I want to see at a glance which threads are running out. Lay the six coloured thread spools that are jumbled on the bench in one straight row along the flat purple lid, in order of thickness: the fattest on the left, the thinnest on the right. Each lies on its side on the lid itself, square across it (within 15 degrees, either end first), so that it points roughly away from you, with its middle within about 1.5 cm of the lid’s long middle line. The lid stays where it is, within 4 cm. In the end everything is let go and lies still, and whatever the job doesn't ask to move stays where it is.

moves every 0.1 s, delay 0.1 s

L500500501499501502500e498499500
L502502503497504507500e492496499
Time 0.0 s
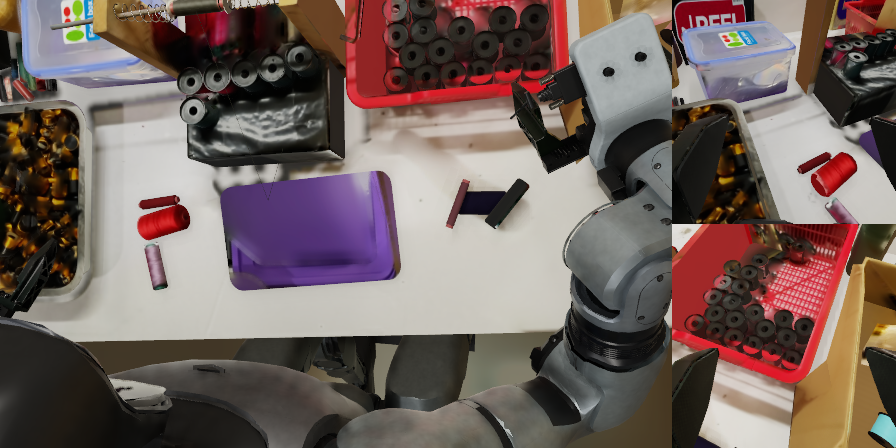C576 R519631283467560573591499541082e523626223 L384633251535529589593494465082e397640189

L505504506494509514500e484490498
L508508508491515522500e477484498
L511512510488520529500e471478499
L514517509486525533500e468473501
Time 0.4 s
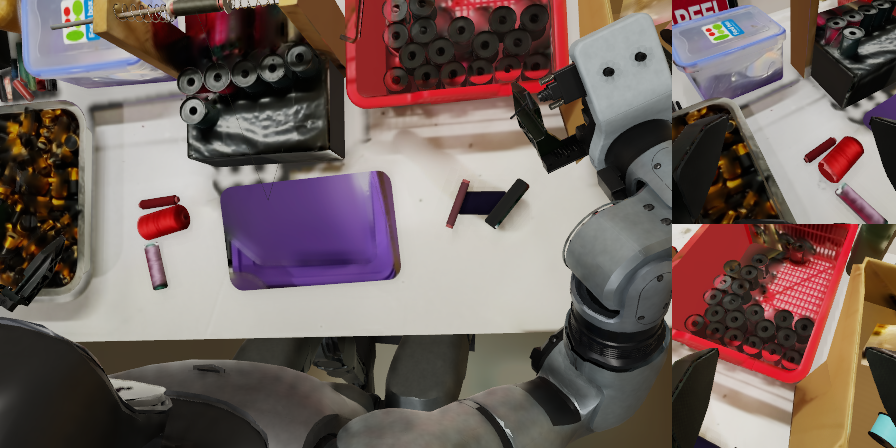C576 R519631283467560573591499541082e523626223 L386635253540543581588507453082e391636189

L517523505485529535500e467468504
L519529500484533535500e469465507
L520533493483536534500e471463511
L519535487482538532500e474462516
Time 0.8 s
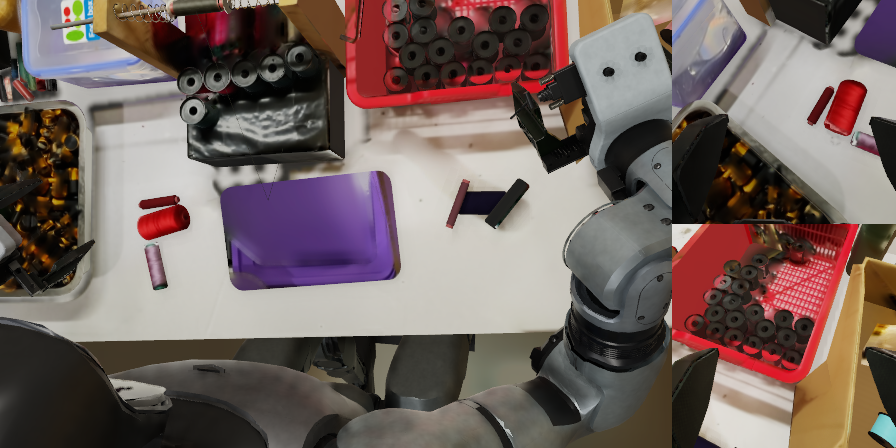C576 R519631283467560573591499541082e523626223 L391643254540574554557526422082e380625190

L516535480482539529500e479463518
L513534475483537524500e484466519
L509530471484534519500e489471518
L506524472486529515500e492476516
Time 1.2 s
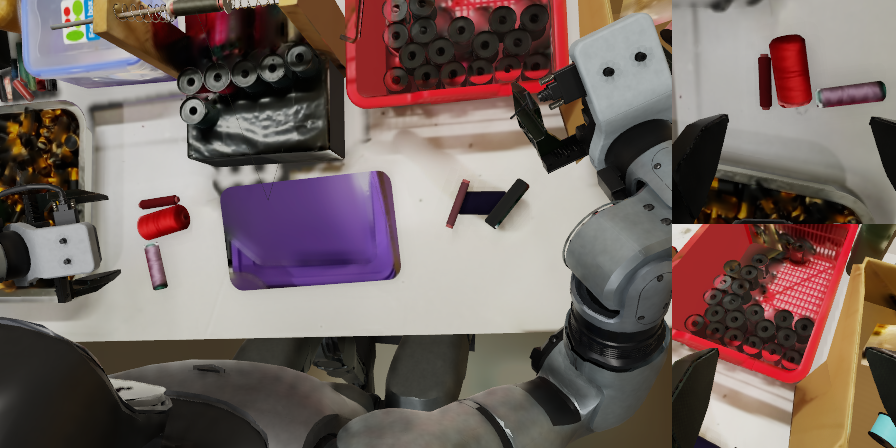C576 R519631283467560573591499541082e523626223 L396654247528594517507516402082e372612196

L503517477490522511500e495482514
L501511486494514506500e498489509
L500505494498507503500e499496504
hold
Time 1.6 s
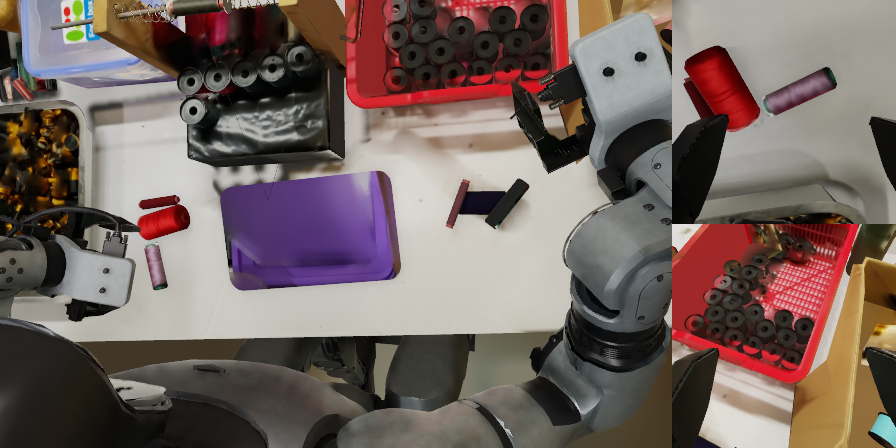C576 R518631283467560573591499541082e523626223 L397660239519598499481502402082e370605201

L498500502
L499499502
L499499502
L499499502
L499499502
hold
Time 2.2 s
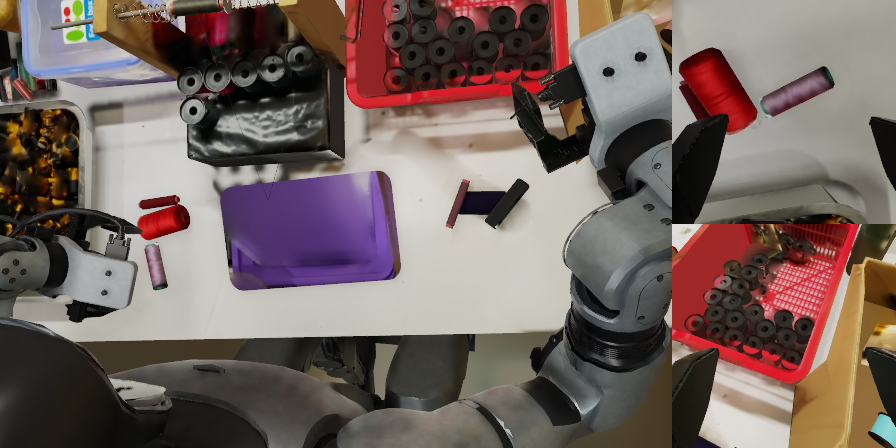C576 R518631283467560573591499541082e523626223 L397660239518598498480502402082e370605201

hold
hold
hold
L500501500500508500460
L501502500500516500460
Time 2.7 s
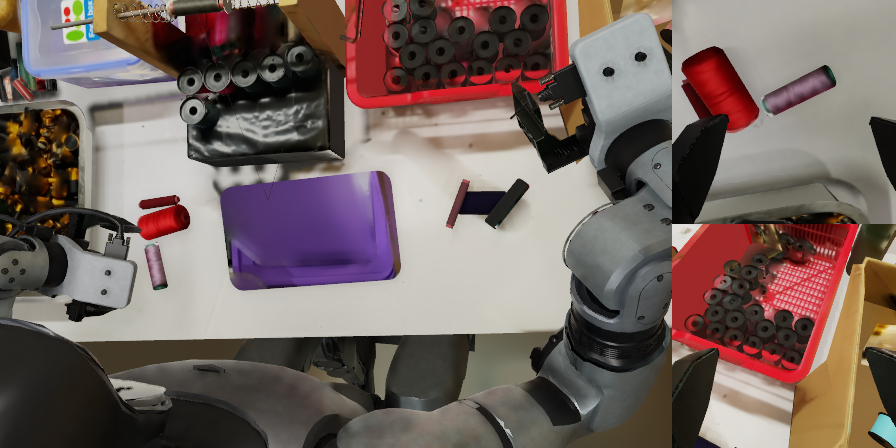C576 R518631283467560573591499541082e523626223 L397660239518598499479502402075e370605201

L501502499499522500466
L502503498499524499486
L501503498499524499495
L501504498499524499500e499488514
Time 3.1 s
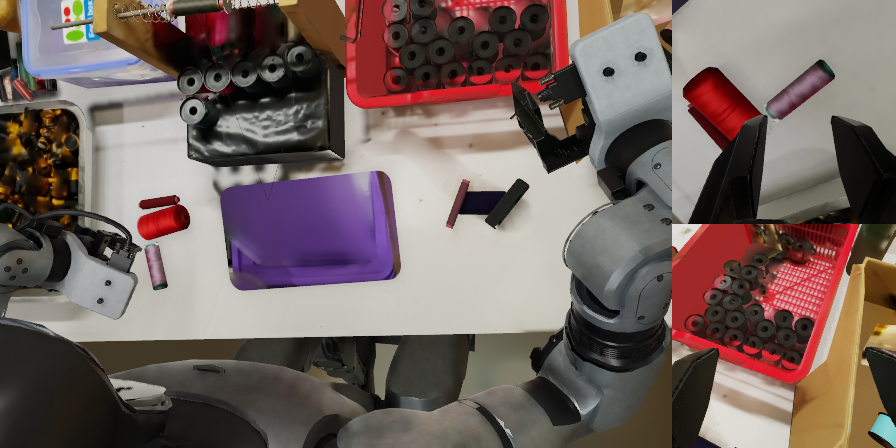C576 R518631283467560573591499541082e523626223 L396660240516599494455502411036e370603204

L501504498499524500500e500487515
L502504497499524499500
L502503498500523499500
L501503497499523499500
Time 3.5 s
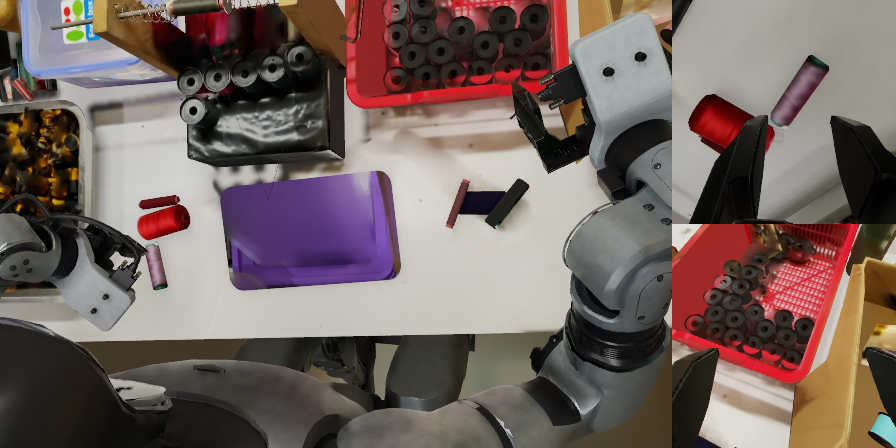C576 R518631283467560573591499541082e523626223 L396661240514599490431502428036e370599210

L501503498499523499500
L501504497499522499500
L501504497499520499500
L500504497499518499500
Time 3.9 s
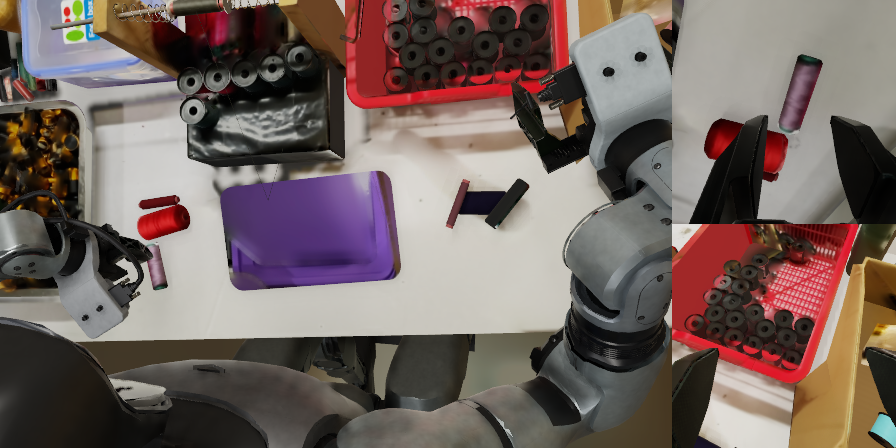C576 R518631283467560573591499541082e523626223 L396662240510599487413502450036e371594216

L500503498499514499500
L500502498499511499500
L501505498499507499500
L501508499500505500500
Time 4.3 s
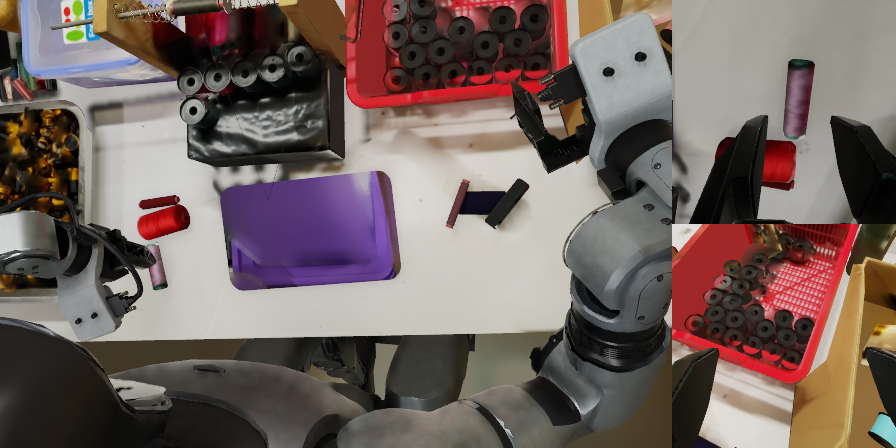C576 R518631283467560573591499541082e523626223 L396663240508598484406502467036e374589223

L501513502
L501515504
L501516504e503507511
L501516506502498499500e501510507
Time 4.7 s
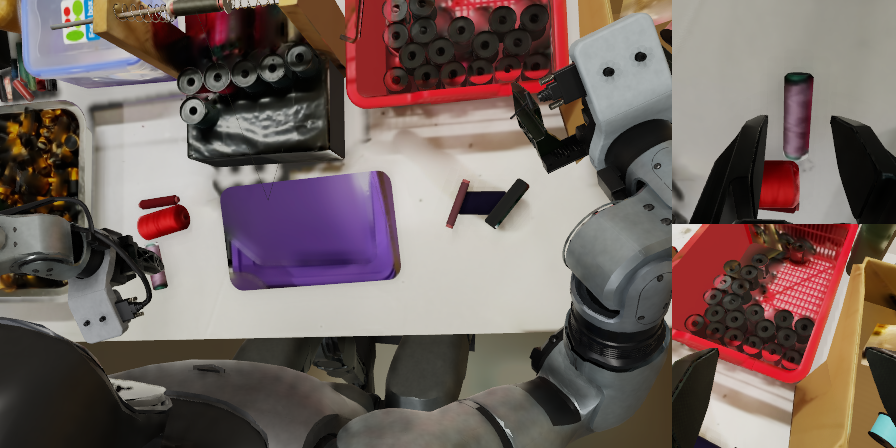C576 R518631283467560573591499541082e523626223 L397668238507598482404501471036e377587228

L501511508503498499500
L501505511504500500500
L500504507503499500500
L499506503
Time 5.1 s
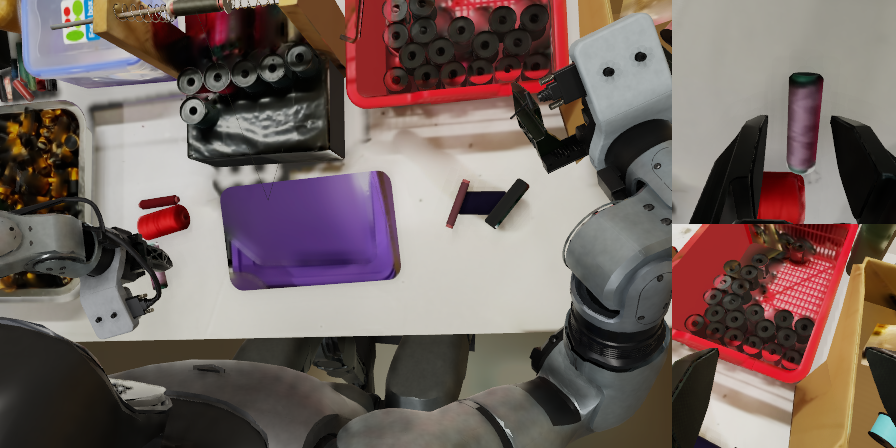C576 R518631283467560573591499541082e523626223 L397671240507598483404502471036e377590230

L498505502501498500474e498506498
L498502503501499500474e496505496
L499500504502499500485
L499499504501500501492
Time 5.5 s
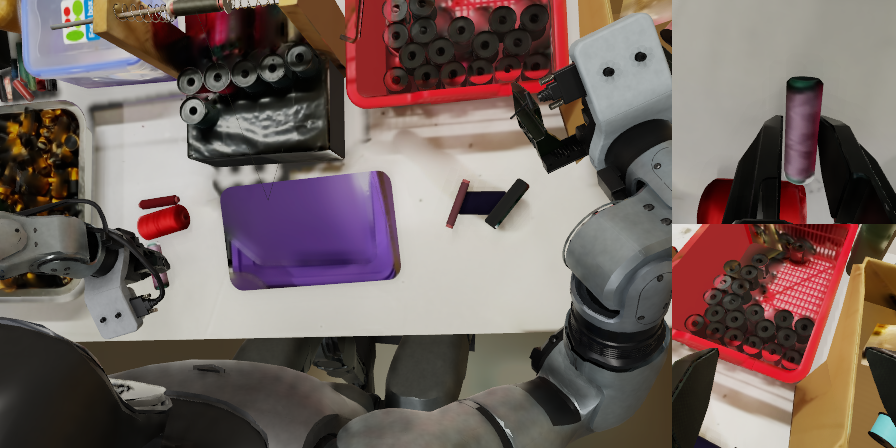C576 R518631283467560573591499541082e523626223 L397673240508598483405503470018e377591231

L498500501500499500492
L498500501500498500492
L498494500
L499488499
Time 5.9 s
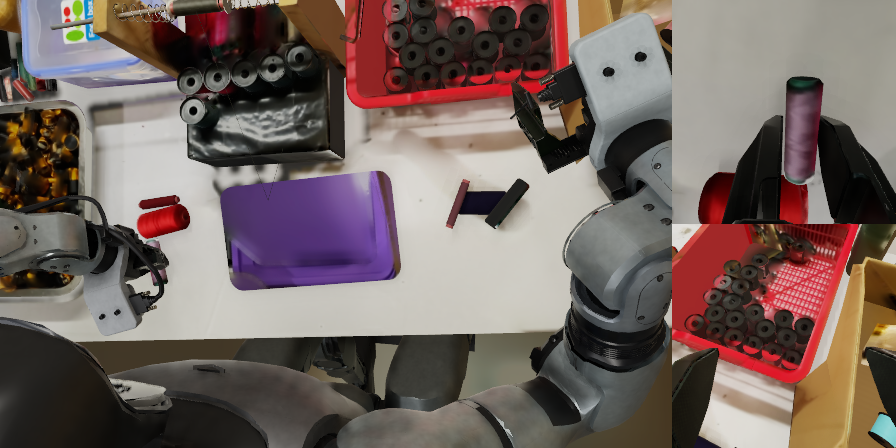C576 R518631283467560573591499541082e523626223 L397673241507599484404503471018e377591230

L500484499
L502487496
L502487497
L502485498
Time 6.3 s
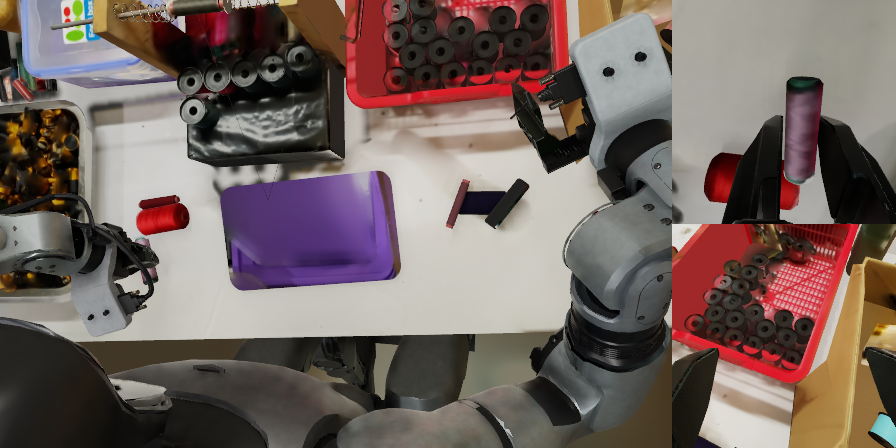C576 R518631283467560573591499541082e523626223 L396668241507599485405502470018e375590226

L503483498
L503482498
L503482498
L503488499
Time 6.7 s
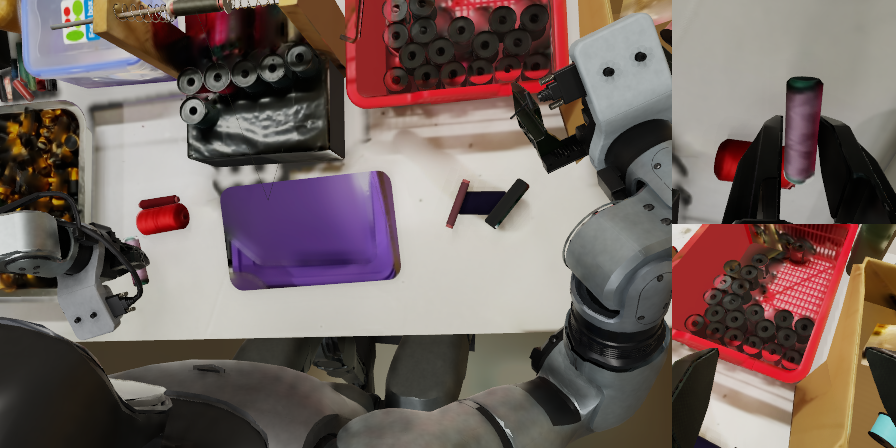C576 R518631283467560573591499541082e523626223 L396663241507599485405502469018e373591221

L503494499
L502498499
L502499500
L502499500
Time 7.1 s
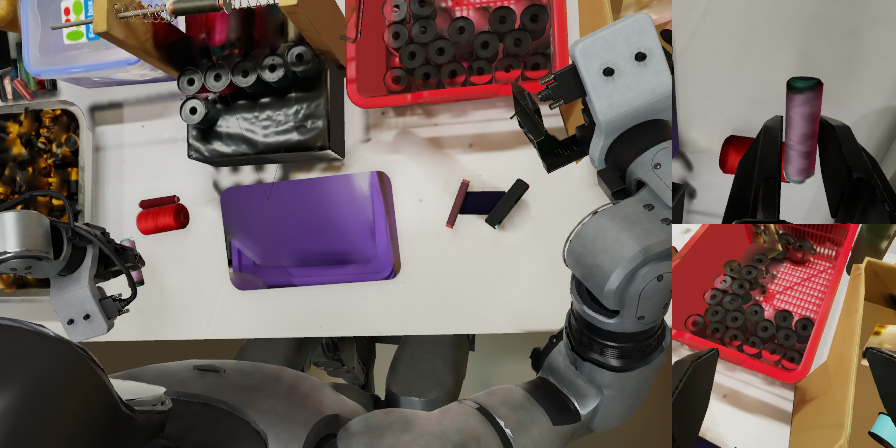C576 R518631283467560573591499541082e523626223 L396661240507599485405502469018e372591220

L503499500
L502499500
hold
hold
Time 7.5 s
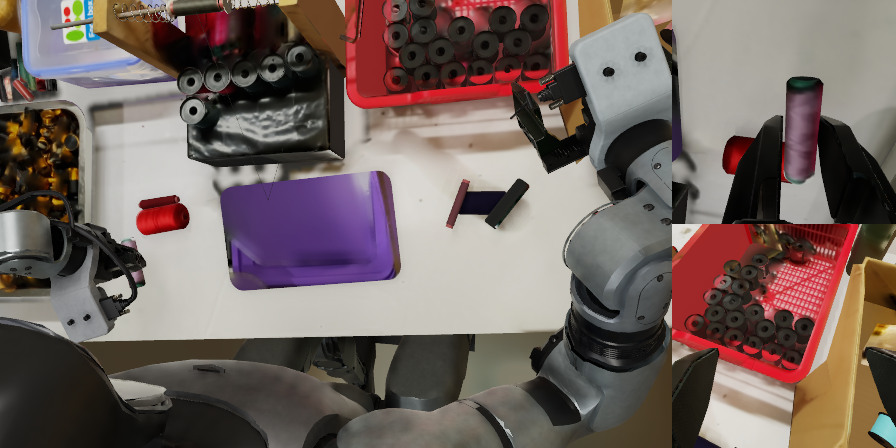C576 R518631283467560573591499541082e523626223 L396661240507599485405502470018e372591220

hold
Le500500500
L500500502501499500490e500500499
L499500503501497500490e499501497
L499500505502494499490e498502495
L498500506503492499490e497504493
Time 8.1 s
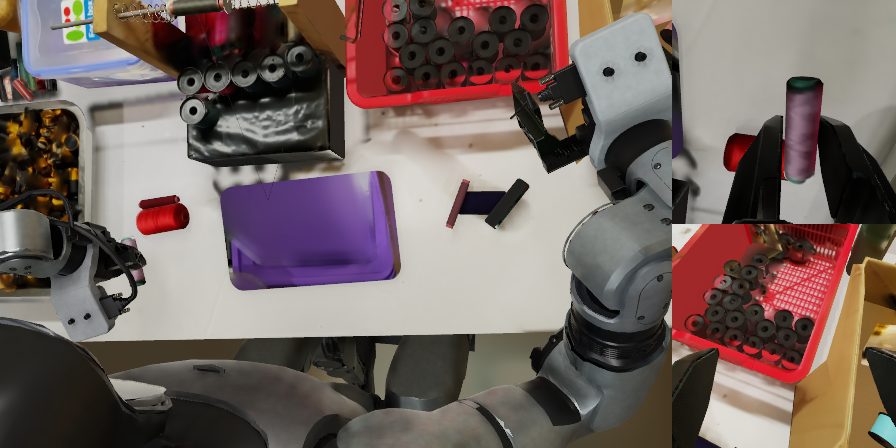C576 R518631283467560573591499541082e523626223 L397660241508599485405503468018e372591219

L498500507504490498490e496505491
L499501507503488497490e496507490
L501502506502487496490e496510491
L502504505501487496490e496512491
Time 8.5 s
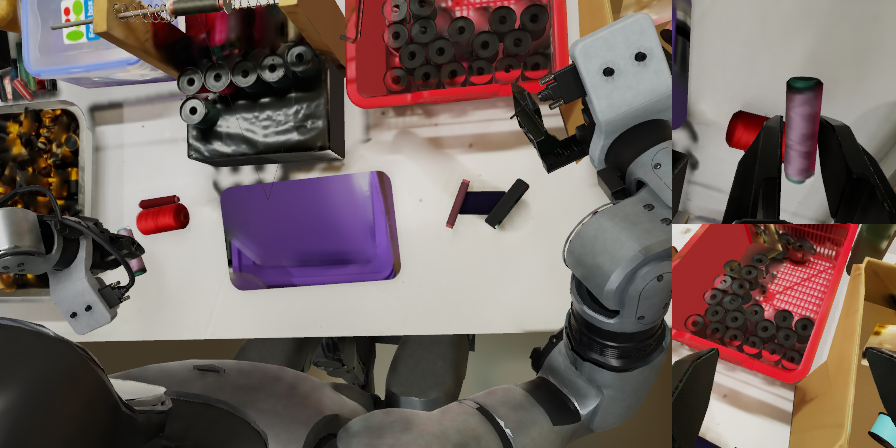C576 R518631283467560573591499541082e523626223 L397659245514599495410510457018e371594216

L504507501499486494490e496514492
L507507502499486493490e497515493
L512507505499486491490e498518495
L516506508500487490490e498520498
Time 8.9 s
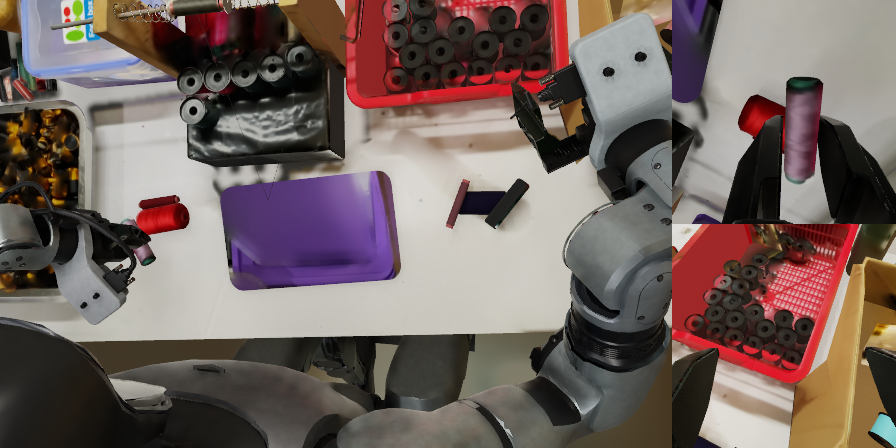C576 R518631283467560573591499541082e523626223 L399661247522598499418518445018e370599214

L521507507498489489490e499522501
L525507507497491488490e501523504
L530505507496493487490e502524509
L534505505495495487490e504524512
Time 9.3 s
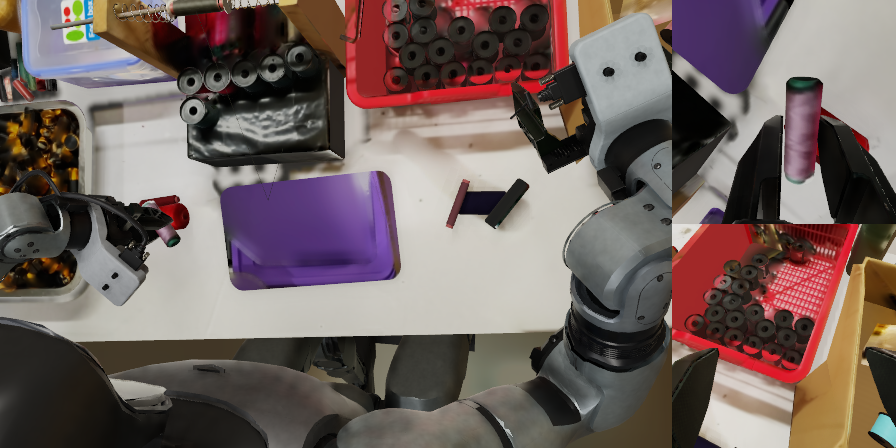C576 R518631283467560573591499541082e523626223 L408662252536593505430531436018e370607215

L538504504494498488490e506523516
L542502503494501488490e508522521
L543500500493505489490e511520525
L544499498493507491490e513517528
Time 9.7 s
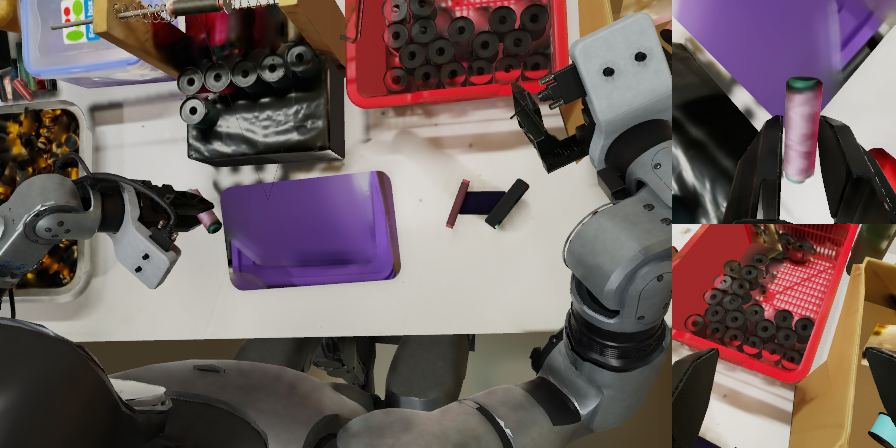C576 R518631283467560573591499541082e523626223 L422661256552586502436540434018e372615221

L544497495493510494490e515513531
L542497491493512496490e517508532
L539496488494513499490e519504533
L535497486495515502490e520500533
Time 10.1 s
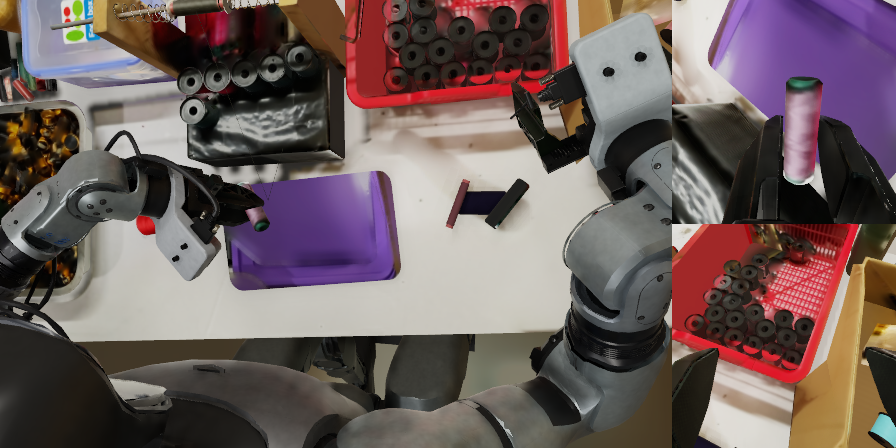C576 R518631283467560573591499541082e523626223 L438659257559580491432544441018e378619232

L531498485496516505490e522496533
L526499483497517507490e523491532
L518501484499515510490e523487529
L512503485501515512490e523484526
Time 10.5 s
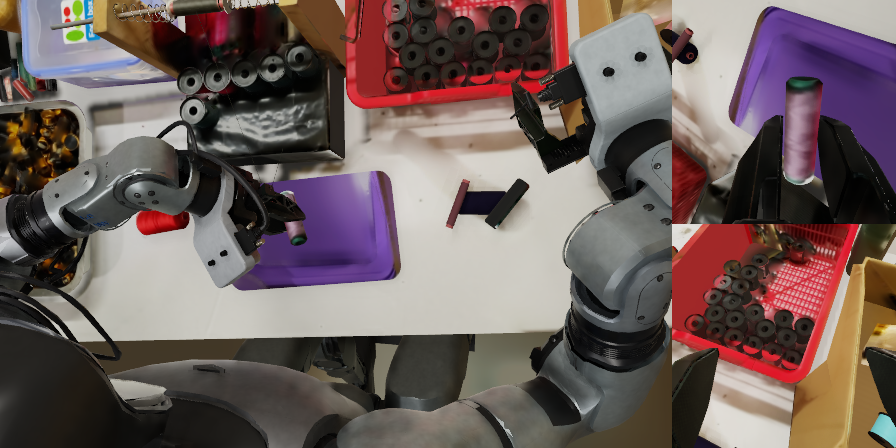C576 R518631283467560573591499541082e523626223 L450657253552582478420539455018e386618244

L507504488502514513490e523482524
L503505490503513514490e523480521
L498506494504511516490e522479518
L495506497506510516490e521479515
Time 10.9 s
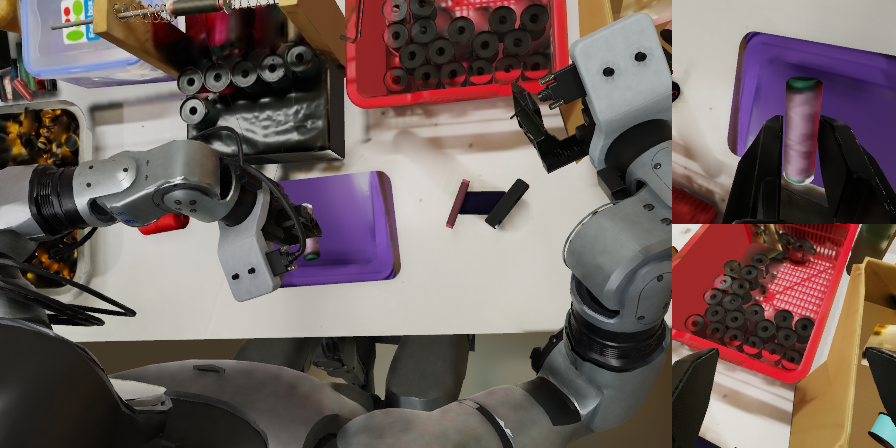C576 R518631283467560573591499541082e523626223 L453657250535590473408527471018e394611253

L492505500507508515490e519480512
L490504503507506514490e516480509
L490503504507506513490e515482507
L491502504506505511490e513484505
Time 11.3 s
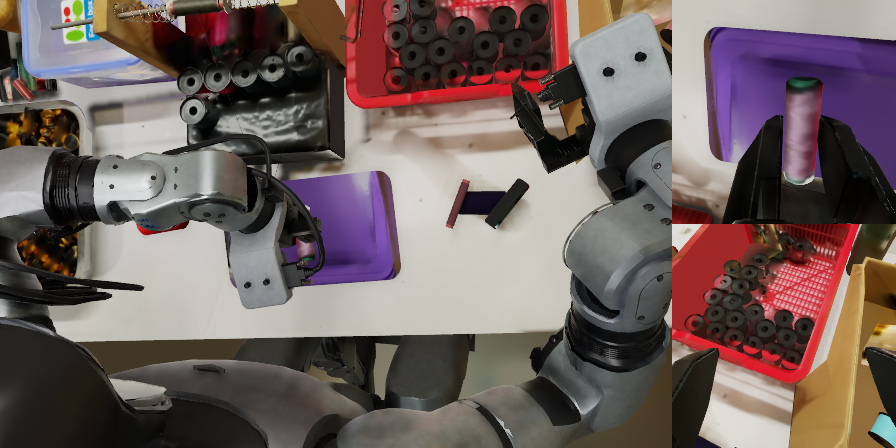C576 R518631283467560573591499541082e523626223 L451658250517596478402513482018e400605257

L492501505505503509490e511487504
L494500506505502507490e508489502
L497500505504501504490e506493502
L499499504503501502490e503496501
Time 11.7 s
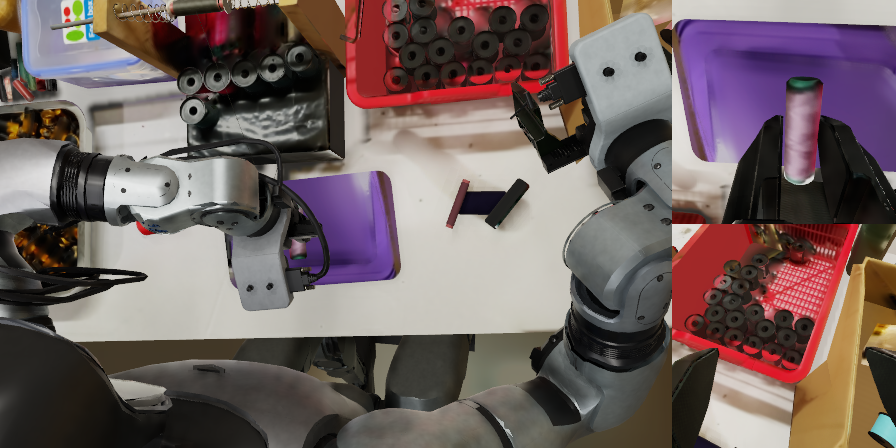C576 R518631283467560573591499541082e523626223 L449659251506598482401503487018e404601259

L500498504
L501498504
L501498504
L501498504
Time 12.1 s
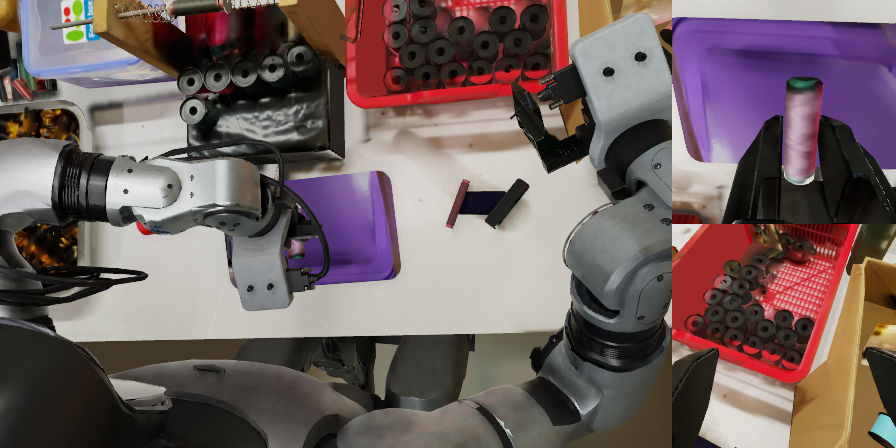C576 R518631283467560573591499541082e523626223 L448659251504598482401502487018e404600259

L501498503
L501499502
hold
hold
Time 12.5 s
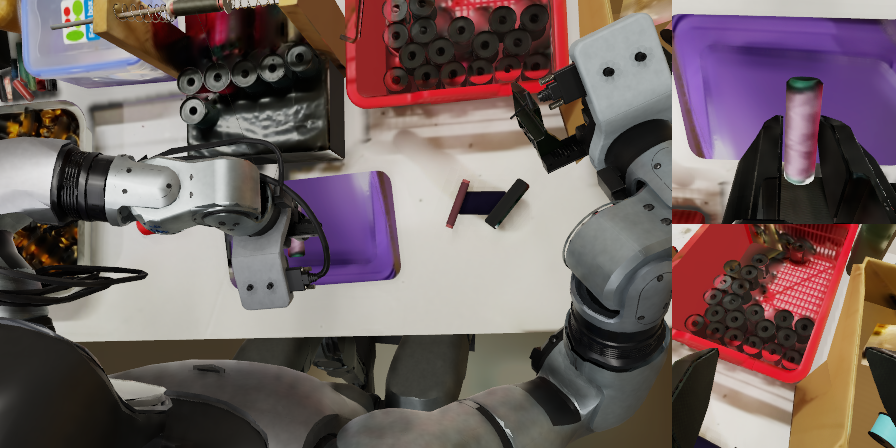C576 R518631283467560573591499541082e523626223 L448658251504598483401502487018e404600259

hold
L501505500
L501511500
L500517500
L500518500
L500518500
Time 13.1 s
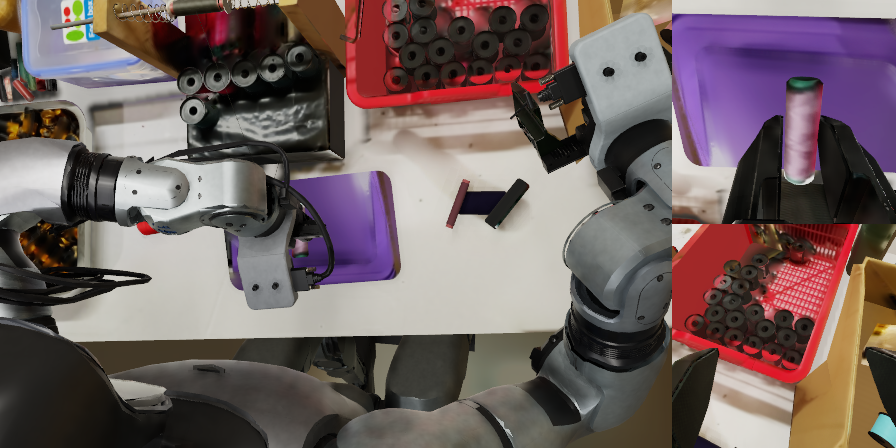C576 R518631283467560573591500541082e523626223 L449662251504598483401502488018e405602259

L499518500
L499518500
L499517500
L499513499
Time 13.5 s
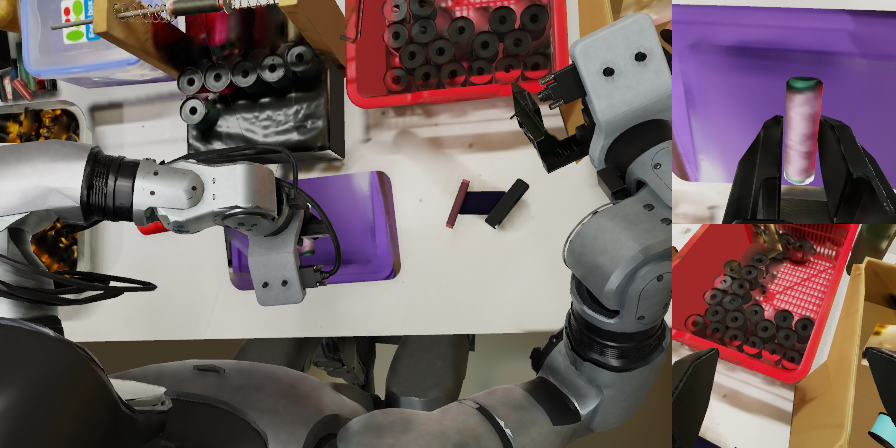C576 R518631283467560573591500541082e523626223 L449667251504598483401502487018e406605259

L499511500
L499506499500500500514
L499504499499500500510
L499502498499500500507
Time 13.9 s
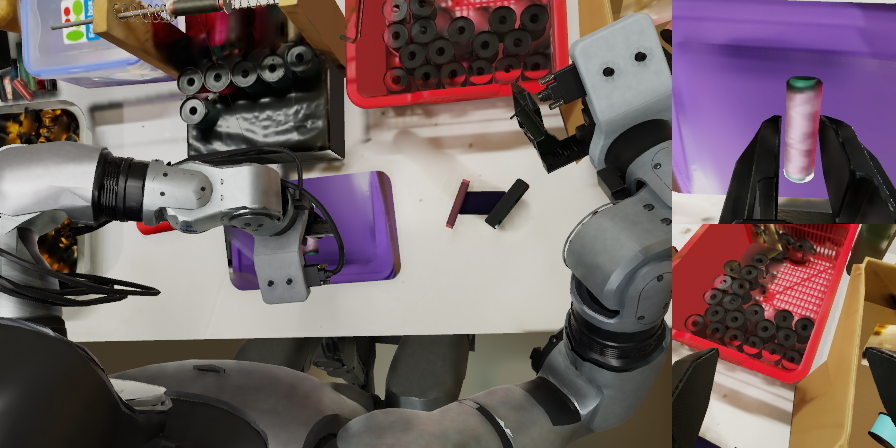C576 R518631283467560573591500541082e523626223 L449670252504599483401502487024e407607259

L499502498
L499502498
L499502498
L499497499
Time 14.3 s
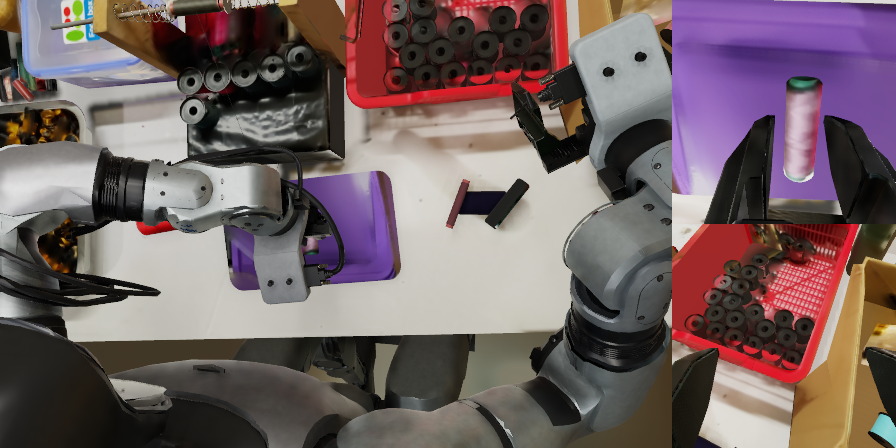C576 R518631283467560573591500541082e523626223 L449670251504598483401502487028e407607259

L499493499
L500487499500500500540
L501483500500500500540
L501481499500500500537
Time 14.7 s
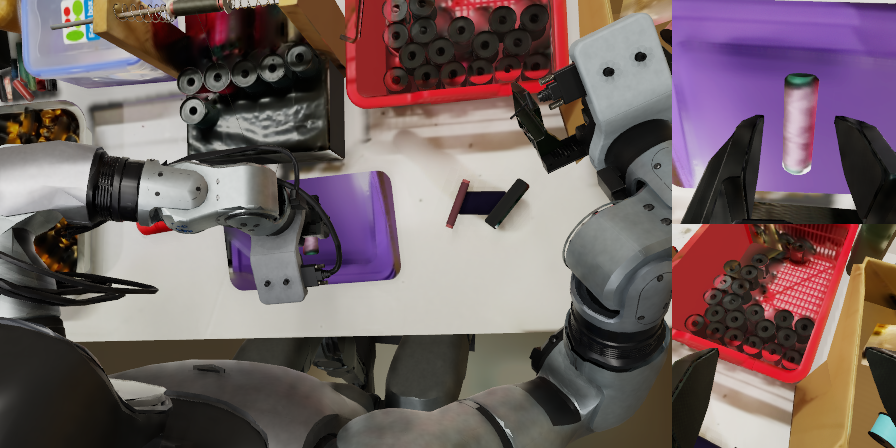C576 R518631283467560573591500541082e523626223 L449668252504599484401502487050e406605259

L501481499500500500518
L501481499500500500507
L501487499
L501493499
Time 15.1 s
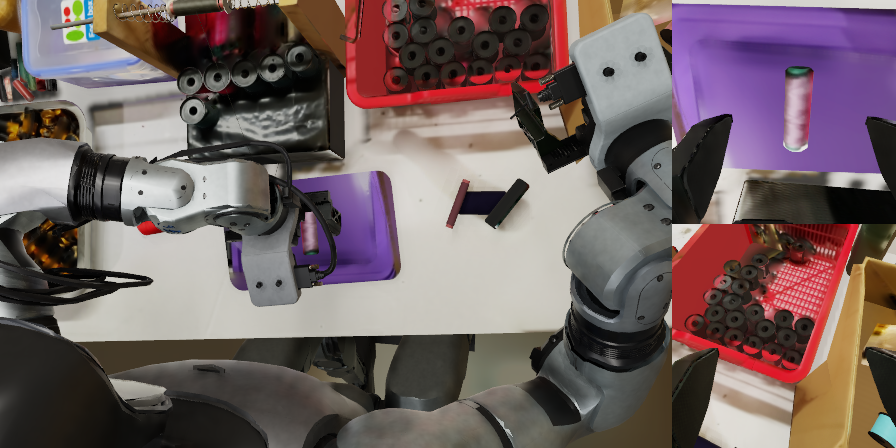C576 R518631283467560573591500541082e523626223 L449662252504599484401502487077e405602259

L500497499
L500498500
L501498500
L501498500
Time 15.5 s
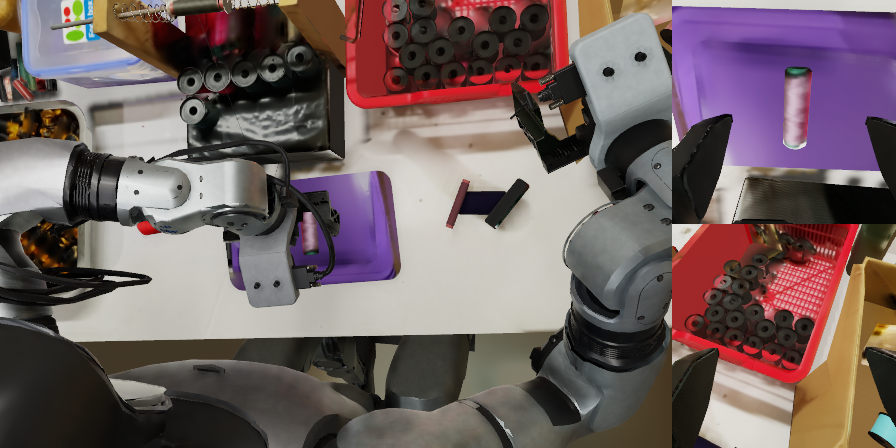C576 R518631283467560573591500541082e523626223 L449662252504599484401502487077e405602259

hold
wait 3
L498500501e497500499
L494500505499499498500e491500498
L487501510499498497500e483500495
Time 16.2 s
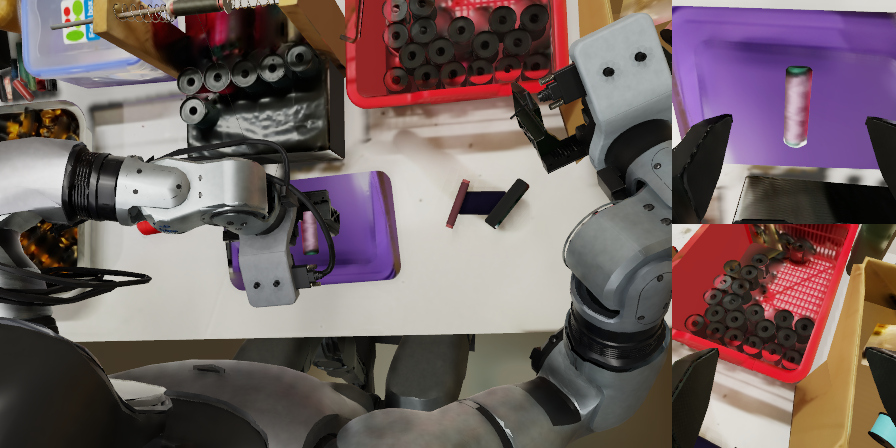C576 R518631283467560573591500541082e523626223 L448661252504599484401502487077e404601259

L479502515499497496500e475501491
L471503517500496496500e470501488
L463503518500496497500e466500483
L456503515500496498500e465499479
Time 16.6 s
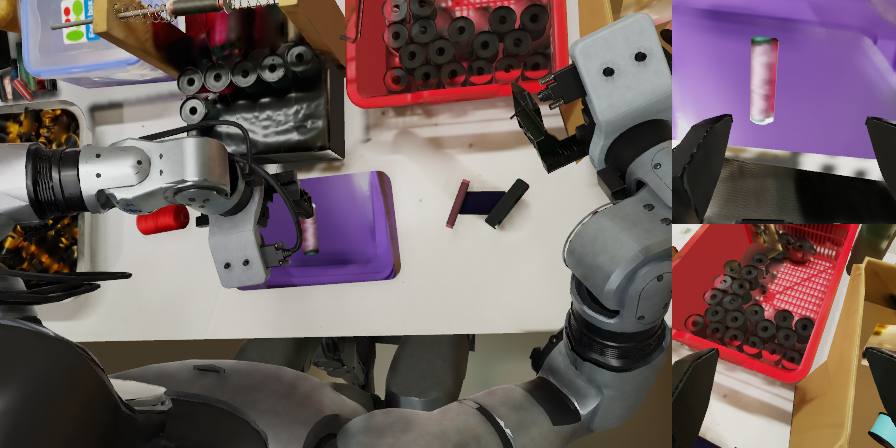C576 R518631283467560573591500541082e523626223 L440661256509598482402505481077e395601255

L449503511500497499500e465498474
L444502505500497500500e466496471
L442501499499497501500e469494469
L444500492498498501500e474493468
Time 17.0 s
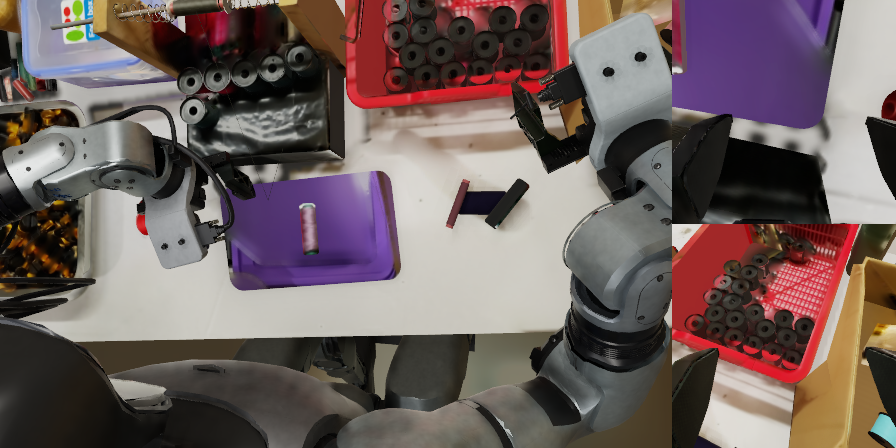C576 R518631283467560573591500541082e523626223 L421662260511598483404506474077e383600246

L448500488498498502500e479493470
L455500485498499503500e484494474
L465500486497499503500e489495480
L477500489e494497487
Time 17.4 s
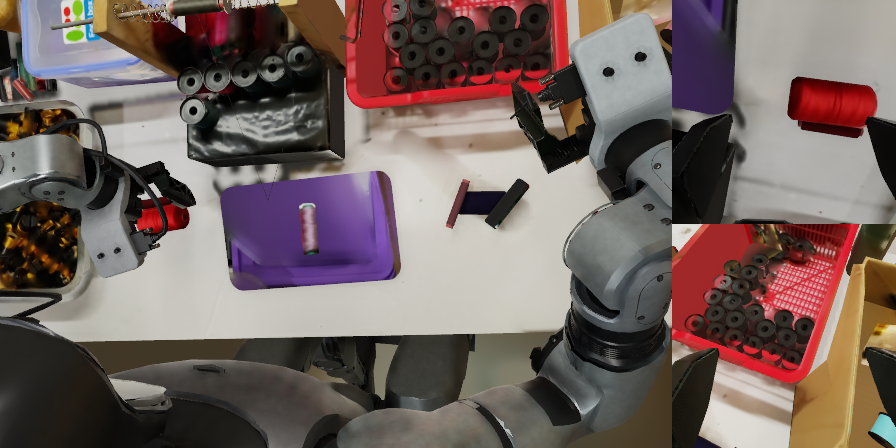C576 R518631283467560573591500541082e523626223 L404661256509598483404503471077e376597236

L488501493e497499494
L494502495
L497503497
L497503497
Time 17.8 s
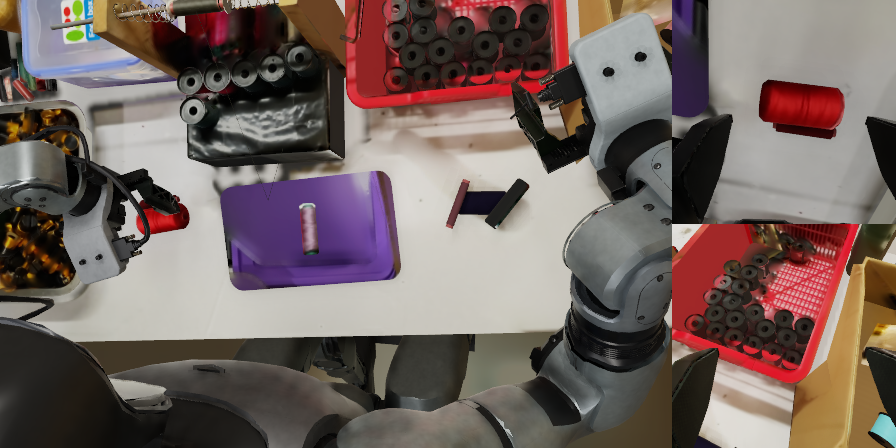C576 R518631283467560573591500541082e523626223 L400660255508598482404502471077e375596233

L497503497
L497503497
L498502498
L498501499
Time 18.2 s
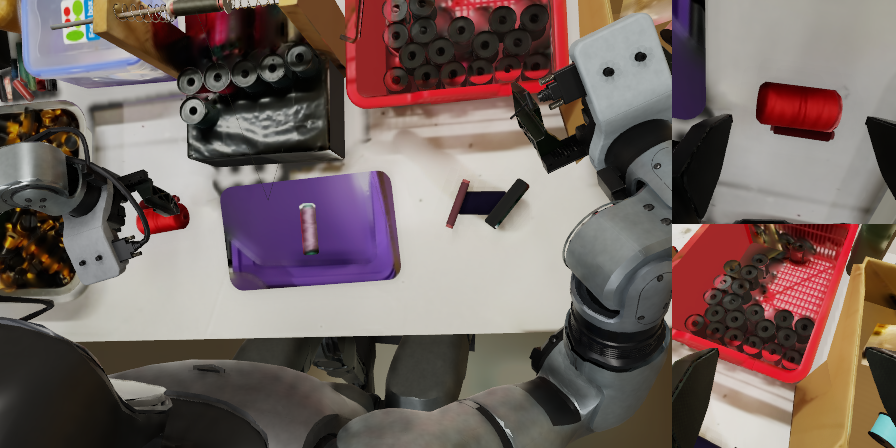C576 R518631283467560573591500541082e523626223 L400661255508598481404502471077e375597233

hold
hold
hold
hold
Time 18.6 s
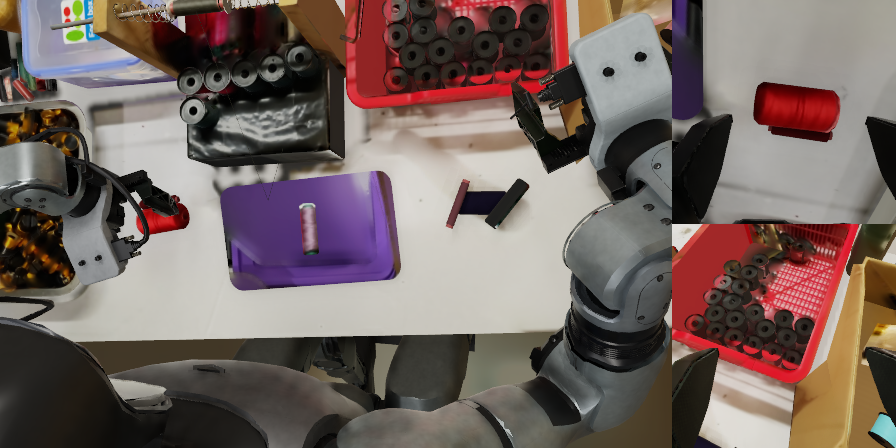C576 R518631283467560573591500541082e523626223 L400661254508598481404502471077e375597233

hold
L500504501500504500500
L500509502500509500500
L500514502500509500500
L500515502500507500500
L499510502501504500500
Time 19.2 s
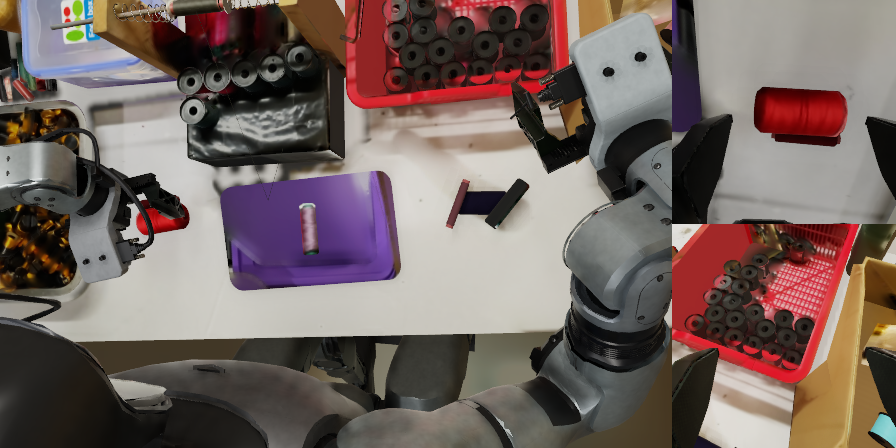C576 R518631283467560573591500541082e523626223 L400664255506598480402502478077e376598235

L500510502
L500511501
L500513501
L500512502
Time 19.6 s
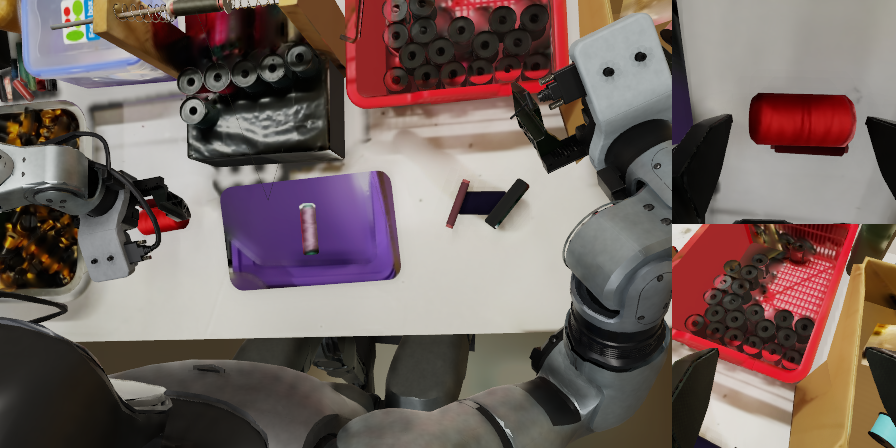C576 R518631283467560573591500541082e523626223 L400668255507598480402503481077e376600236

L500508502
L500506501
L500506501
L501504501500500500475
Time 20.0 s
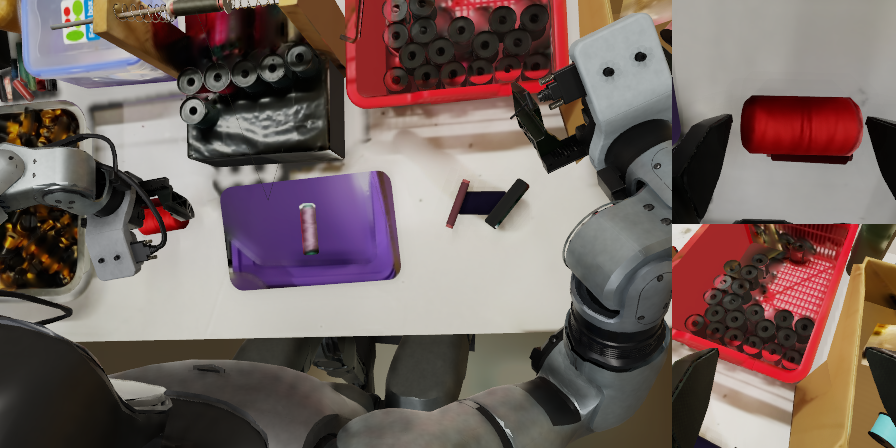C576 R518631283467560573591500541082e523626223 L399671255506598480402502481077e377601237

L501502501500500500475
L500500500500500500485
L500500500500500500491
L501500500500500500491
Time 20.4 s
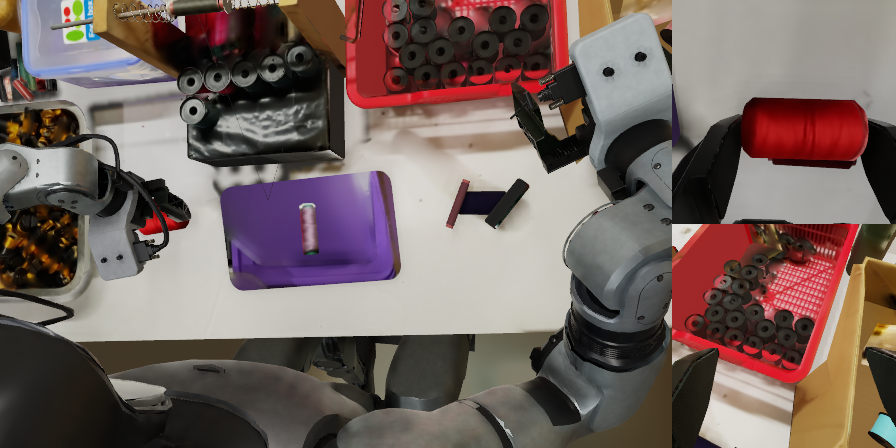C576 R518631283467560573591500541082e523626223 L400672255506598480402502481061e377602237

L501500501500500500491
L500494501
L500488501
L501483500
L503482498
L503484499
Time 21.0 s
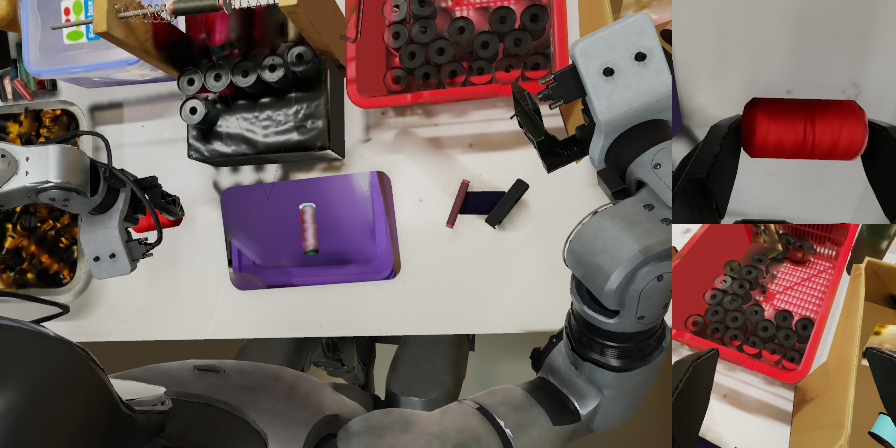C576 R518631283467560573591500541082e523626223 L399668256505598481402501480061e376600237

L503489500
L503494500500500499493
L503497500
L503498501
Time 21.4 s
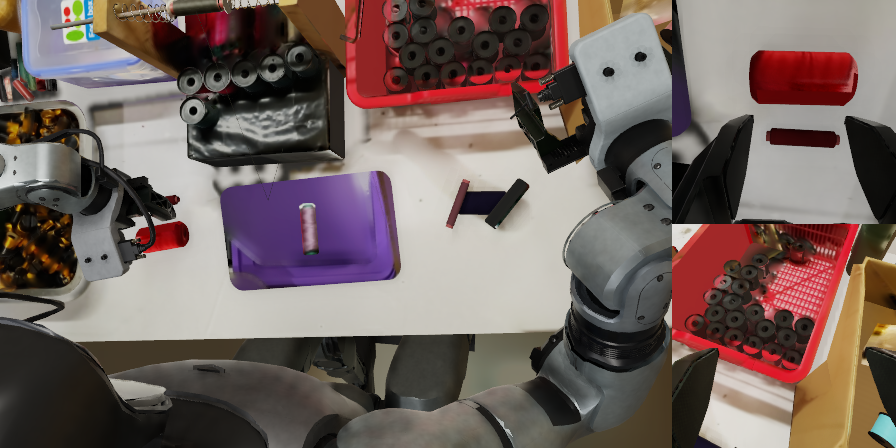C576 R518631283467560573591500541082e523626223 L399666255505598480402501480052e376599236

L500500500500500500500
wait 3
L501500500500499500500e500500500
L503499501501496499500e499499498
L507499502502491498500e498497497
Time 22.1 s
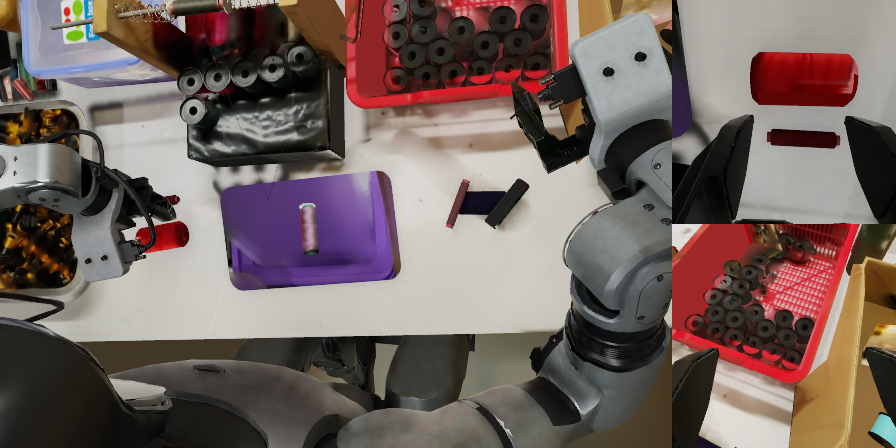C576 R518631283467560573591500541082e523626223 L399666255505598480402501480052e376599236

L511497502502486496500e498496495
L512497503502481495500e497494494
L513496503502477495500e497494492
L512496503502474495500e496493490
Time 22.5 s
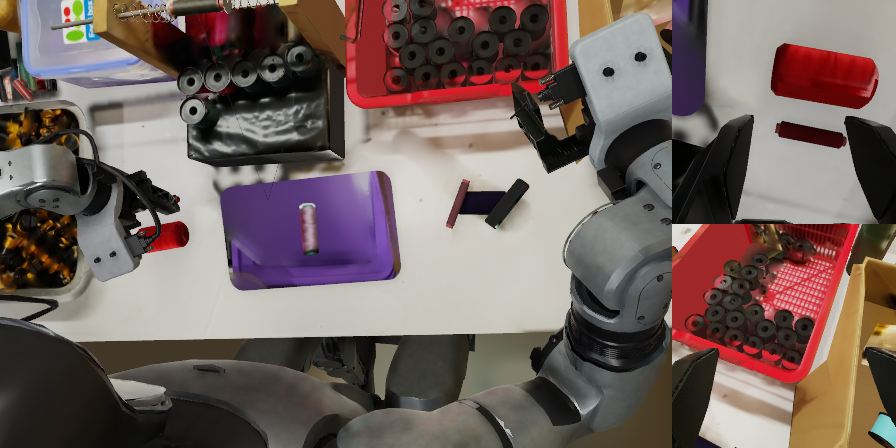C576 R518631283467560573591500541082e523626223 L401665256511598485407505464052e375597234

L511497502502471495500e496493489
L508497502502469496500e496493488
L505498500500467497500e496494488
L501499497499467498500e497494488
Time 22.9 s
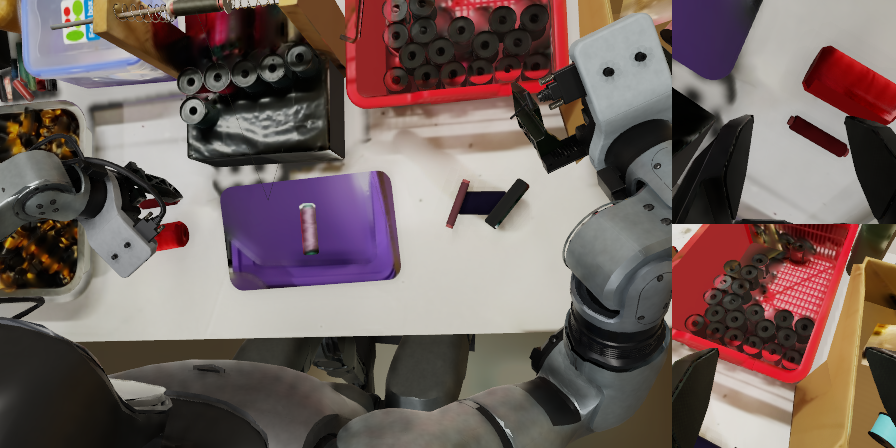C576 R518631283467560573591500541082e523626223 L404663257520598494425511435052e374595230

L498500494498467500500e497495488
L495502490496469501500e497496488
L493504486495471502500e498497489
L492503486495474503500e498497490
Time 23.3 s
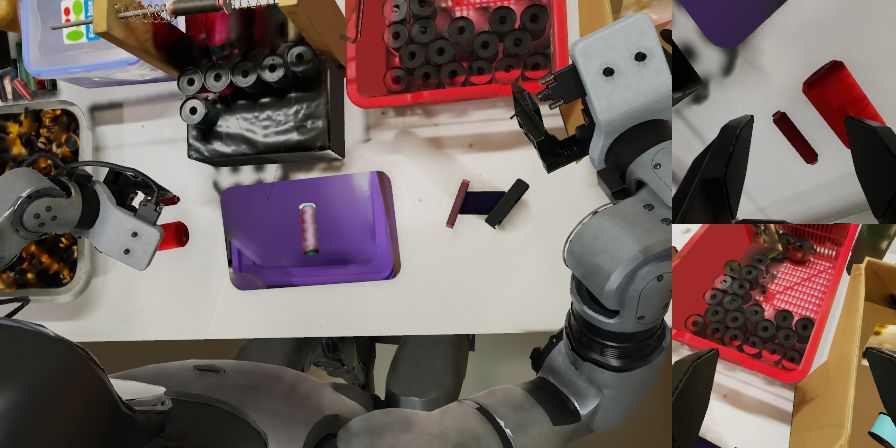C576 R518631283467560573591500541082e523626223 L404663255521598500455510411052e373593225

L492503485495477503500e498498491
L493503484494482503500e499498493
L494503487495486503500e499499494
L496502491497492502500e500499497
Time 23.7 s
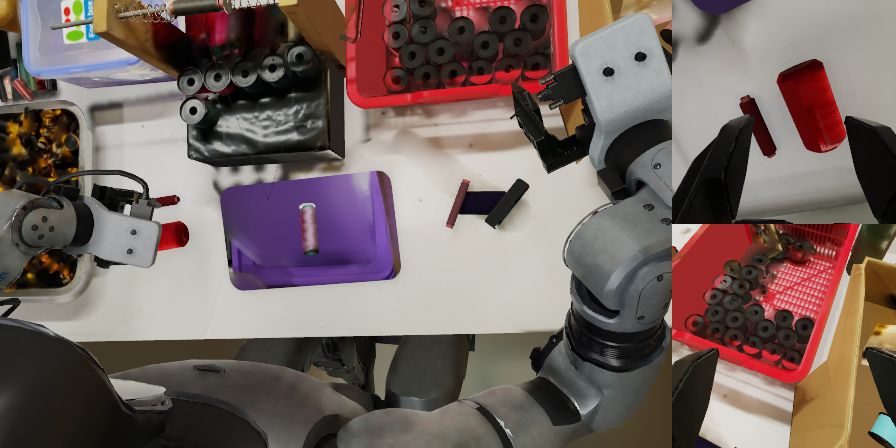C576 R518631283467560573591500541082e523626223 L401663250518598501480504402052e372592222

L498502494498496501500e500500498
L500501496
L501501498
L501501498
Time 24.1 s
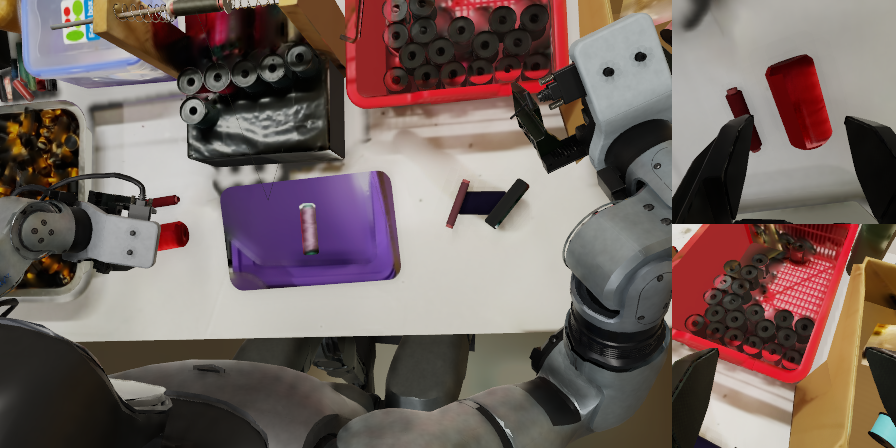C576 R518631283467560573591500541082e523626223 L401664249517599500485502401052e372592221

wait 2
L501503499500492500500
L501505500500484500500
L501506499499479500500
L500506498499480500500
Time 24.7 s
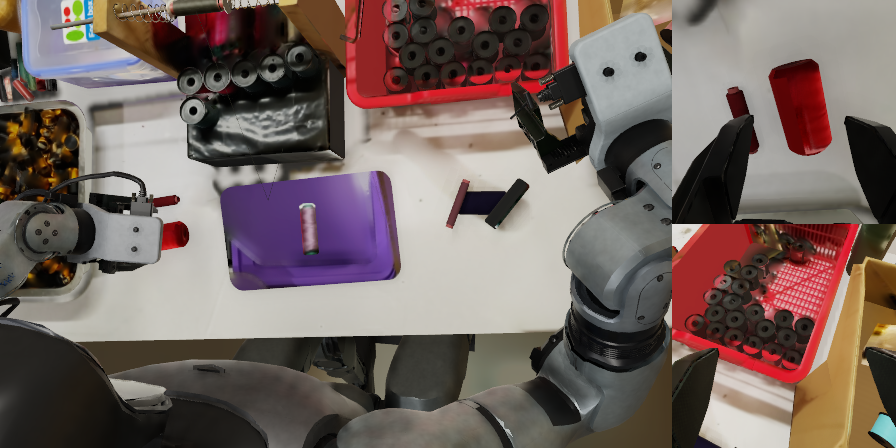C576 R518631283467560573591500541082e523626223 L401665249517599502496503400052e372592222

L499506498499483500500
L500505498499485500500
L500508499499490500500
L500511499500494500500
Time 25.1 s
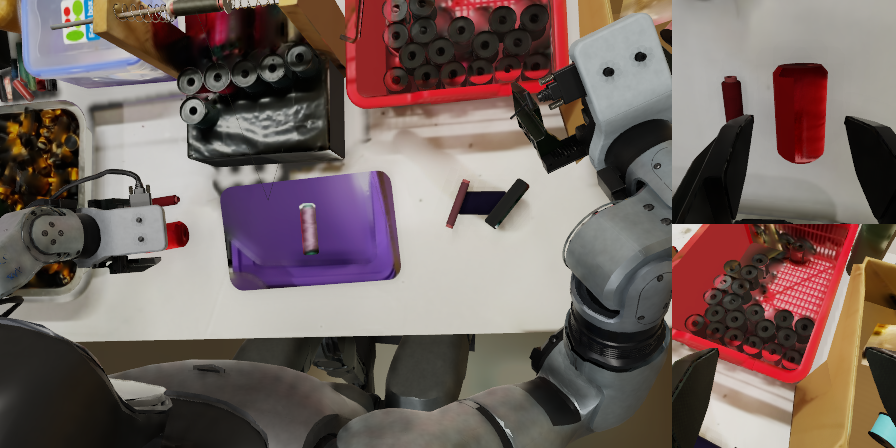C576 R518631283467560573591500541082e523626223 L402667248516599505515502401052e372593223

L500510500500497500500
L499509500
L500508500
L499508500
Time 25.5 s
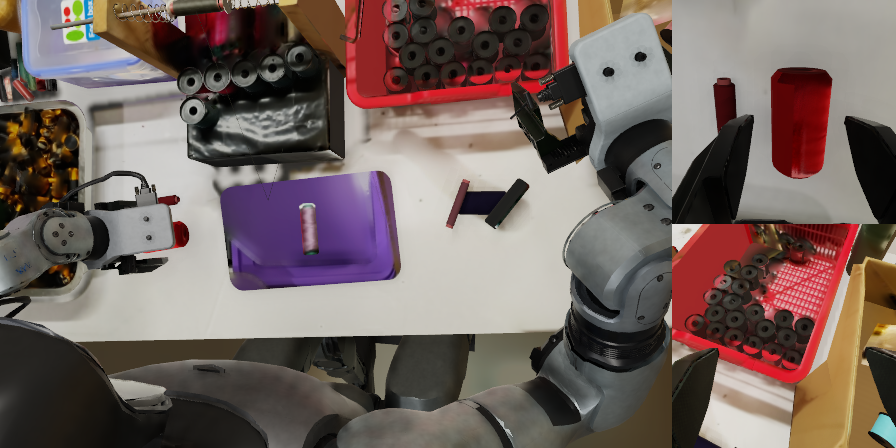C576 R518631283467560573591500541082e523626223 L402670248516599505519502402052e373594226

L499508500
L499505501500499500471
L500503500500499500471
L499501500500499500483
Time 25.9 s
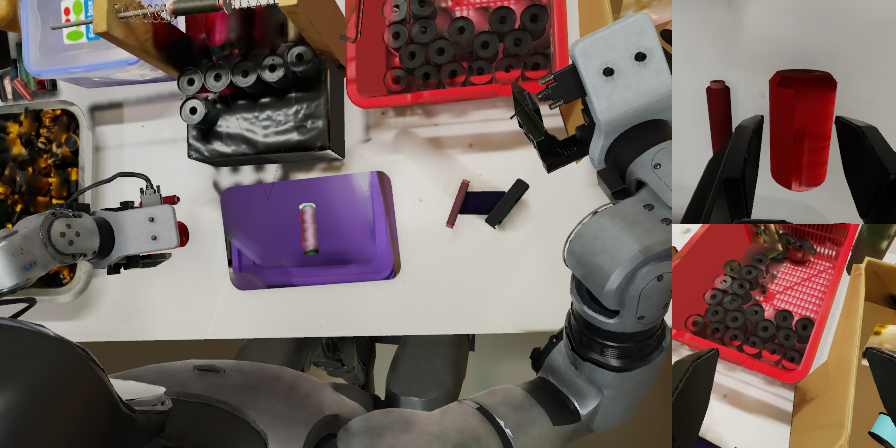C576 R518631283467560573591500541082e523626223 L402672248516599505519502402037e373594227

L499501500500500500492
L499501500500500500492
L499500500500500500492
L500494499
L500488499
L500484500
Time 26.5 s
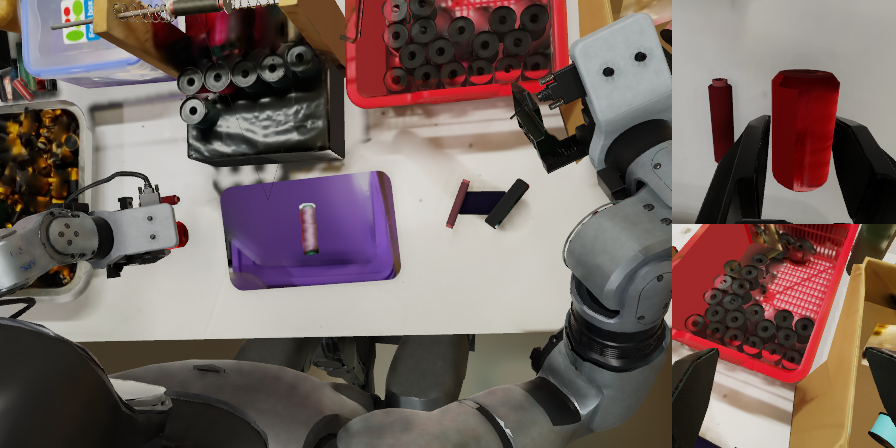C576 R518631283467560573591500541082e523626223 L402671248516599505520502402033e373594226

L501482501
L501484501
L500490501
L500495502
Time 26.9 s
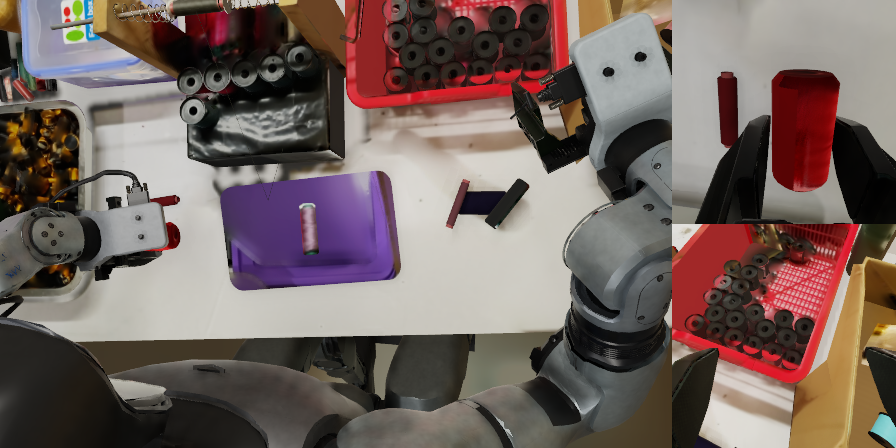C576 R518631283467560573591500541082e523626223 L402666247517598505521501402033e372592223

L500498502
L500498503
L500498503
L500498503
L500498502
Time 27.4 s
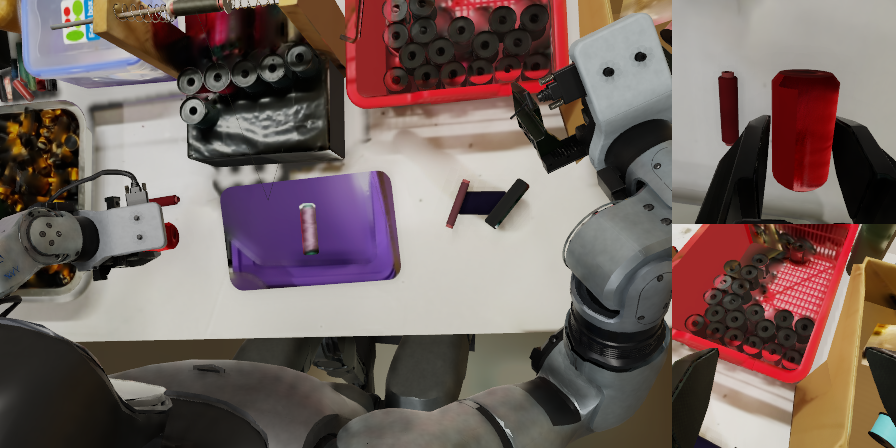C576 R518631283467560573591500541082e523626223 L402666248517599505520501402033e372592223

hold
hold
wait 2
L504500499500508500490
L507500499500516500490
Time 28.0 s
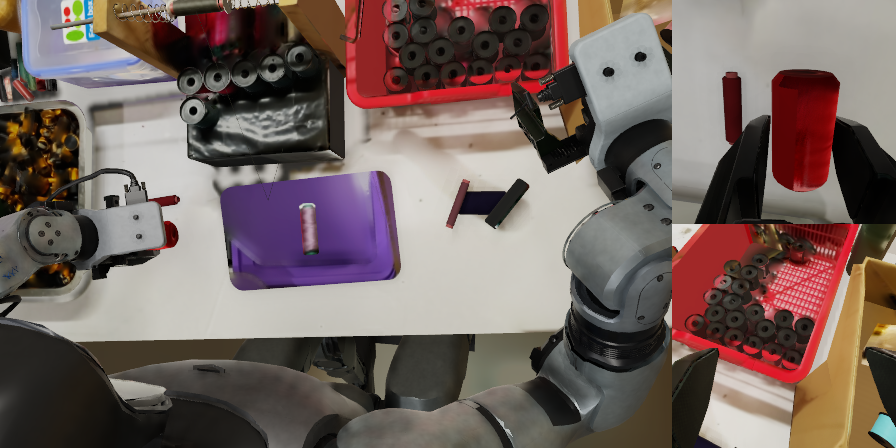C576 R518631283467560573591500541082e523626223 L402665248516599505519502402033e372592223

L511500499500523500490
L512500499500524500490
L513500498500525500490
L513500498500524500490
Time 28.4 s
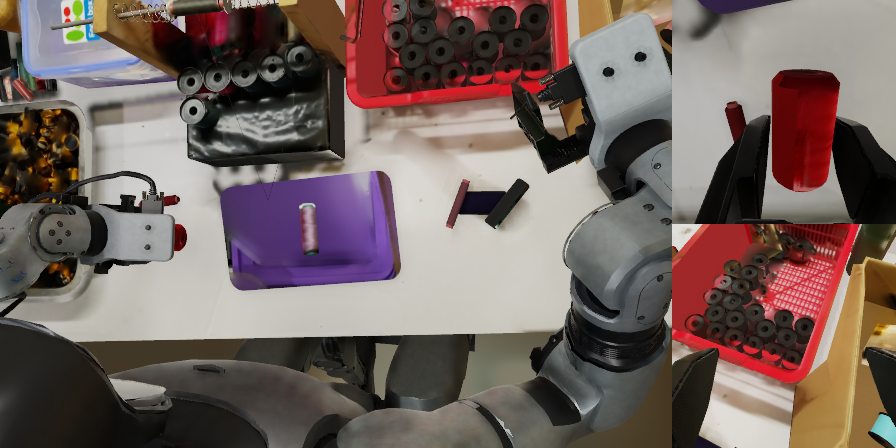C576 R518631283467560573591500541082e523626223 L405665248517599501495502400033e373593225

L513500498500524500490
L512500499500524500490
L512500499500524500490
L511500499500524500490
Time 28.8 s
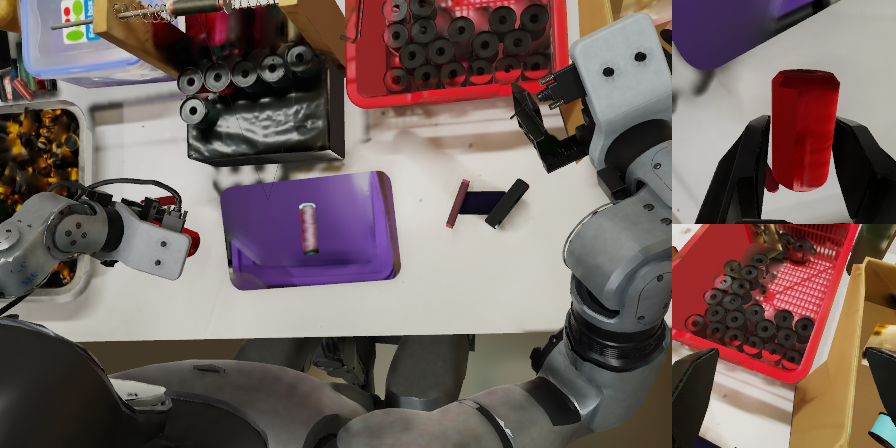C576 R518631283467560573591500541082e523626223 L409665248517598497466503406033e374593229

L511500499500524500490
L511500499499524500490
L512500499499524500490
L511500499500524500490
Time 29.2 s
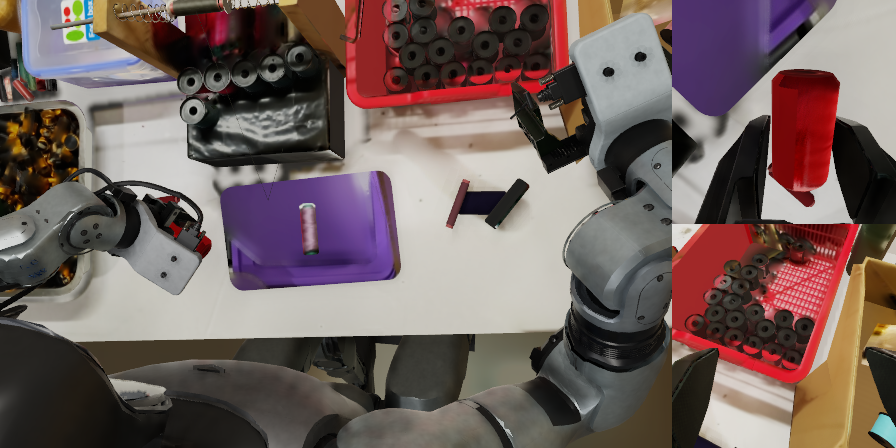C576 R518631283467560573591500541082e523626223 L413665248516598492441502420033e376594234

L511499500500524500490
L511499500500524500490
L511500500500524500490
L511500500500524500490
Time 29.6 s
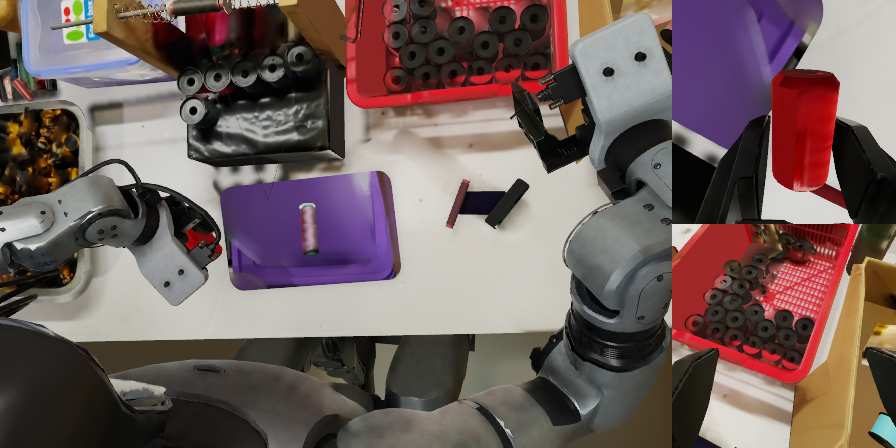C576 R518631283467560573591500541082e523626223 L417664248513598487420502440033e378594239

L511500501500524500490
L512500501501523500490
L511500501501521500490
L510500501501519500490
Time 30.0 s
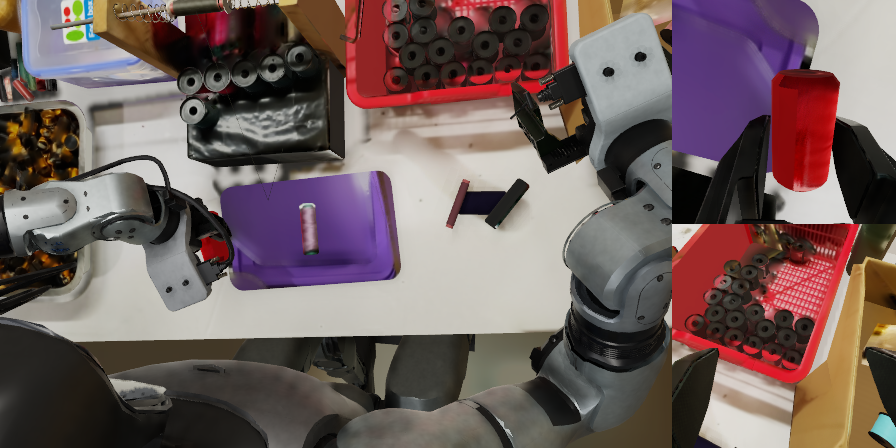C576 R518631283467560573591500541082e523626223 L421665249508598484406502465033e382595245

L507501502500516500490
L506501502500513500490
L508504502500509500490
L511506502501506500490
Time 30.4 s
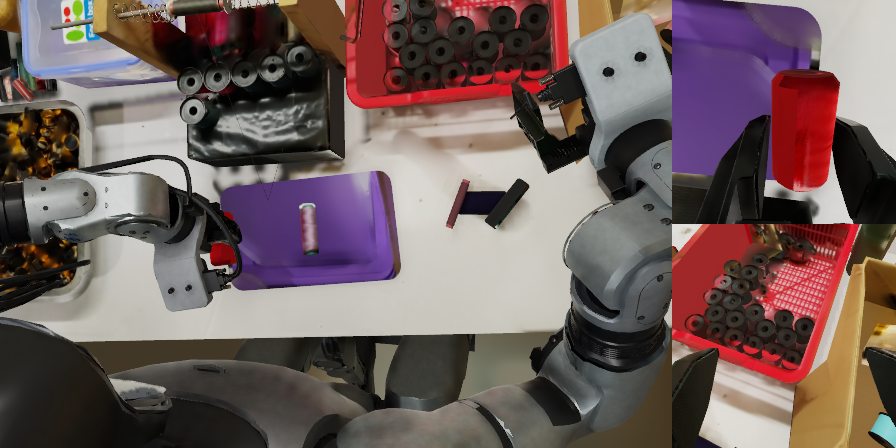C576 R518631283467560573591500541082e523626223 L424665249505598483401502483033e386596248

L508505502
L504505502
L502506501
L502508501
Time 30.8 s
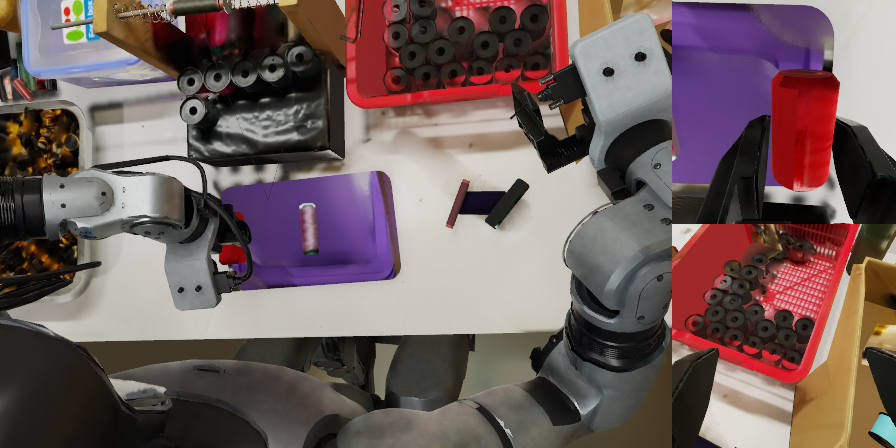C576 R518631283467560573591500541082e523626223 L426667249504598483401502487033e388597250

L501508501
L500505501500500500514
L500502500499500500510
L500501500499500500506
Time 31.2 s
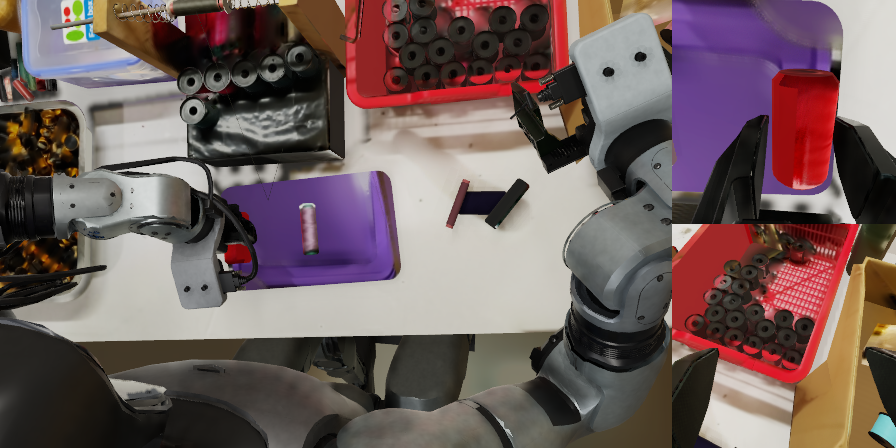C576 R518631283467560573591500541082e523626223 L426669250504599483401502487039e389598251

hold
hold
hold
L500494499
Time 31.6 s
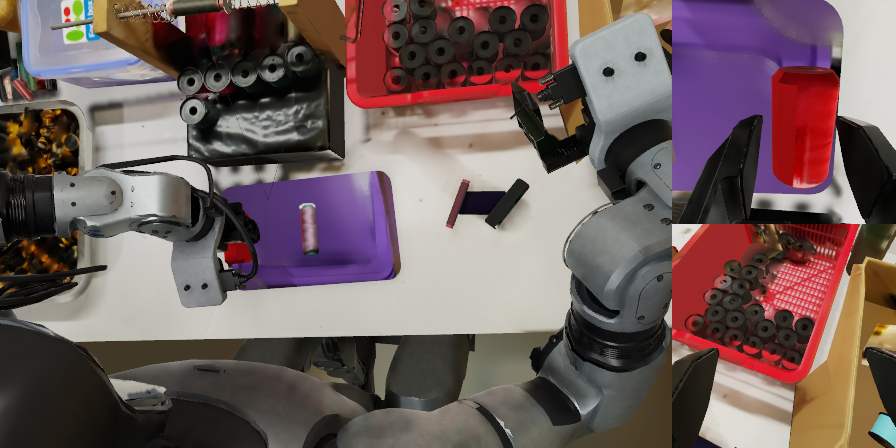C576 R518631283467560573591500541082e523626223 L426670250504599483401502488042e389598251

L500488500
L500483500
L501482498
L501481498
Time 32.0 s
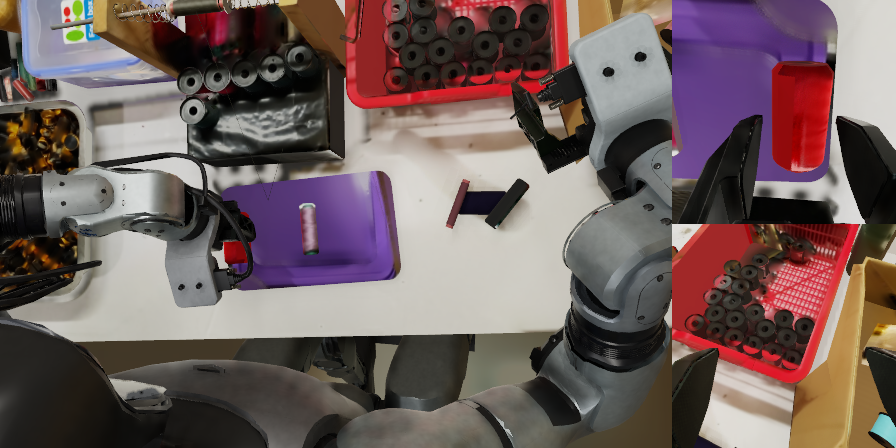C576 R518631283467560573591500541082e523626223 L426666250504599484401502488042e388596250

L501481498
L502485499
L502492499
L501497499
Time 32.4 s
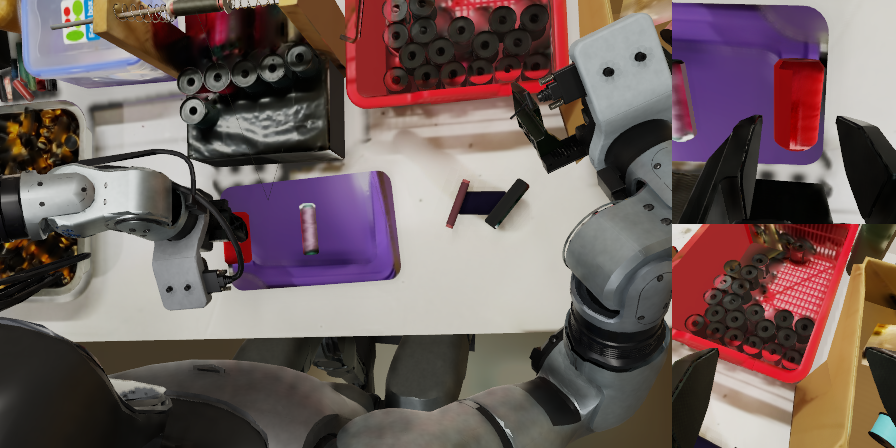C576 R518631283467560573591500541082e523626223 L426661250504599484401502488042e387593249

L501498500
L501498500
L501498500
hold
hold
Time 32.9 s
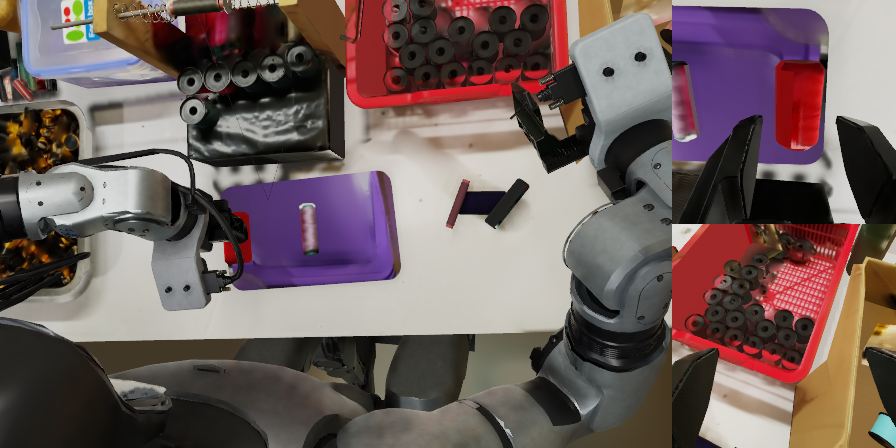C576 R518631283467560573591500541082e523626223 L426660250504598483401502488042e387593249

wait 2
L497501502499495500500e497499497
L488502507497482500500e491499491
L476504514494464500500e483497483
L464506521493448499500e477497474
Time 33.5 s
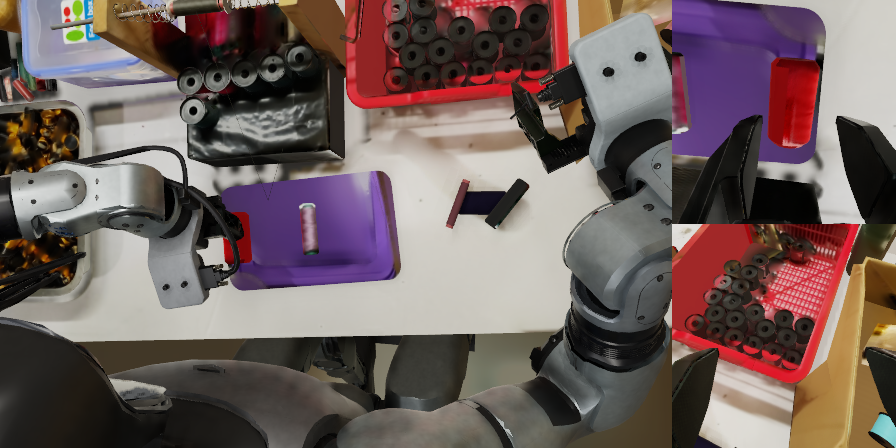C576 R518631283467560573591500541082e523626223 L424660251506598482403502476042e385593247

L456507523492438497500e476497469
L449507523494434496500e477498465
L447507520496437495500e481499466
L451506514498447496500e486500471
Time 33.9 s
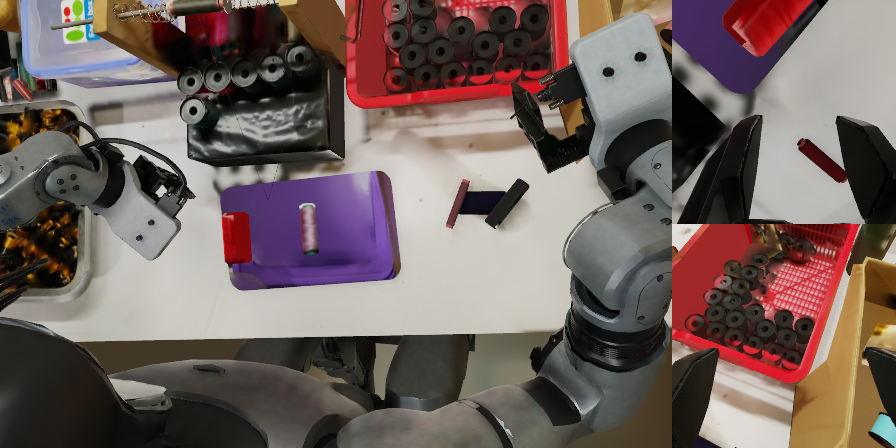C576 R518631283467560573591500541082e523626223 L409662257523596486443501418042e377592236

L465505508499464498500e492501481
L482504503499482499500e497501492
L493503501499494500500
L496503499
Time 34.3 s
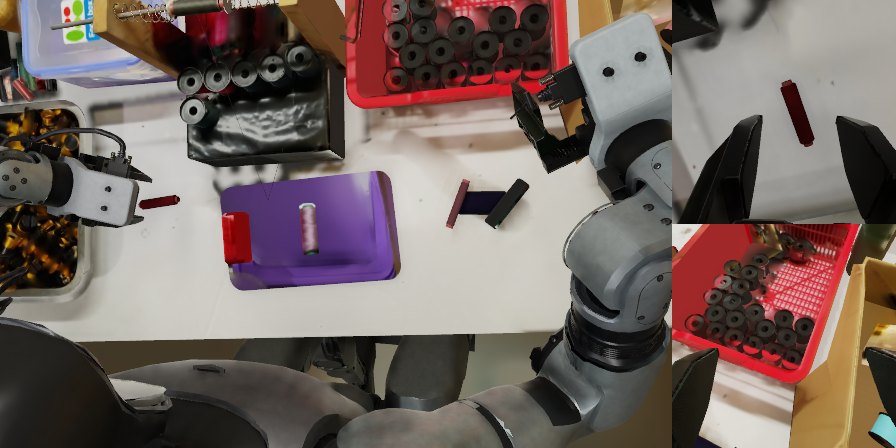C576 R518631283467560573591500541082e523626223 L399663260530595496480502402042e374591229

L498502499
L498502499
L498502499
L498502499
L499502499
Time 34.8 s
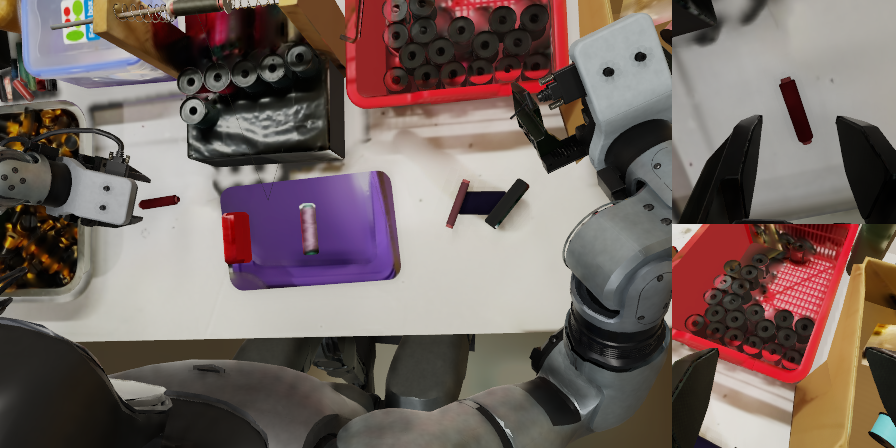C576 R518631283467560573591500541082e523626223 L398663259531595496481502402042e374592229

hold
hold
hold
hold
L500502501500492500487
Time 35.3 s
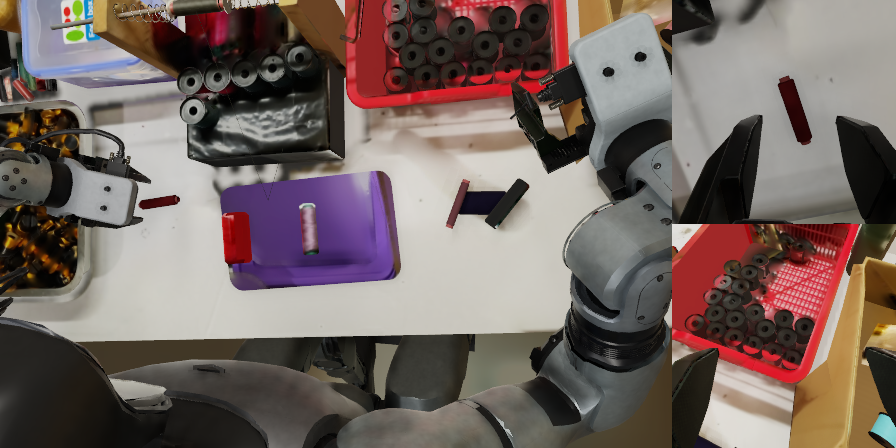C576 R518631283467560573591500541082e523626223 L398663259530595495481501402042e374592229

L500505501500484500487
L500506500500479500492
L501506499499479500500
L501505499499483500500
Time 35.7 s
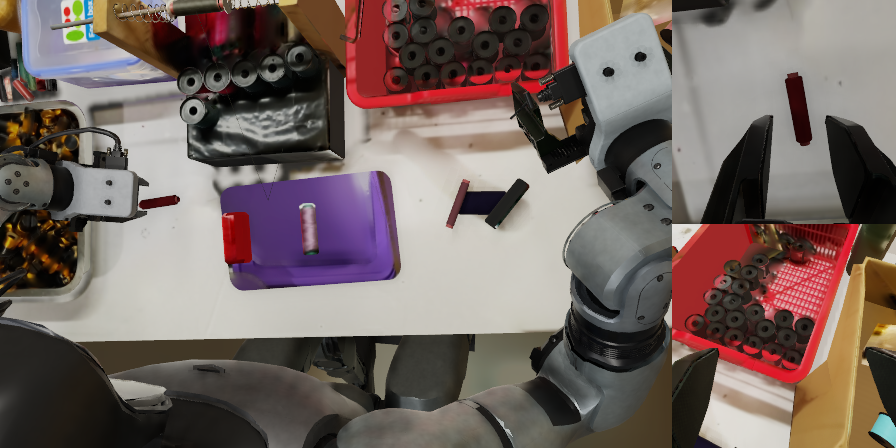C576 R518631283467560573591500541082e523626223 L398665260530595502498502400030e374592228

L501504499499485500500
L500508499500490500500
L500512499500493500500
L500514499500497500500
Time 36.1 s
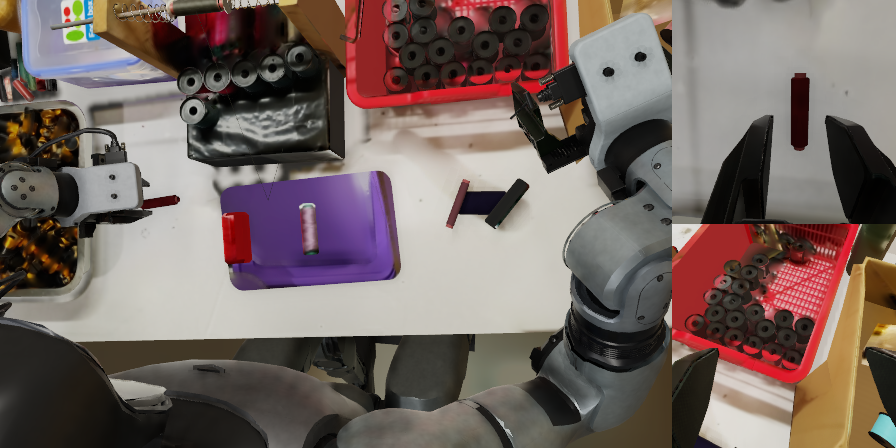C576 R518631283467560573591500541082e523626223 L399667260529595506514502401029e373592228

L501512501
L500511501
L500509501
L500508501
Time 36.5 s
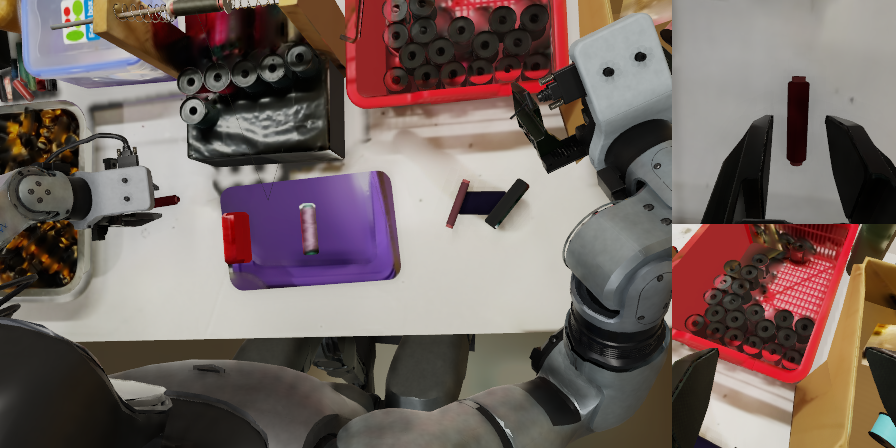C576 R518631283467560573591500541082e523626223 L399672259529595506515502401029e374593231

L500507501
L500504500500499500477
L500501500500499500477
L500500500500500500488
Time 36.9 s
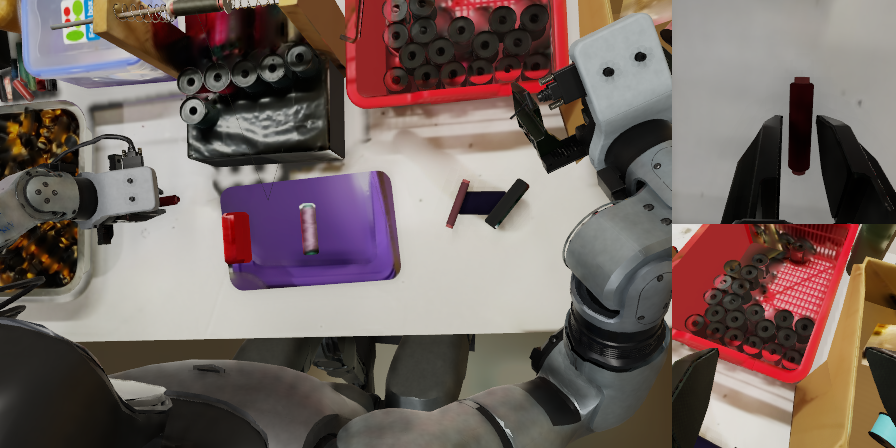C576 R518631283467560573591500541082e523626223 L399674260529595506516502401015e375594232

hold
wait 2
L500494500
L500488500
L500483500
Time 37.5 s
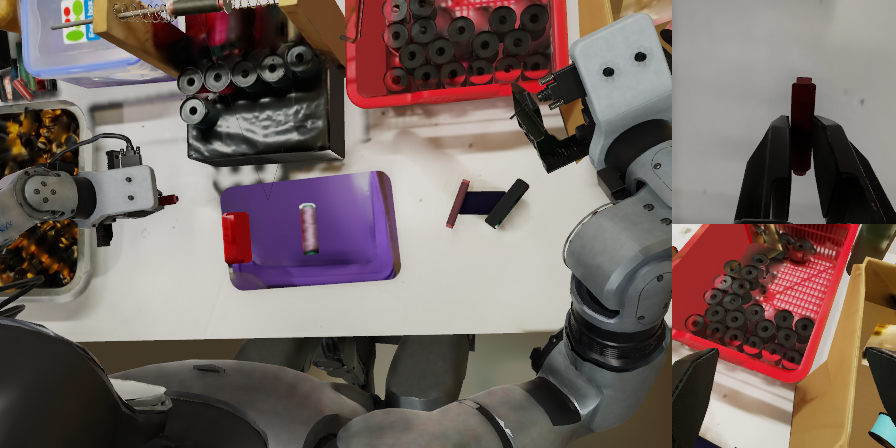C576 R518631283467560573591500541082e523626223 L399673260529595507517503401012e374594232

L501483498
L501485499
L501491500
L501496500
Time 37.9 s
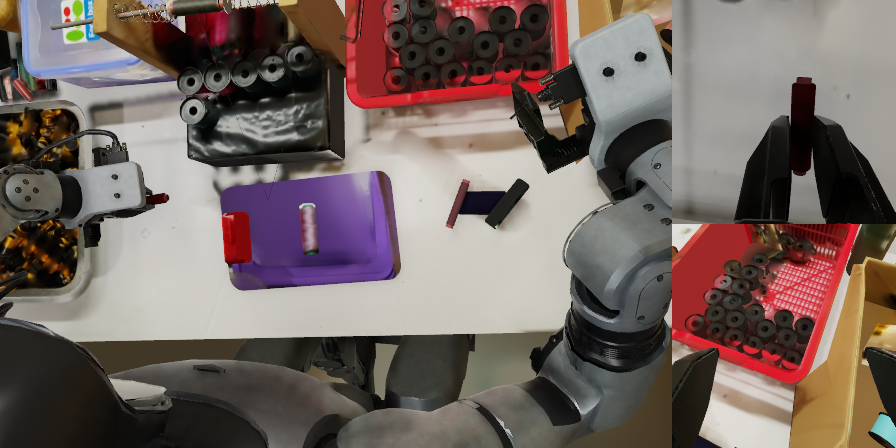C576 R518631283467560573591500541082e523626223 L399667260530595507518502402012e373592228

hold
L501499501
L500499502
L500498502
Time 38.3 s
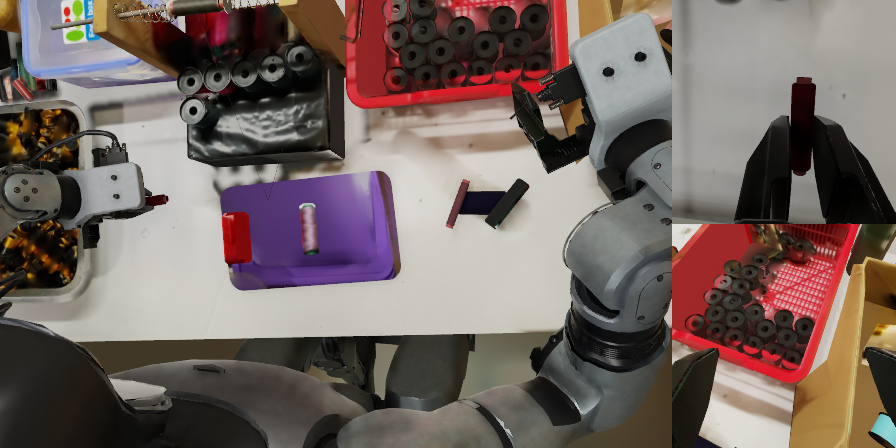C576 R518631283467560573591500541082e523626223 L399667259530595507517501401012e373592228

L501499502
hold
hold
hold
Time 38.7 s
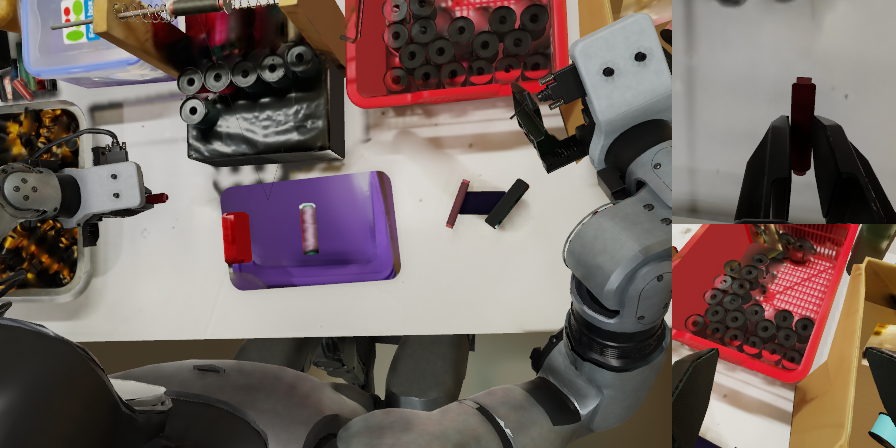C576 R518631283467560573591500541082e523626223 L399667260529595507516502401012e373592228

hold
L503495499499504500490
L507490498499508500490
L509487498500511500490
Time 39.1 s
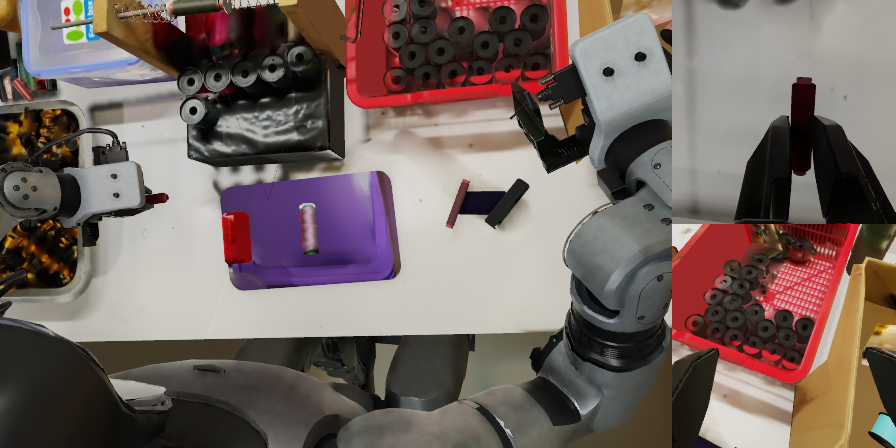C576 R518631283467560573591500541082e523626223 L400666260530595506514502401012e373592228

L508489497500510500490
L510492497500510500490
L513493498500510500490
L515494498500511500490
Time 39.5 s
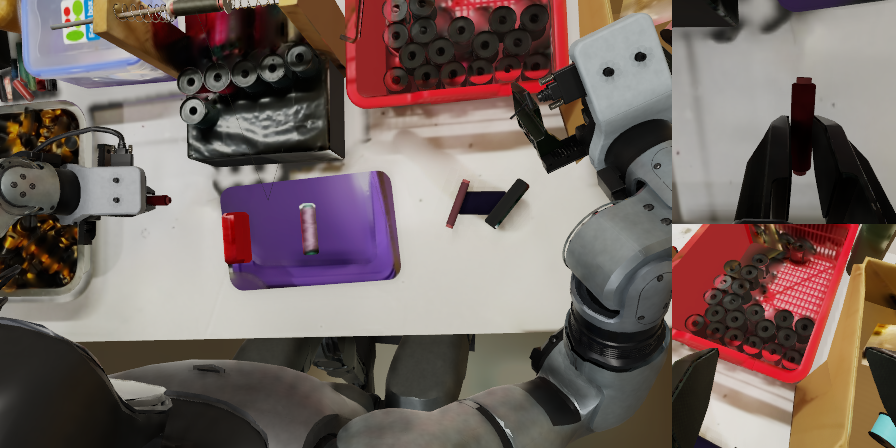C576 R518631283467560573591500541082e523626223 L403662259531595502503502400012e374591227

L516494498500511500490
L516496497500511500490
L516497498501511500490
L516497498501511500490
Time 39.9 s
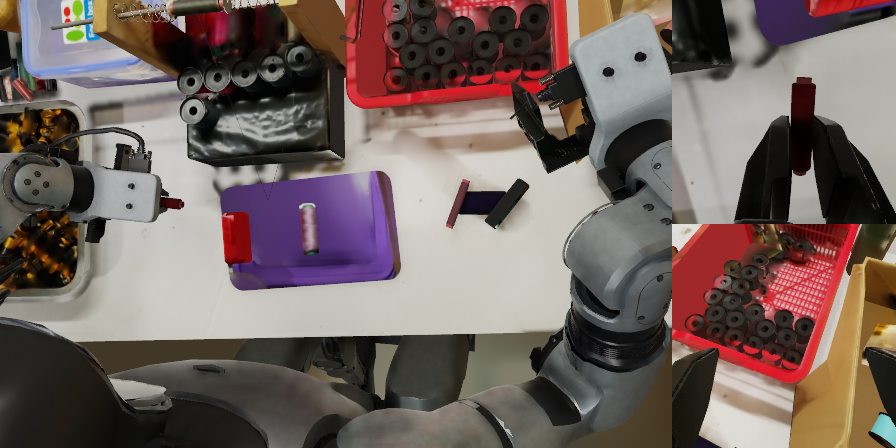C576 R518631283467560573591500541082e523626223 L408661258531595498490501401012e375590230

L516497499501511500490
L516497499500511500490
L517498499500511500490
L517498498500511500490
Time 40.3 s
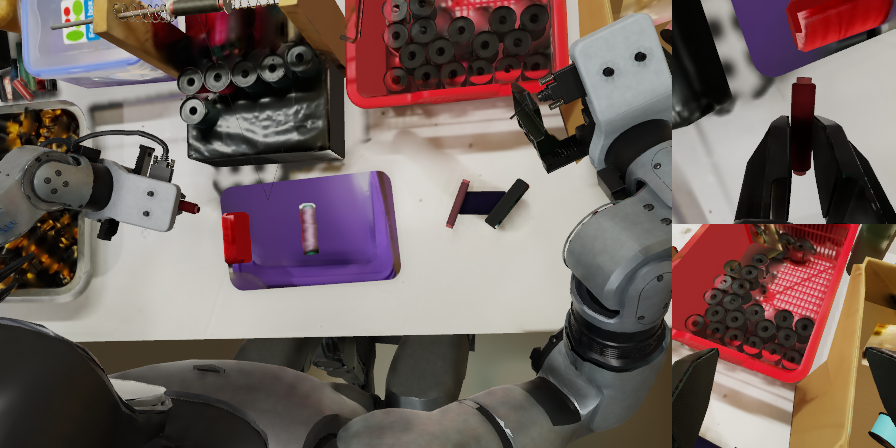C576 R518631283467560573591500541082e523626223 L413660258530595494476501403012e377590234

L517498498501510500490
L516498499501510500490
L517498499501510500490
L517498499501511500490
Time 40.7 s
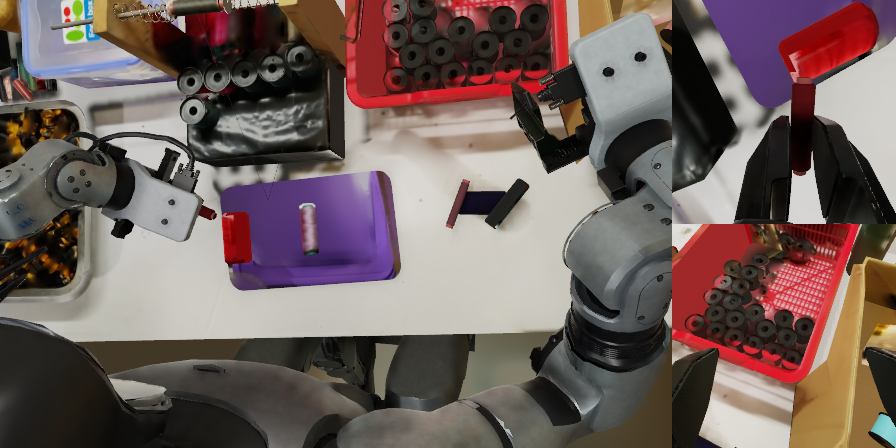C576 R518631283467560573591500541082e523626223 L419660257528595489463501407012e379589239

L517498499501510499490
L517498499501510499490
L517498500501510499490
L517499500501510500490
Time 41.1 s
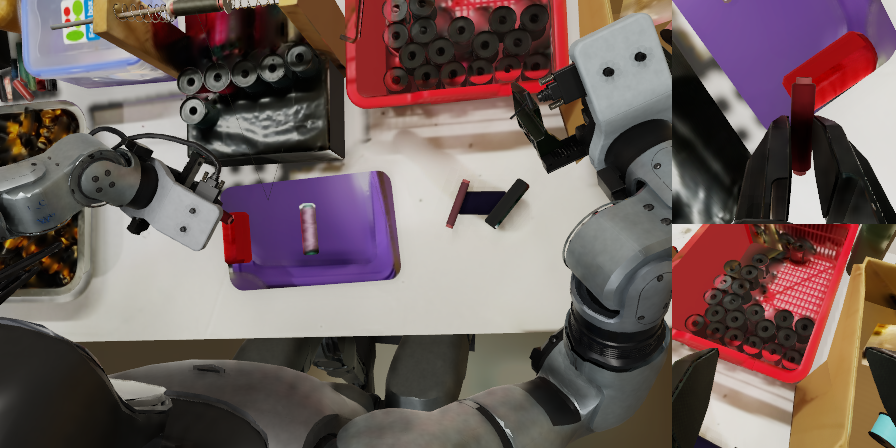C576 R518631283467560573591500541082e523626223 L425659256527595486451501413012e383589244

L517499500500510500490
L516499500500510500490
L516499500501510499490
L516499499500510499490
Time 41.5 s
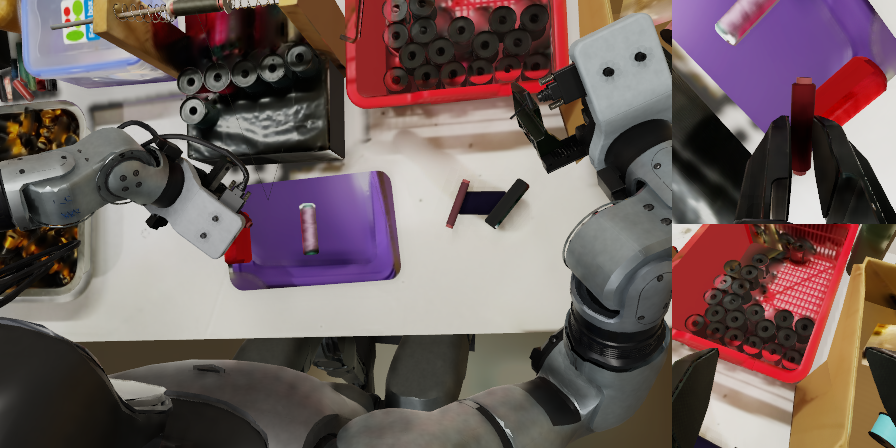C576 R518631283467560573591500541082e523626223 L431659256525595482438501421012e388589249

L516499499500510499490
L517499500500510500490
L517499500501510500490
L517499500501510500490
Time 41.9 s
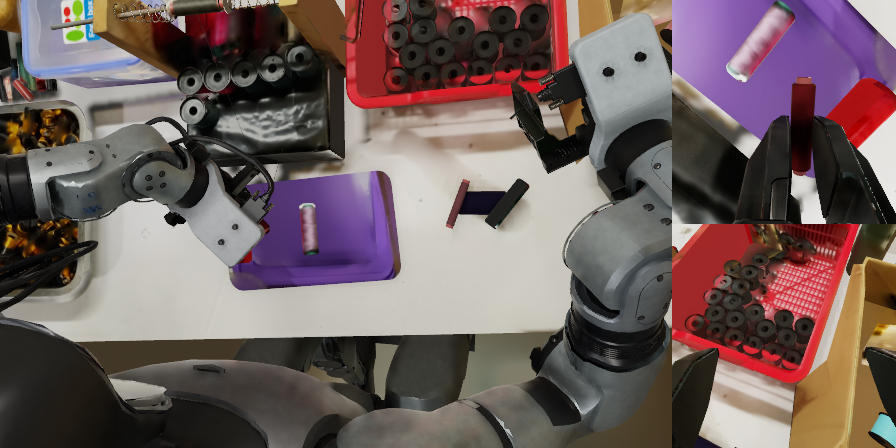C576 R518631283467560573591500541082e523626223 L436660255523595479430501429012e393590252

L516499500501509499490
L516499500500510499490
L516499501500510500490
L517500501501511500490
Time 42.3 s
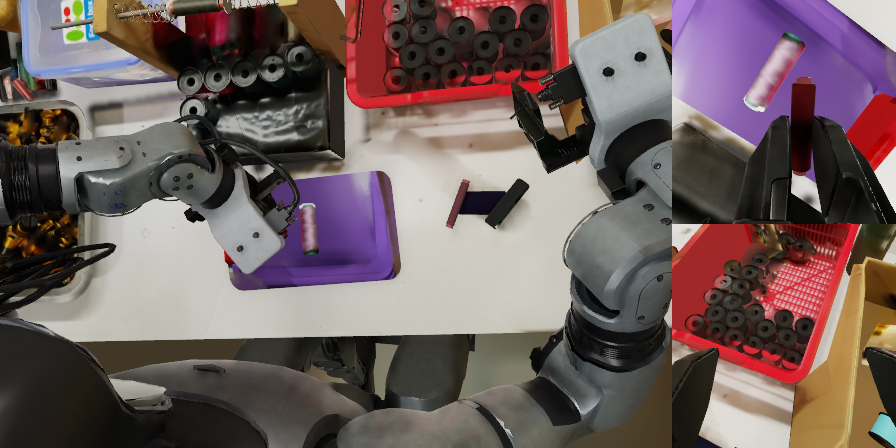C576 R518631283467560573591500541082e523626223 L442660254520595476421501438012e398591255

L516500501501510499490
L516500501501510499490
L517500501501510499490
L518500501501510499490
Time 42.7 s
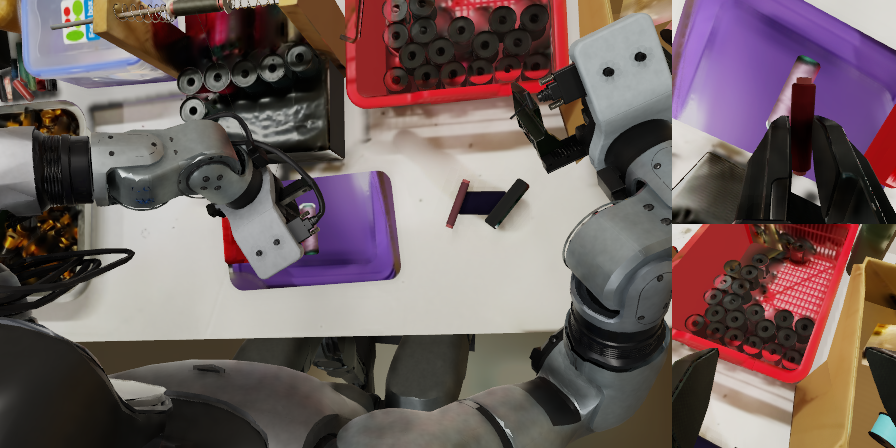C576 R518631283467560573591500541082e523626223 L448660254517595473414501449012e404592258

L517501502501510500490
L516501502501510500490
L516502502501510499490
L516502502501510499490
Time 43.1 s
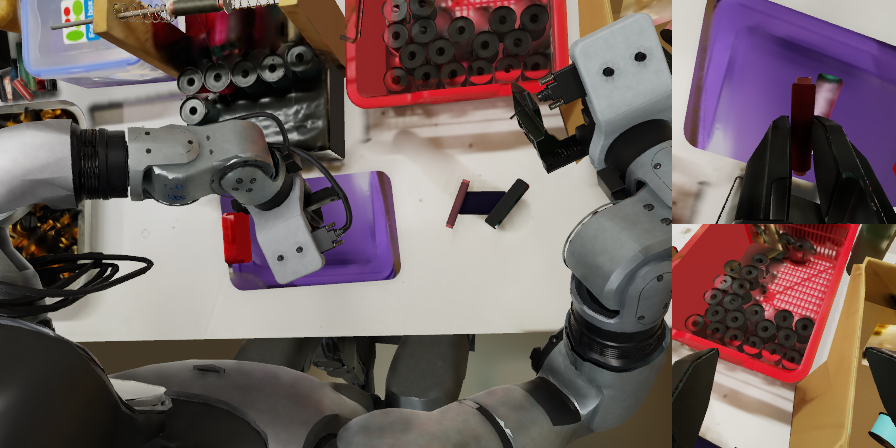C576 R518631283467560573591500541082e523626223 L453661253513595471408501461012e411594260

L516502502501510499490
L516503502501510499490
L515505502501510499490
L515506502501510499490
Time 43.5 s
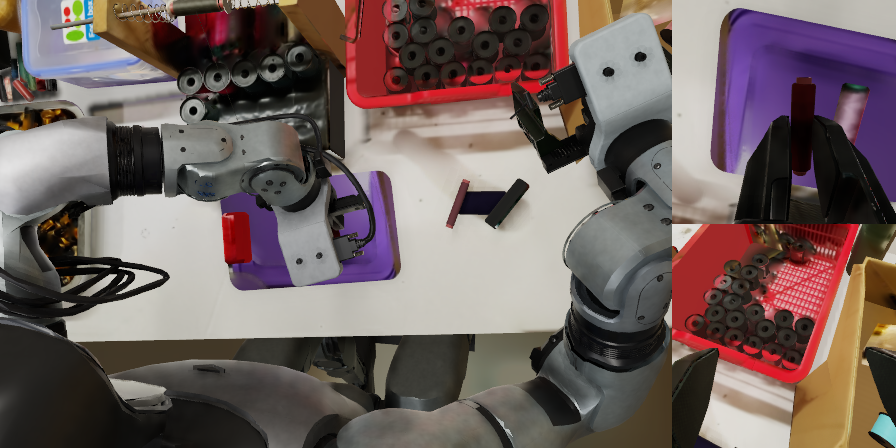C576 R518631283467560573591500541082e523626223 L459663253510595469404501473012e417597260

L510503504501506500490
L509504504502506499490
L509506503501507499490
L507505502501506499490
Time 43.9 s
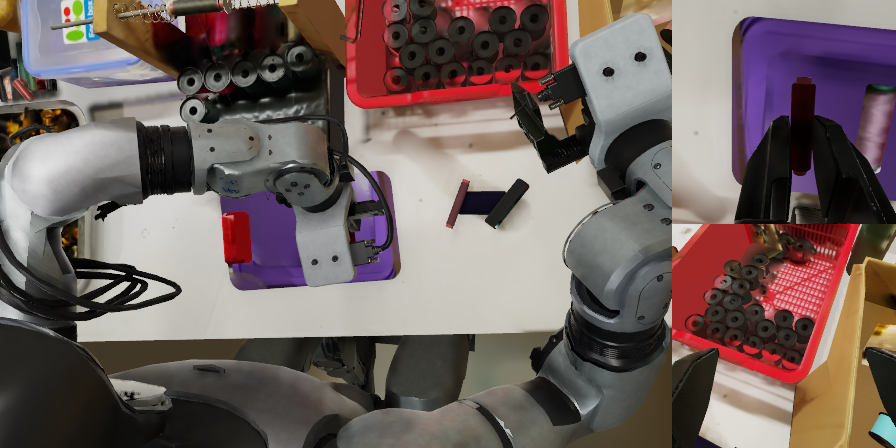C576 R518631283467560573591500541082e523626223 L463665253507595469402501482012e422600260

L505506504501503500490
L503508504
L503510503
L502509504
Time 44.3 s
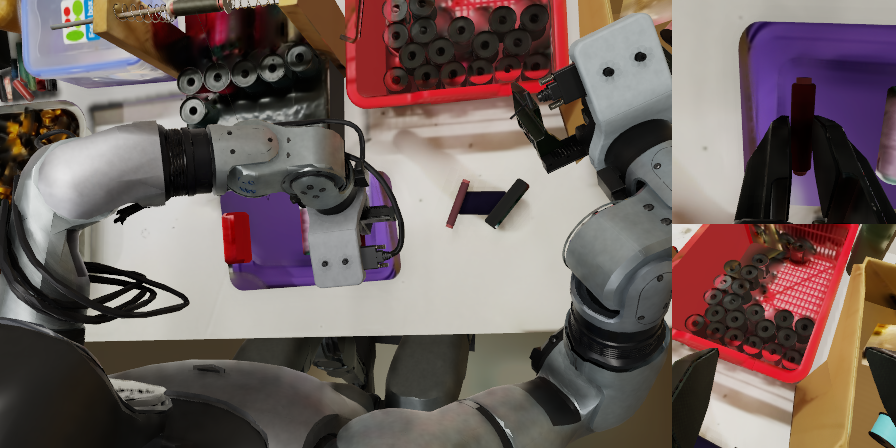C576 R518631283467560573591500541082e523626223 L465669252506595468401501487011e425603260

L501508504
L501507504
L500504504501500500514
L500502503501500500510
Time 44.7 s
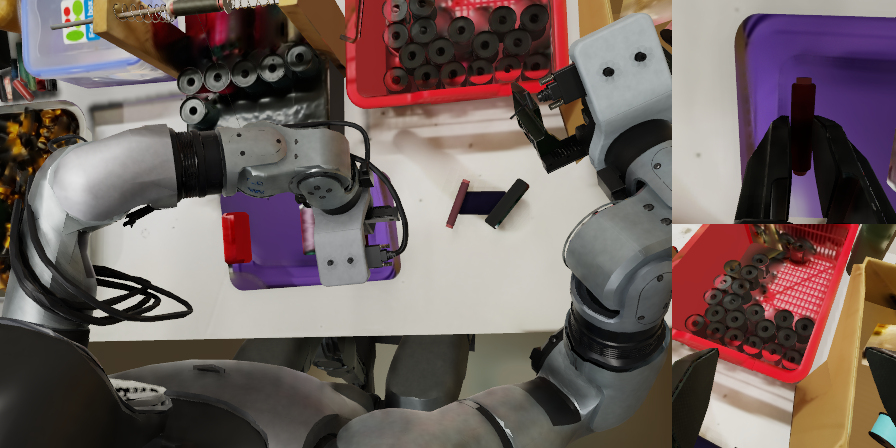C576 R518631283467560573591500541082e523626223 L465671253505595468401501487012e425605259

L500500503501500500508
L500500502
L500500502
L500500502
L500495502
L500491502
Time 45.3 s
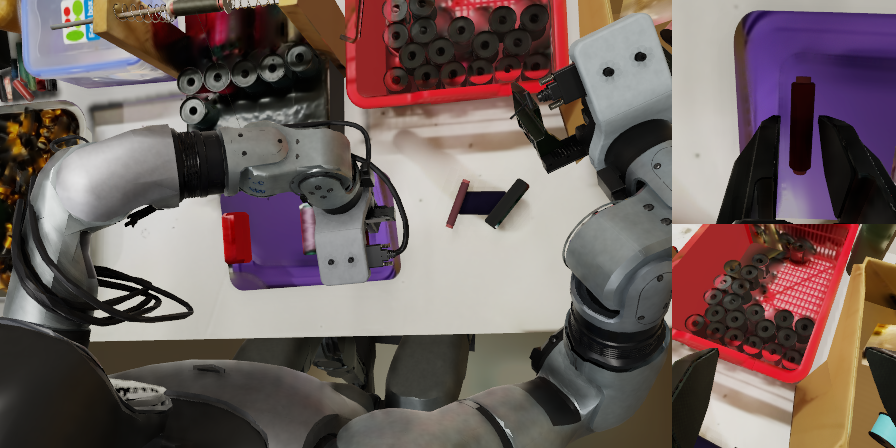C576 R518631283467560573591500541082e523626223 L465671253505595469401501487021e426605259

L500486501501500500539
L501483500500500499539
L501481499499500499526
L501485498499500500507
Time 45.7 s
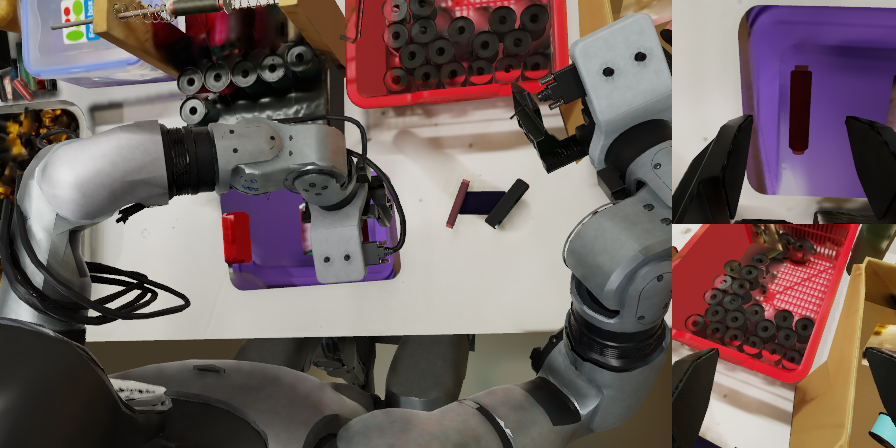C576 R518631283467560573591500541082e523626223 L465667254505596471401502487056e425602260

L501491498
L501496498
L501497499
L501497500
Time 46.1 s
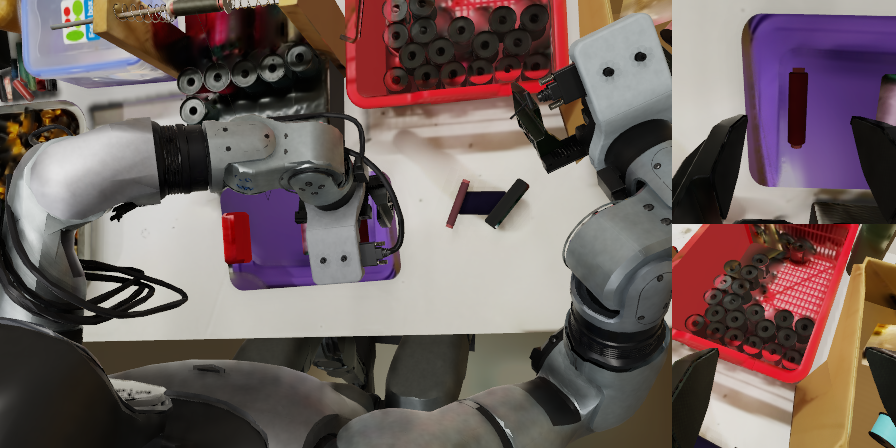C576 R518631283467560573591500541082e523626223 L465665254505595470401501488059e424600260

L501497500
L502497500
L501498500
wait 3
L499499501e498500500
L494498504e493499501
L488496509500499499500e486498502
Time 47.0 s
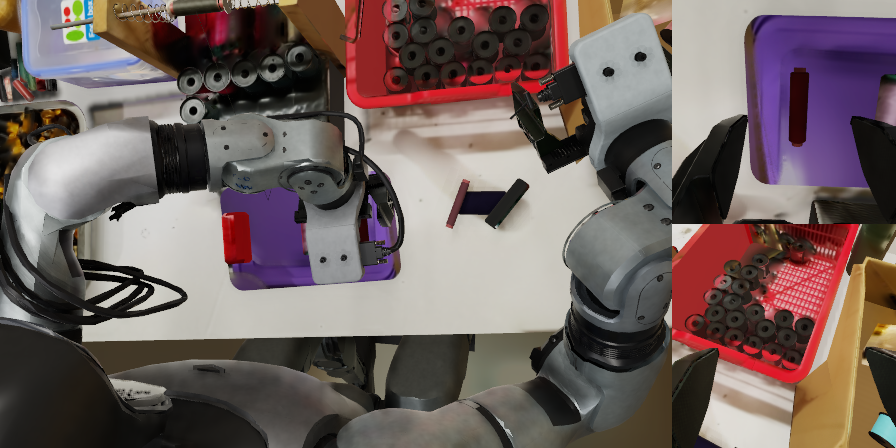C576 R518631283467560573591500541082e523626223 L465664254505595470401502487059e423600260

L480495513500500498500e479496502
L473493515501500498500e473495502
L466492515501500498500e467495500
L460491515e463495497
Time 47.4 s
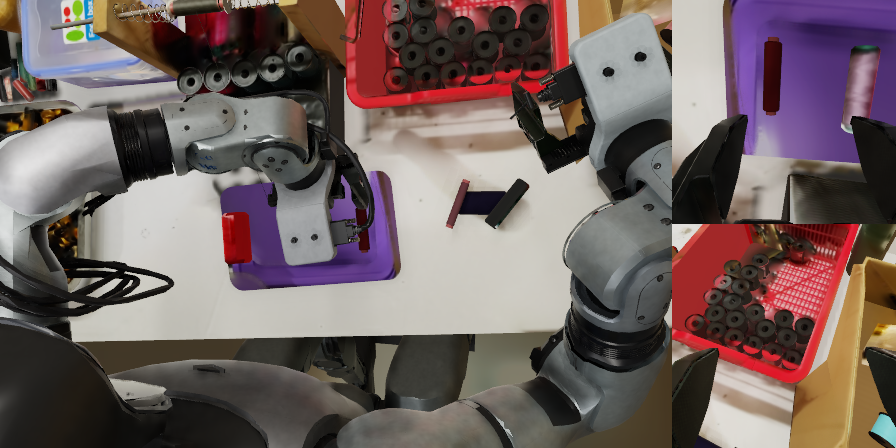C576 R518631283467560573591500541082e523626223 L457661259509595470401504483059e416598260

L456490513501501498500e460495493
L451490510502501498500e458494489
L446489507503501499500e455493484
L445490501503502500500e457494480
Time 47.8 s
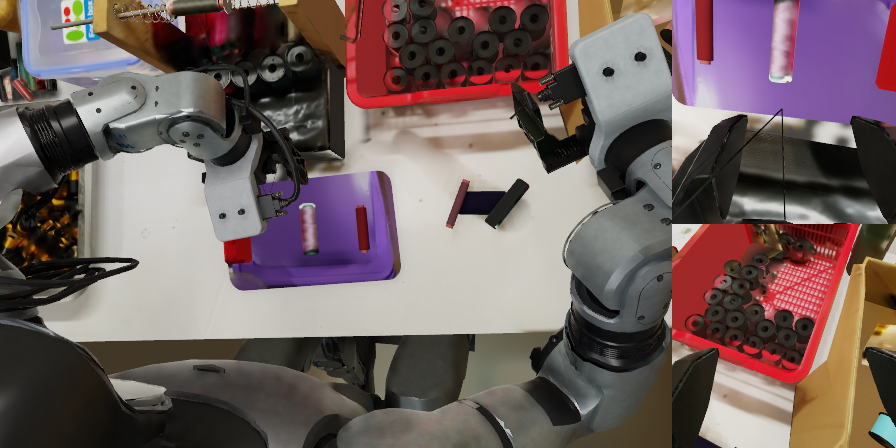C576 R518631283467560573591500541082e523626223 L441657265512596473402507480059e401595257

L444490496503502500500e459495475
L444491492503502501500e461495471
L446491487502502502500e465496468
L449493483502502503500e470496467
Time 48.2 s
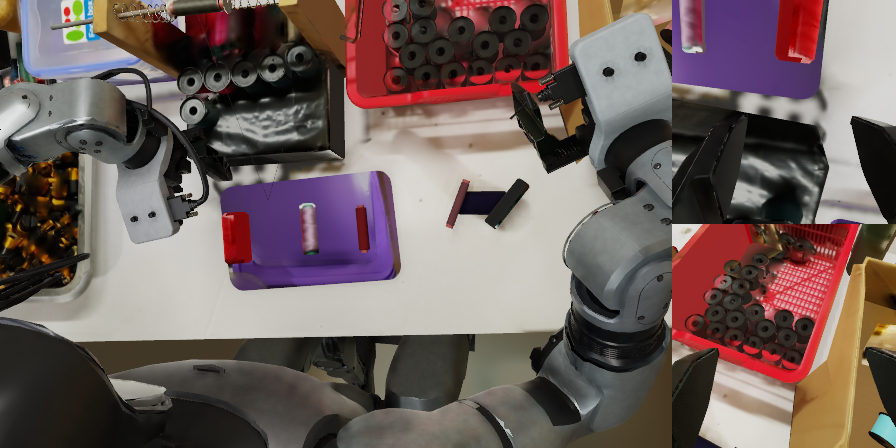C576 R518631283467560573591500541082e523626223 L420653264512597478403508479059e386593247

L453494481502502503500e474496465
L457495479502502503500e479497466
L462496478502502504500e483498468
L468497478501502504500e487499471
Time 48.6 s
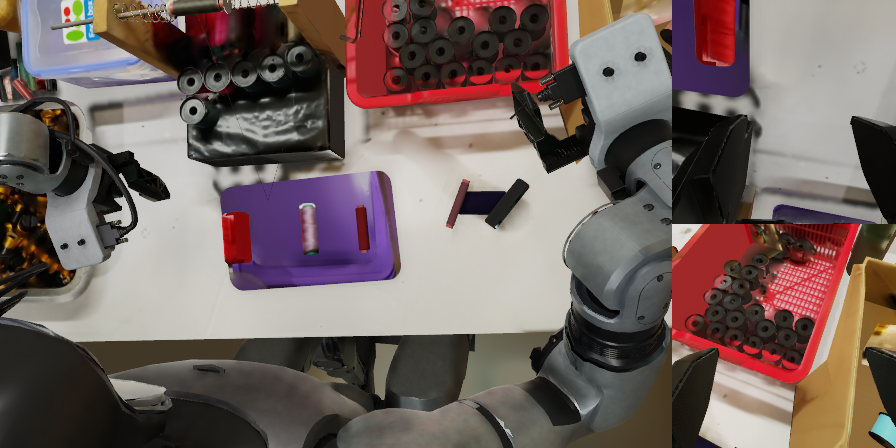C576 R518631283467560573591500541082e523626223 L402649258509598483403506478059e376591234

L475499481500502504500e491499477
L481500484500502503500e494500483
L488502489e497500489
L494502493e499500495
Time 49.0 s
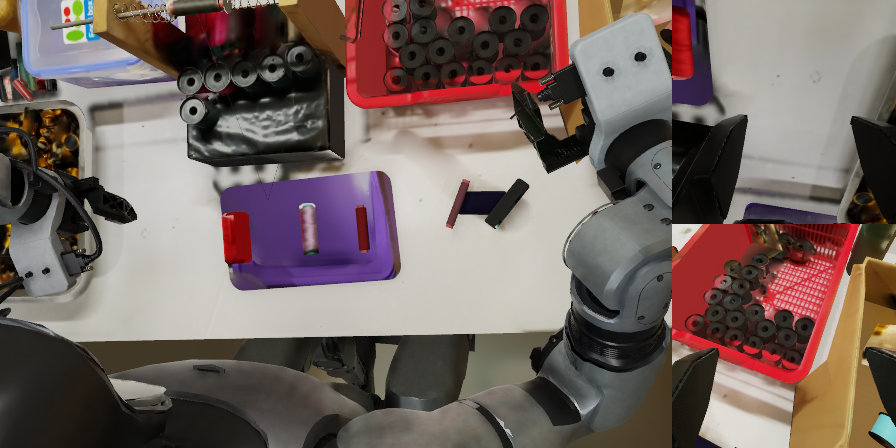C576 R518631283467560573591500541082e523626223 L396648253507599485402503479059e373591226

L497503496
L498503496
L498504496
L498503496
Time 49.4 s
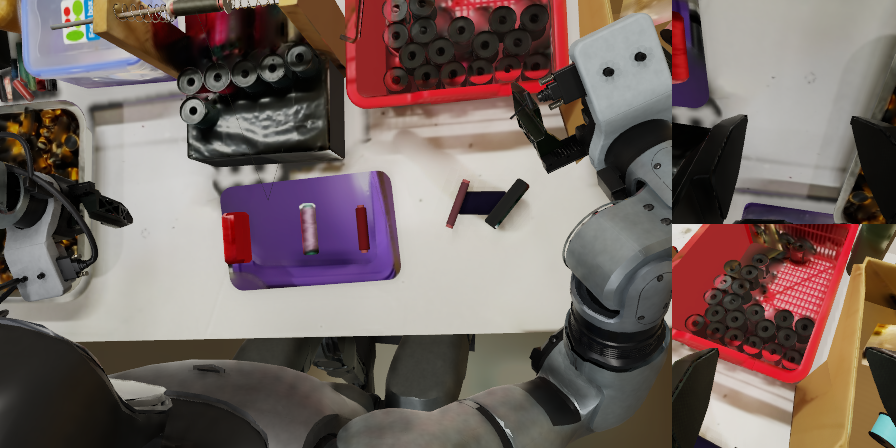C576 R518631283467560573591500541082e523626223 L395647252506599485402503480059e373591225

L498503497
L499502498
L499501498
hold
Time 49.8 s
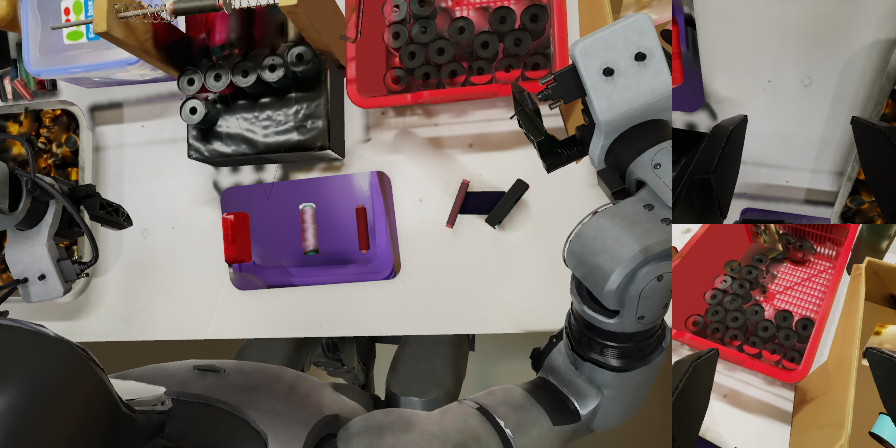C576 R518631283467560573591500541082e523626223 L394648252505599484402502480059e373591225

hold
R499501500500498498500e501499499
R495504499498493492500e504495498
R491509498496485484500e508490496
R485516495493477477500e512484494
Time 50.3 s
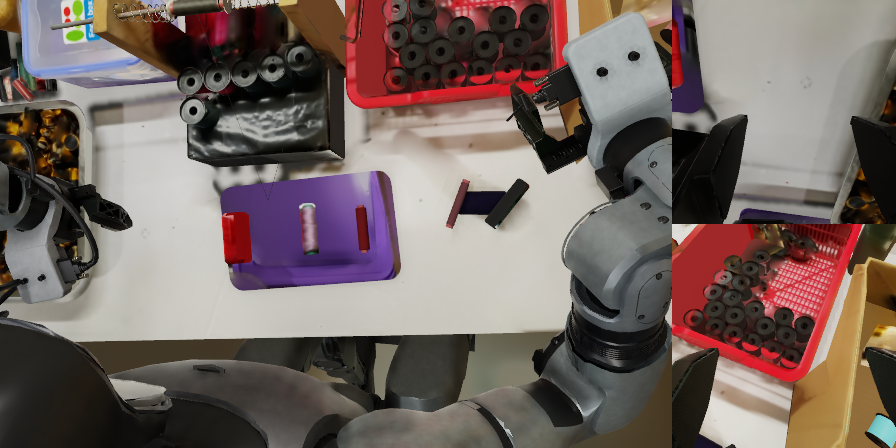C576 R518632283468563571589495545082e524624222 L394648252505599484402502480059e373591225

R481524491490470473500e514479492
R479532484487465473500e514476492
R479539476485462476500e513474491
R482543467482463480500e511473490
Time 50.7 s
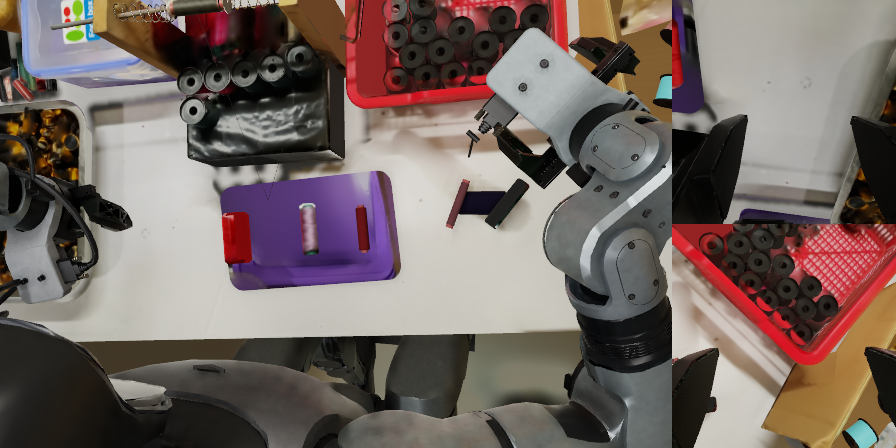C576 R514639280469581551563477575082e528617220 L394648252505599484402502480059e373591225

R486543460481465485500e510473491
R490539456481470490500e507475493
R493533457482476495500e505478494
R496523464486483498500e503482496
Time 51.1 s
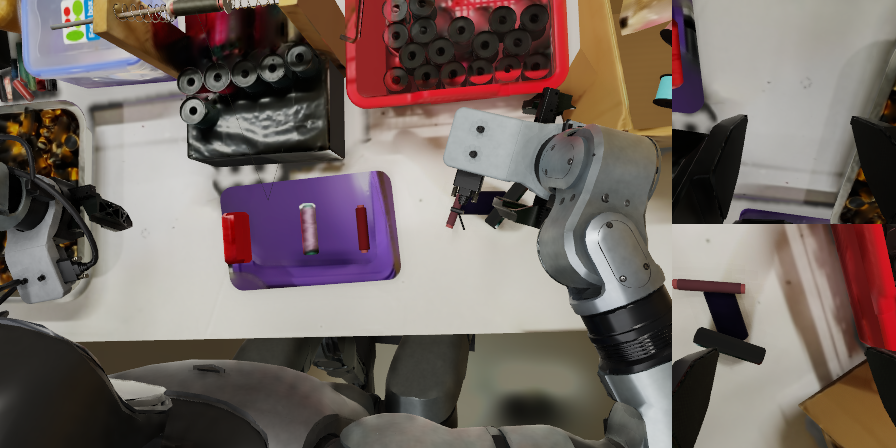C576 R511652267472594518524488596082e532608217 L394648252505599484402502480059e373591225

R498514476490490499500e502489497
R499506488495496500500e501495499
R500502497
hold
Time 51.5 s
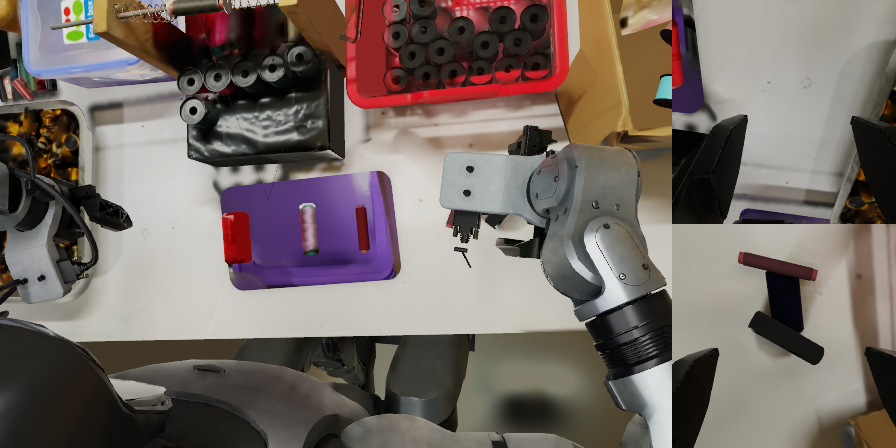C576 R511657260473596504511499599082e533604216 L394648252505599484402502480059e373591225

R501499502
R501498502
R501498502
R501498502
R501498502
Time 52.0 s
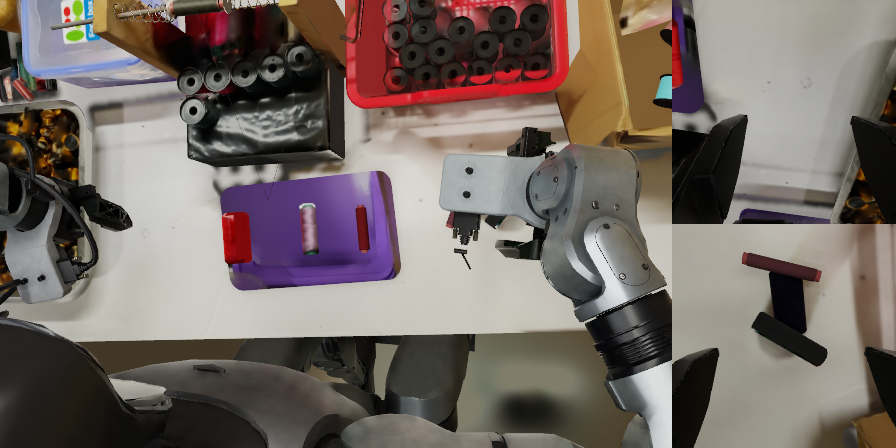C576 R510657259472596503511500599082e533604216 L394648252505599484402502480059e373591225

R501499502
hold
hold
hold
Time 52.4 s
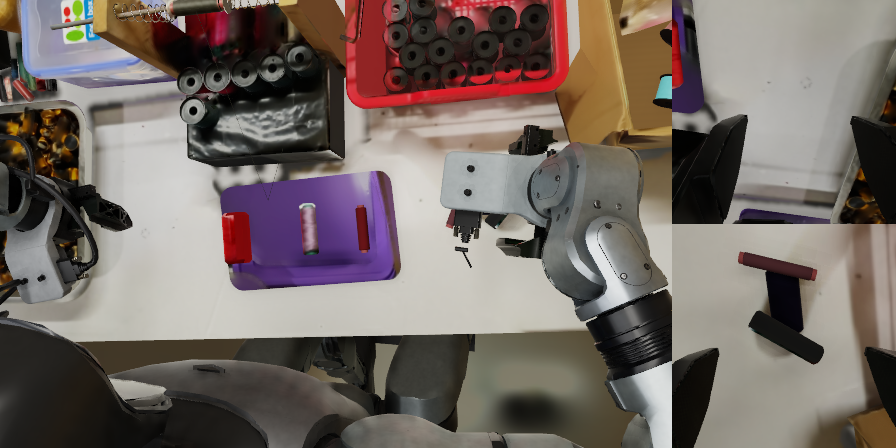C576 R511656260473596504512499599082e533604216 L394648252505599484402502480059e373591225

hold
R500501500501492500460
R500501500500484500460
R499503499500478501463
R500504497499477500483
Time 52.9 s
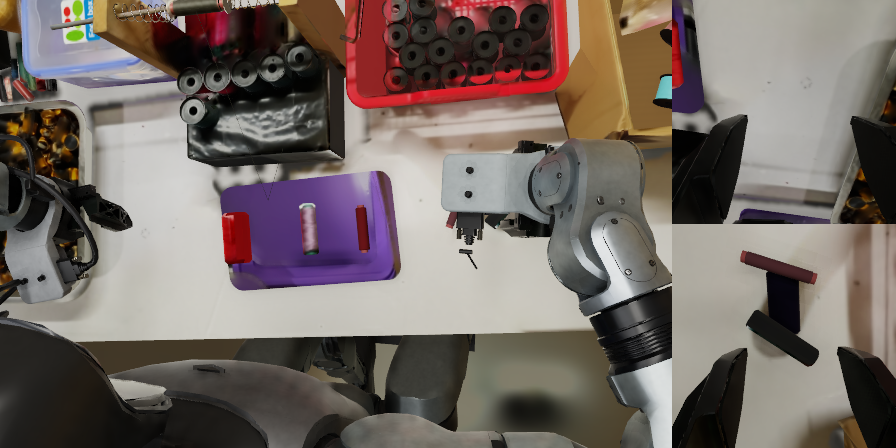C576 R511656261471596502501498600044e532604217 L394648252505599484402502480059e373591225

R500505496499477500493
R500504497499477500500e498498510
R500505497499477500500e498497511
R500506494498477500500
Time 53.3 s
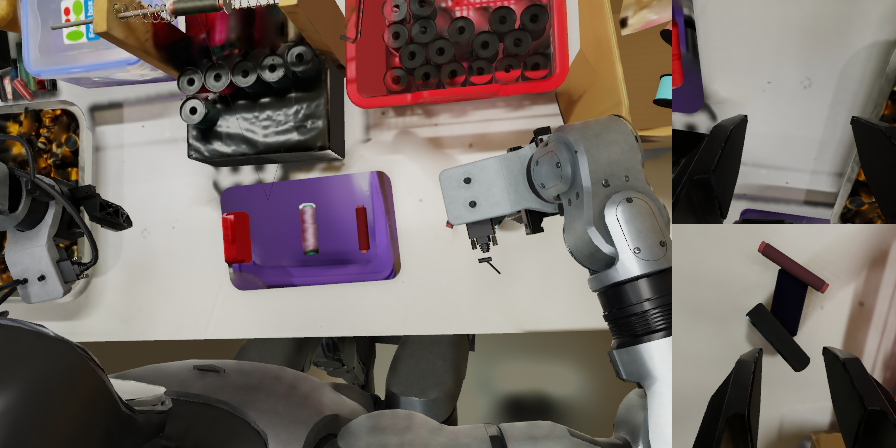C576 R511657262472596496475497597032e532605220 L394648251505599484402502480059e373591225

R500507493498477500500
R500506494498476500500
R501504496498477500500
R500504496499477500500e496498514
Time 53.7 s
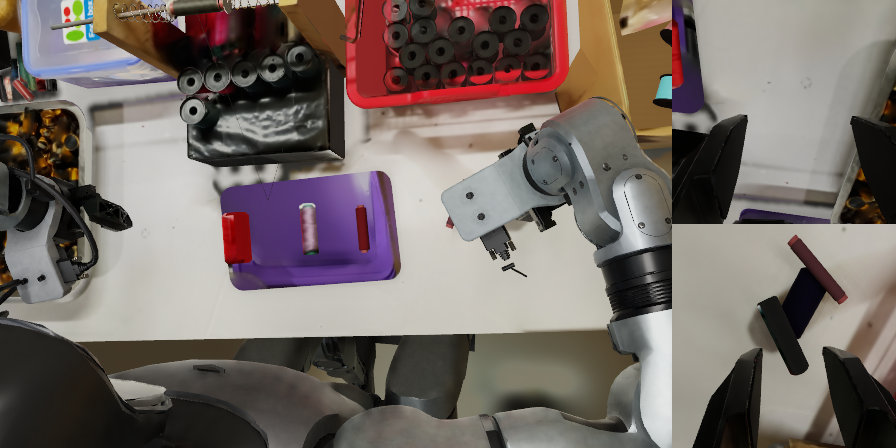C576 R511658262474596488450497587032e531606223 L394648251505599484402502480059e373591225

R501504496499478500500e496495514
R501505494498479500500
R499506493497483501500
R500505495498485500500
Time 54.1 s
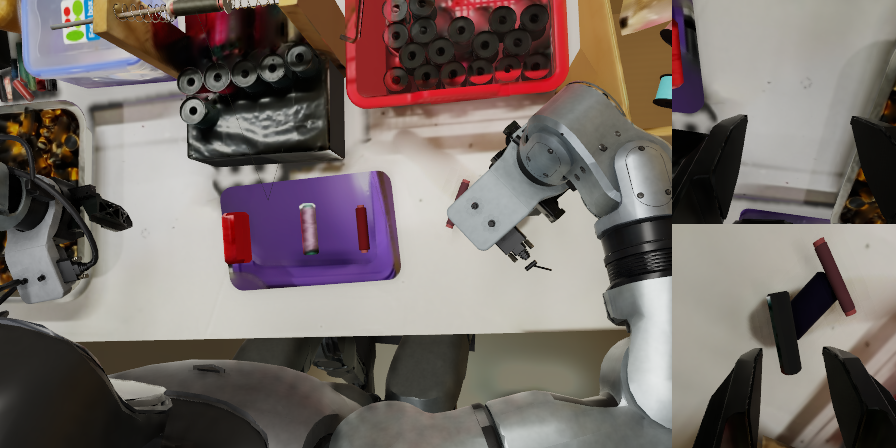C576 R510658263478596482430497571032e529605228 L394648251505599484402502480059e373591225

R501503497499488500500
R500502498499489500500e497493509
R499510498499493500500e497495509
R499520496498496500500
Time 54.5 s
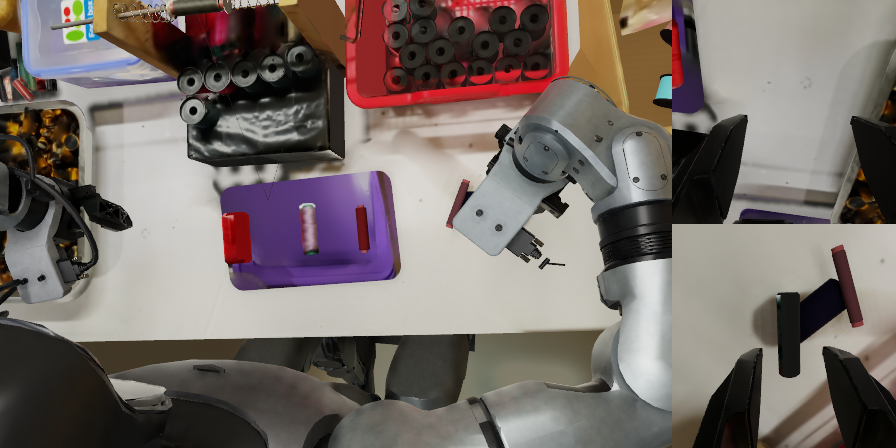C576 R510659264481596480421497561032e528606230 L394648251505599484402502480059e373591225

R500525494497499500500
R500519497
R501513497
R500509497
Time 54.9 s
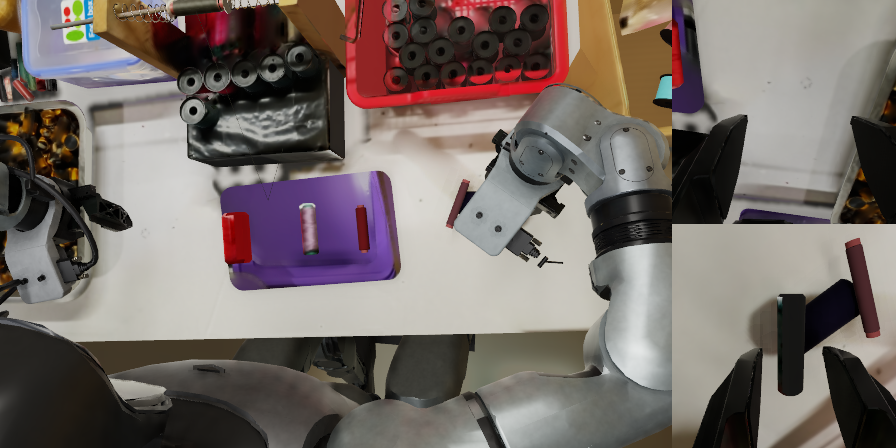C576 R510665263482596478420498560032e527607232 L394648251505599484402502480059e373591225

R500505497499499500476e499496503
R499503497499499500476e500495503
R500502496498499500487
R498502496498500501494
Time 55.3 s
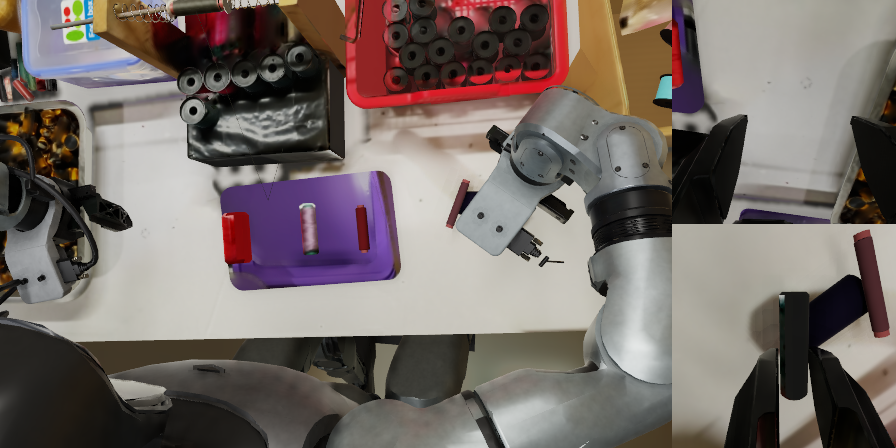C576 R511666263483596479419499559015e527607233 L394648251505599484402502480059e373591225

R498502497498500501494
R498502497499500501494
R499496497
R499491498
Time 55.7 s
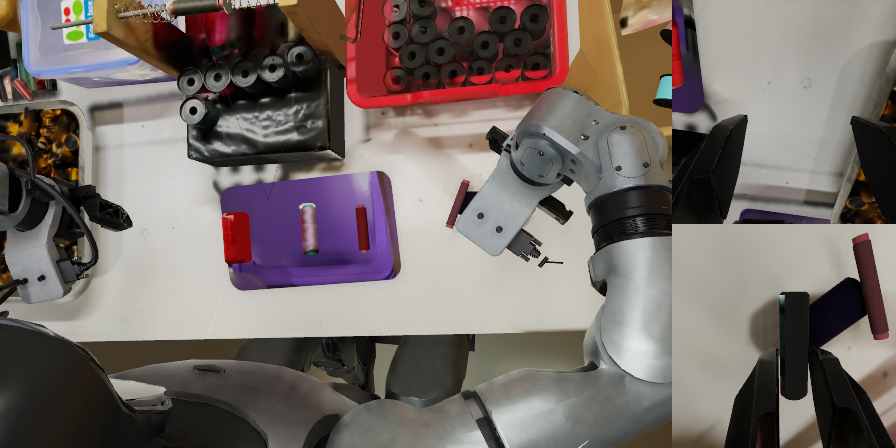C576 R510666263482596478420499559014e527606233 L394648251505599484402502480059e373591225

R499483499
R500477502
R500482503
R499490503
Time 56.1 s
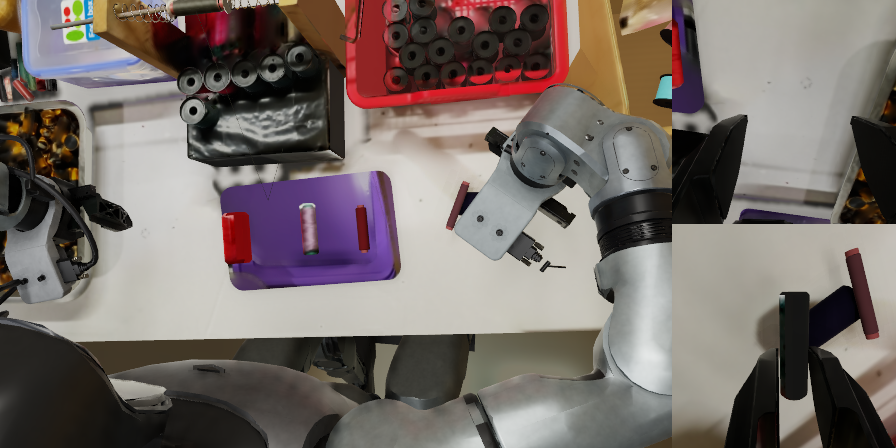C576 R510662262482596476419499559014e528604232 L394648251505599484402502480059e373591225

R499495503
R500496504
R501496504
R501496504
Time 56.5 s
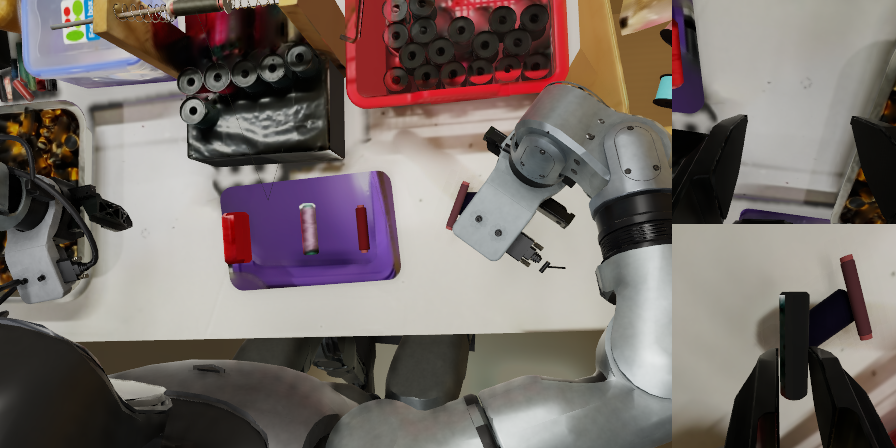C576 R510661262482595476419499559014e528603232 L394648251505599484402502480059e373591225

R500497503
R500498502
hold
hold
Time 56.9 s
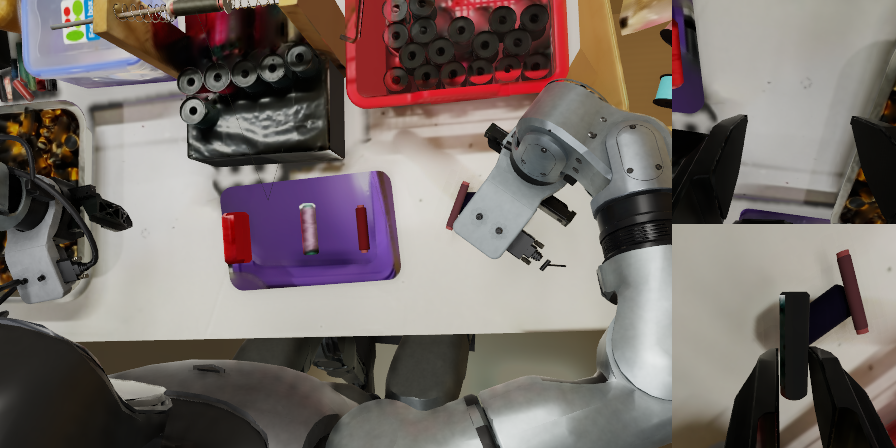C576 R510660263482596477420499559014e528603232 L394648251505599484402502480059e373591225

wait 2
R485500498500493500490
R471500497501486499490
R474501497501488499490
R473502495500487499490
R469502494500485498490e492499515
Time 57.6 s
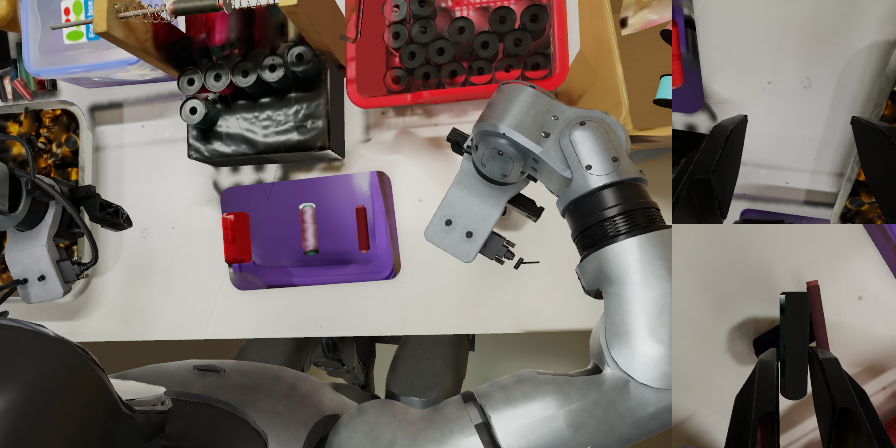C576 R502659263484596477413498550014e527603234 L394648251505599484402502480059e373591225

R471502495500486499490e491496515
R472504492500486498490
R468506490499485499490
R471504493500486499490
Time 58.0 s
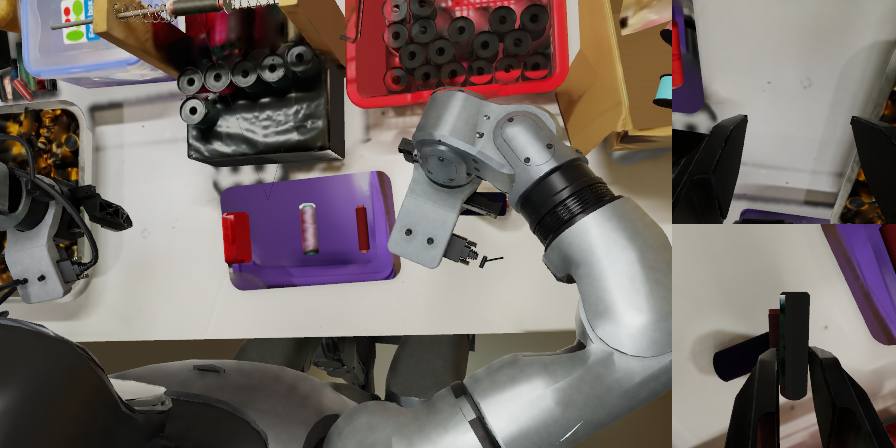C576 R491659262489596476406498534014e523603239 L394648251505599484402502480059e373591225

R471503495500486499490
R468503495501484498490e479498522
R471502495501486499490e481494520
R474504494500487498490
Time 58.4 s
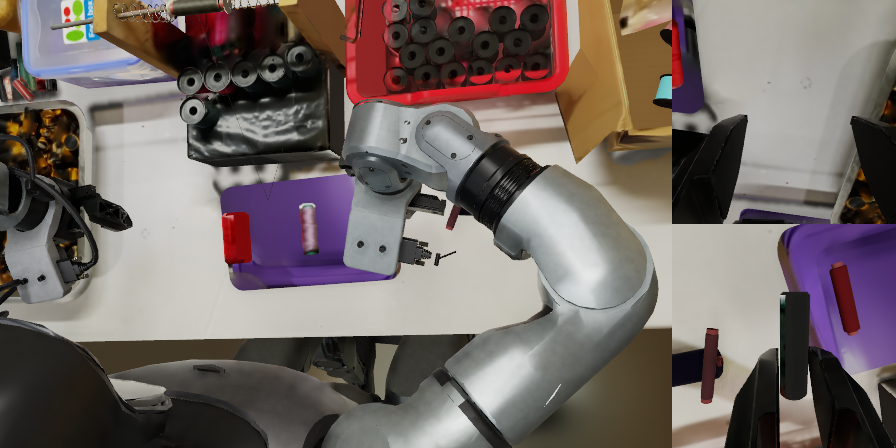C576 R479659261493597476401497517014e517605245 L394648251505599484402502480059e373591225

R470507491499486499490
R465507493500484499490
R471507497502485498490e470498518
R478509498502488499490e473495515
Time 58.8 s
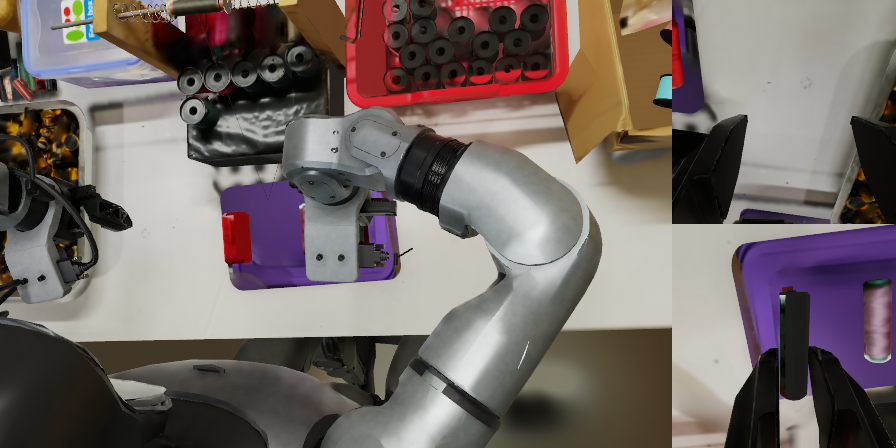C576 R467660259498597475400497499014e509605251 L394648251505599484402502480059e373591225

R483510498501490499490
R488516496499494499490
R488518498500496499490
R494518500
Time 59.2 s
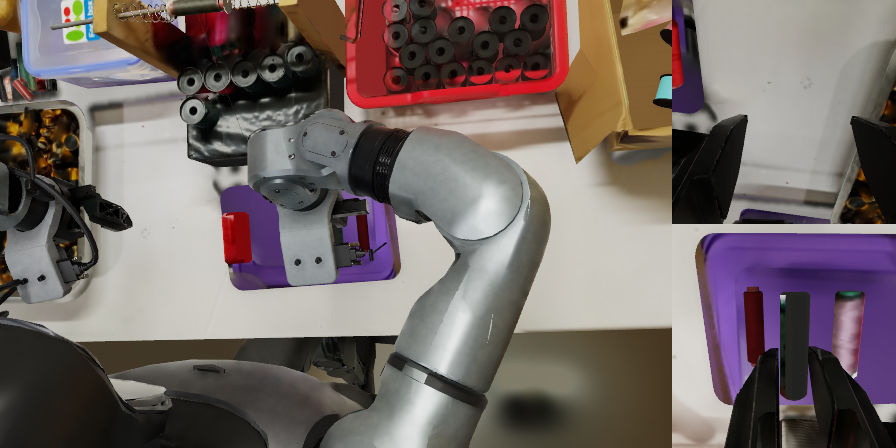C576 R460663258501597476401498489014e501605255 L394648251505599484402502480059e373591225

R497518499e491504502
R500514499e494501502
R500511498
R500506499500498500514
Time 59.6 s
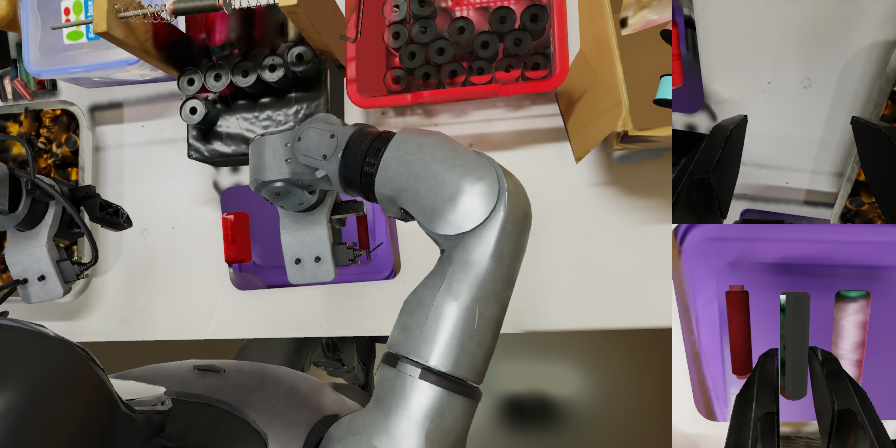C576 R459668258501597476401498489014e498607255 L394648251505599484402502480059e373591225

R499504499500498500511
R500502498500498500507
R500502498
R500502498
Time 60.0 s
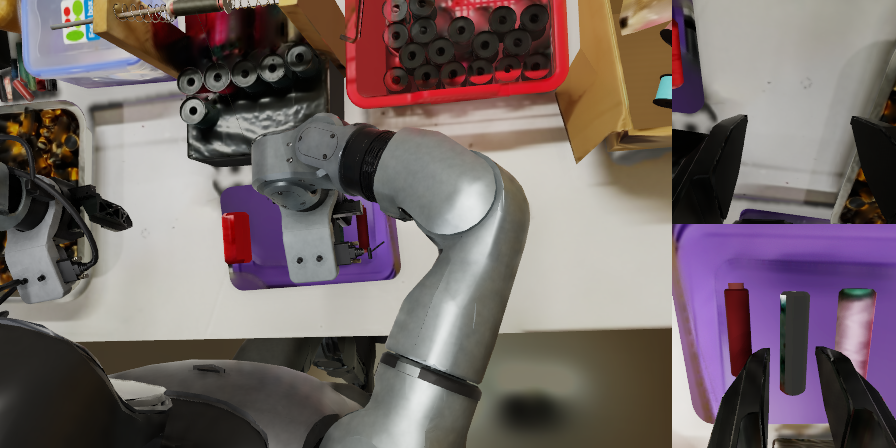C576 R459669259501597477401498489024e498607255 L394648251505599484402502480059e373591225

R500502498
R500496498
R500490499
R499482499
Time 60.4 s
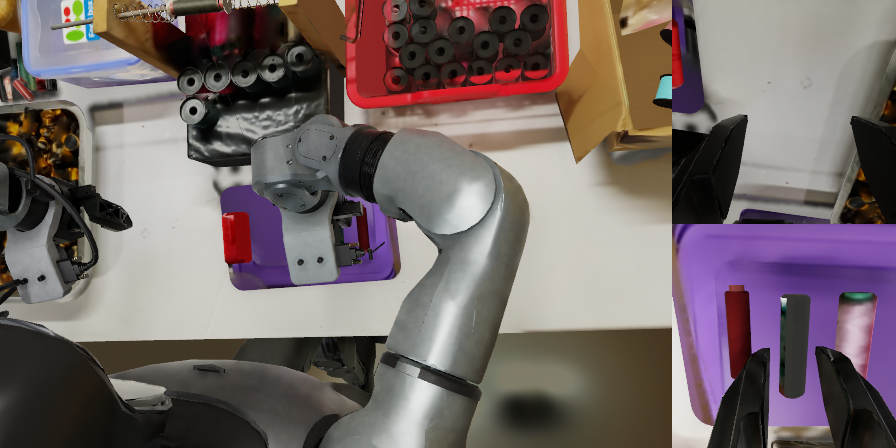C576 R459669258501597477401498488024e498606256 L394648251505599484402502480059e373591225

R498477500
R497482500
R498491500
R498497500
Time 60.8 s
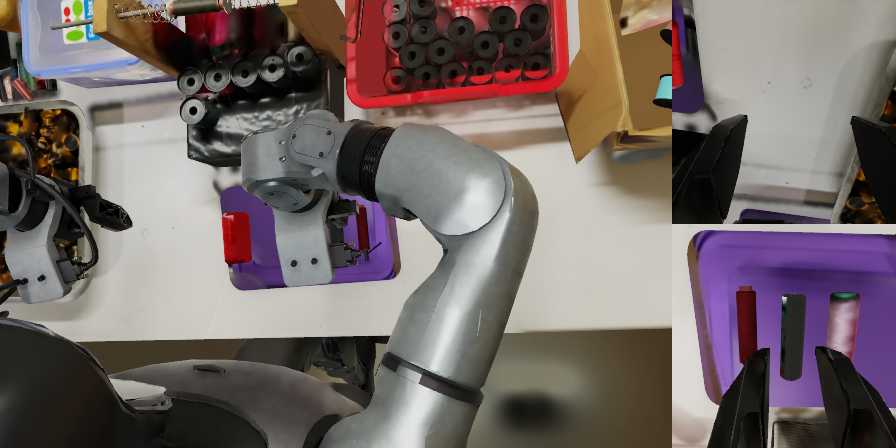C576 R459663258502597476401499487024e499603256 L394648251505599484402502480059e373591225

R498497501
R498498501
R498498501
R499498501
hold
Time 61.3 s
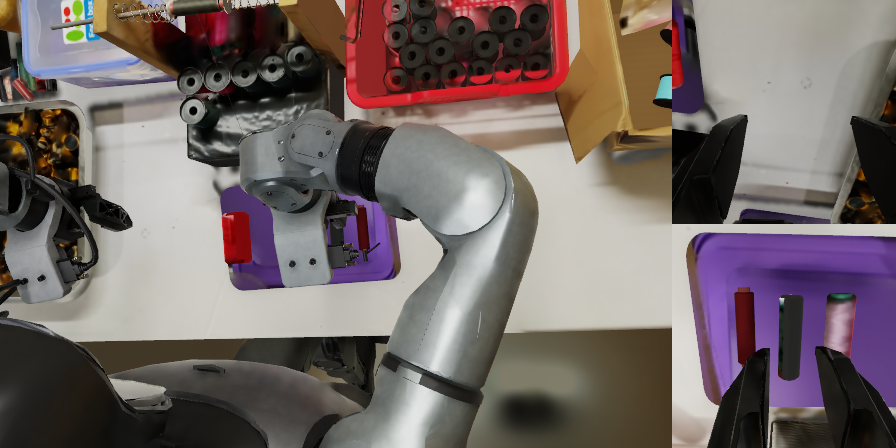C576 R459663258501597476401498488024e499603256 L394648251505599484402502480059e373591225

hold
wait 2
R505500502500501499500e502498499
R516501506500504498500e509493498
R533502509500508497500e519487494
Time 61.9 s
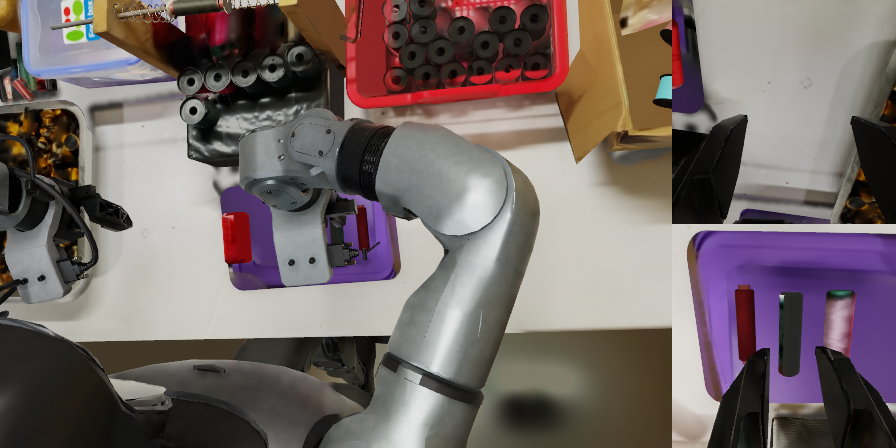C576 R460662259501597477401498489024e501602255 L394648251505599484402502480059e373591225

R549503509499513497500e528481489
R557502506498516498500e532478484
R559500499497518499500e532477480
R556498493496520501500e530478477
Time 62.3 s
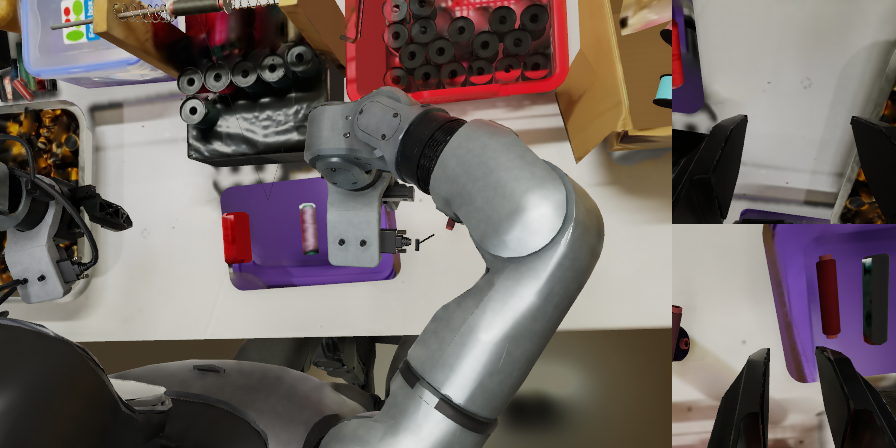C576 R477662263500598478400501506024e510596251 L394648251505599484402502480059e373591225

R548497488496519502500e526482476
R537497486496516503500e520487478
R523499487496511503500e513493485
R511501491497505501500e505497493
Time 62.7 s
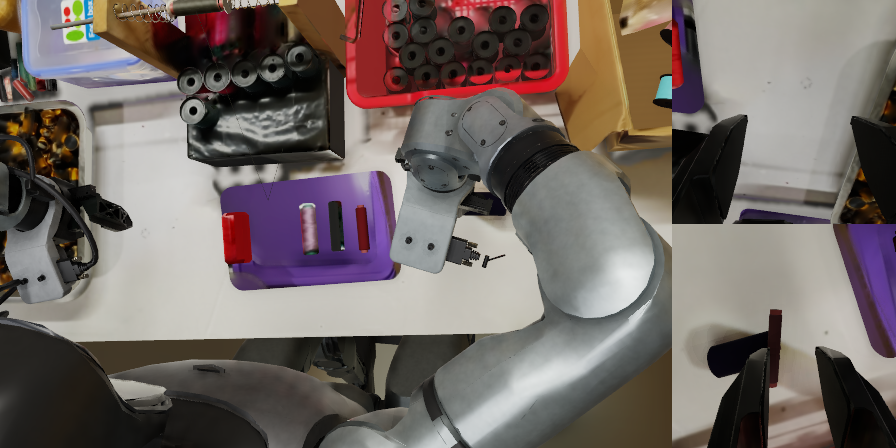C576 R493660262492597477404499528024e519589244 L394648251505599484402502480059e373591225

R504502494
R502502496
R502502497
R503502498
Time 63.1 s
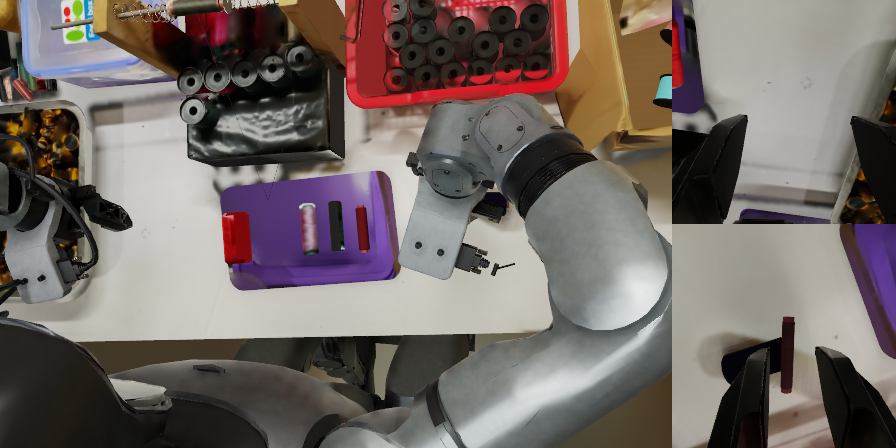C576 R494660260491597476405498530024e520588243 L394648251505599484402502480059e373591225

R503502498
R502502498
R501501499
hold
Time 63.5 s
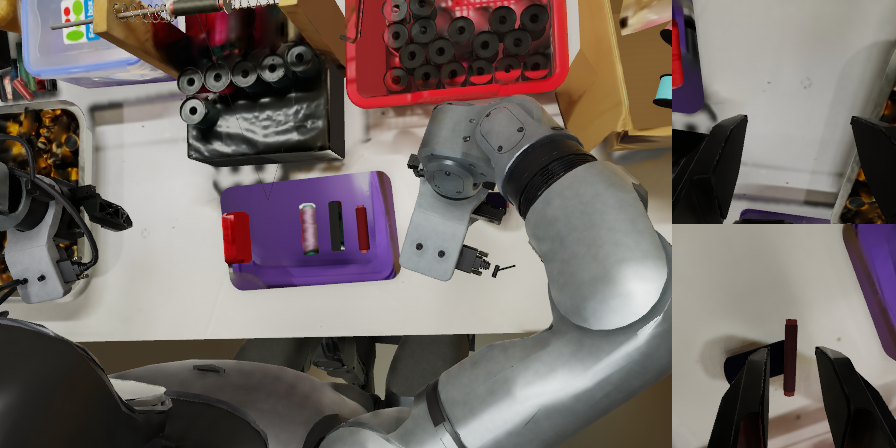C576 R495660260491597476405499530024e520589243 L394648251505599484402502480059e373591225

hold
R500510499
R499519499500501500500
R500521500
R501517502
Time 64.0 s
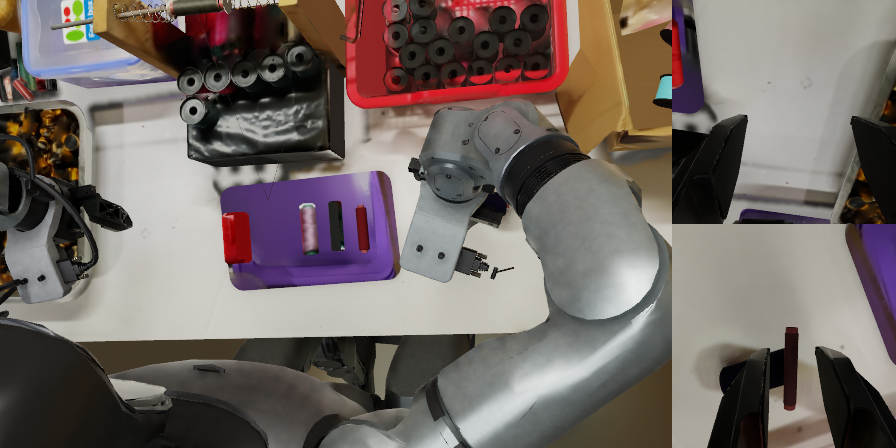C576 R494664259490596475405498531024e519590244 L394648251505599484402502480059e373591225

R502511502
R502508501
R501504500500500500476
R501502499500500500476
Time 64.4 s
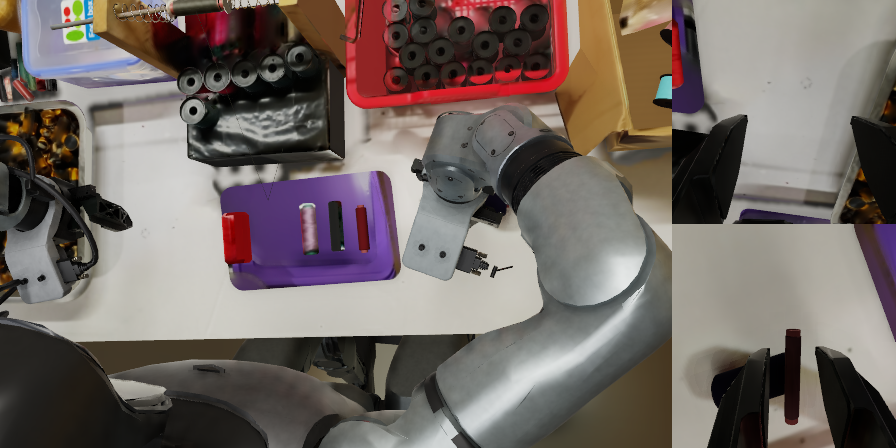C576 R495667259490596476405498532018e519592245 L394648251505599484402502480059e373591225

R501501499500499499489
R501501499500499499493
R501501499500499499493
R500501500500500500493
R500495500
R500490500
R500482499
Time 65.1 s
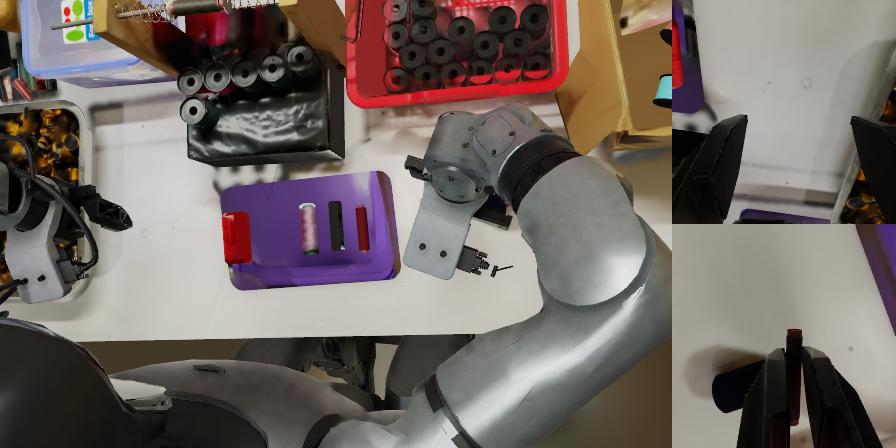C576 R495667260490597476405498532007e519592244 L394648251505599484402502480059e373591225

R499477499
R498483499
R498492499
R498497499
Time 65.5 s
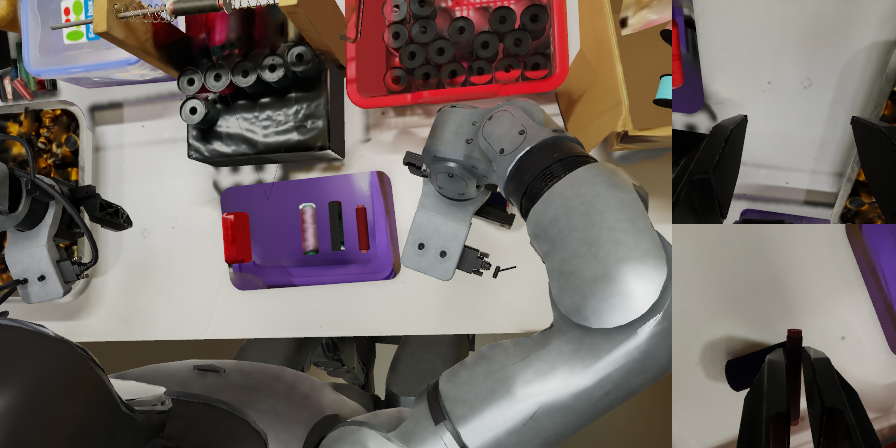C576 R495661260491597476405499532007e520589243 L394648251505599484402502480059e373591225

R498498500
R498498500
R499498501
R499498501
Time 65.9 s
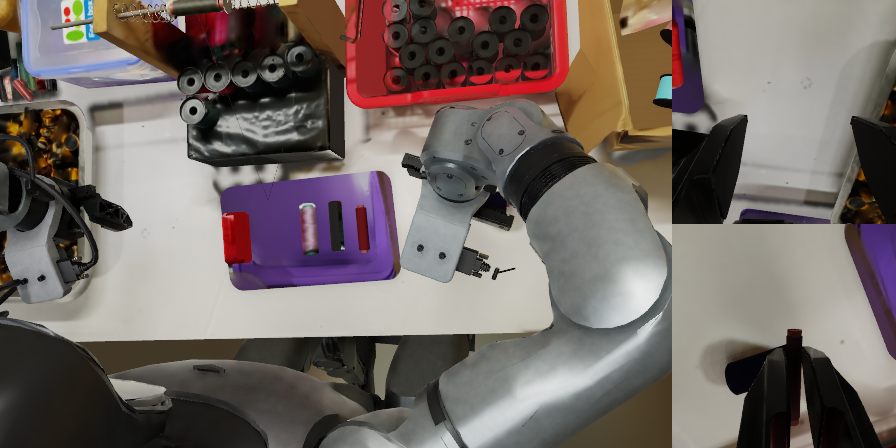C576 R495661259490596476405499532007e520589243 L394648251505599484402502480059e373591225

hold
hold
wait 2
R487500498498492500494
R475500494497484501494
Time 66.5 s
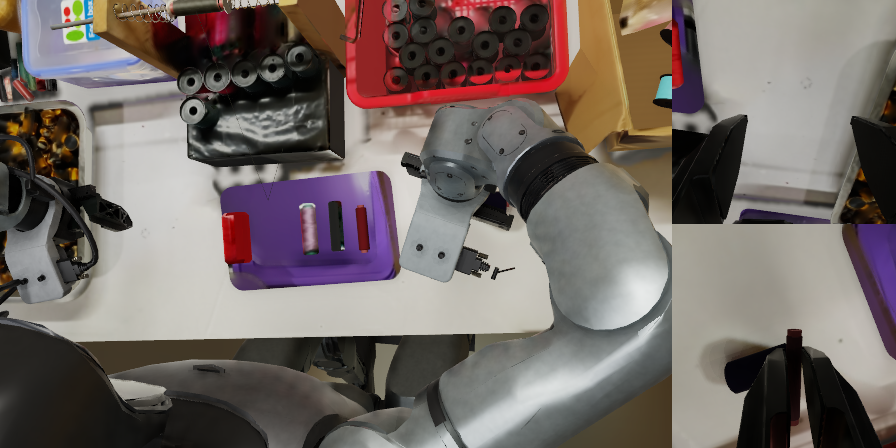C576 R495661259491596475405499531007e519589243 L394648251505599484402502480060e373591225

R466500492495479502494
R466499491495479501494
R469501492495480501494
R473503495496483501494
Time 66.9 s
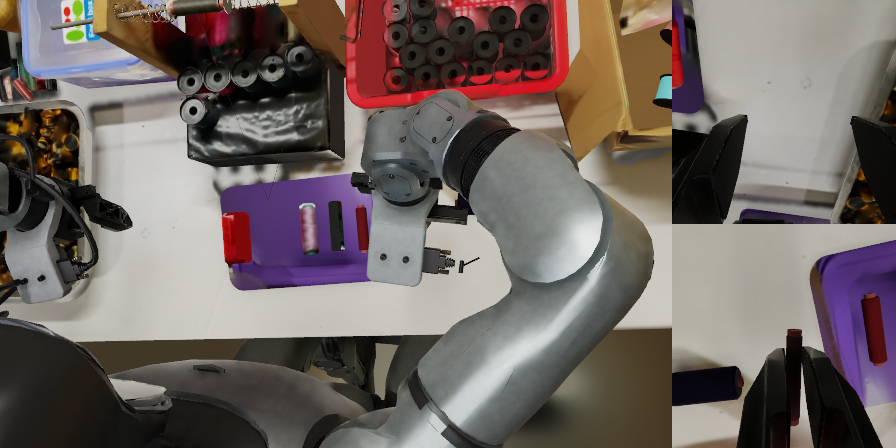C576 R483661256496595468400498507007e512591249 L394648251505599484402502480060e373591225

R480507496497486501494
R485509497497489500494
R491515498498493500494
R494519499499495500494
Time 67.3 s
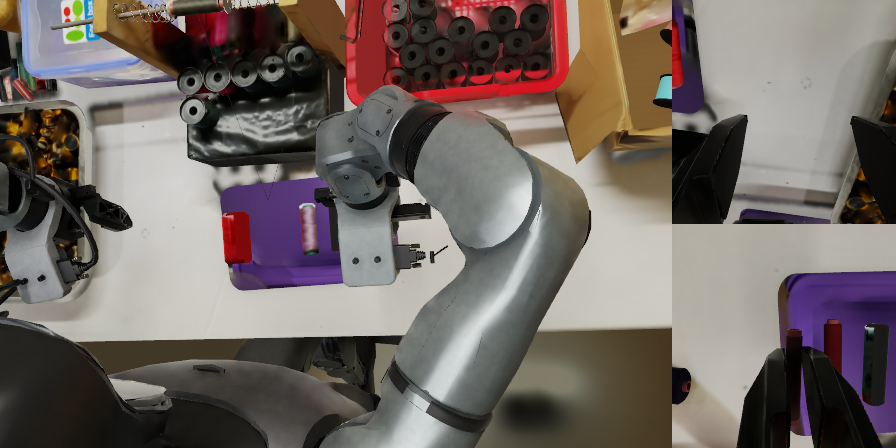C576 R475664255501593464400498491007e505594254 L394648251505599484402502480060e373591225

R498519501
R499516501
R500512501
R500509500
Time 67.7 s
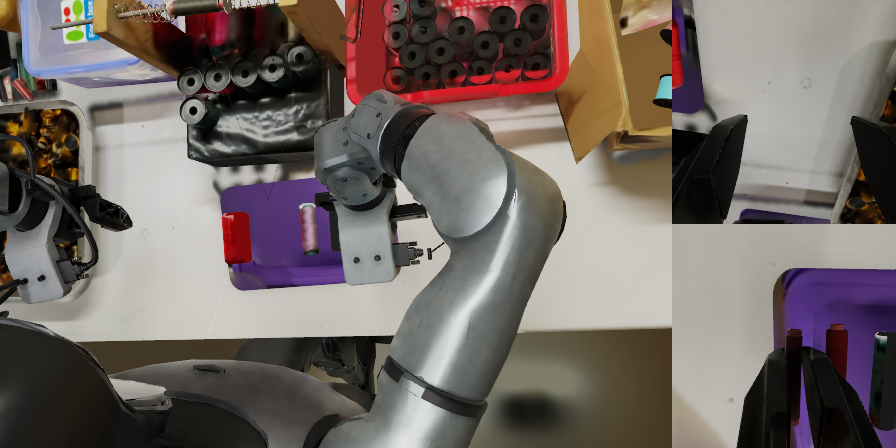C576 R474669255503593463401498488007e502598255 L394648251505599484402502480060e373591225

R500506500500500500514
R500503500500500500511
R499502500500500500508
hold
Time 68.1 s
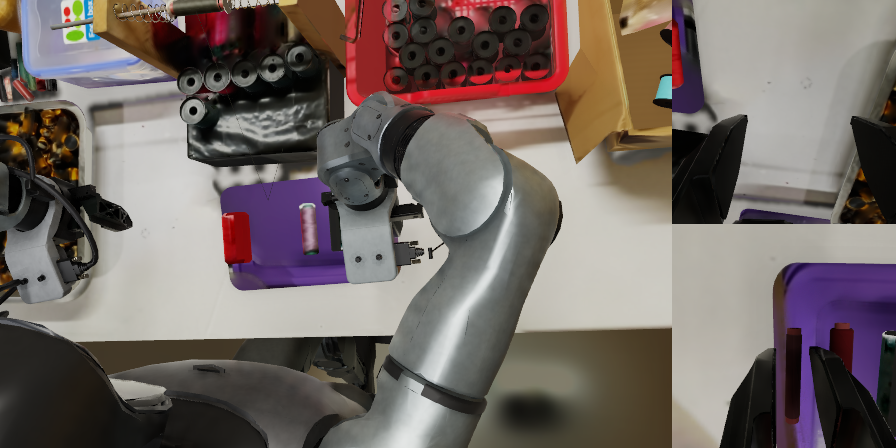C576 R474671255502593463401498488017e502599255 L394648251505599484402502480060e373591225

hold
hold
R500495499
R500489499
R500482500500500500525
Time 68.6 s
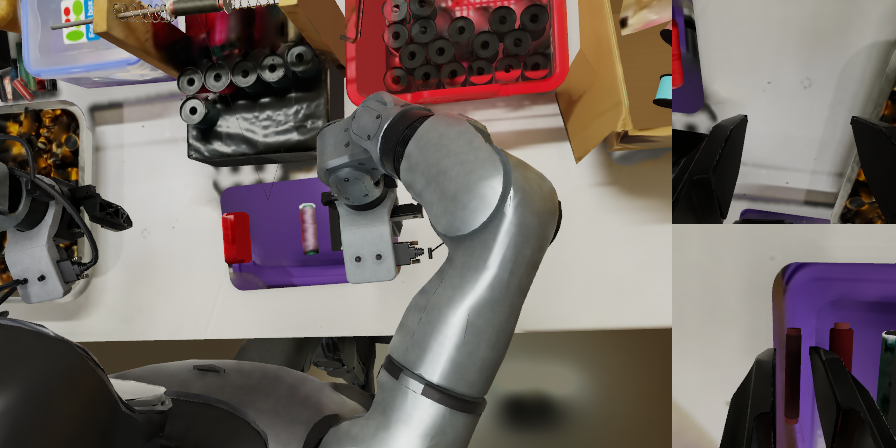C576 R474670255502593463401498488017e502599255 L394648251505599484402502480060e373591225

R499478500500500500525
R499484499500500500515
R499492498
R499498499
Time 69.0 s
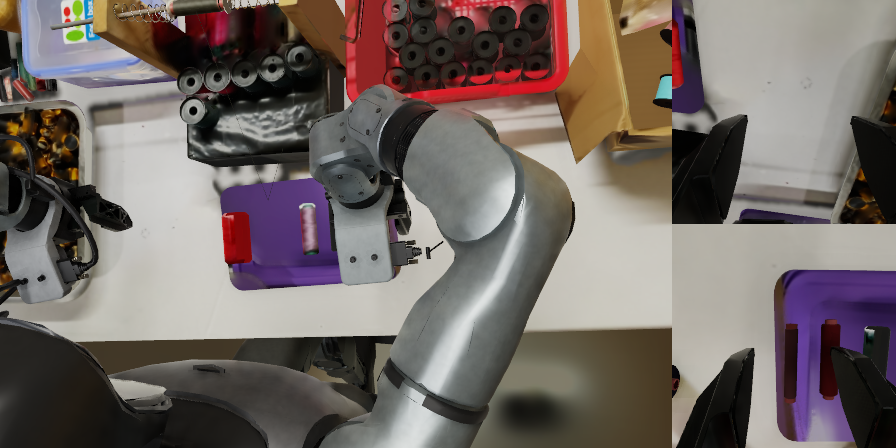C576 R474665255503593464401498488042e503595255 L394648251505599484402502480060e373591225

R499498501
R499498501
R499498501
hold
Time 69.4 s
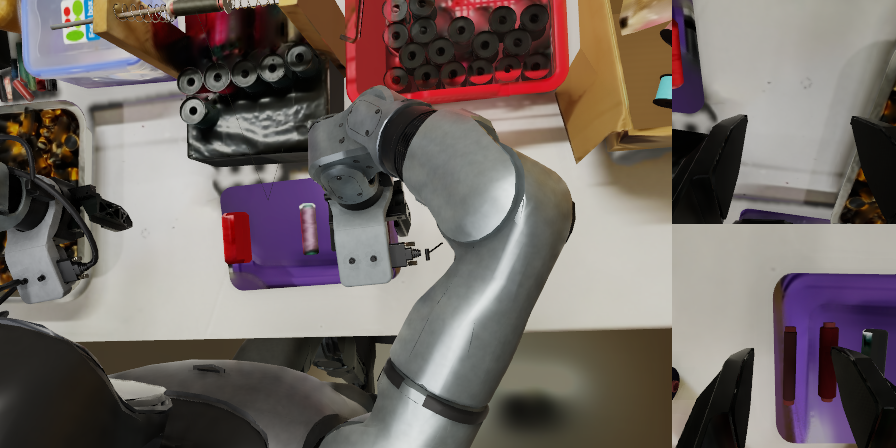C576 R474665255503593463401498488042e503595255 L394648251505599484402502480060e373591225

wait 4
R500500501500502500500e501500500
R499500502500507501500e504499498
R497500504501514502500e508498496
R496500506501522503500e512497494
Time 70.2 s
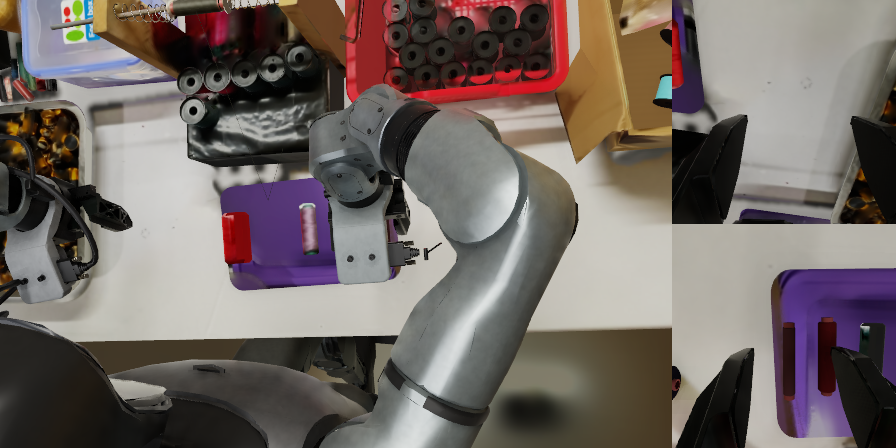C576 R474664256500593464400498493042e504594254 L394648251505599484402502480060e373591225

R496500507501529504500e515496492
R499501510501536504500e518495489
R504502513501541503500e520495487
R509502516502544501500e521495485
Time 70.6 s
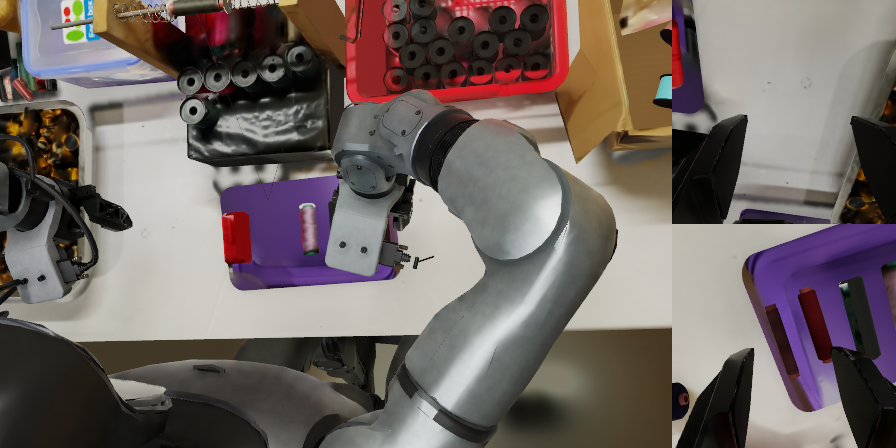C576 R474663259484594470404492528042e510592251 L394648251505599484402502480060e373591225

R516503516501546499500e521495483
R524504515501546497500e520495482
R531506512500546495500e519495481
R537507507500544493500e518496480
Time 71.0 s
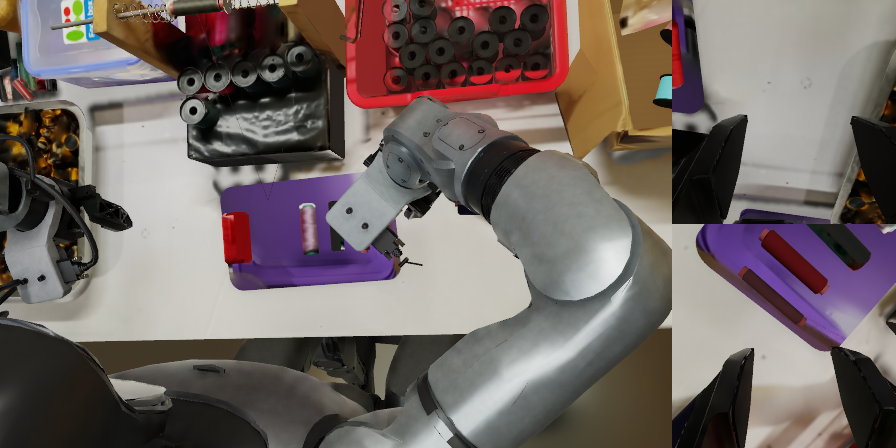C576 R482663264472595486433491574042e517590245 L394648251505599484402502480060e373591225

R540508501499542492500e516496480
R541508495498538491500e513496481
R539508491497532491500e511497484
R534507488496526492500e509498486
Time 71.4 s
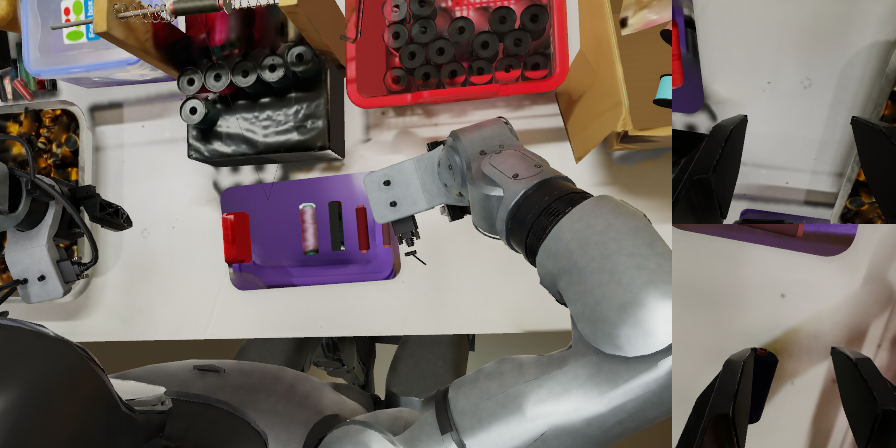C576 R497664264478598501480495598042e523588238 L394648251505599484402502480060e373591225

R527506488496520493500e506499489
R518505489497513495500e504500493
R510504492498506497500e502500497
R505504495
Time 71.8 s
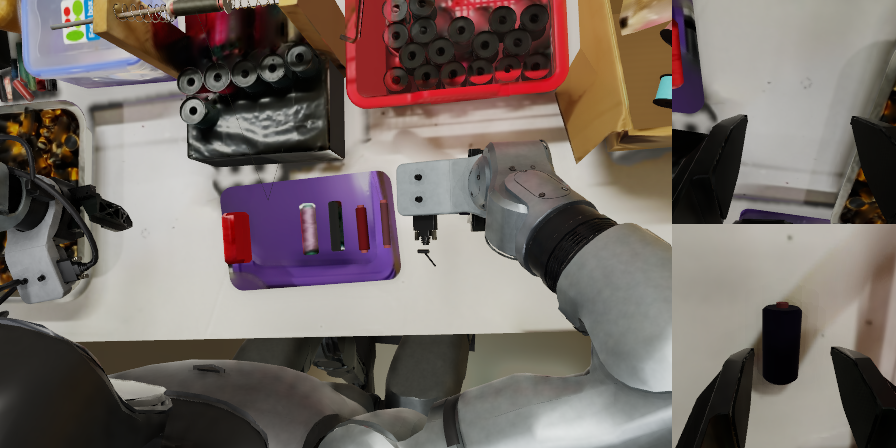C576 R503664261483599502497497600042e525587235 L394648251505599484402502480060e373591225

R503504496
R502503498
R501502498
R502502498
R501502498
R501502498
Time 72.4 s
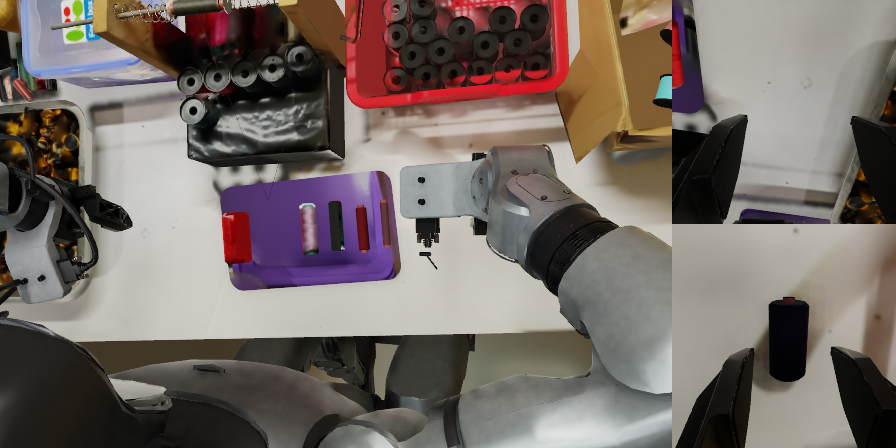C576 R504664260484599501498498600042e525587234 L394648251505599484402502480060e373591225

R500502499
R500501499
hold
hold
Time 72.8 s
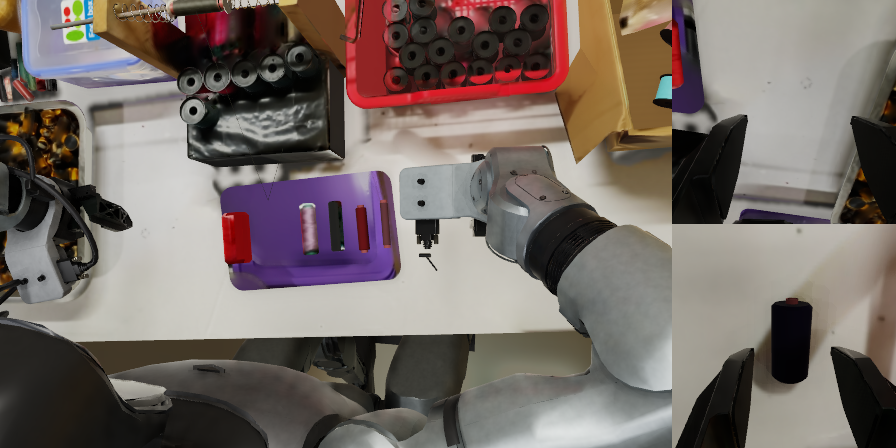C576 R503665260484599501498499600042e525587235 L394648251505599484402502480060e373591225

hold
R501509500
R500518499
R500520500
R500515502
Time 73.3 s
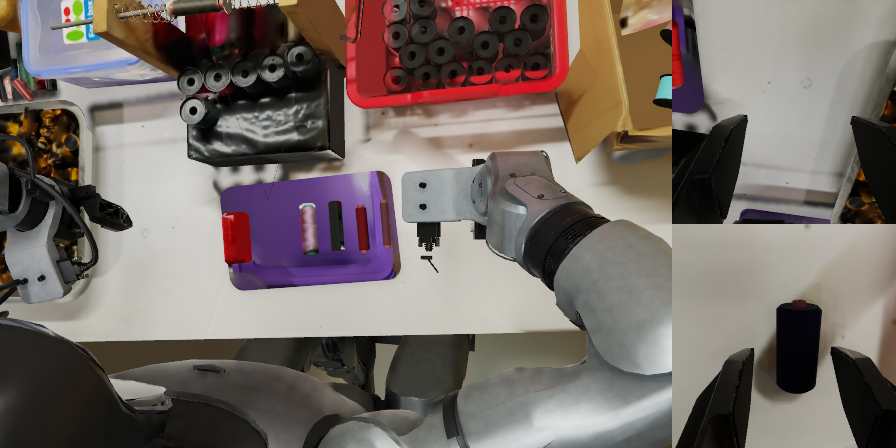C576 R504669259484599500498500600042e525589236 L394648251505599484402502480060e373591225

R500509503
R499506502
R499503501500500500475
R500501501500500500475
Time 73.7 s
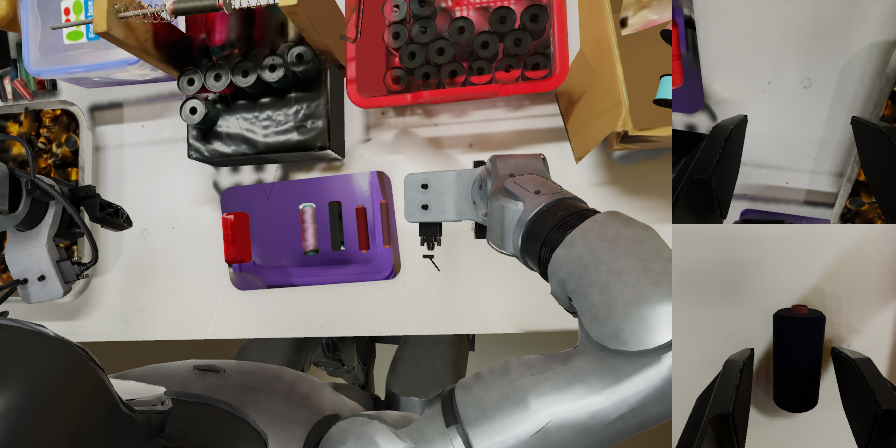C576 R504672260484599501498499600037e524591238 L394648251505599484402502480060e373591225

R500500500500500500485
R500500500500500500492
R500500500500500500492
R500500500500500500492
R500495500
R500489500
R500482501
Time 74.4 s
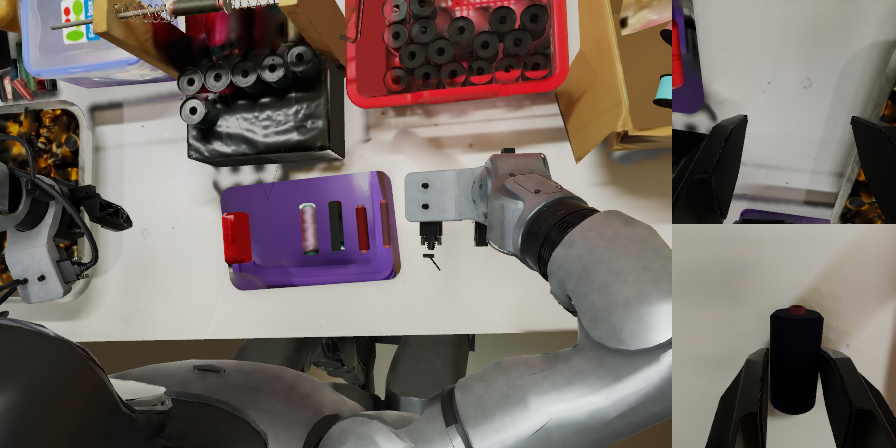C576 R504672260485599501499499600025e524591238 L394648251505599484402502480060e373591225

R499478500
R499484499
R499492499
R498498499
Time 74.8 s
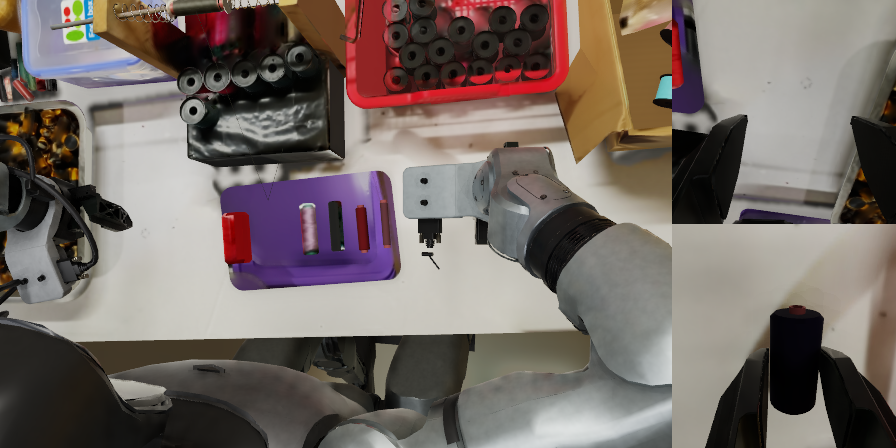C576 R504666260485599501499499600025e525587235 L394648251505599484402502480060e373591225

R499498501
R499498501
R499498502
R499499502
R499499502
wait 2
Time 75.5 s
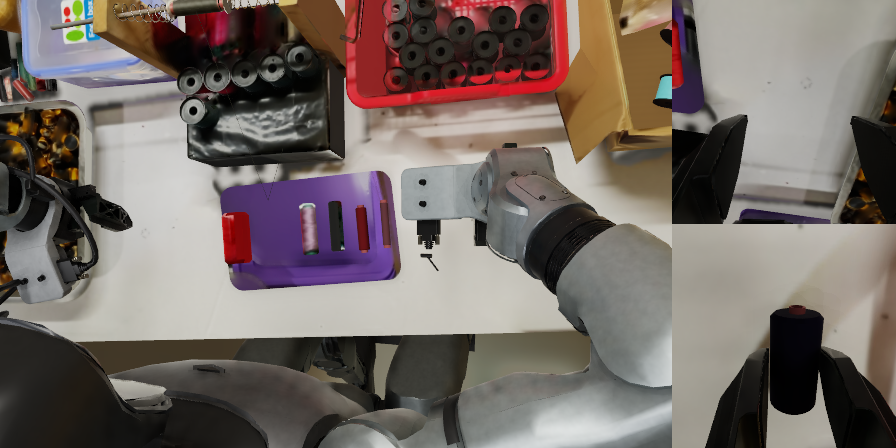C576 R504666260485599501499499600025e525587235 L394648251505599484402502480060e373591225

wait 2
R490499498500491500490
R481499497500483500490
R475499495500477500490
R474499495500476500490
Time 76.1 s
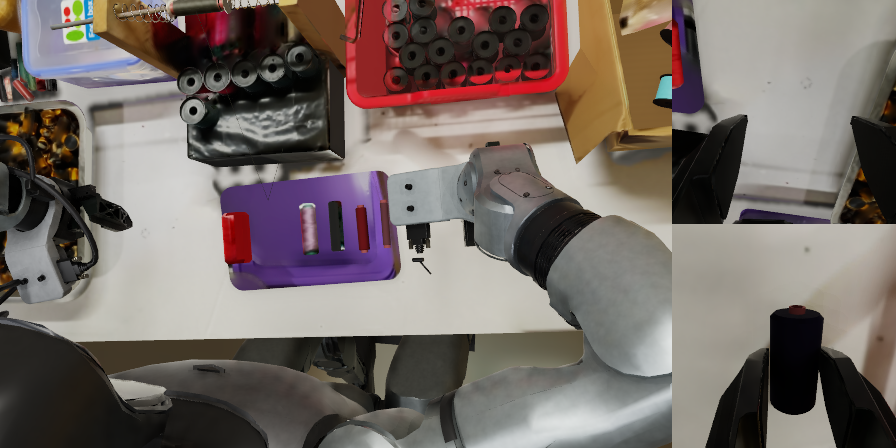C576 R500665260484599499488499599025e524587237 L394648251505599484402502480060e373591225

R474499495500475500490
R473498495500475500490
R474498496500476501490
R474498496501476501490
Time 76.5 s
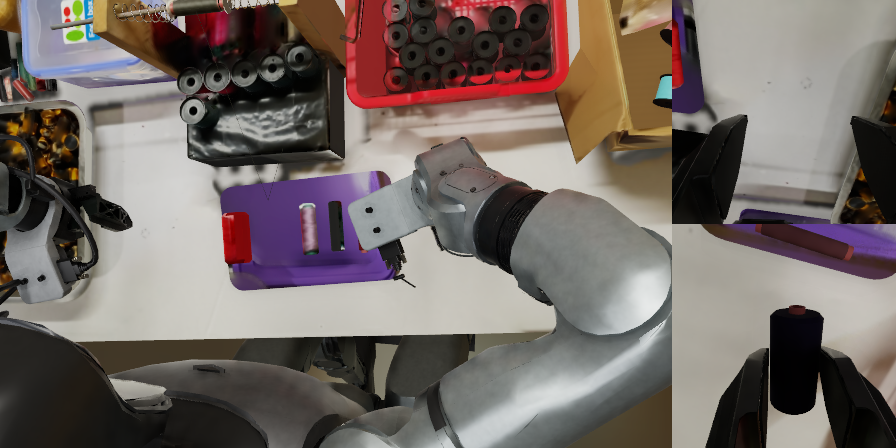C576 R490665259485599494460500591025e520588242 L394648251505599484402502480060e373591225

R474498496501476501490
R473498496501475500490
R473498496500475500490
R474498497500476500490
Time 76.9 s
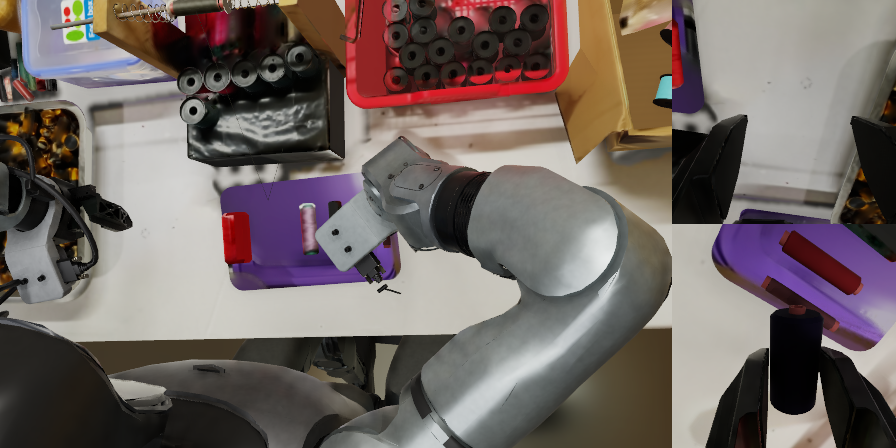C576 R481664258487599490435499576025e514588248 L394648251505599484402502480060e373591225

R474498498501476500490
R474497498501476500490
R474497498501476501490
R474497498501477501490
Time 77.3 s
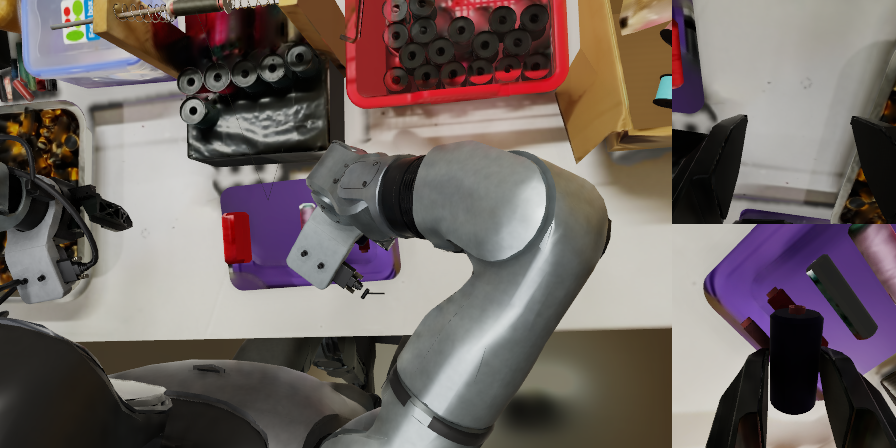C576 R471664257490599486416500554025e506589253 L394648251505599484402502480060e373591225

R474498498501476501490
R473498498501476500490
R473498499501476500490
R473498499501476501490
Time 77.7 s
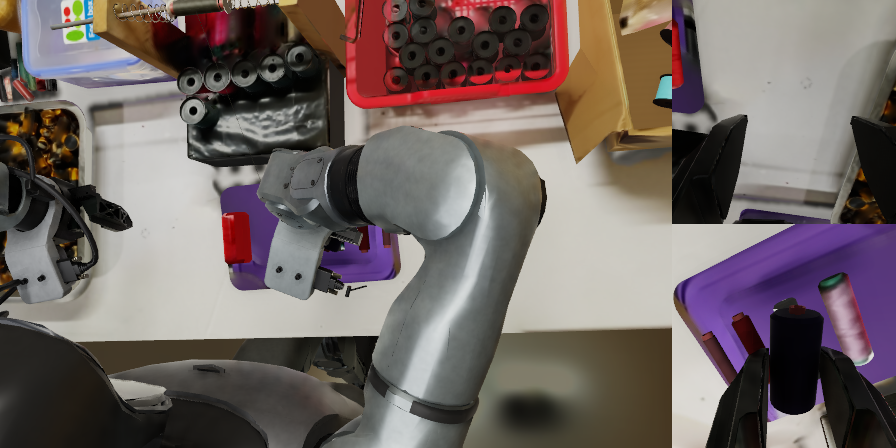C576 R461664256494598483404499527025e497590256 L394648251505599484402502480060e373591225

R476498500501478501490
R477498500501480501490
R481498500501483500490
R483499501500485500490
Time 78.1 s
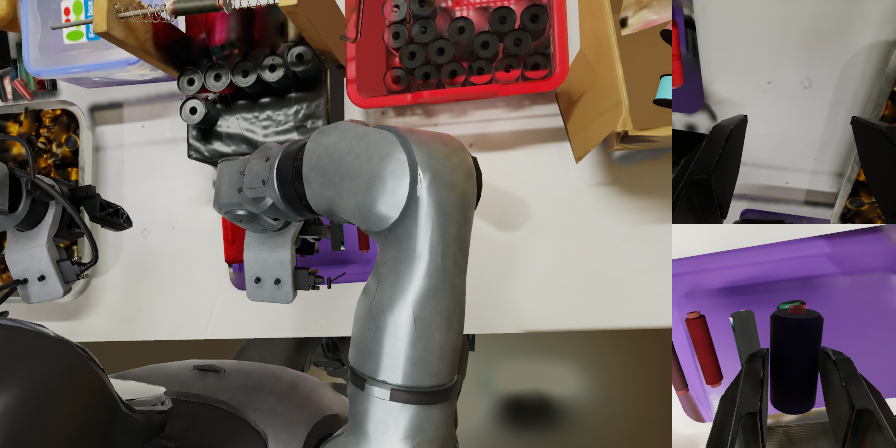C576 R451663255498598482400499502025e489591258 L394648251505599484402502480060e373591225

R484500501500489501490
R484500501501492501490
R480505500501496501490
R476510499
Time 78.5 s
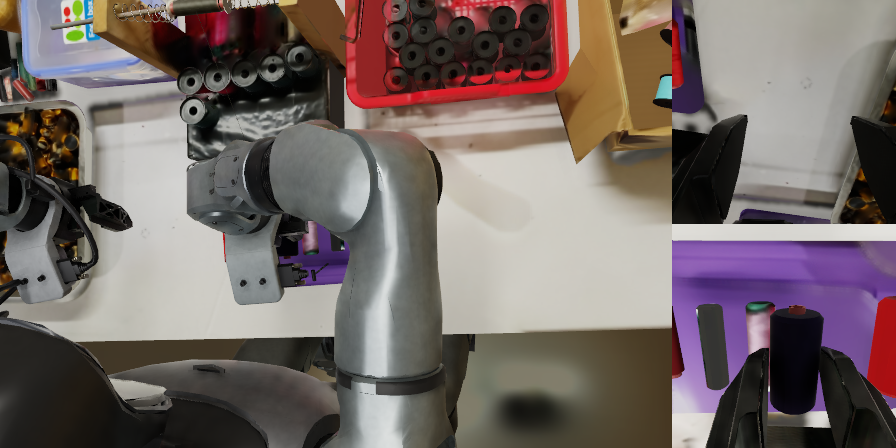C576 R445664254500598482401498489025e483593258 L394648251505599484402502480060e373591225

R482509500
R492509502
R499510503
R499511501
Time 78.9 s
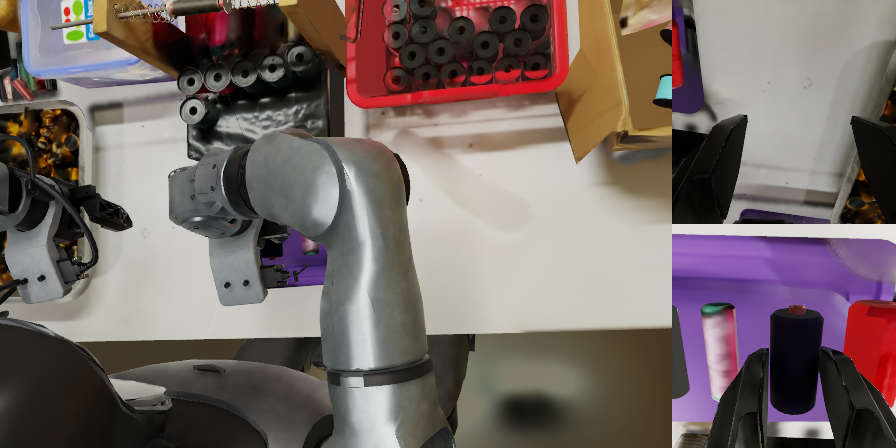C576 R440667254500599483401498488025e478596257 L394648251505599484402502480060e373591225

R501509501
R501505501500500500514
R501503500500500500510
R500502500500499500507
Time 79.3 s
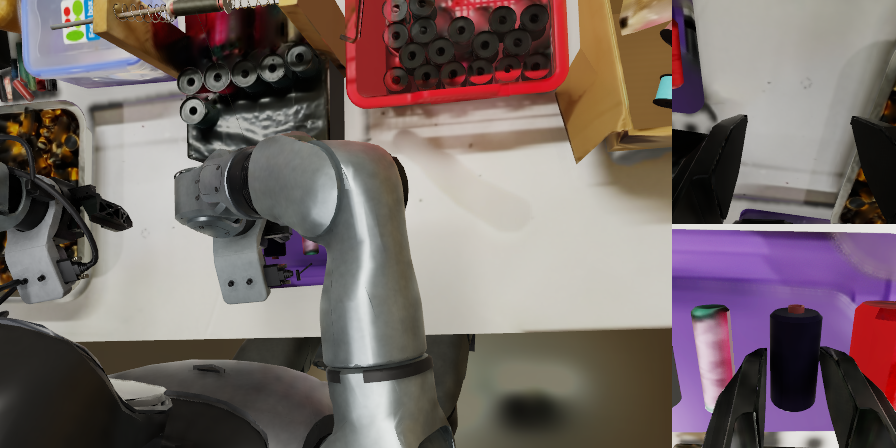C576 R440669254500599483401498488031e477598257 L394648251505599484402502480060e373591225

hold
hold
hold
R501495499
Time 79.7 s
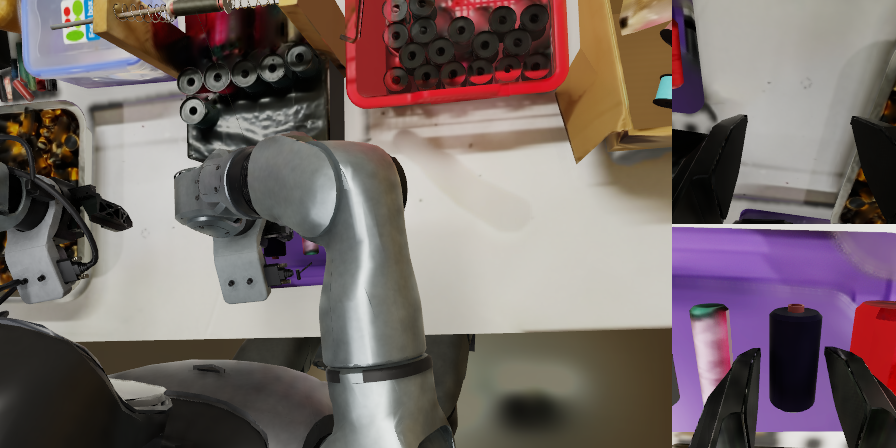C576 R440669254500599483401498487034e477598257 L394648251505599484402502480060e373591225

R501489499
R500482500
R498477500
R498483500
R498490499
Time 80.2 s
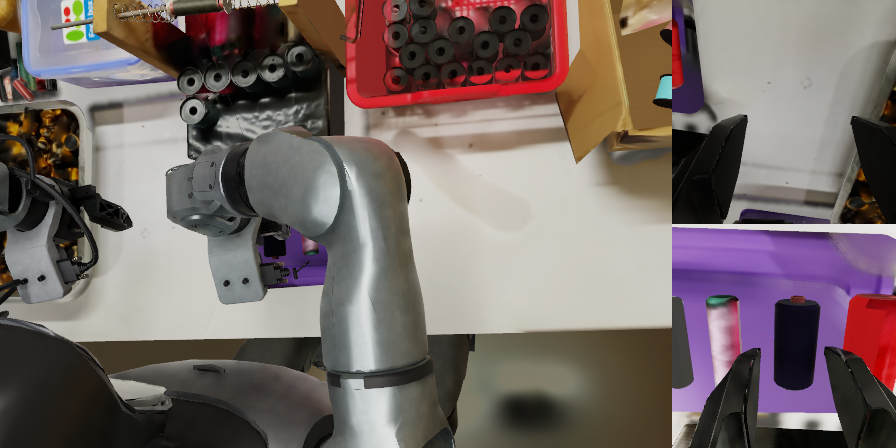C576 R441665255500599484401498487034e478595258 L394648251505599484402502480060e373591225

R498496499
R498497501
R499497502
R499497501
R499498500
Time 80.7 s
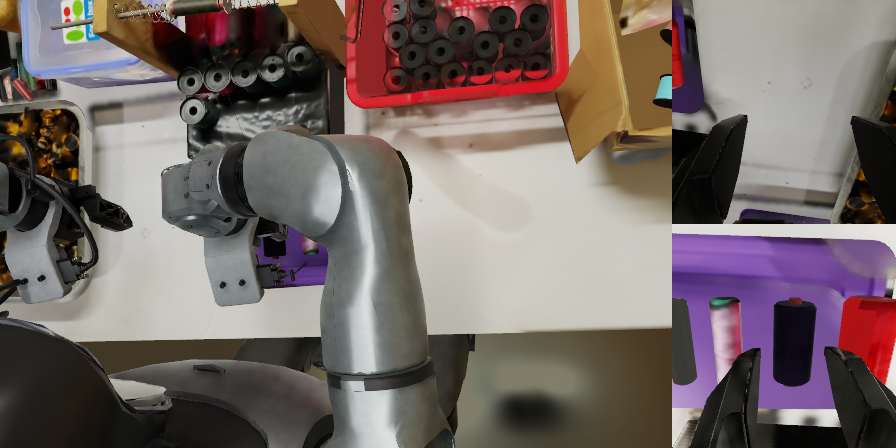C576 R440663255500599484401498487034e478594258 L394648251505599484402502480060e373591225

hold
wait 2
R501499501e501500500
R505498504500501500500e506499501
R511496508499502500500e512498501
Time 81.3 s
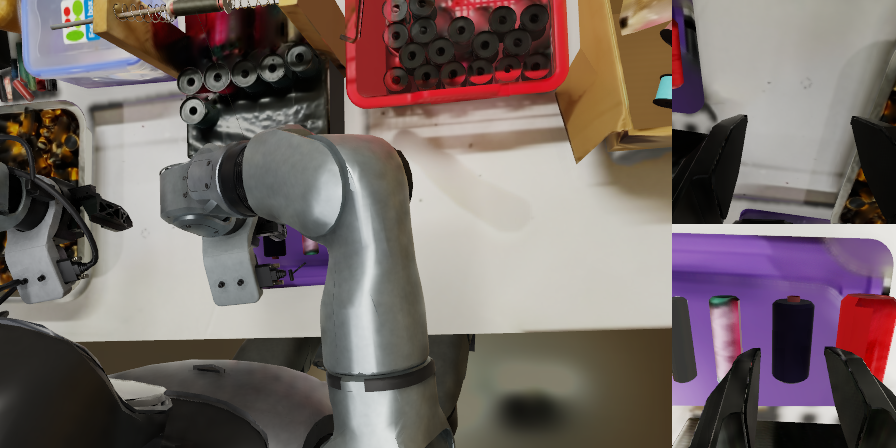C576 R440663255500599484401498487034e479593258 L394648251505599484402502480060e373591225

R518494511499503501500e520497501
R525493513499503501500e527496501
R531492513499503502500e532496499
R536491511498502502500e535495496
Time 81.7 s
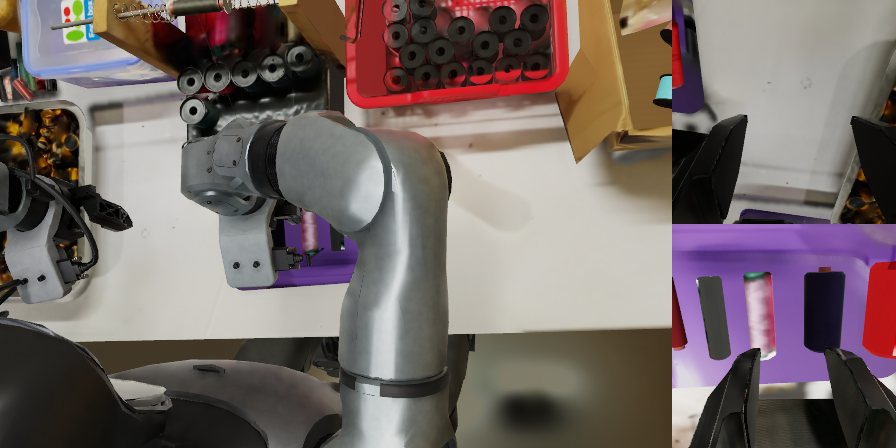C576 R447660260498599483400497494034e487592258 L394648251505599484402502480060e373591225

R541491510498503501500e539495493
R545490507499503501500e540495489
R548490504499503501500e542495485
R550490500499503500500e541494480
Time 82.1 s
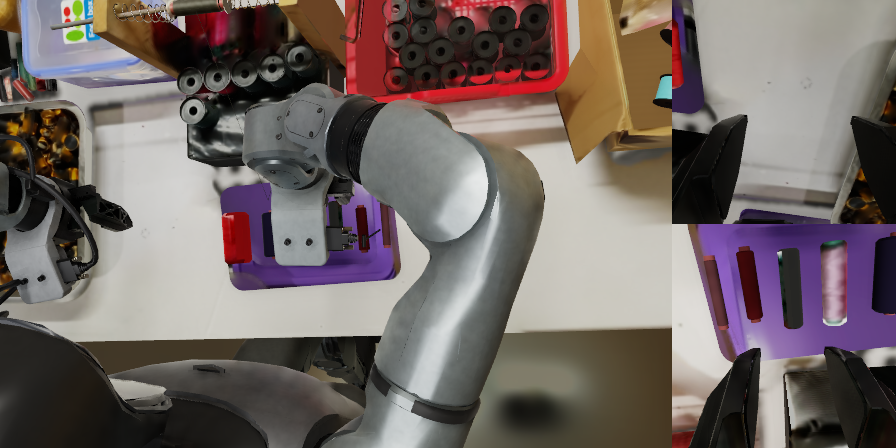C576 R463656265495599484400495500034e501589255 L394648251505599484402502480060e373591225

R550491495499503500500e539495477
R550491491499503499500e536495473
R549492487499503499500e533495471
R546493484499503499500e528495470
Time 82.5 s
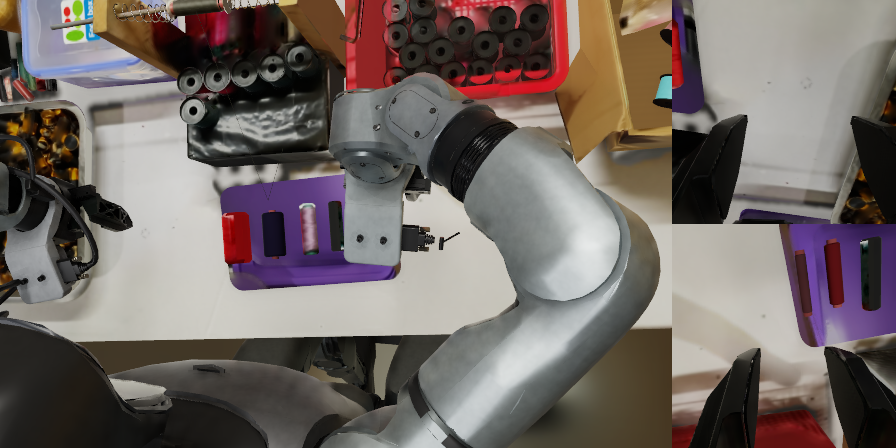C576 R481652265494599484400495508034e515587247 L394648251505599484402502480060e373591225

R542494481499502498500e524496470
R537496479498502498500e519497472
R531497480498501498500e515498475
R525497482498501498500e511498479
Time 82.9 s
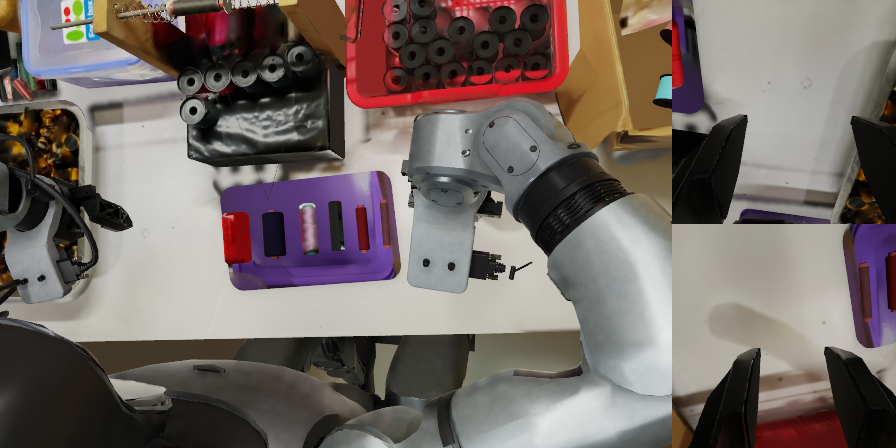C576 R496648260494599485401496513034e524585236 L394648251505599484402502480060e373591225

R519499485e508499484
R512500489498500499500e505500490
R506502493e502501496
R502502495
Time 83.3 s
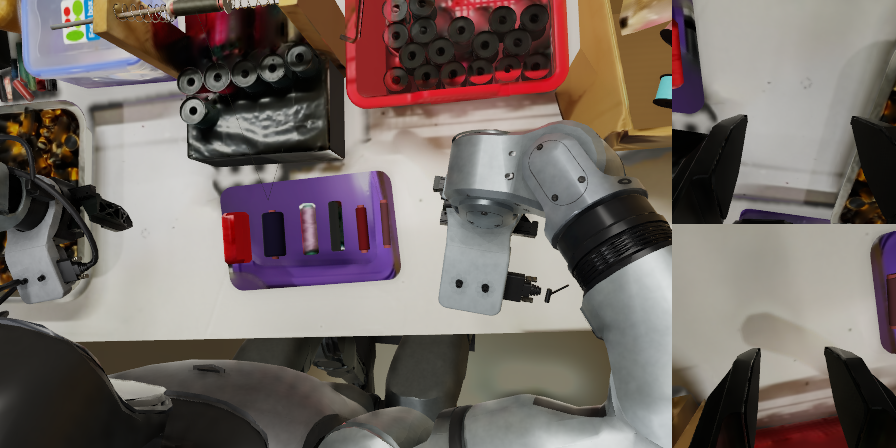C576 R502647257495599485401497515034e526584231 L394648251505599484402502480060e373591225

R501503496
R502503496
R502503497
R501503496
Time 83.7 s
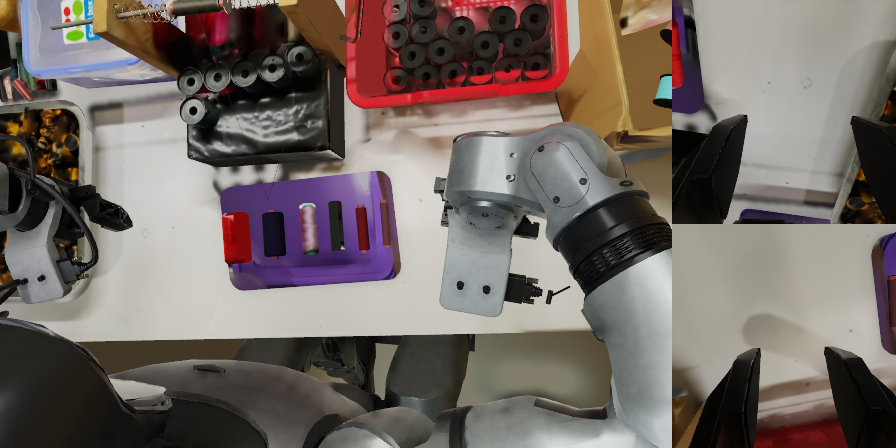C576 R502647256495599485401498514034e527584230 L394648251505599484402502480060e373591225

R501502497
R501501498
hold
hold
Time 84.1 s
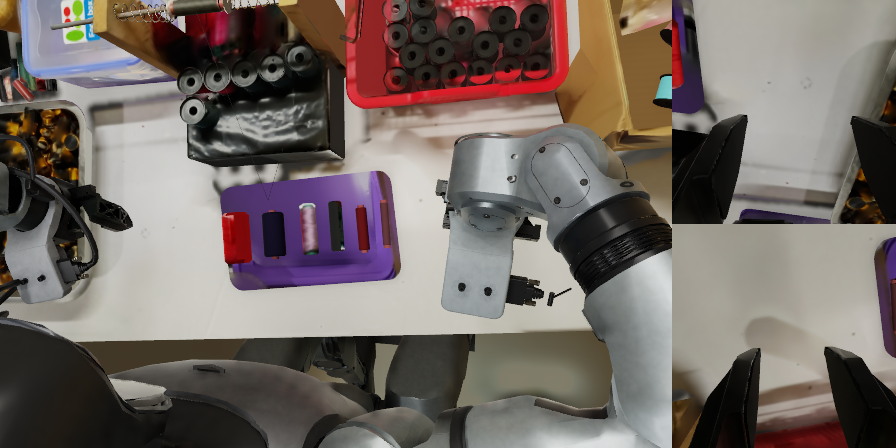C576 R503648256496599484401498514034e527584230 L394648251505599484402502480060e373591225

hold
hold
hold
hold
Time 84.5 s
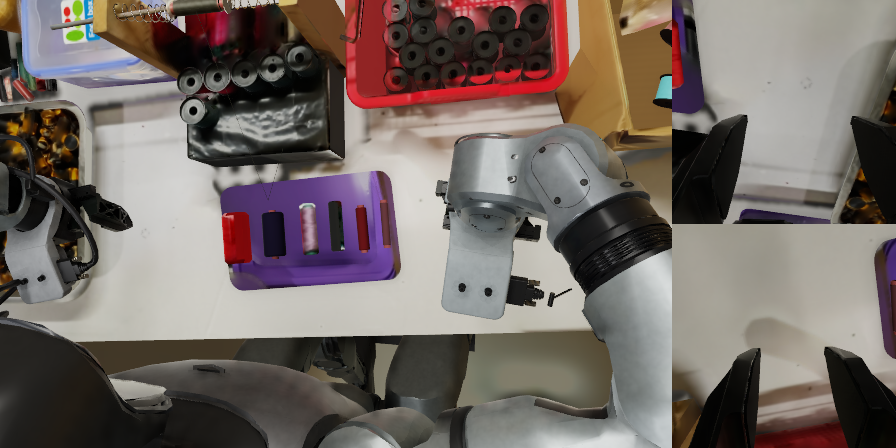C576 R503648256496599484401498514034e527584230 L394648251505599484402502480060e373591225

hold
hold
hold
hold
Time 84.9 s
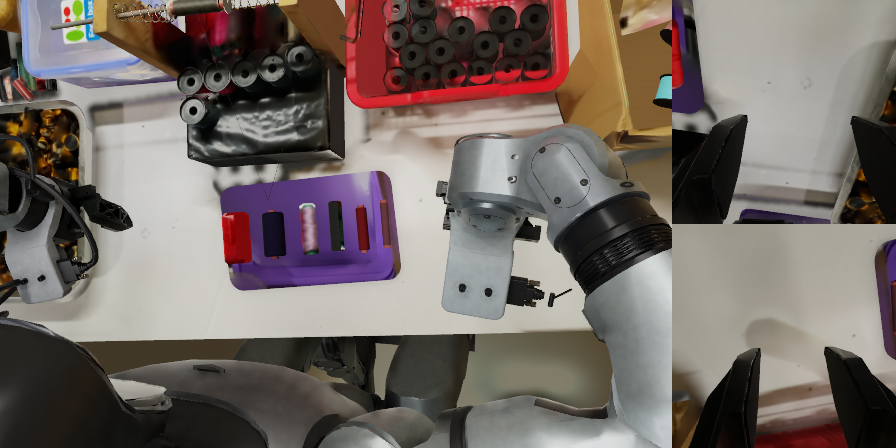C576 R503648255496599484401498514034e527584230 L394648251505599484402502480060e373591225

hold
hold
hold
hold
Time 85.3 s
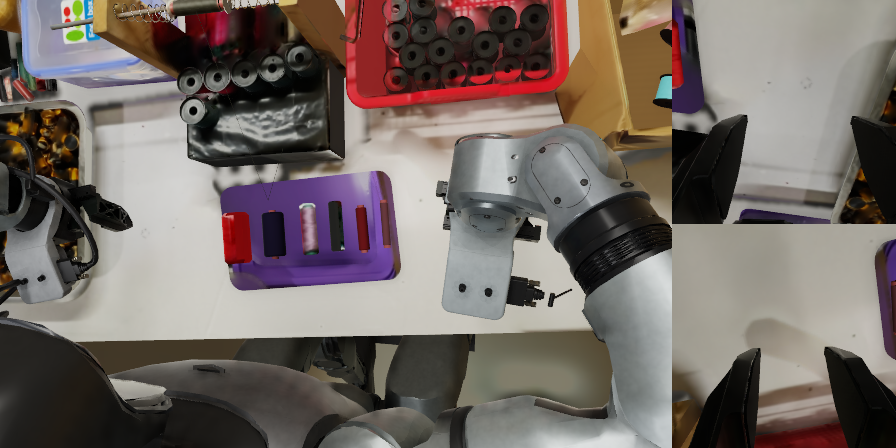C576 R503648255496599484401498514034e527584230 L394648251505599484402502480060e373591225

done
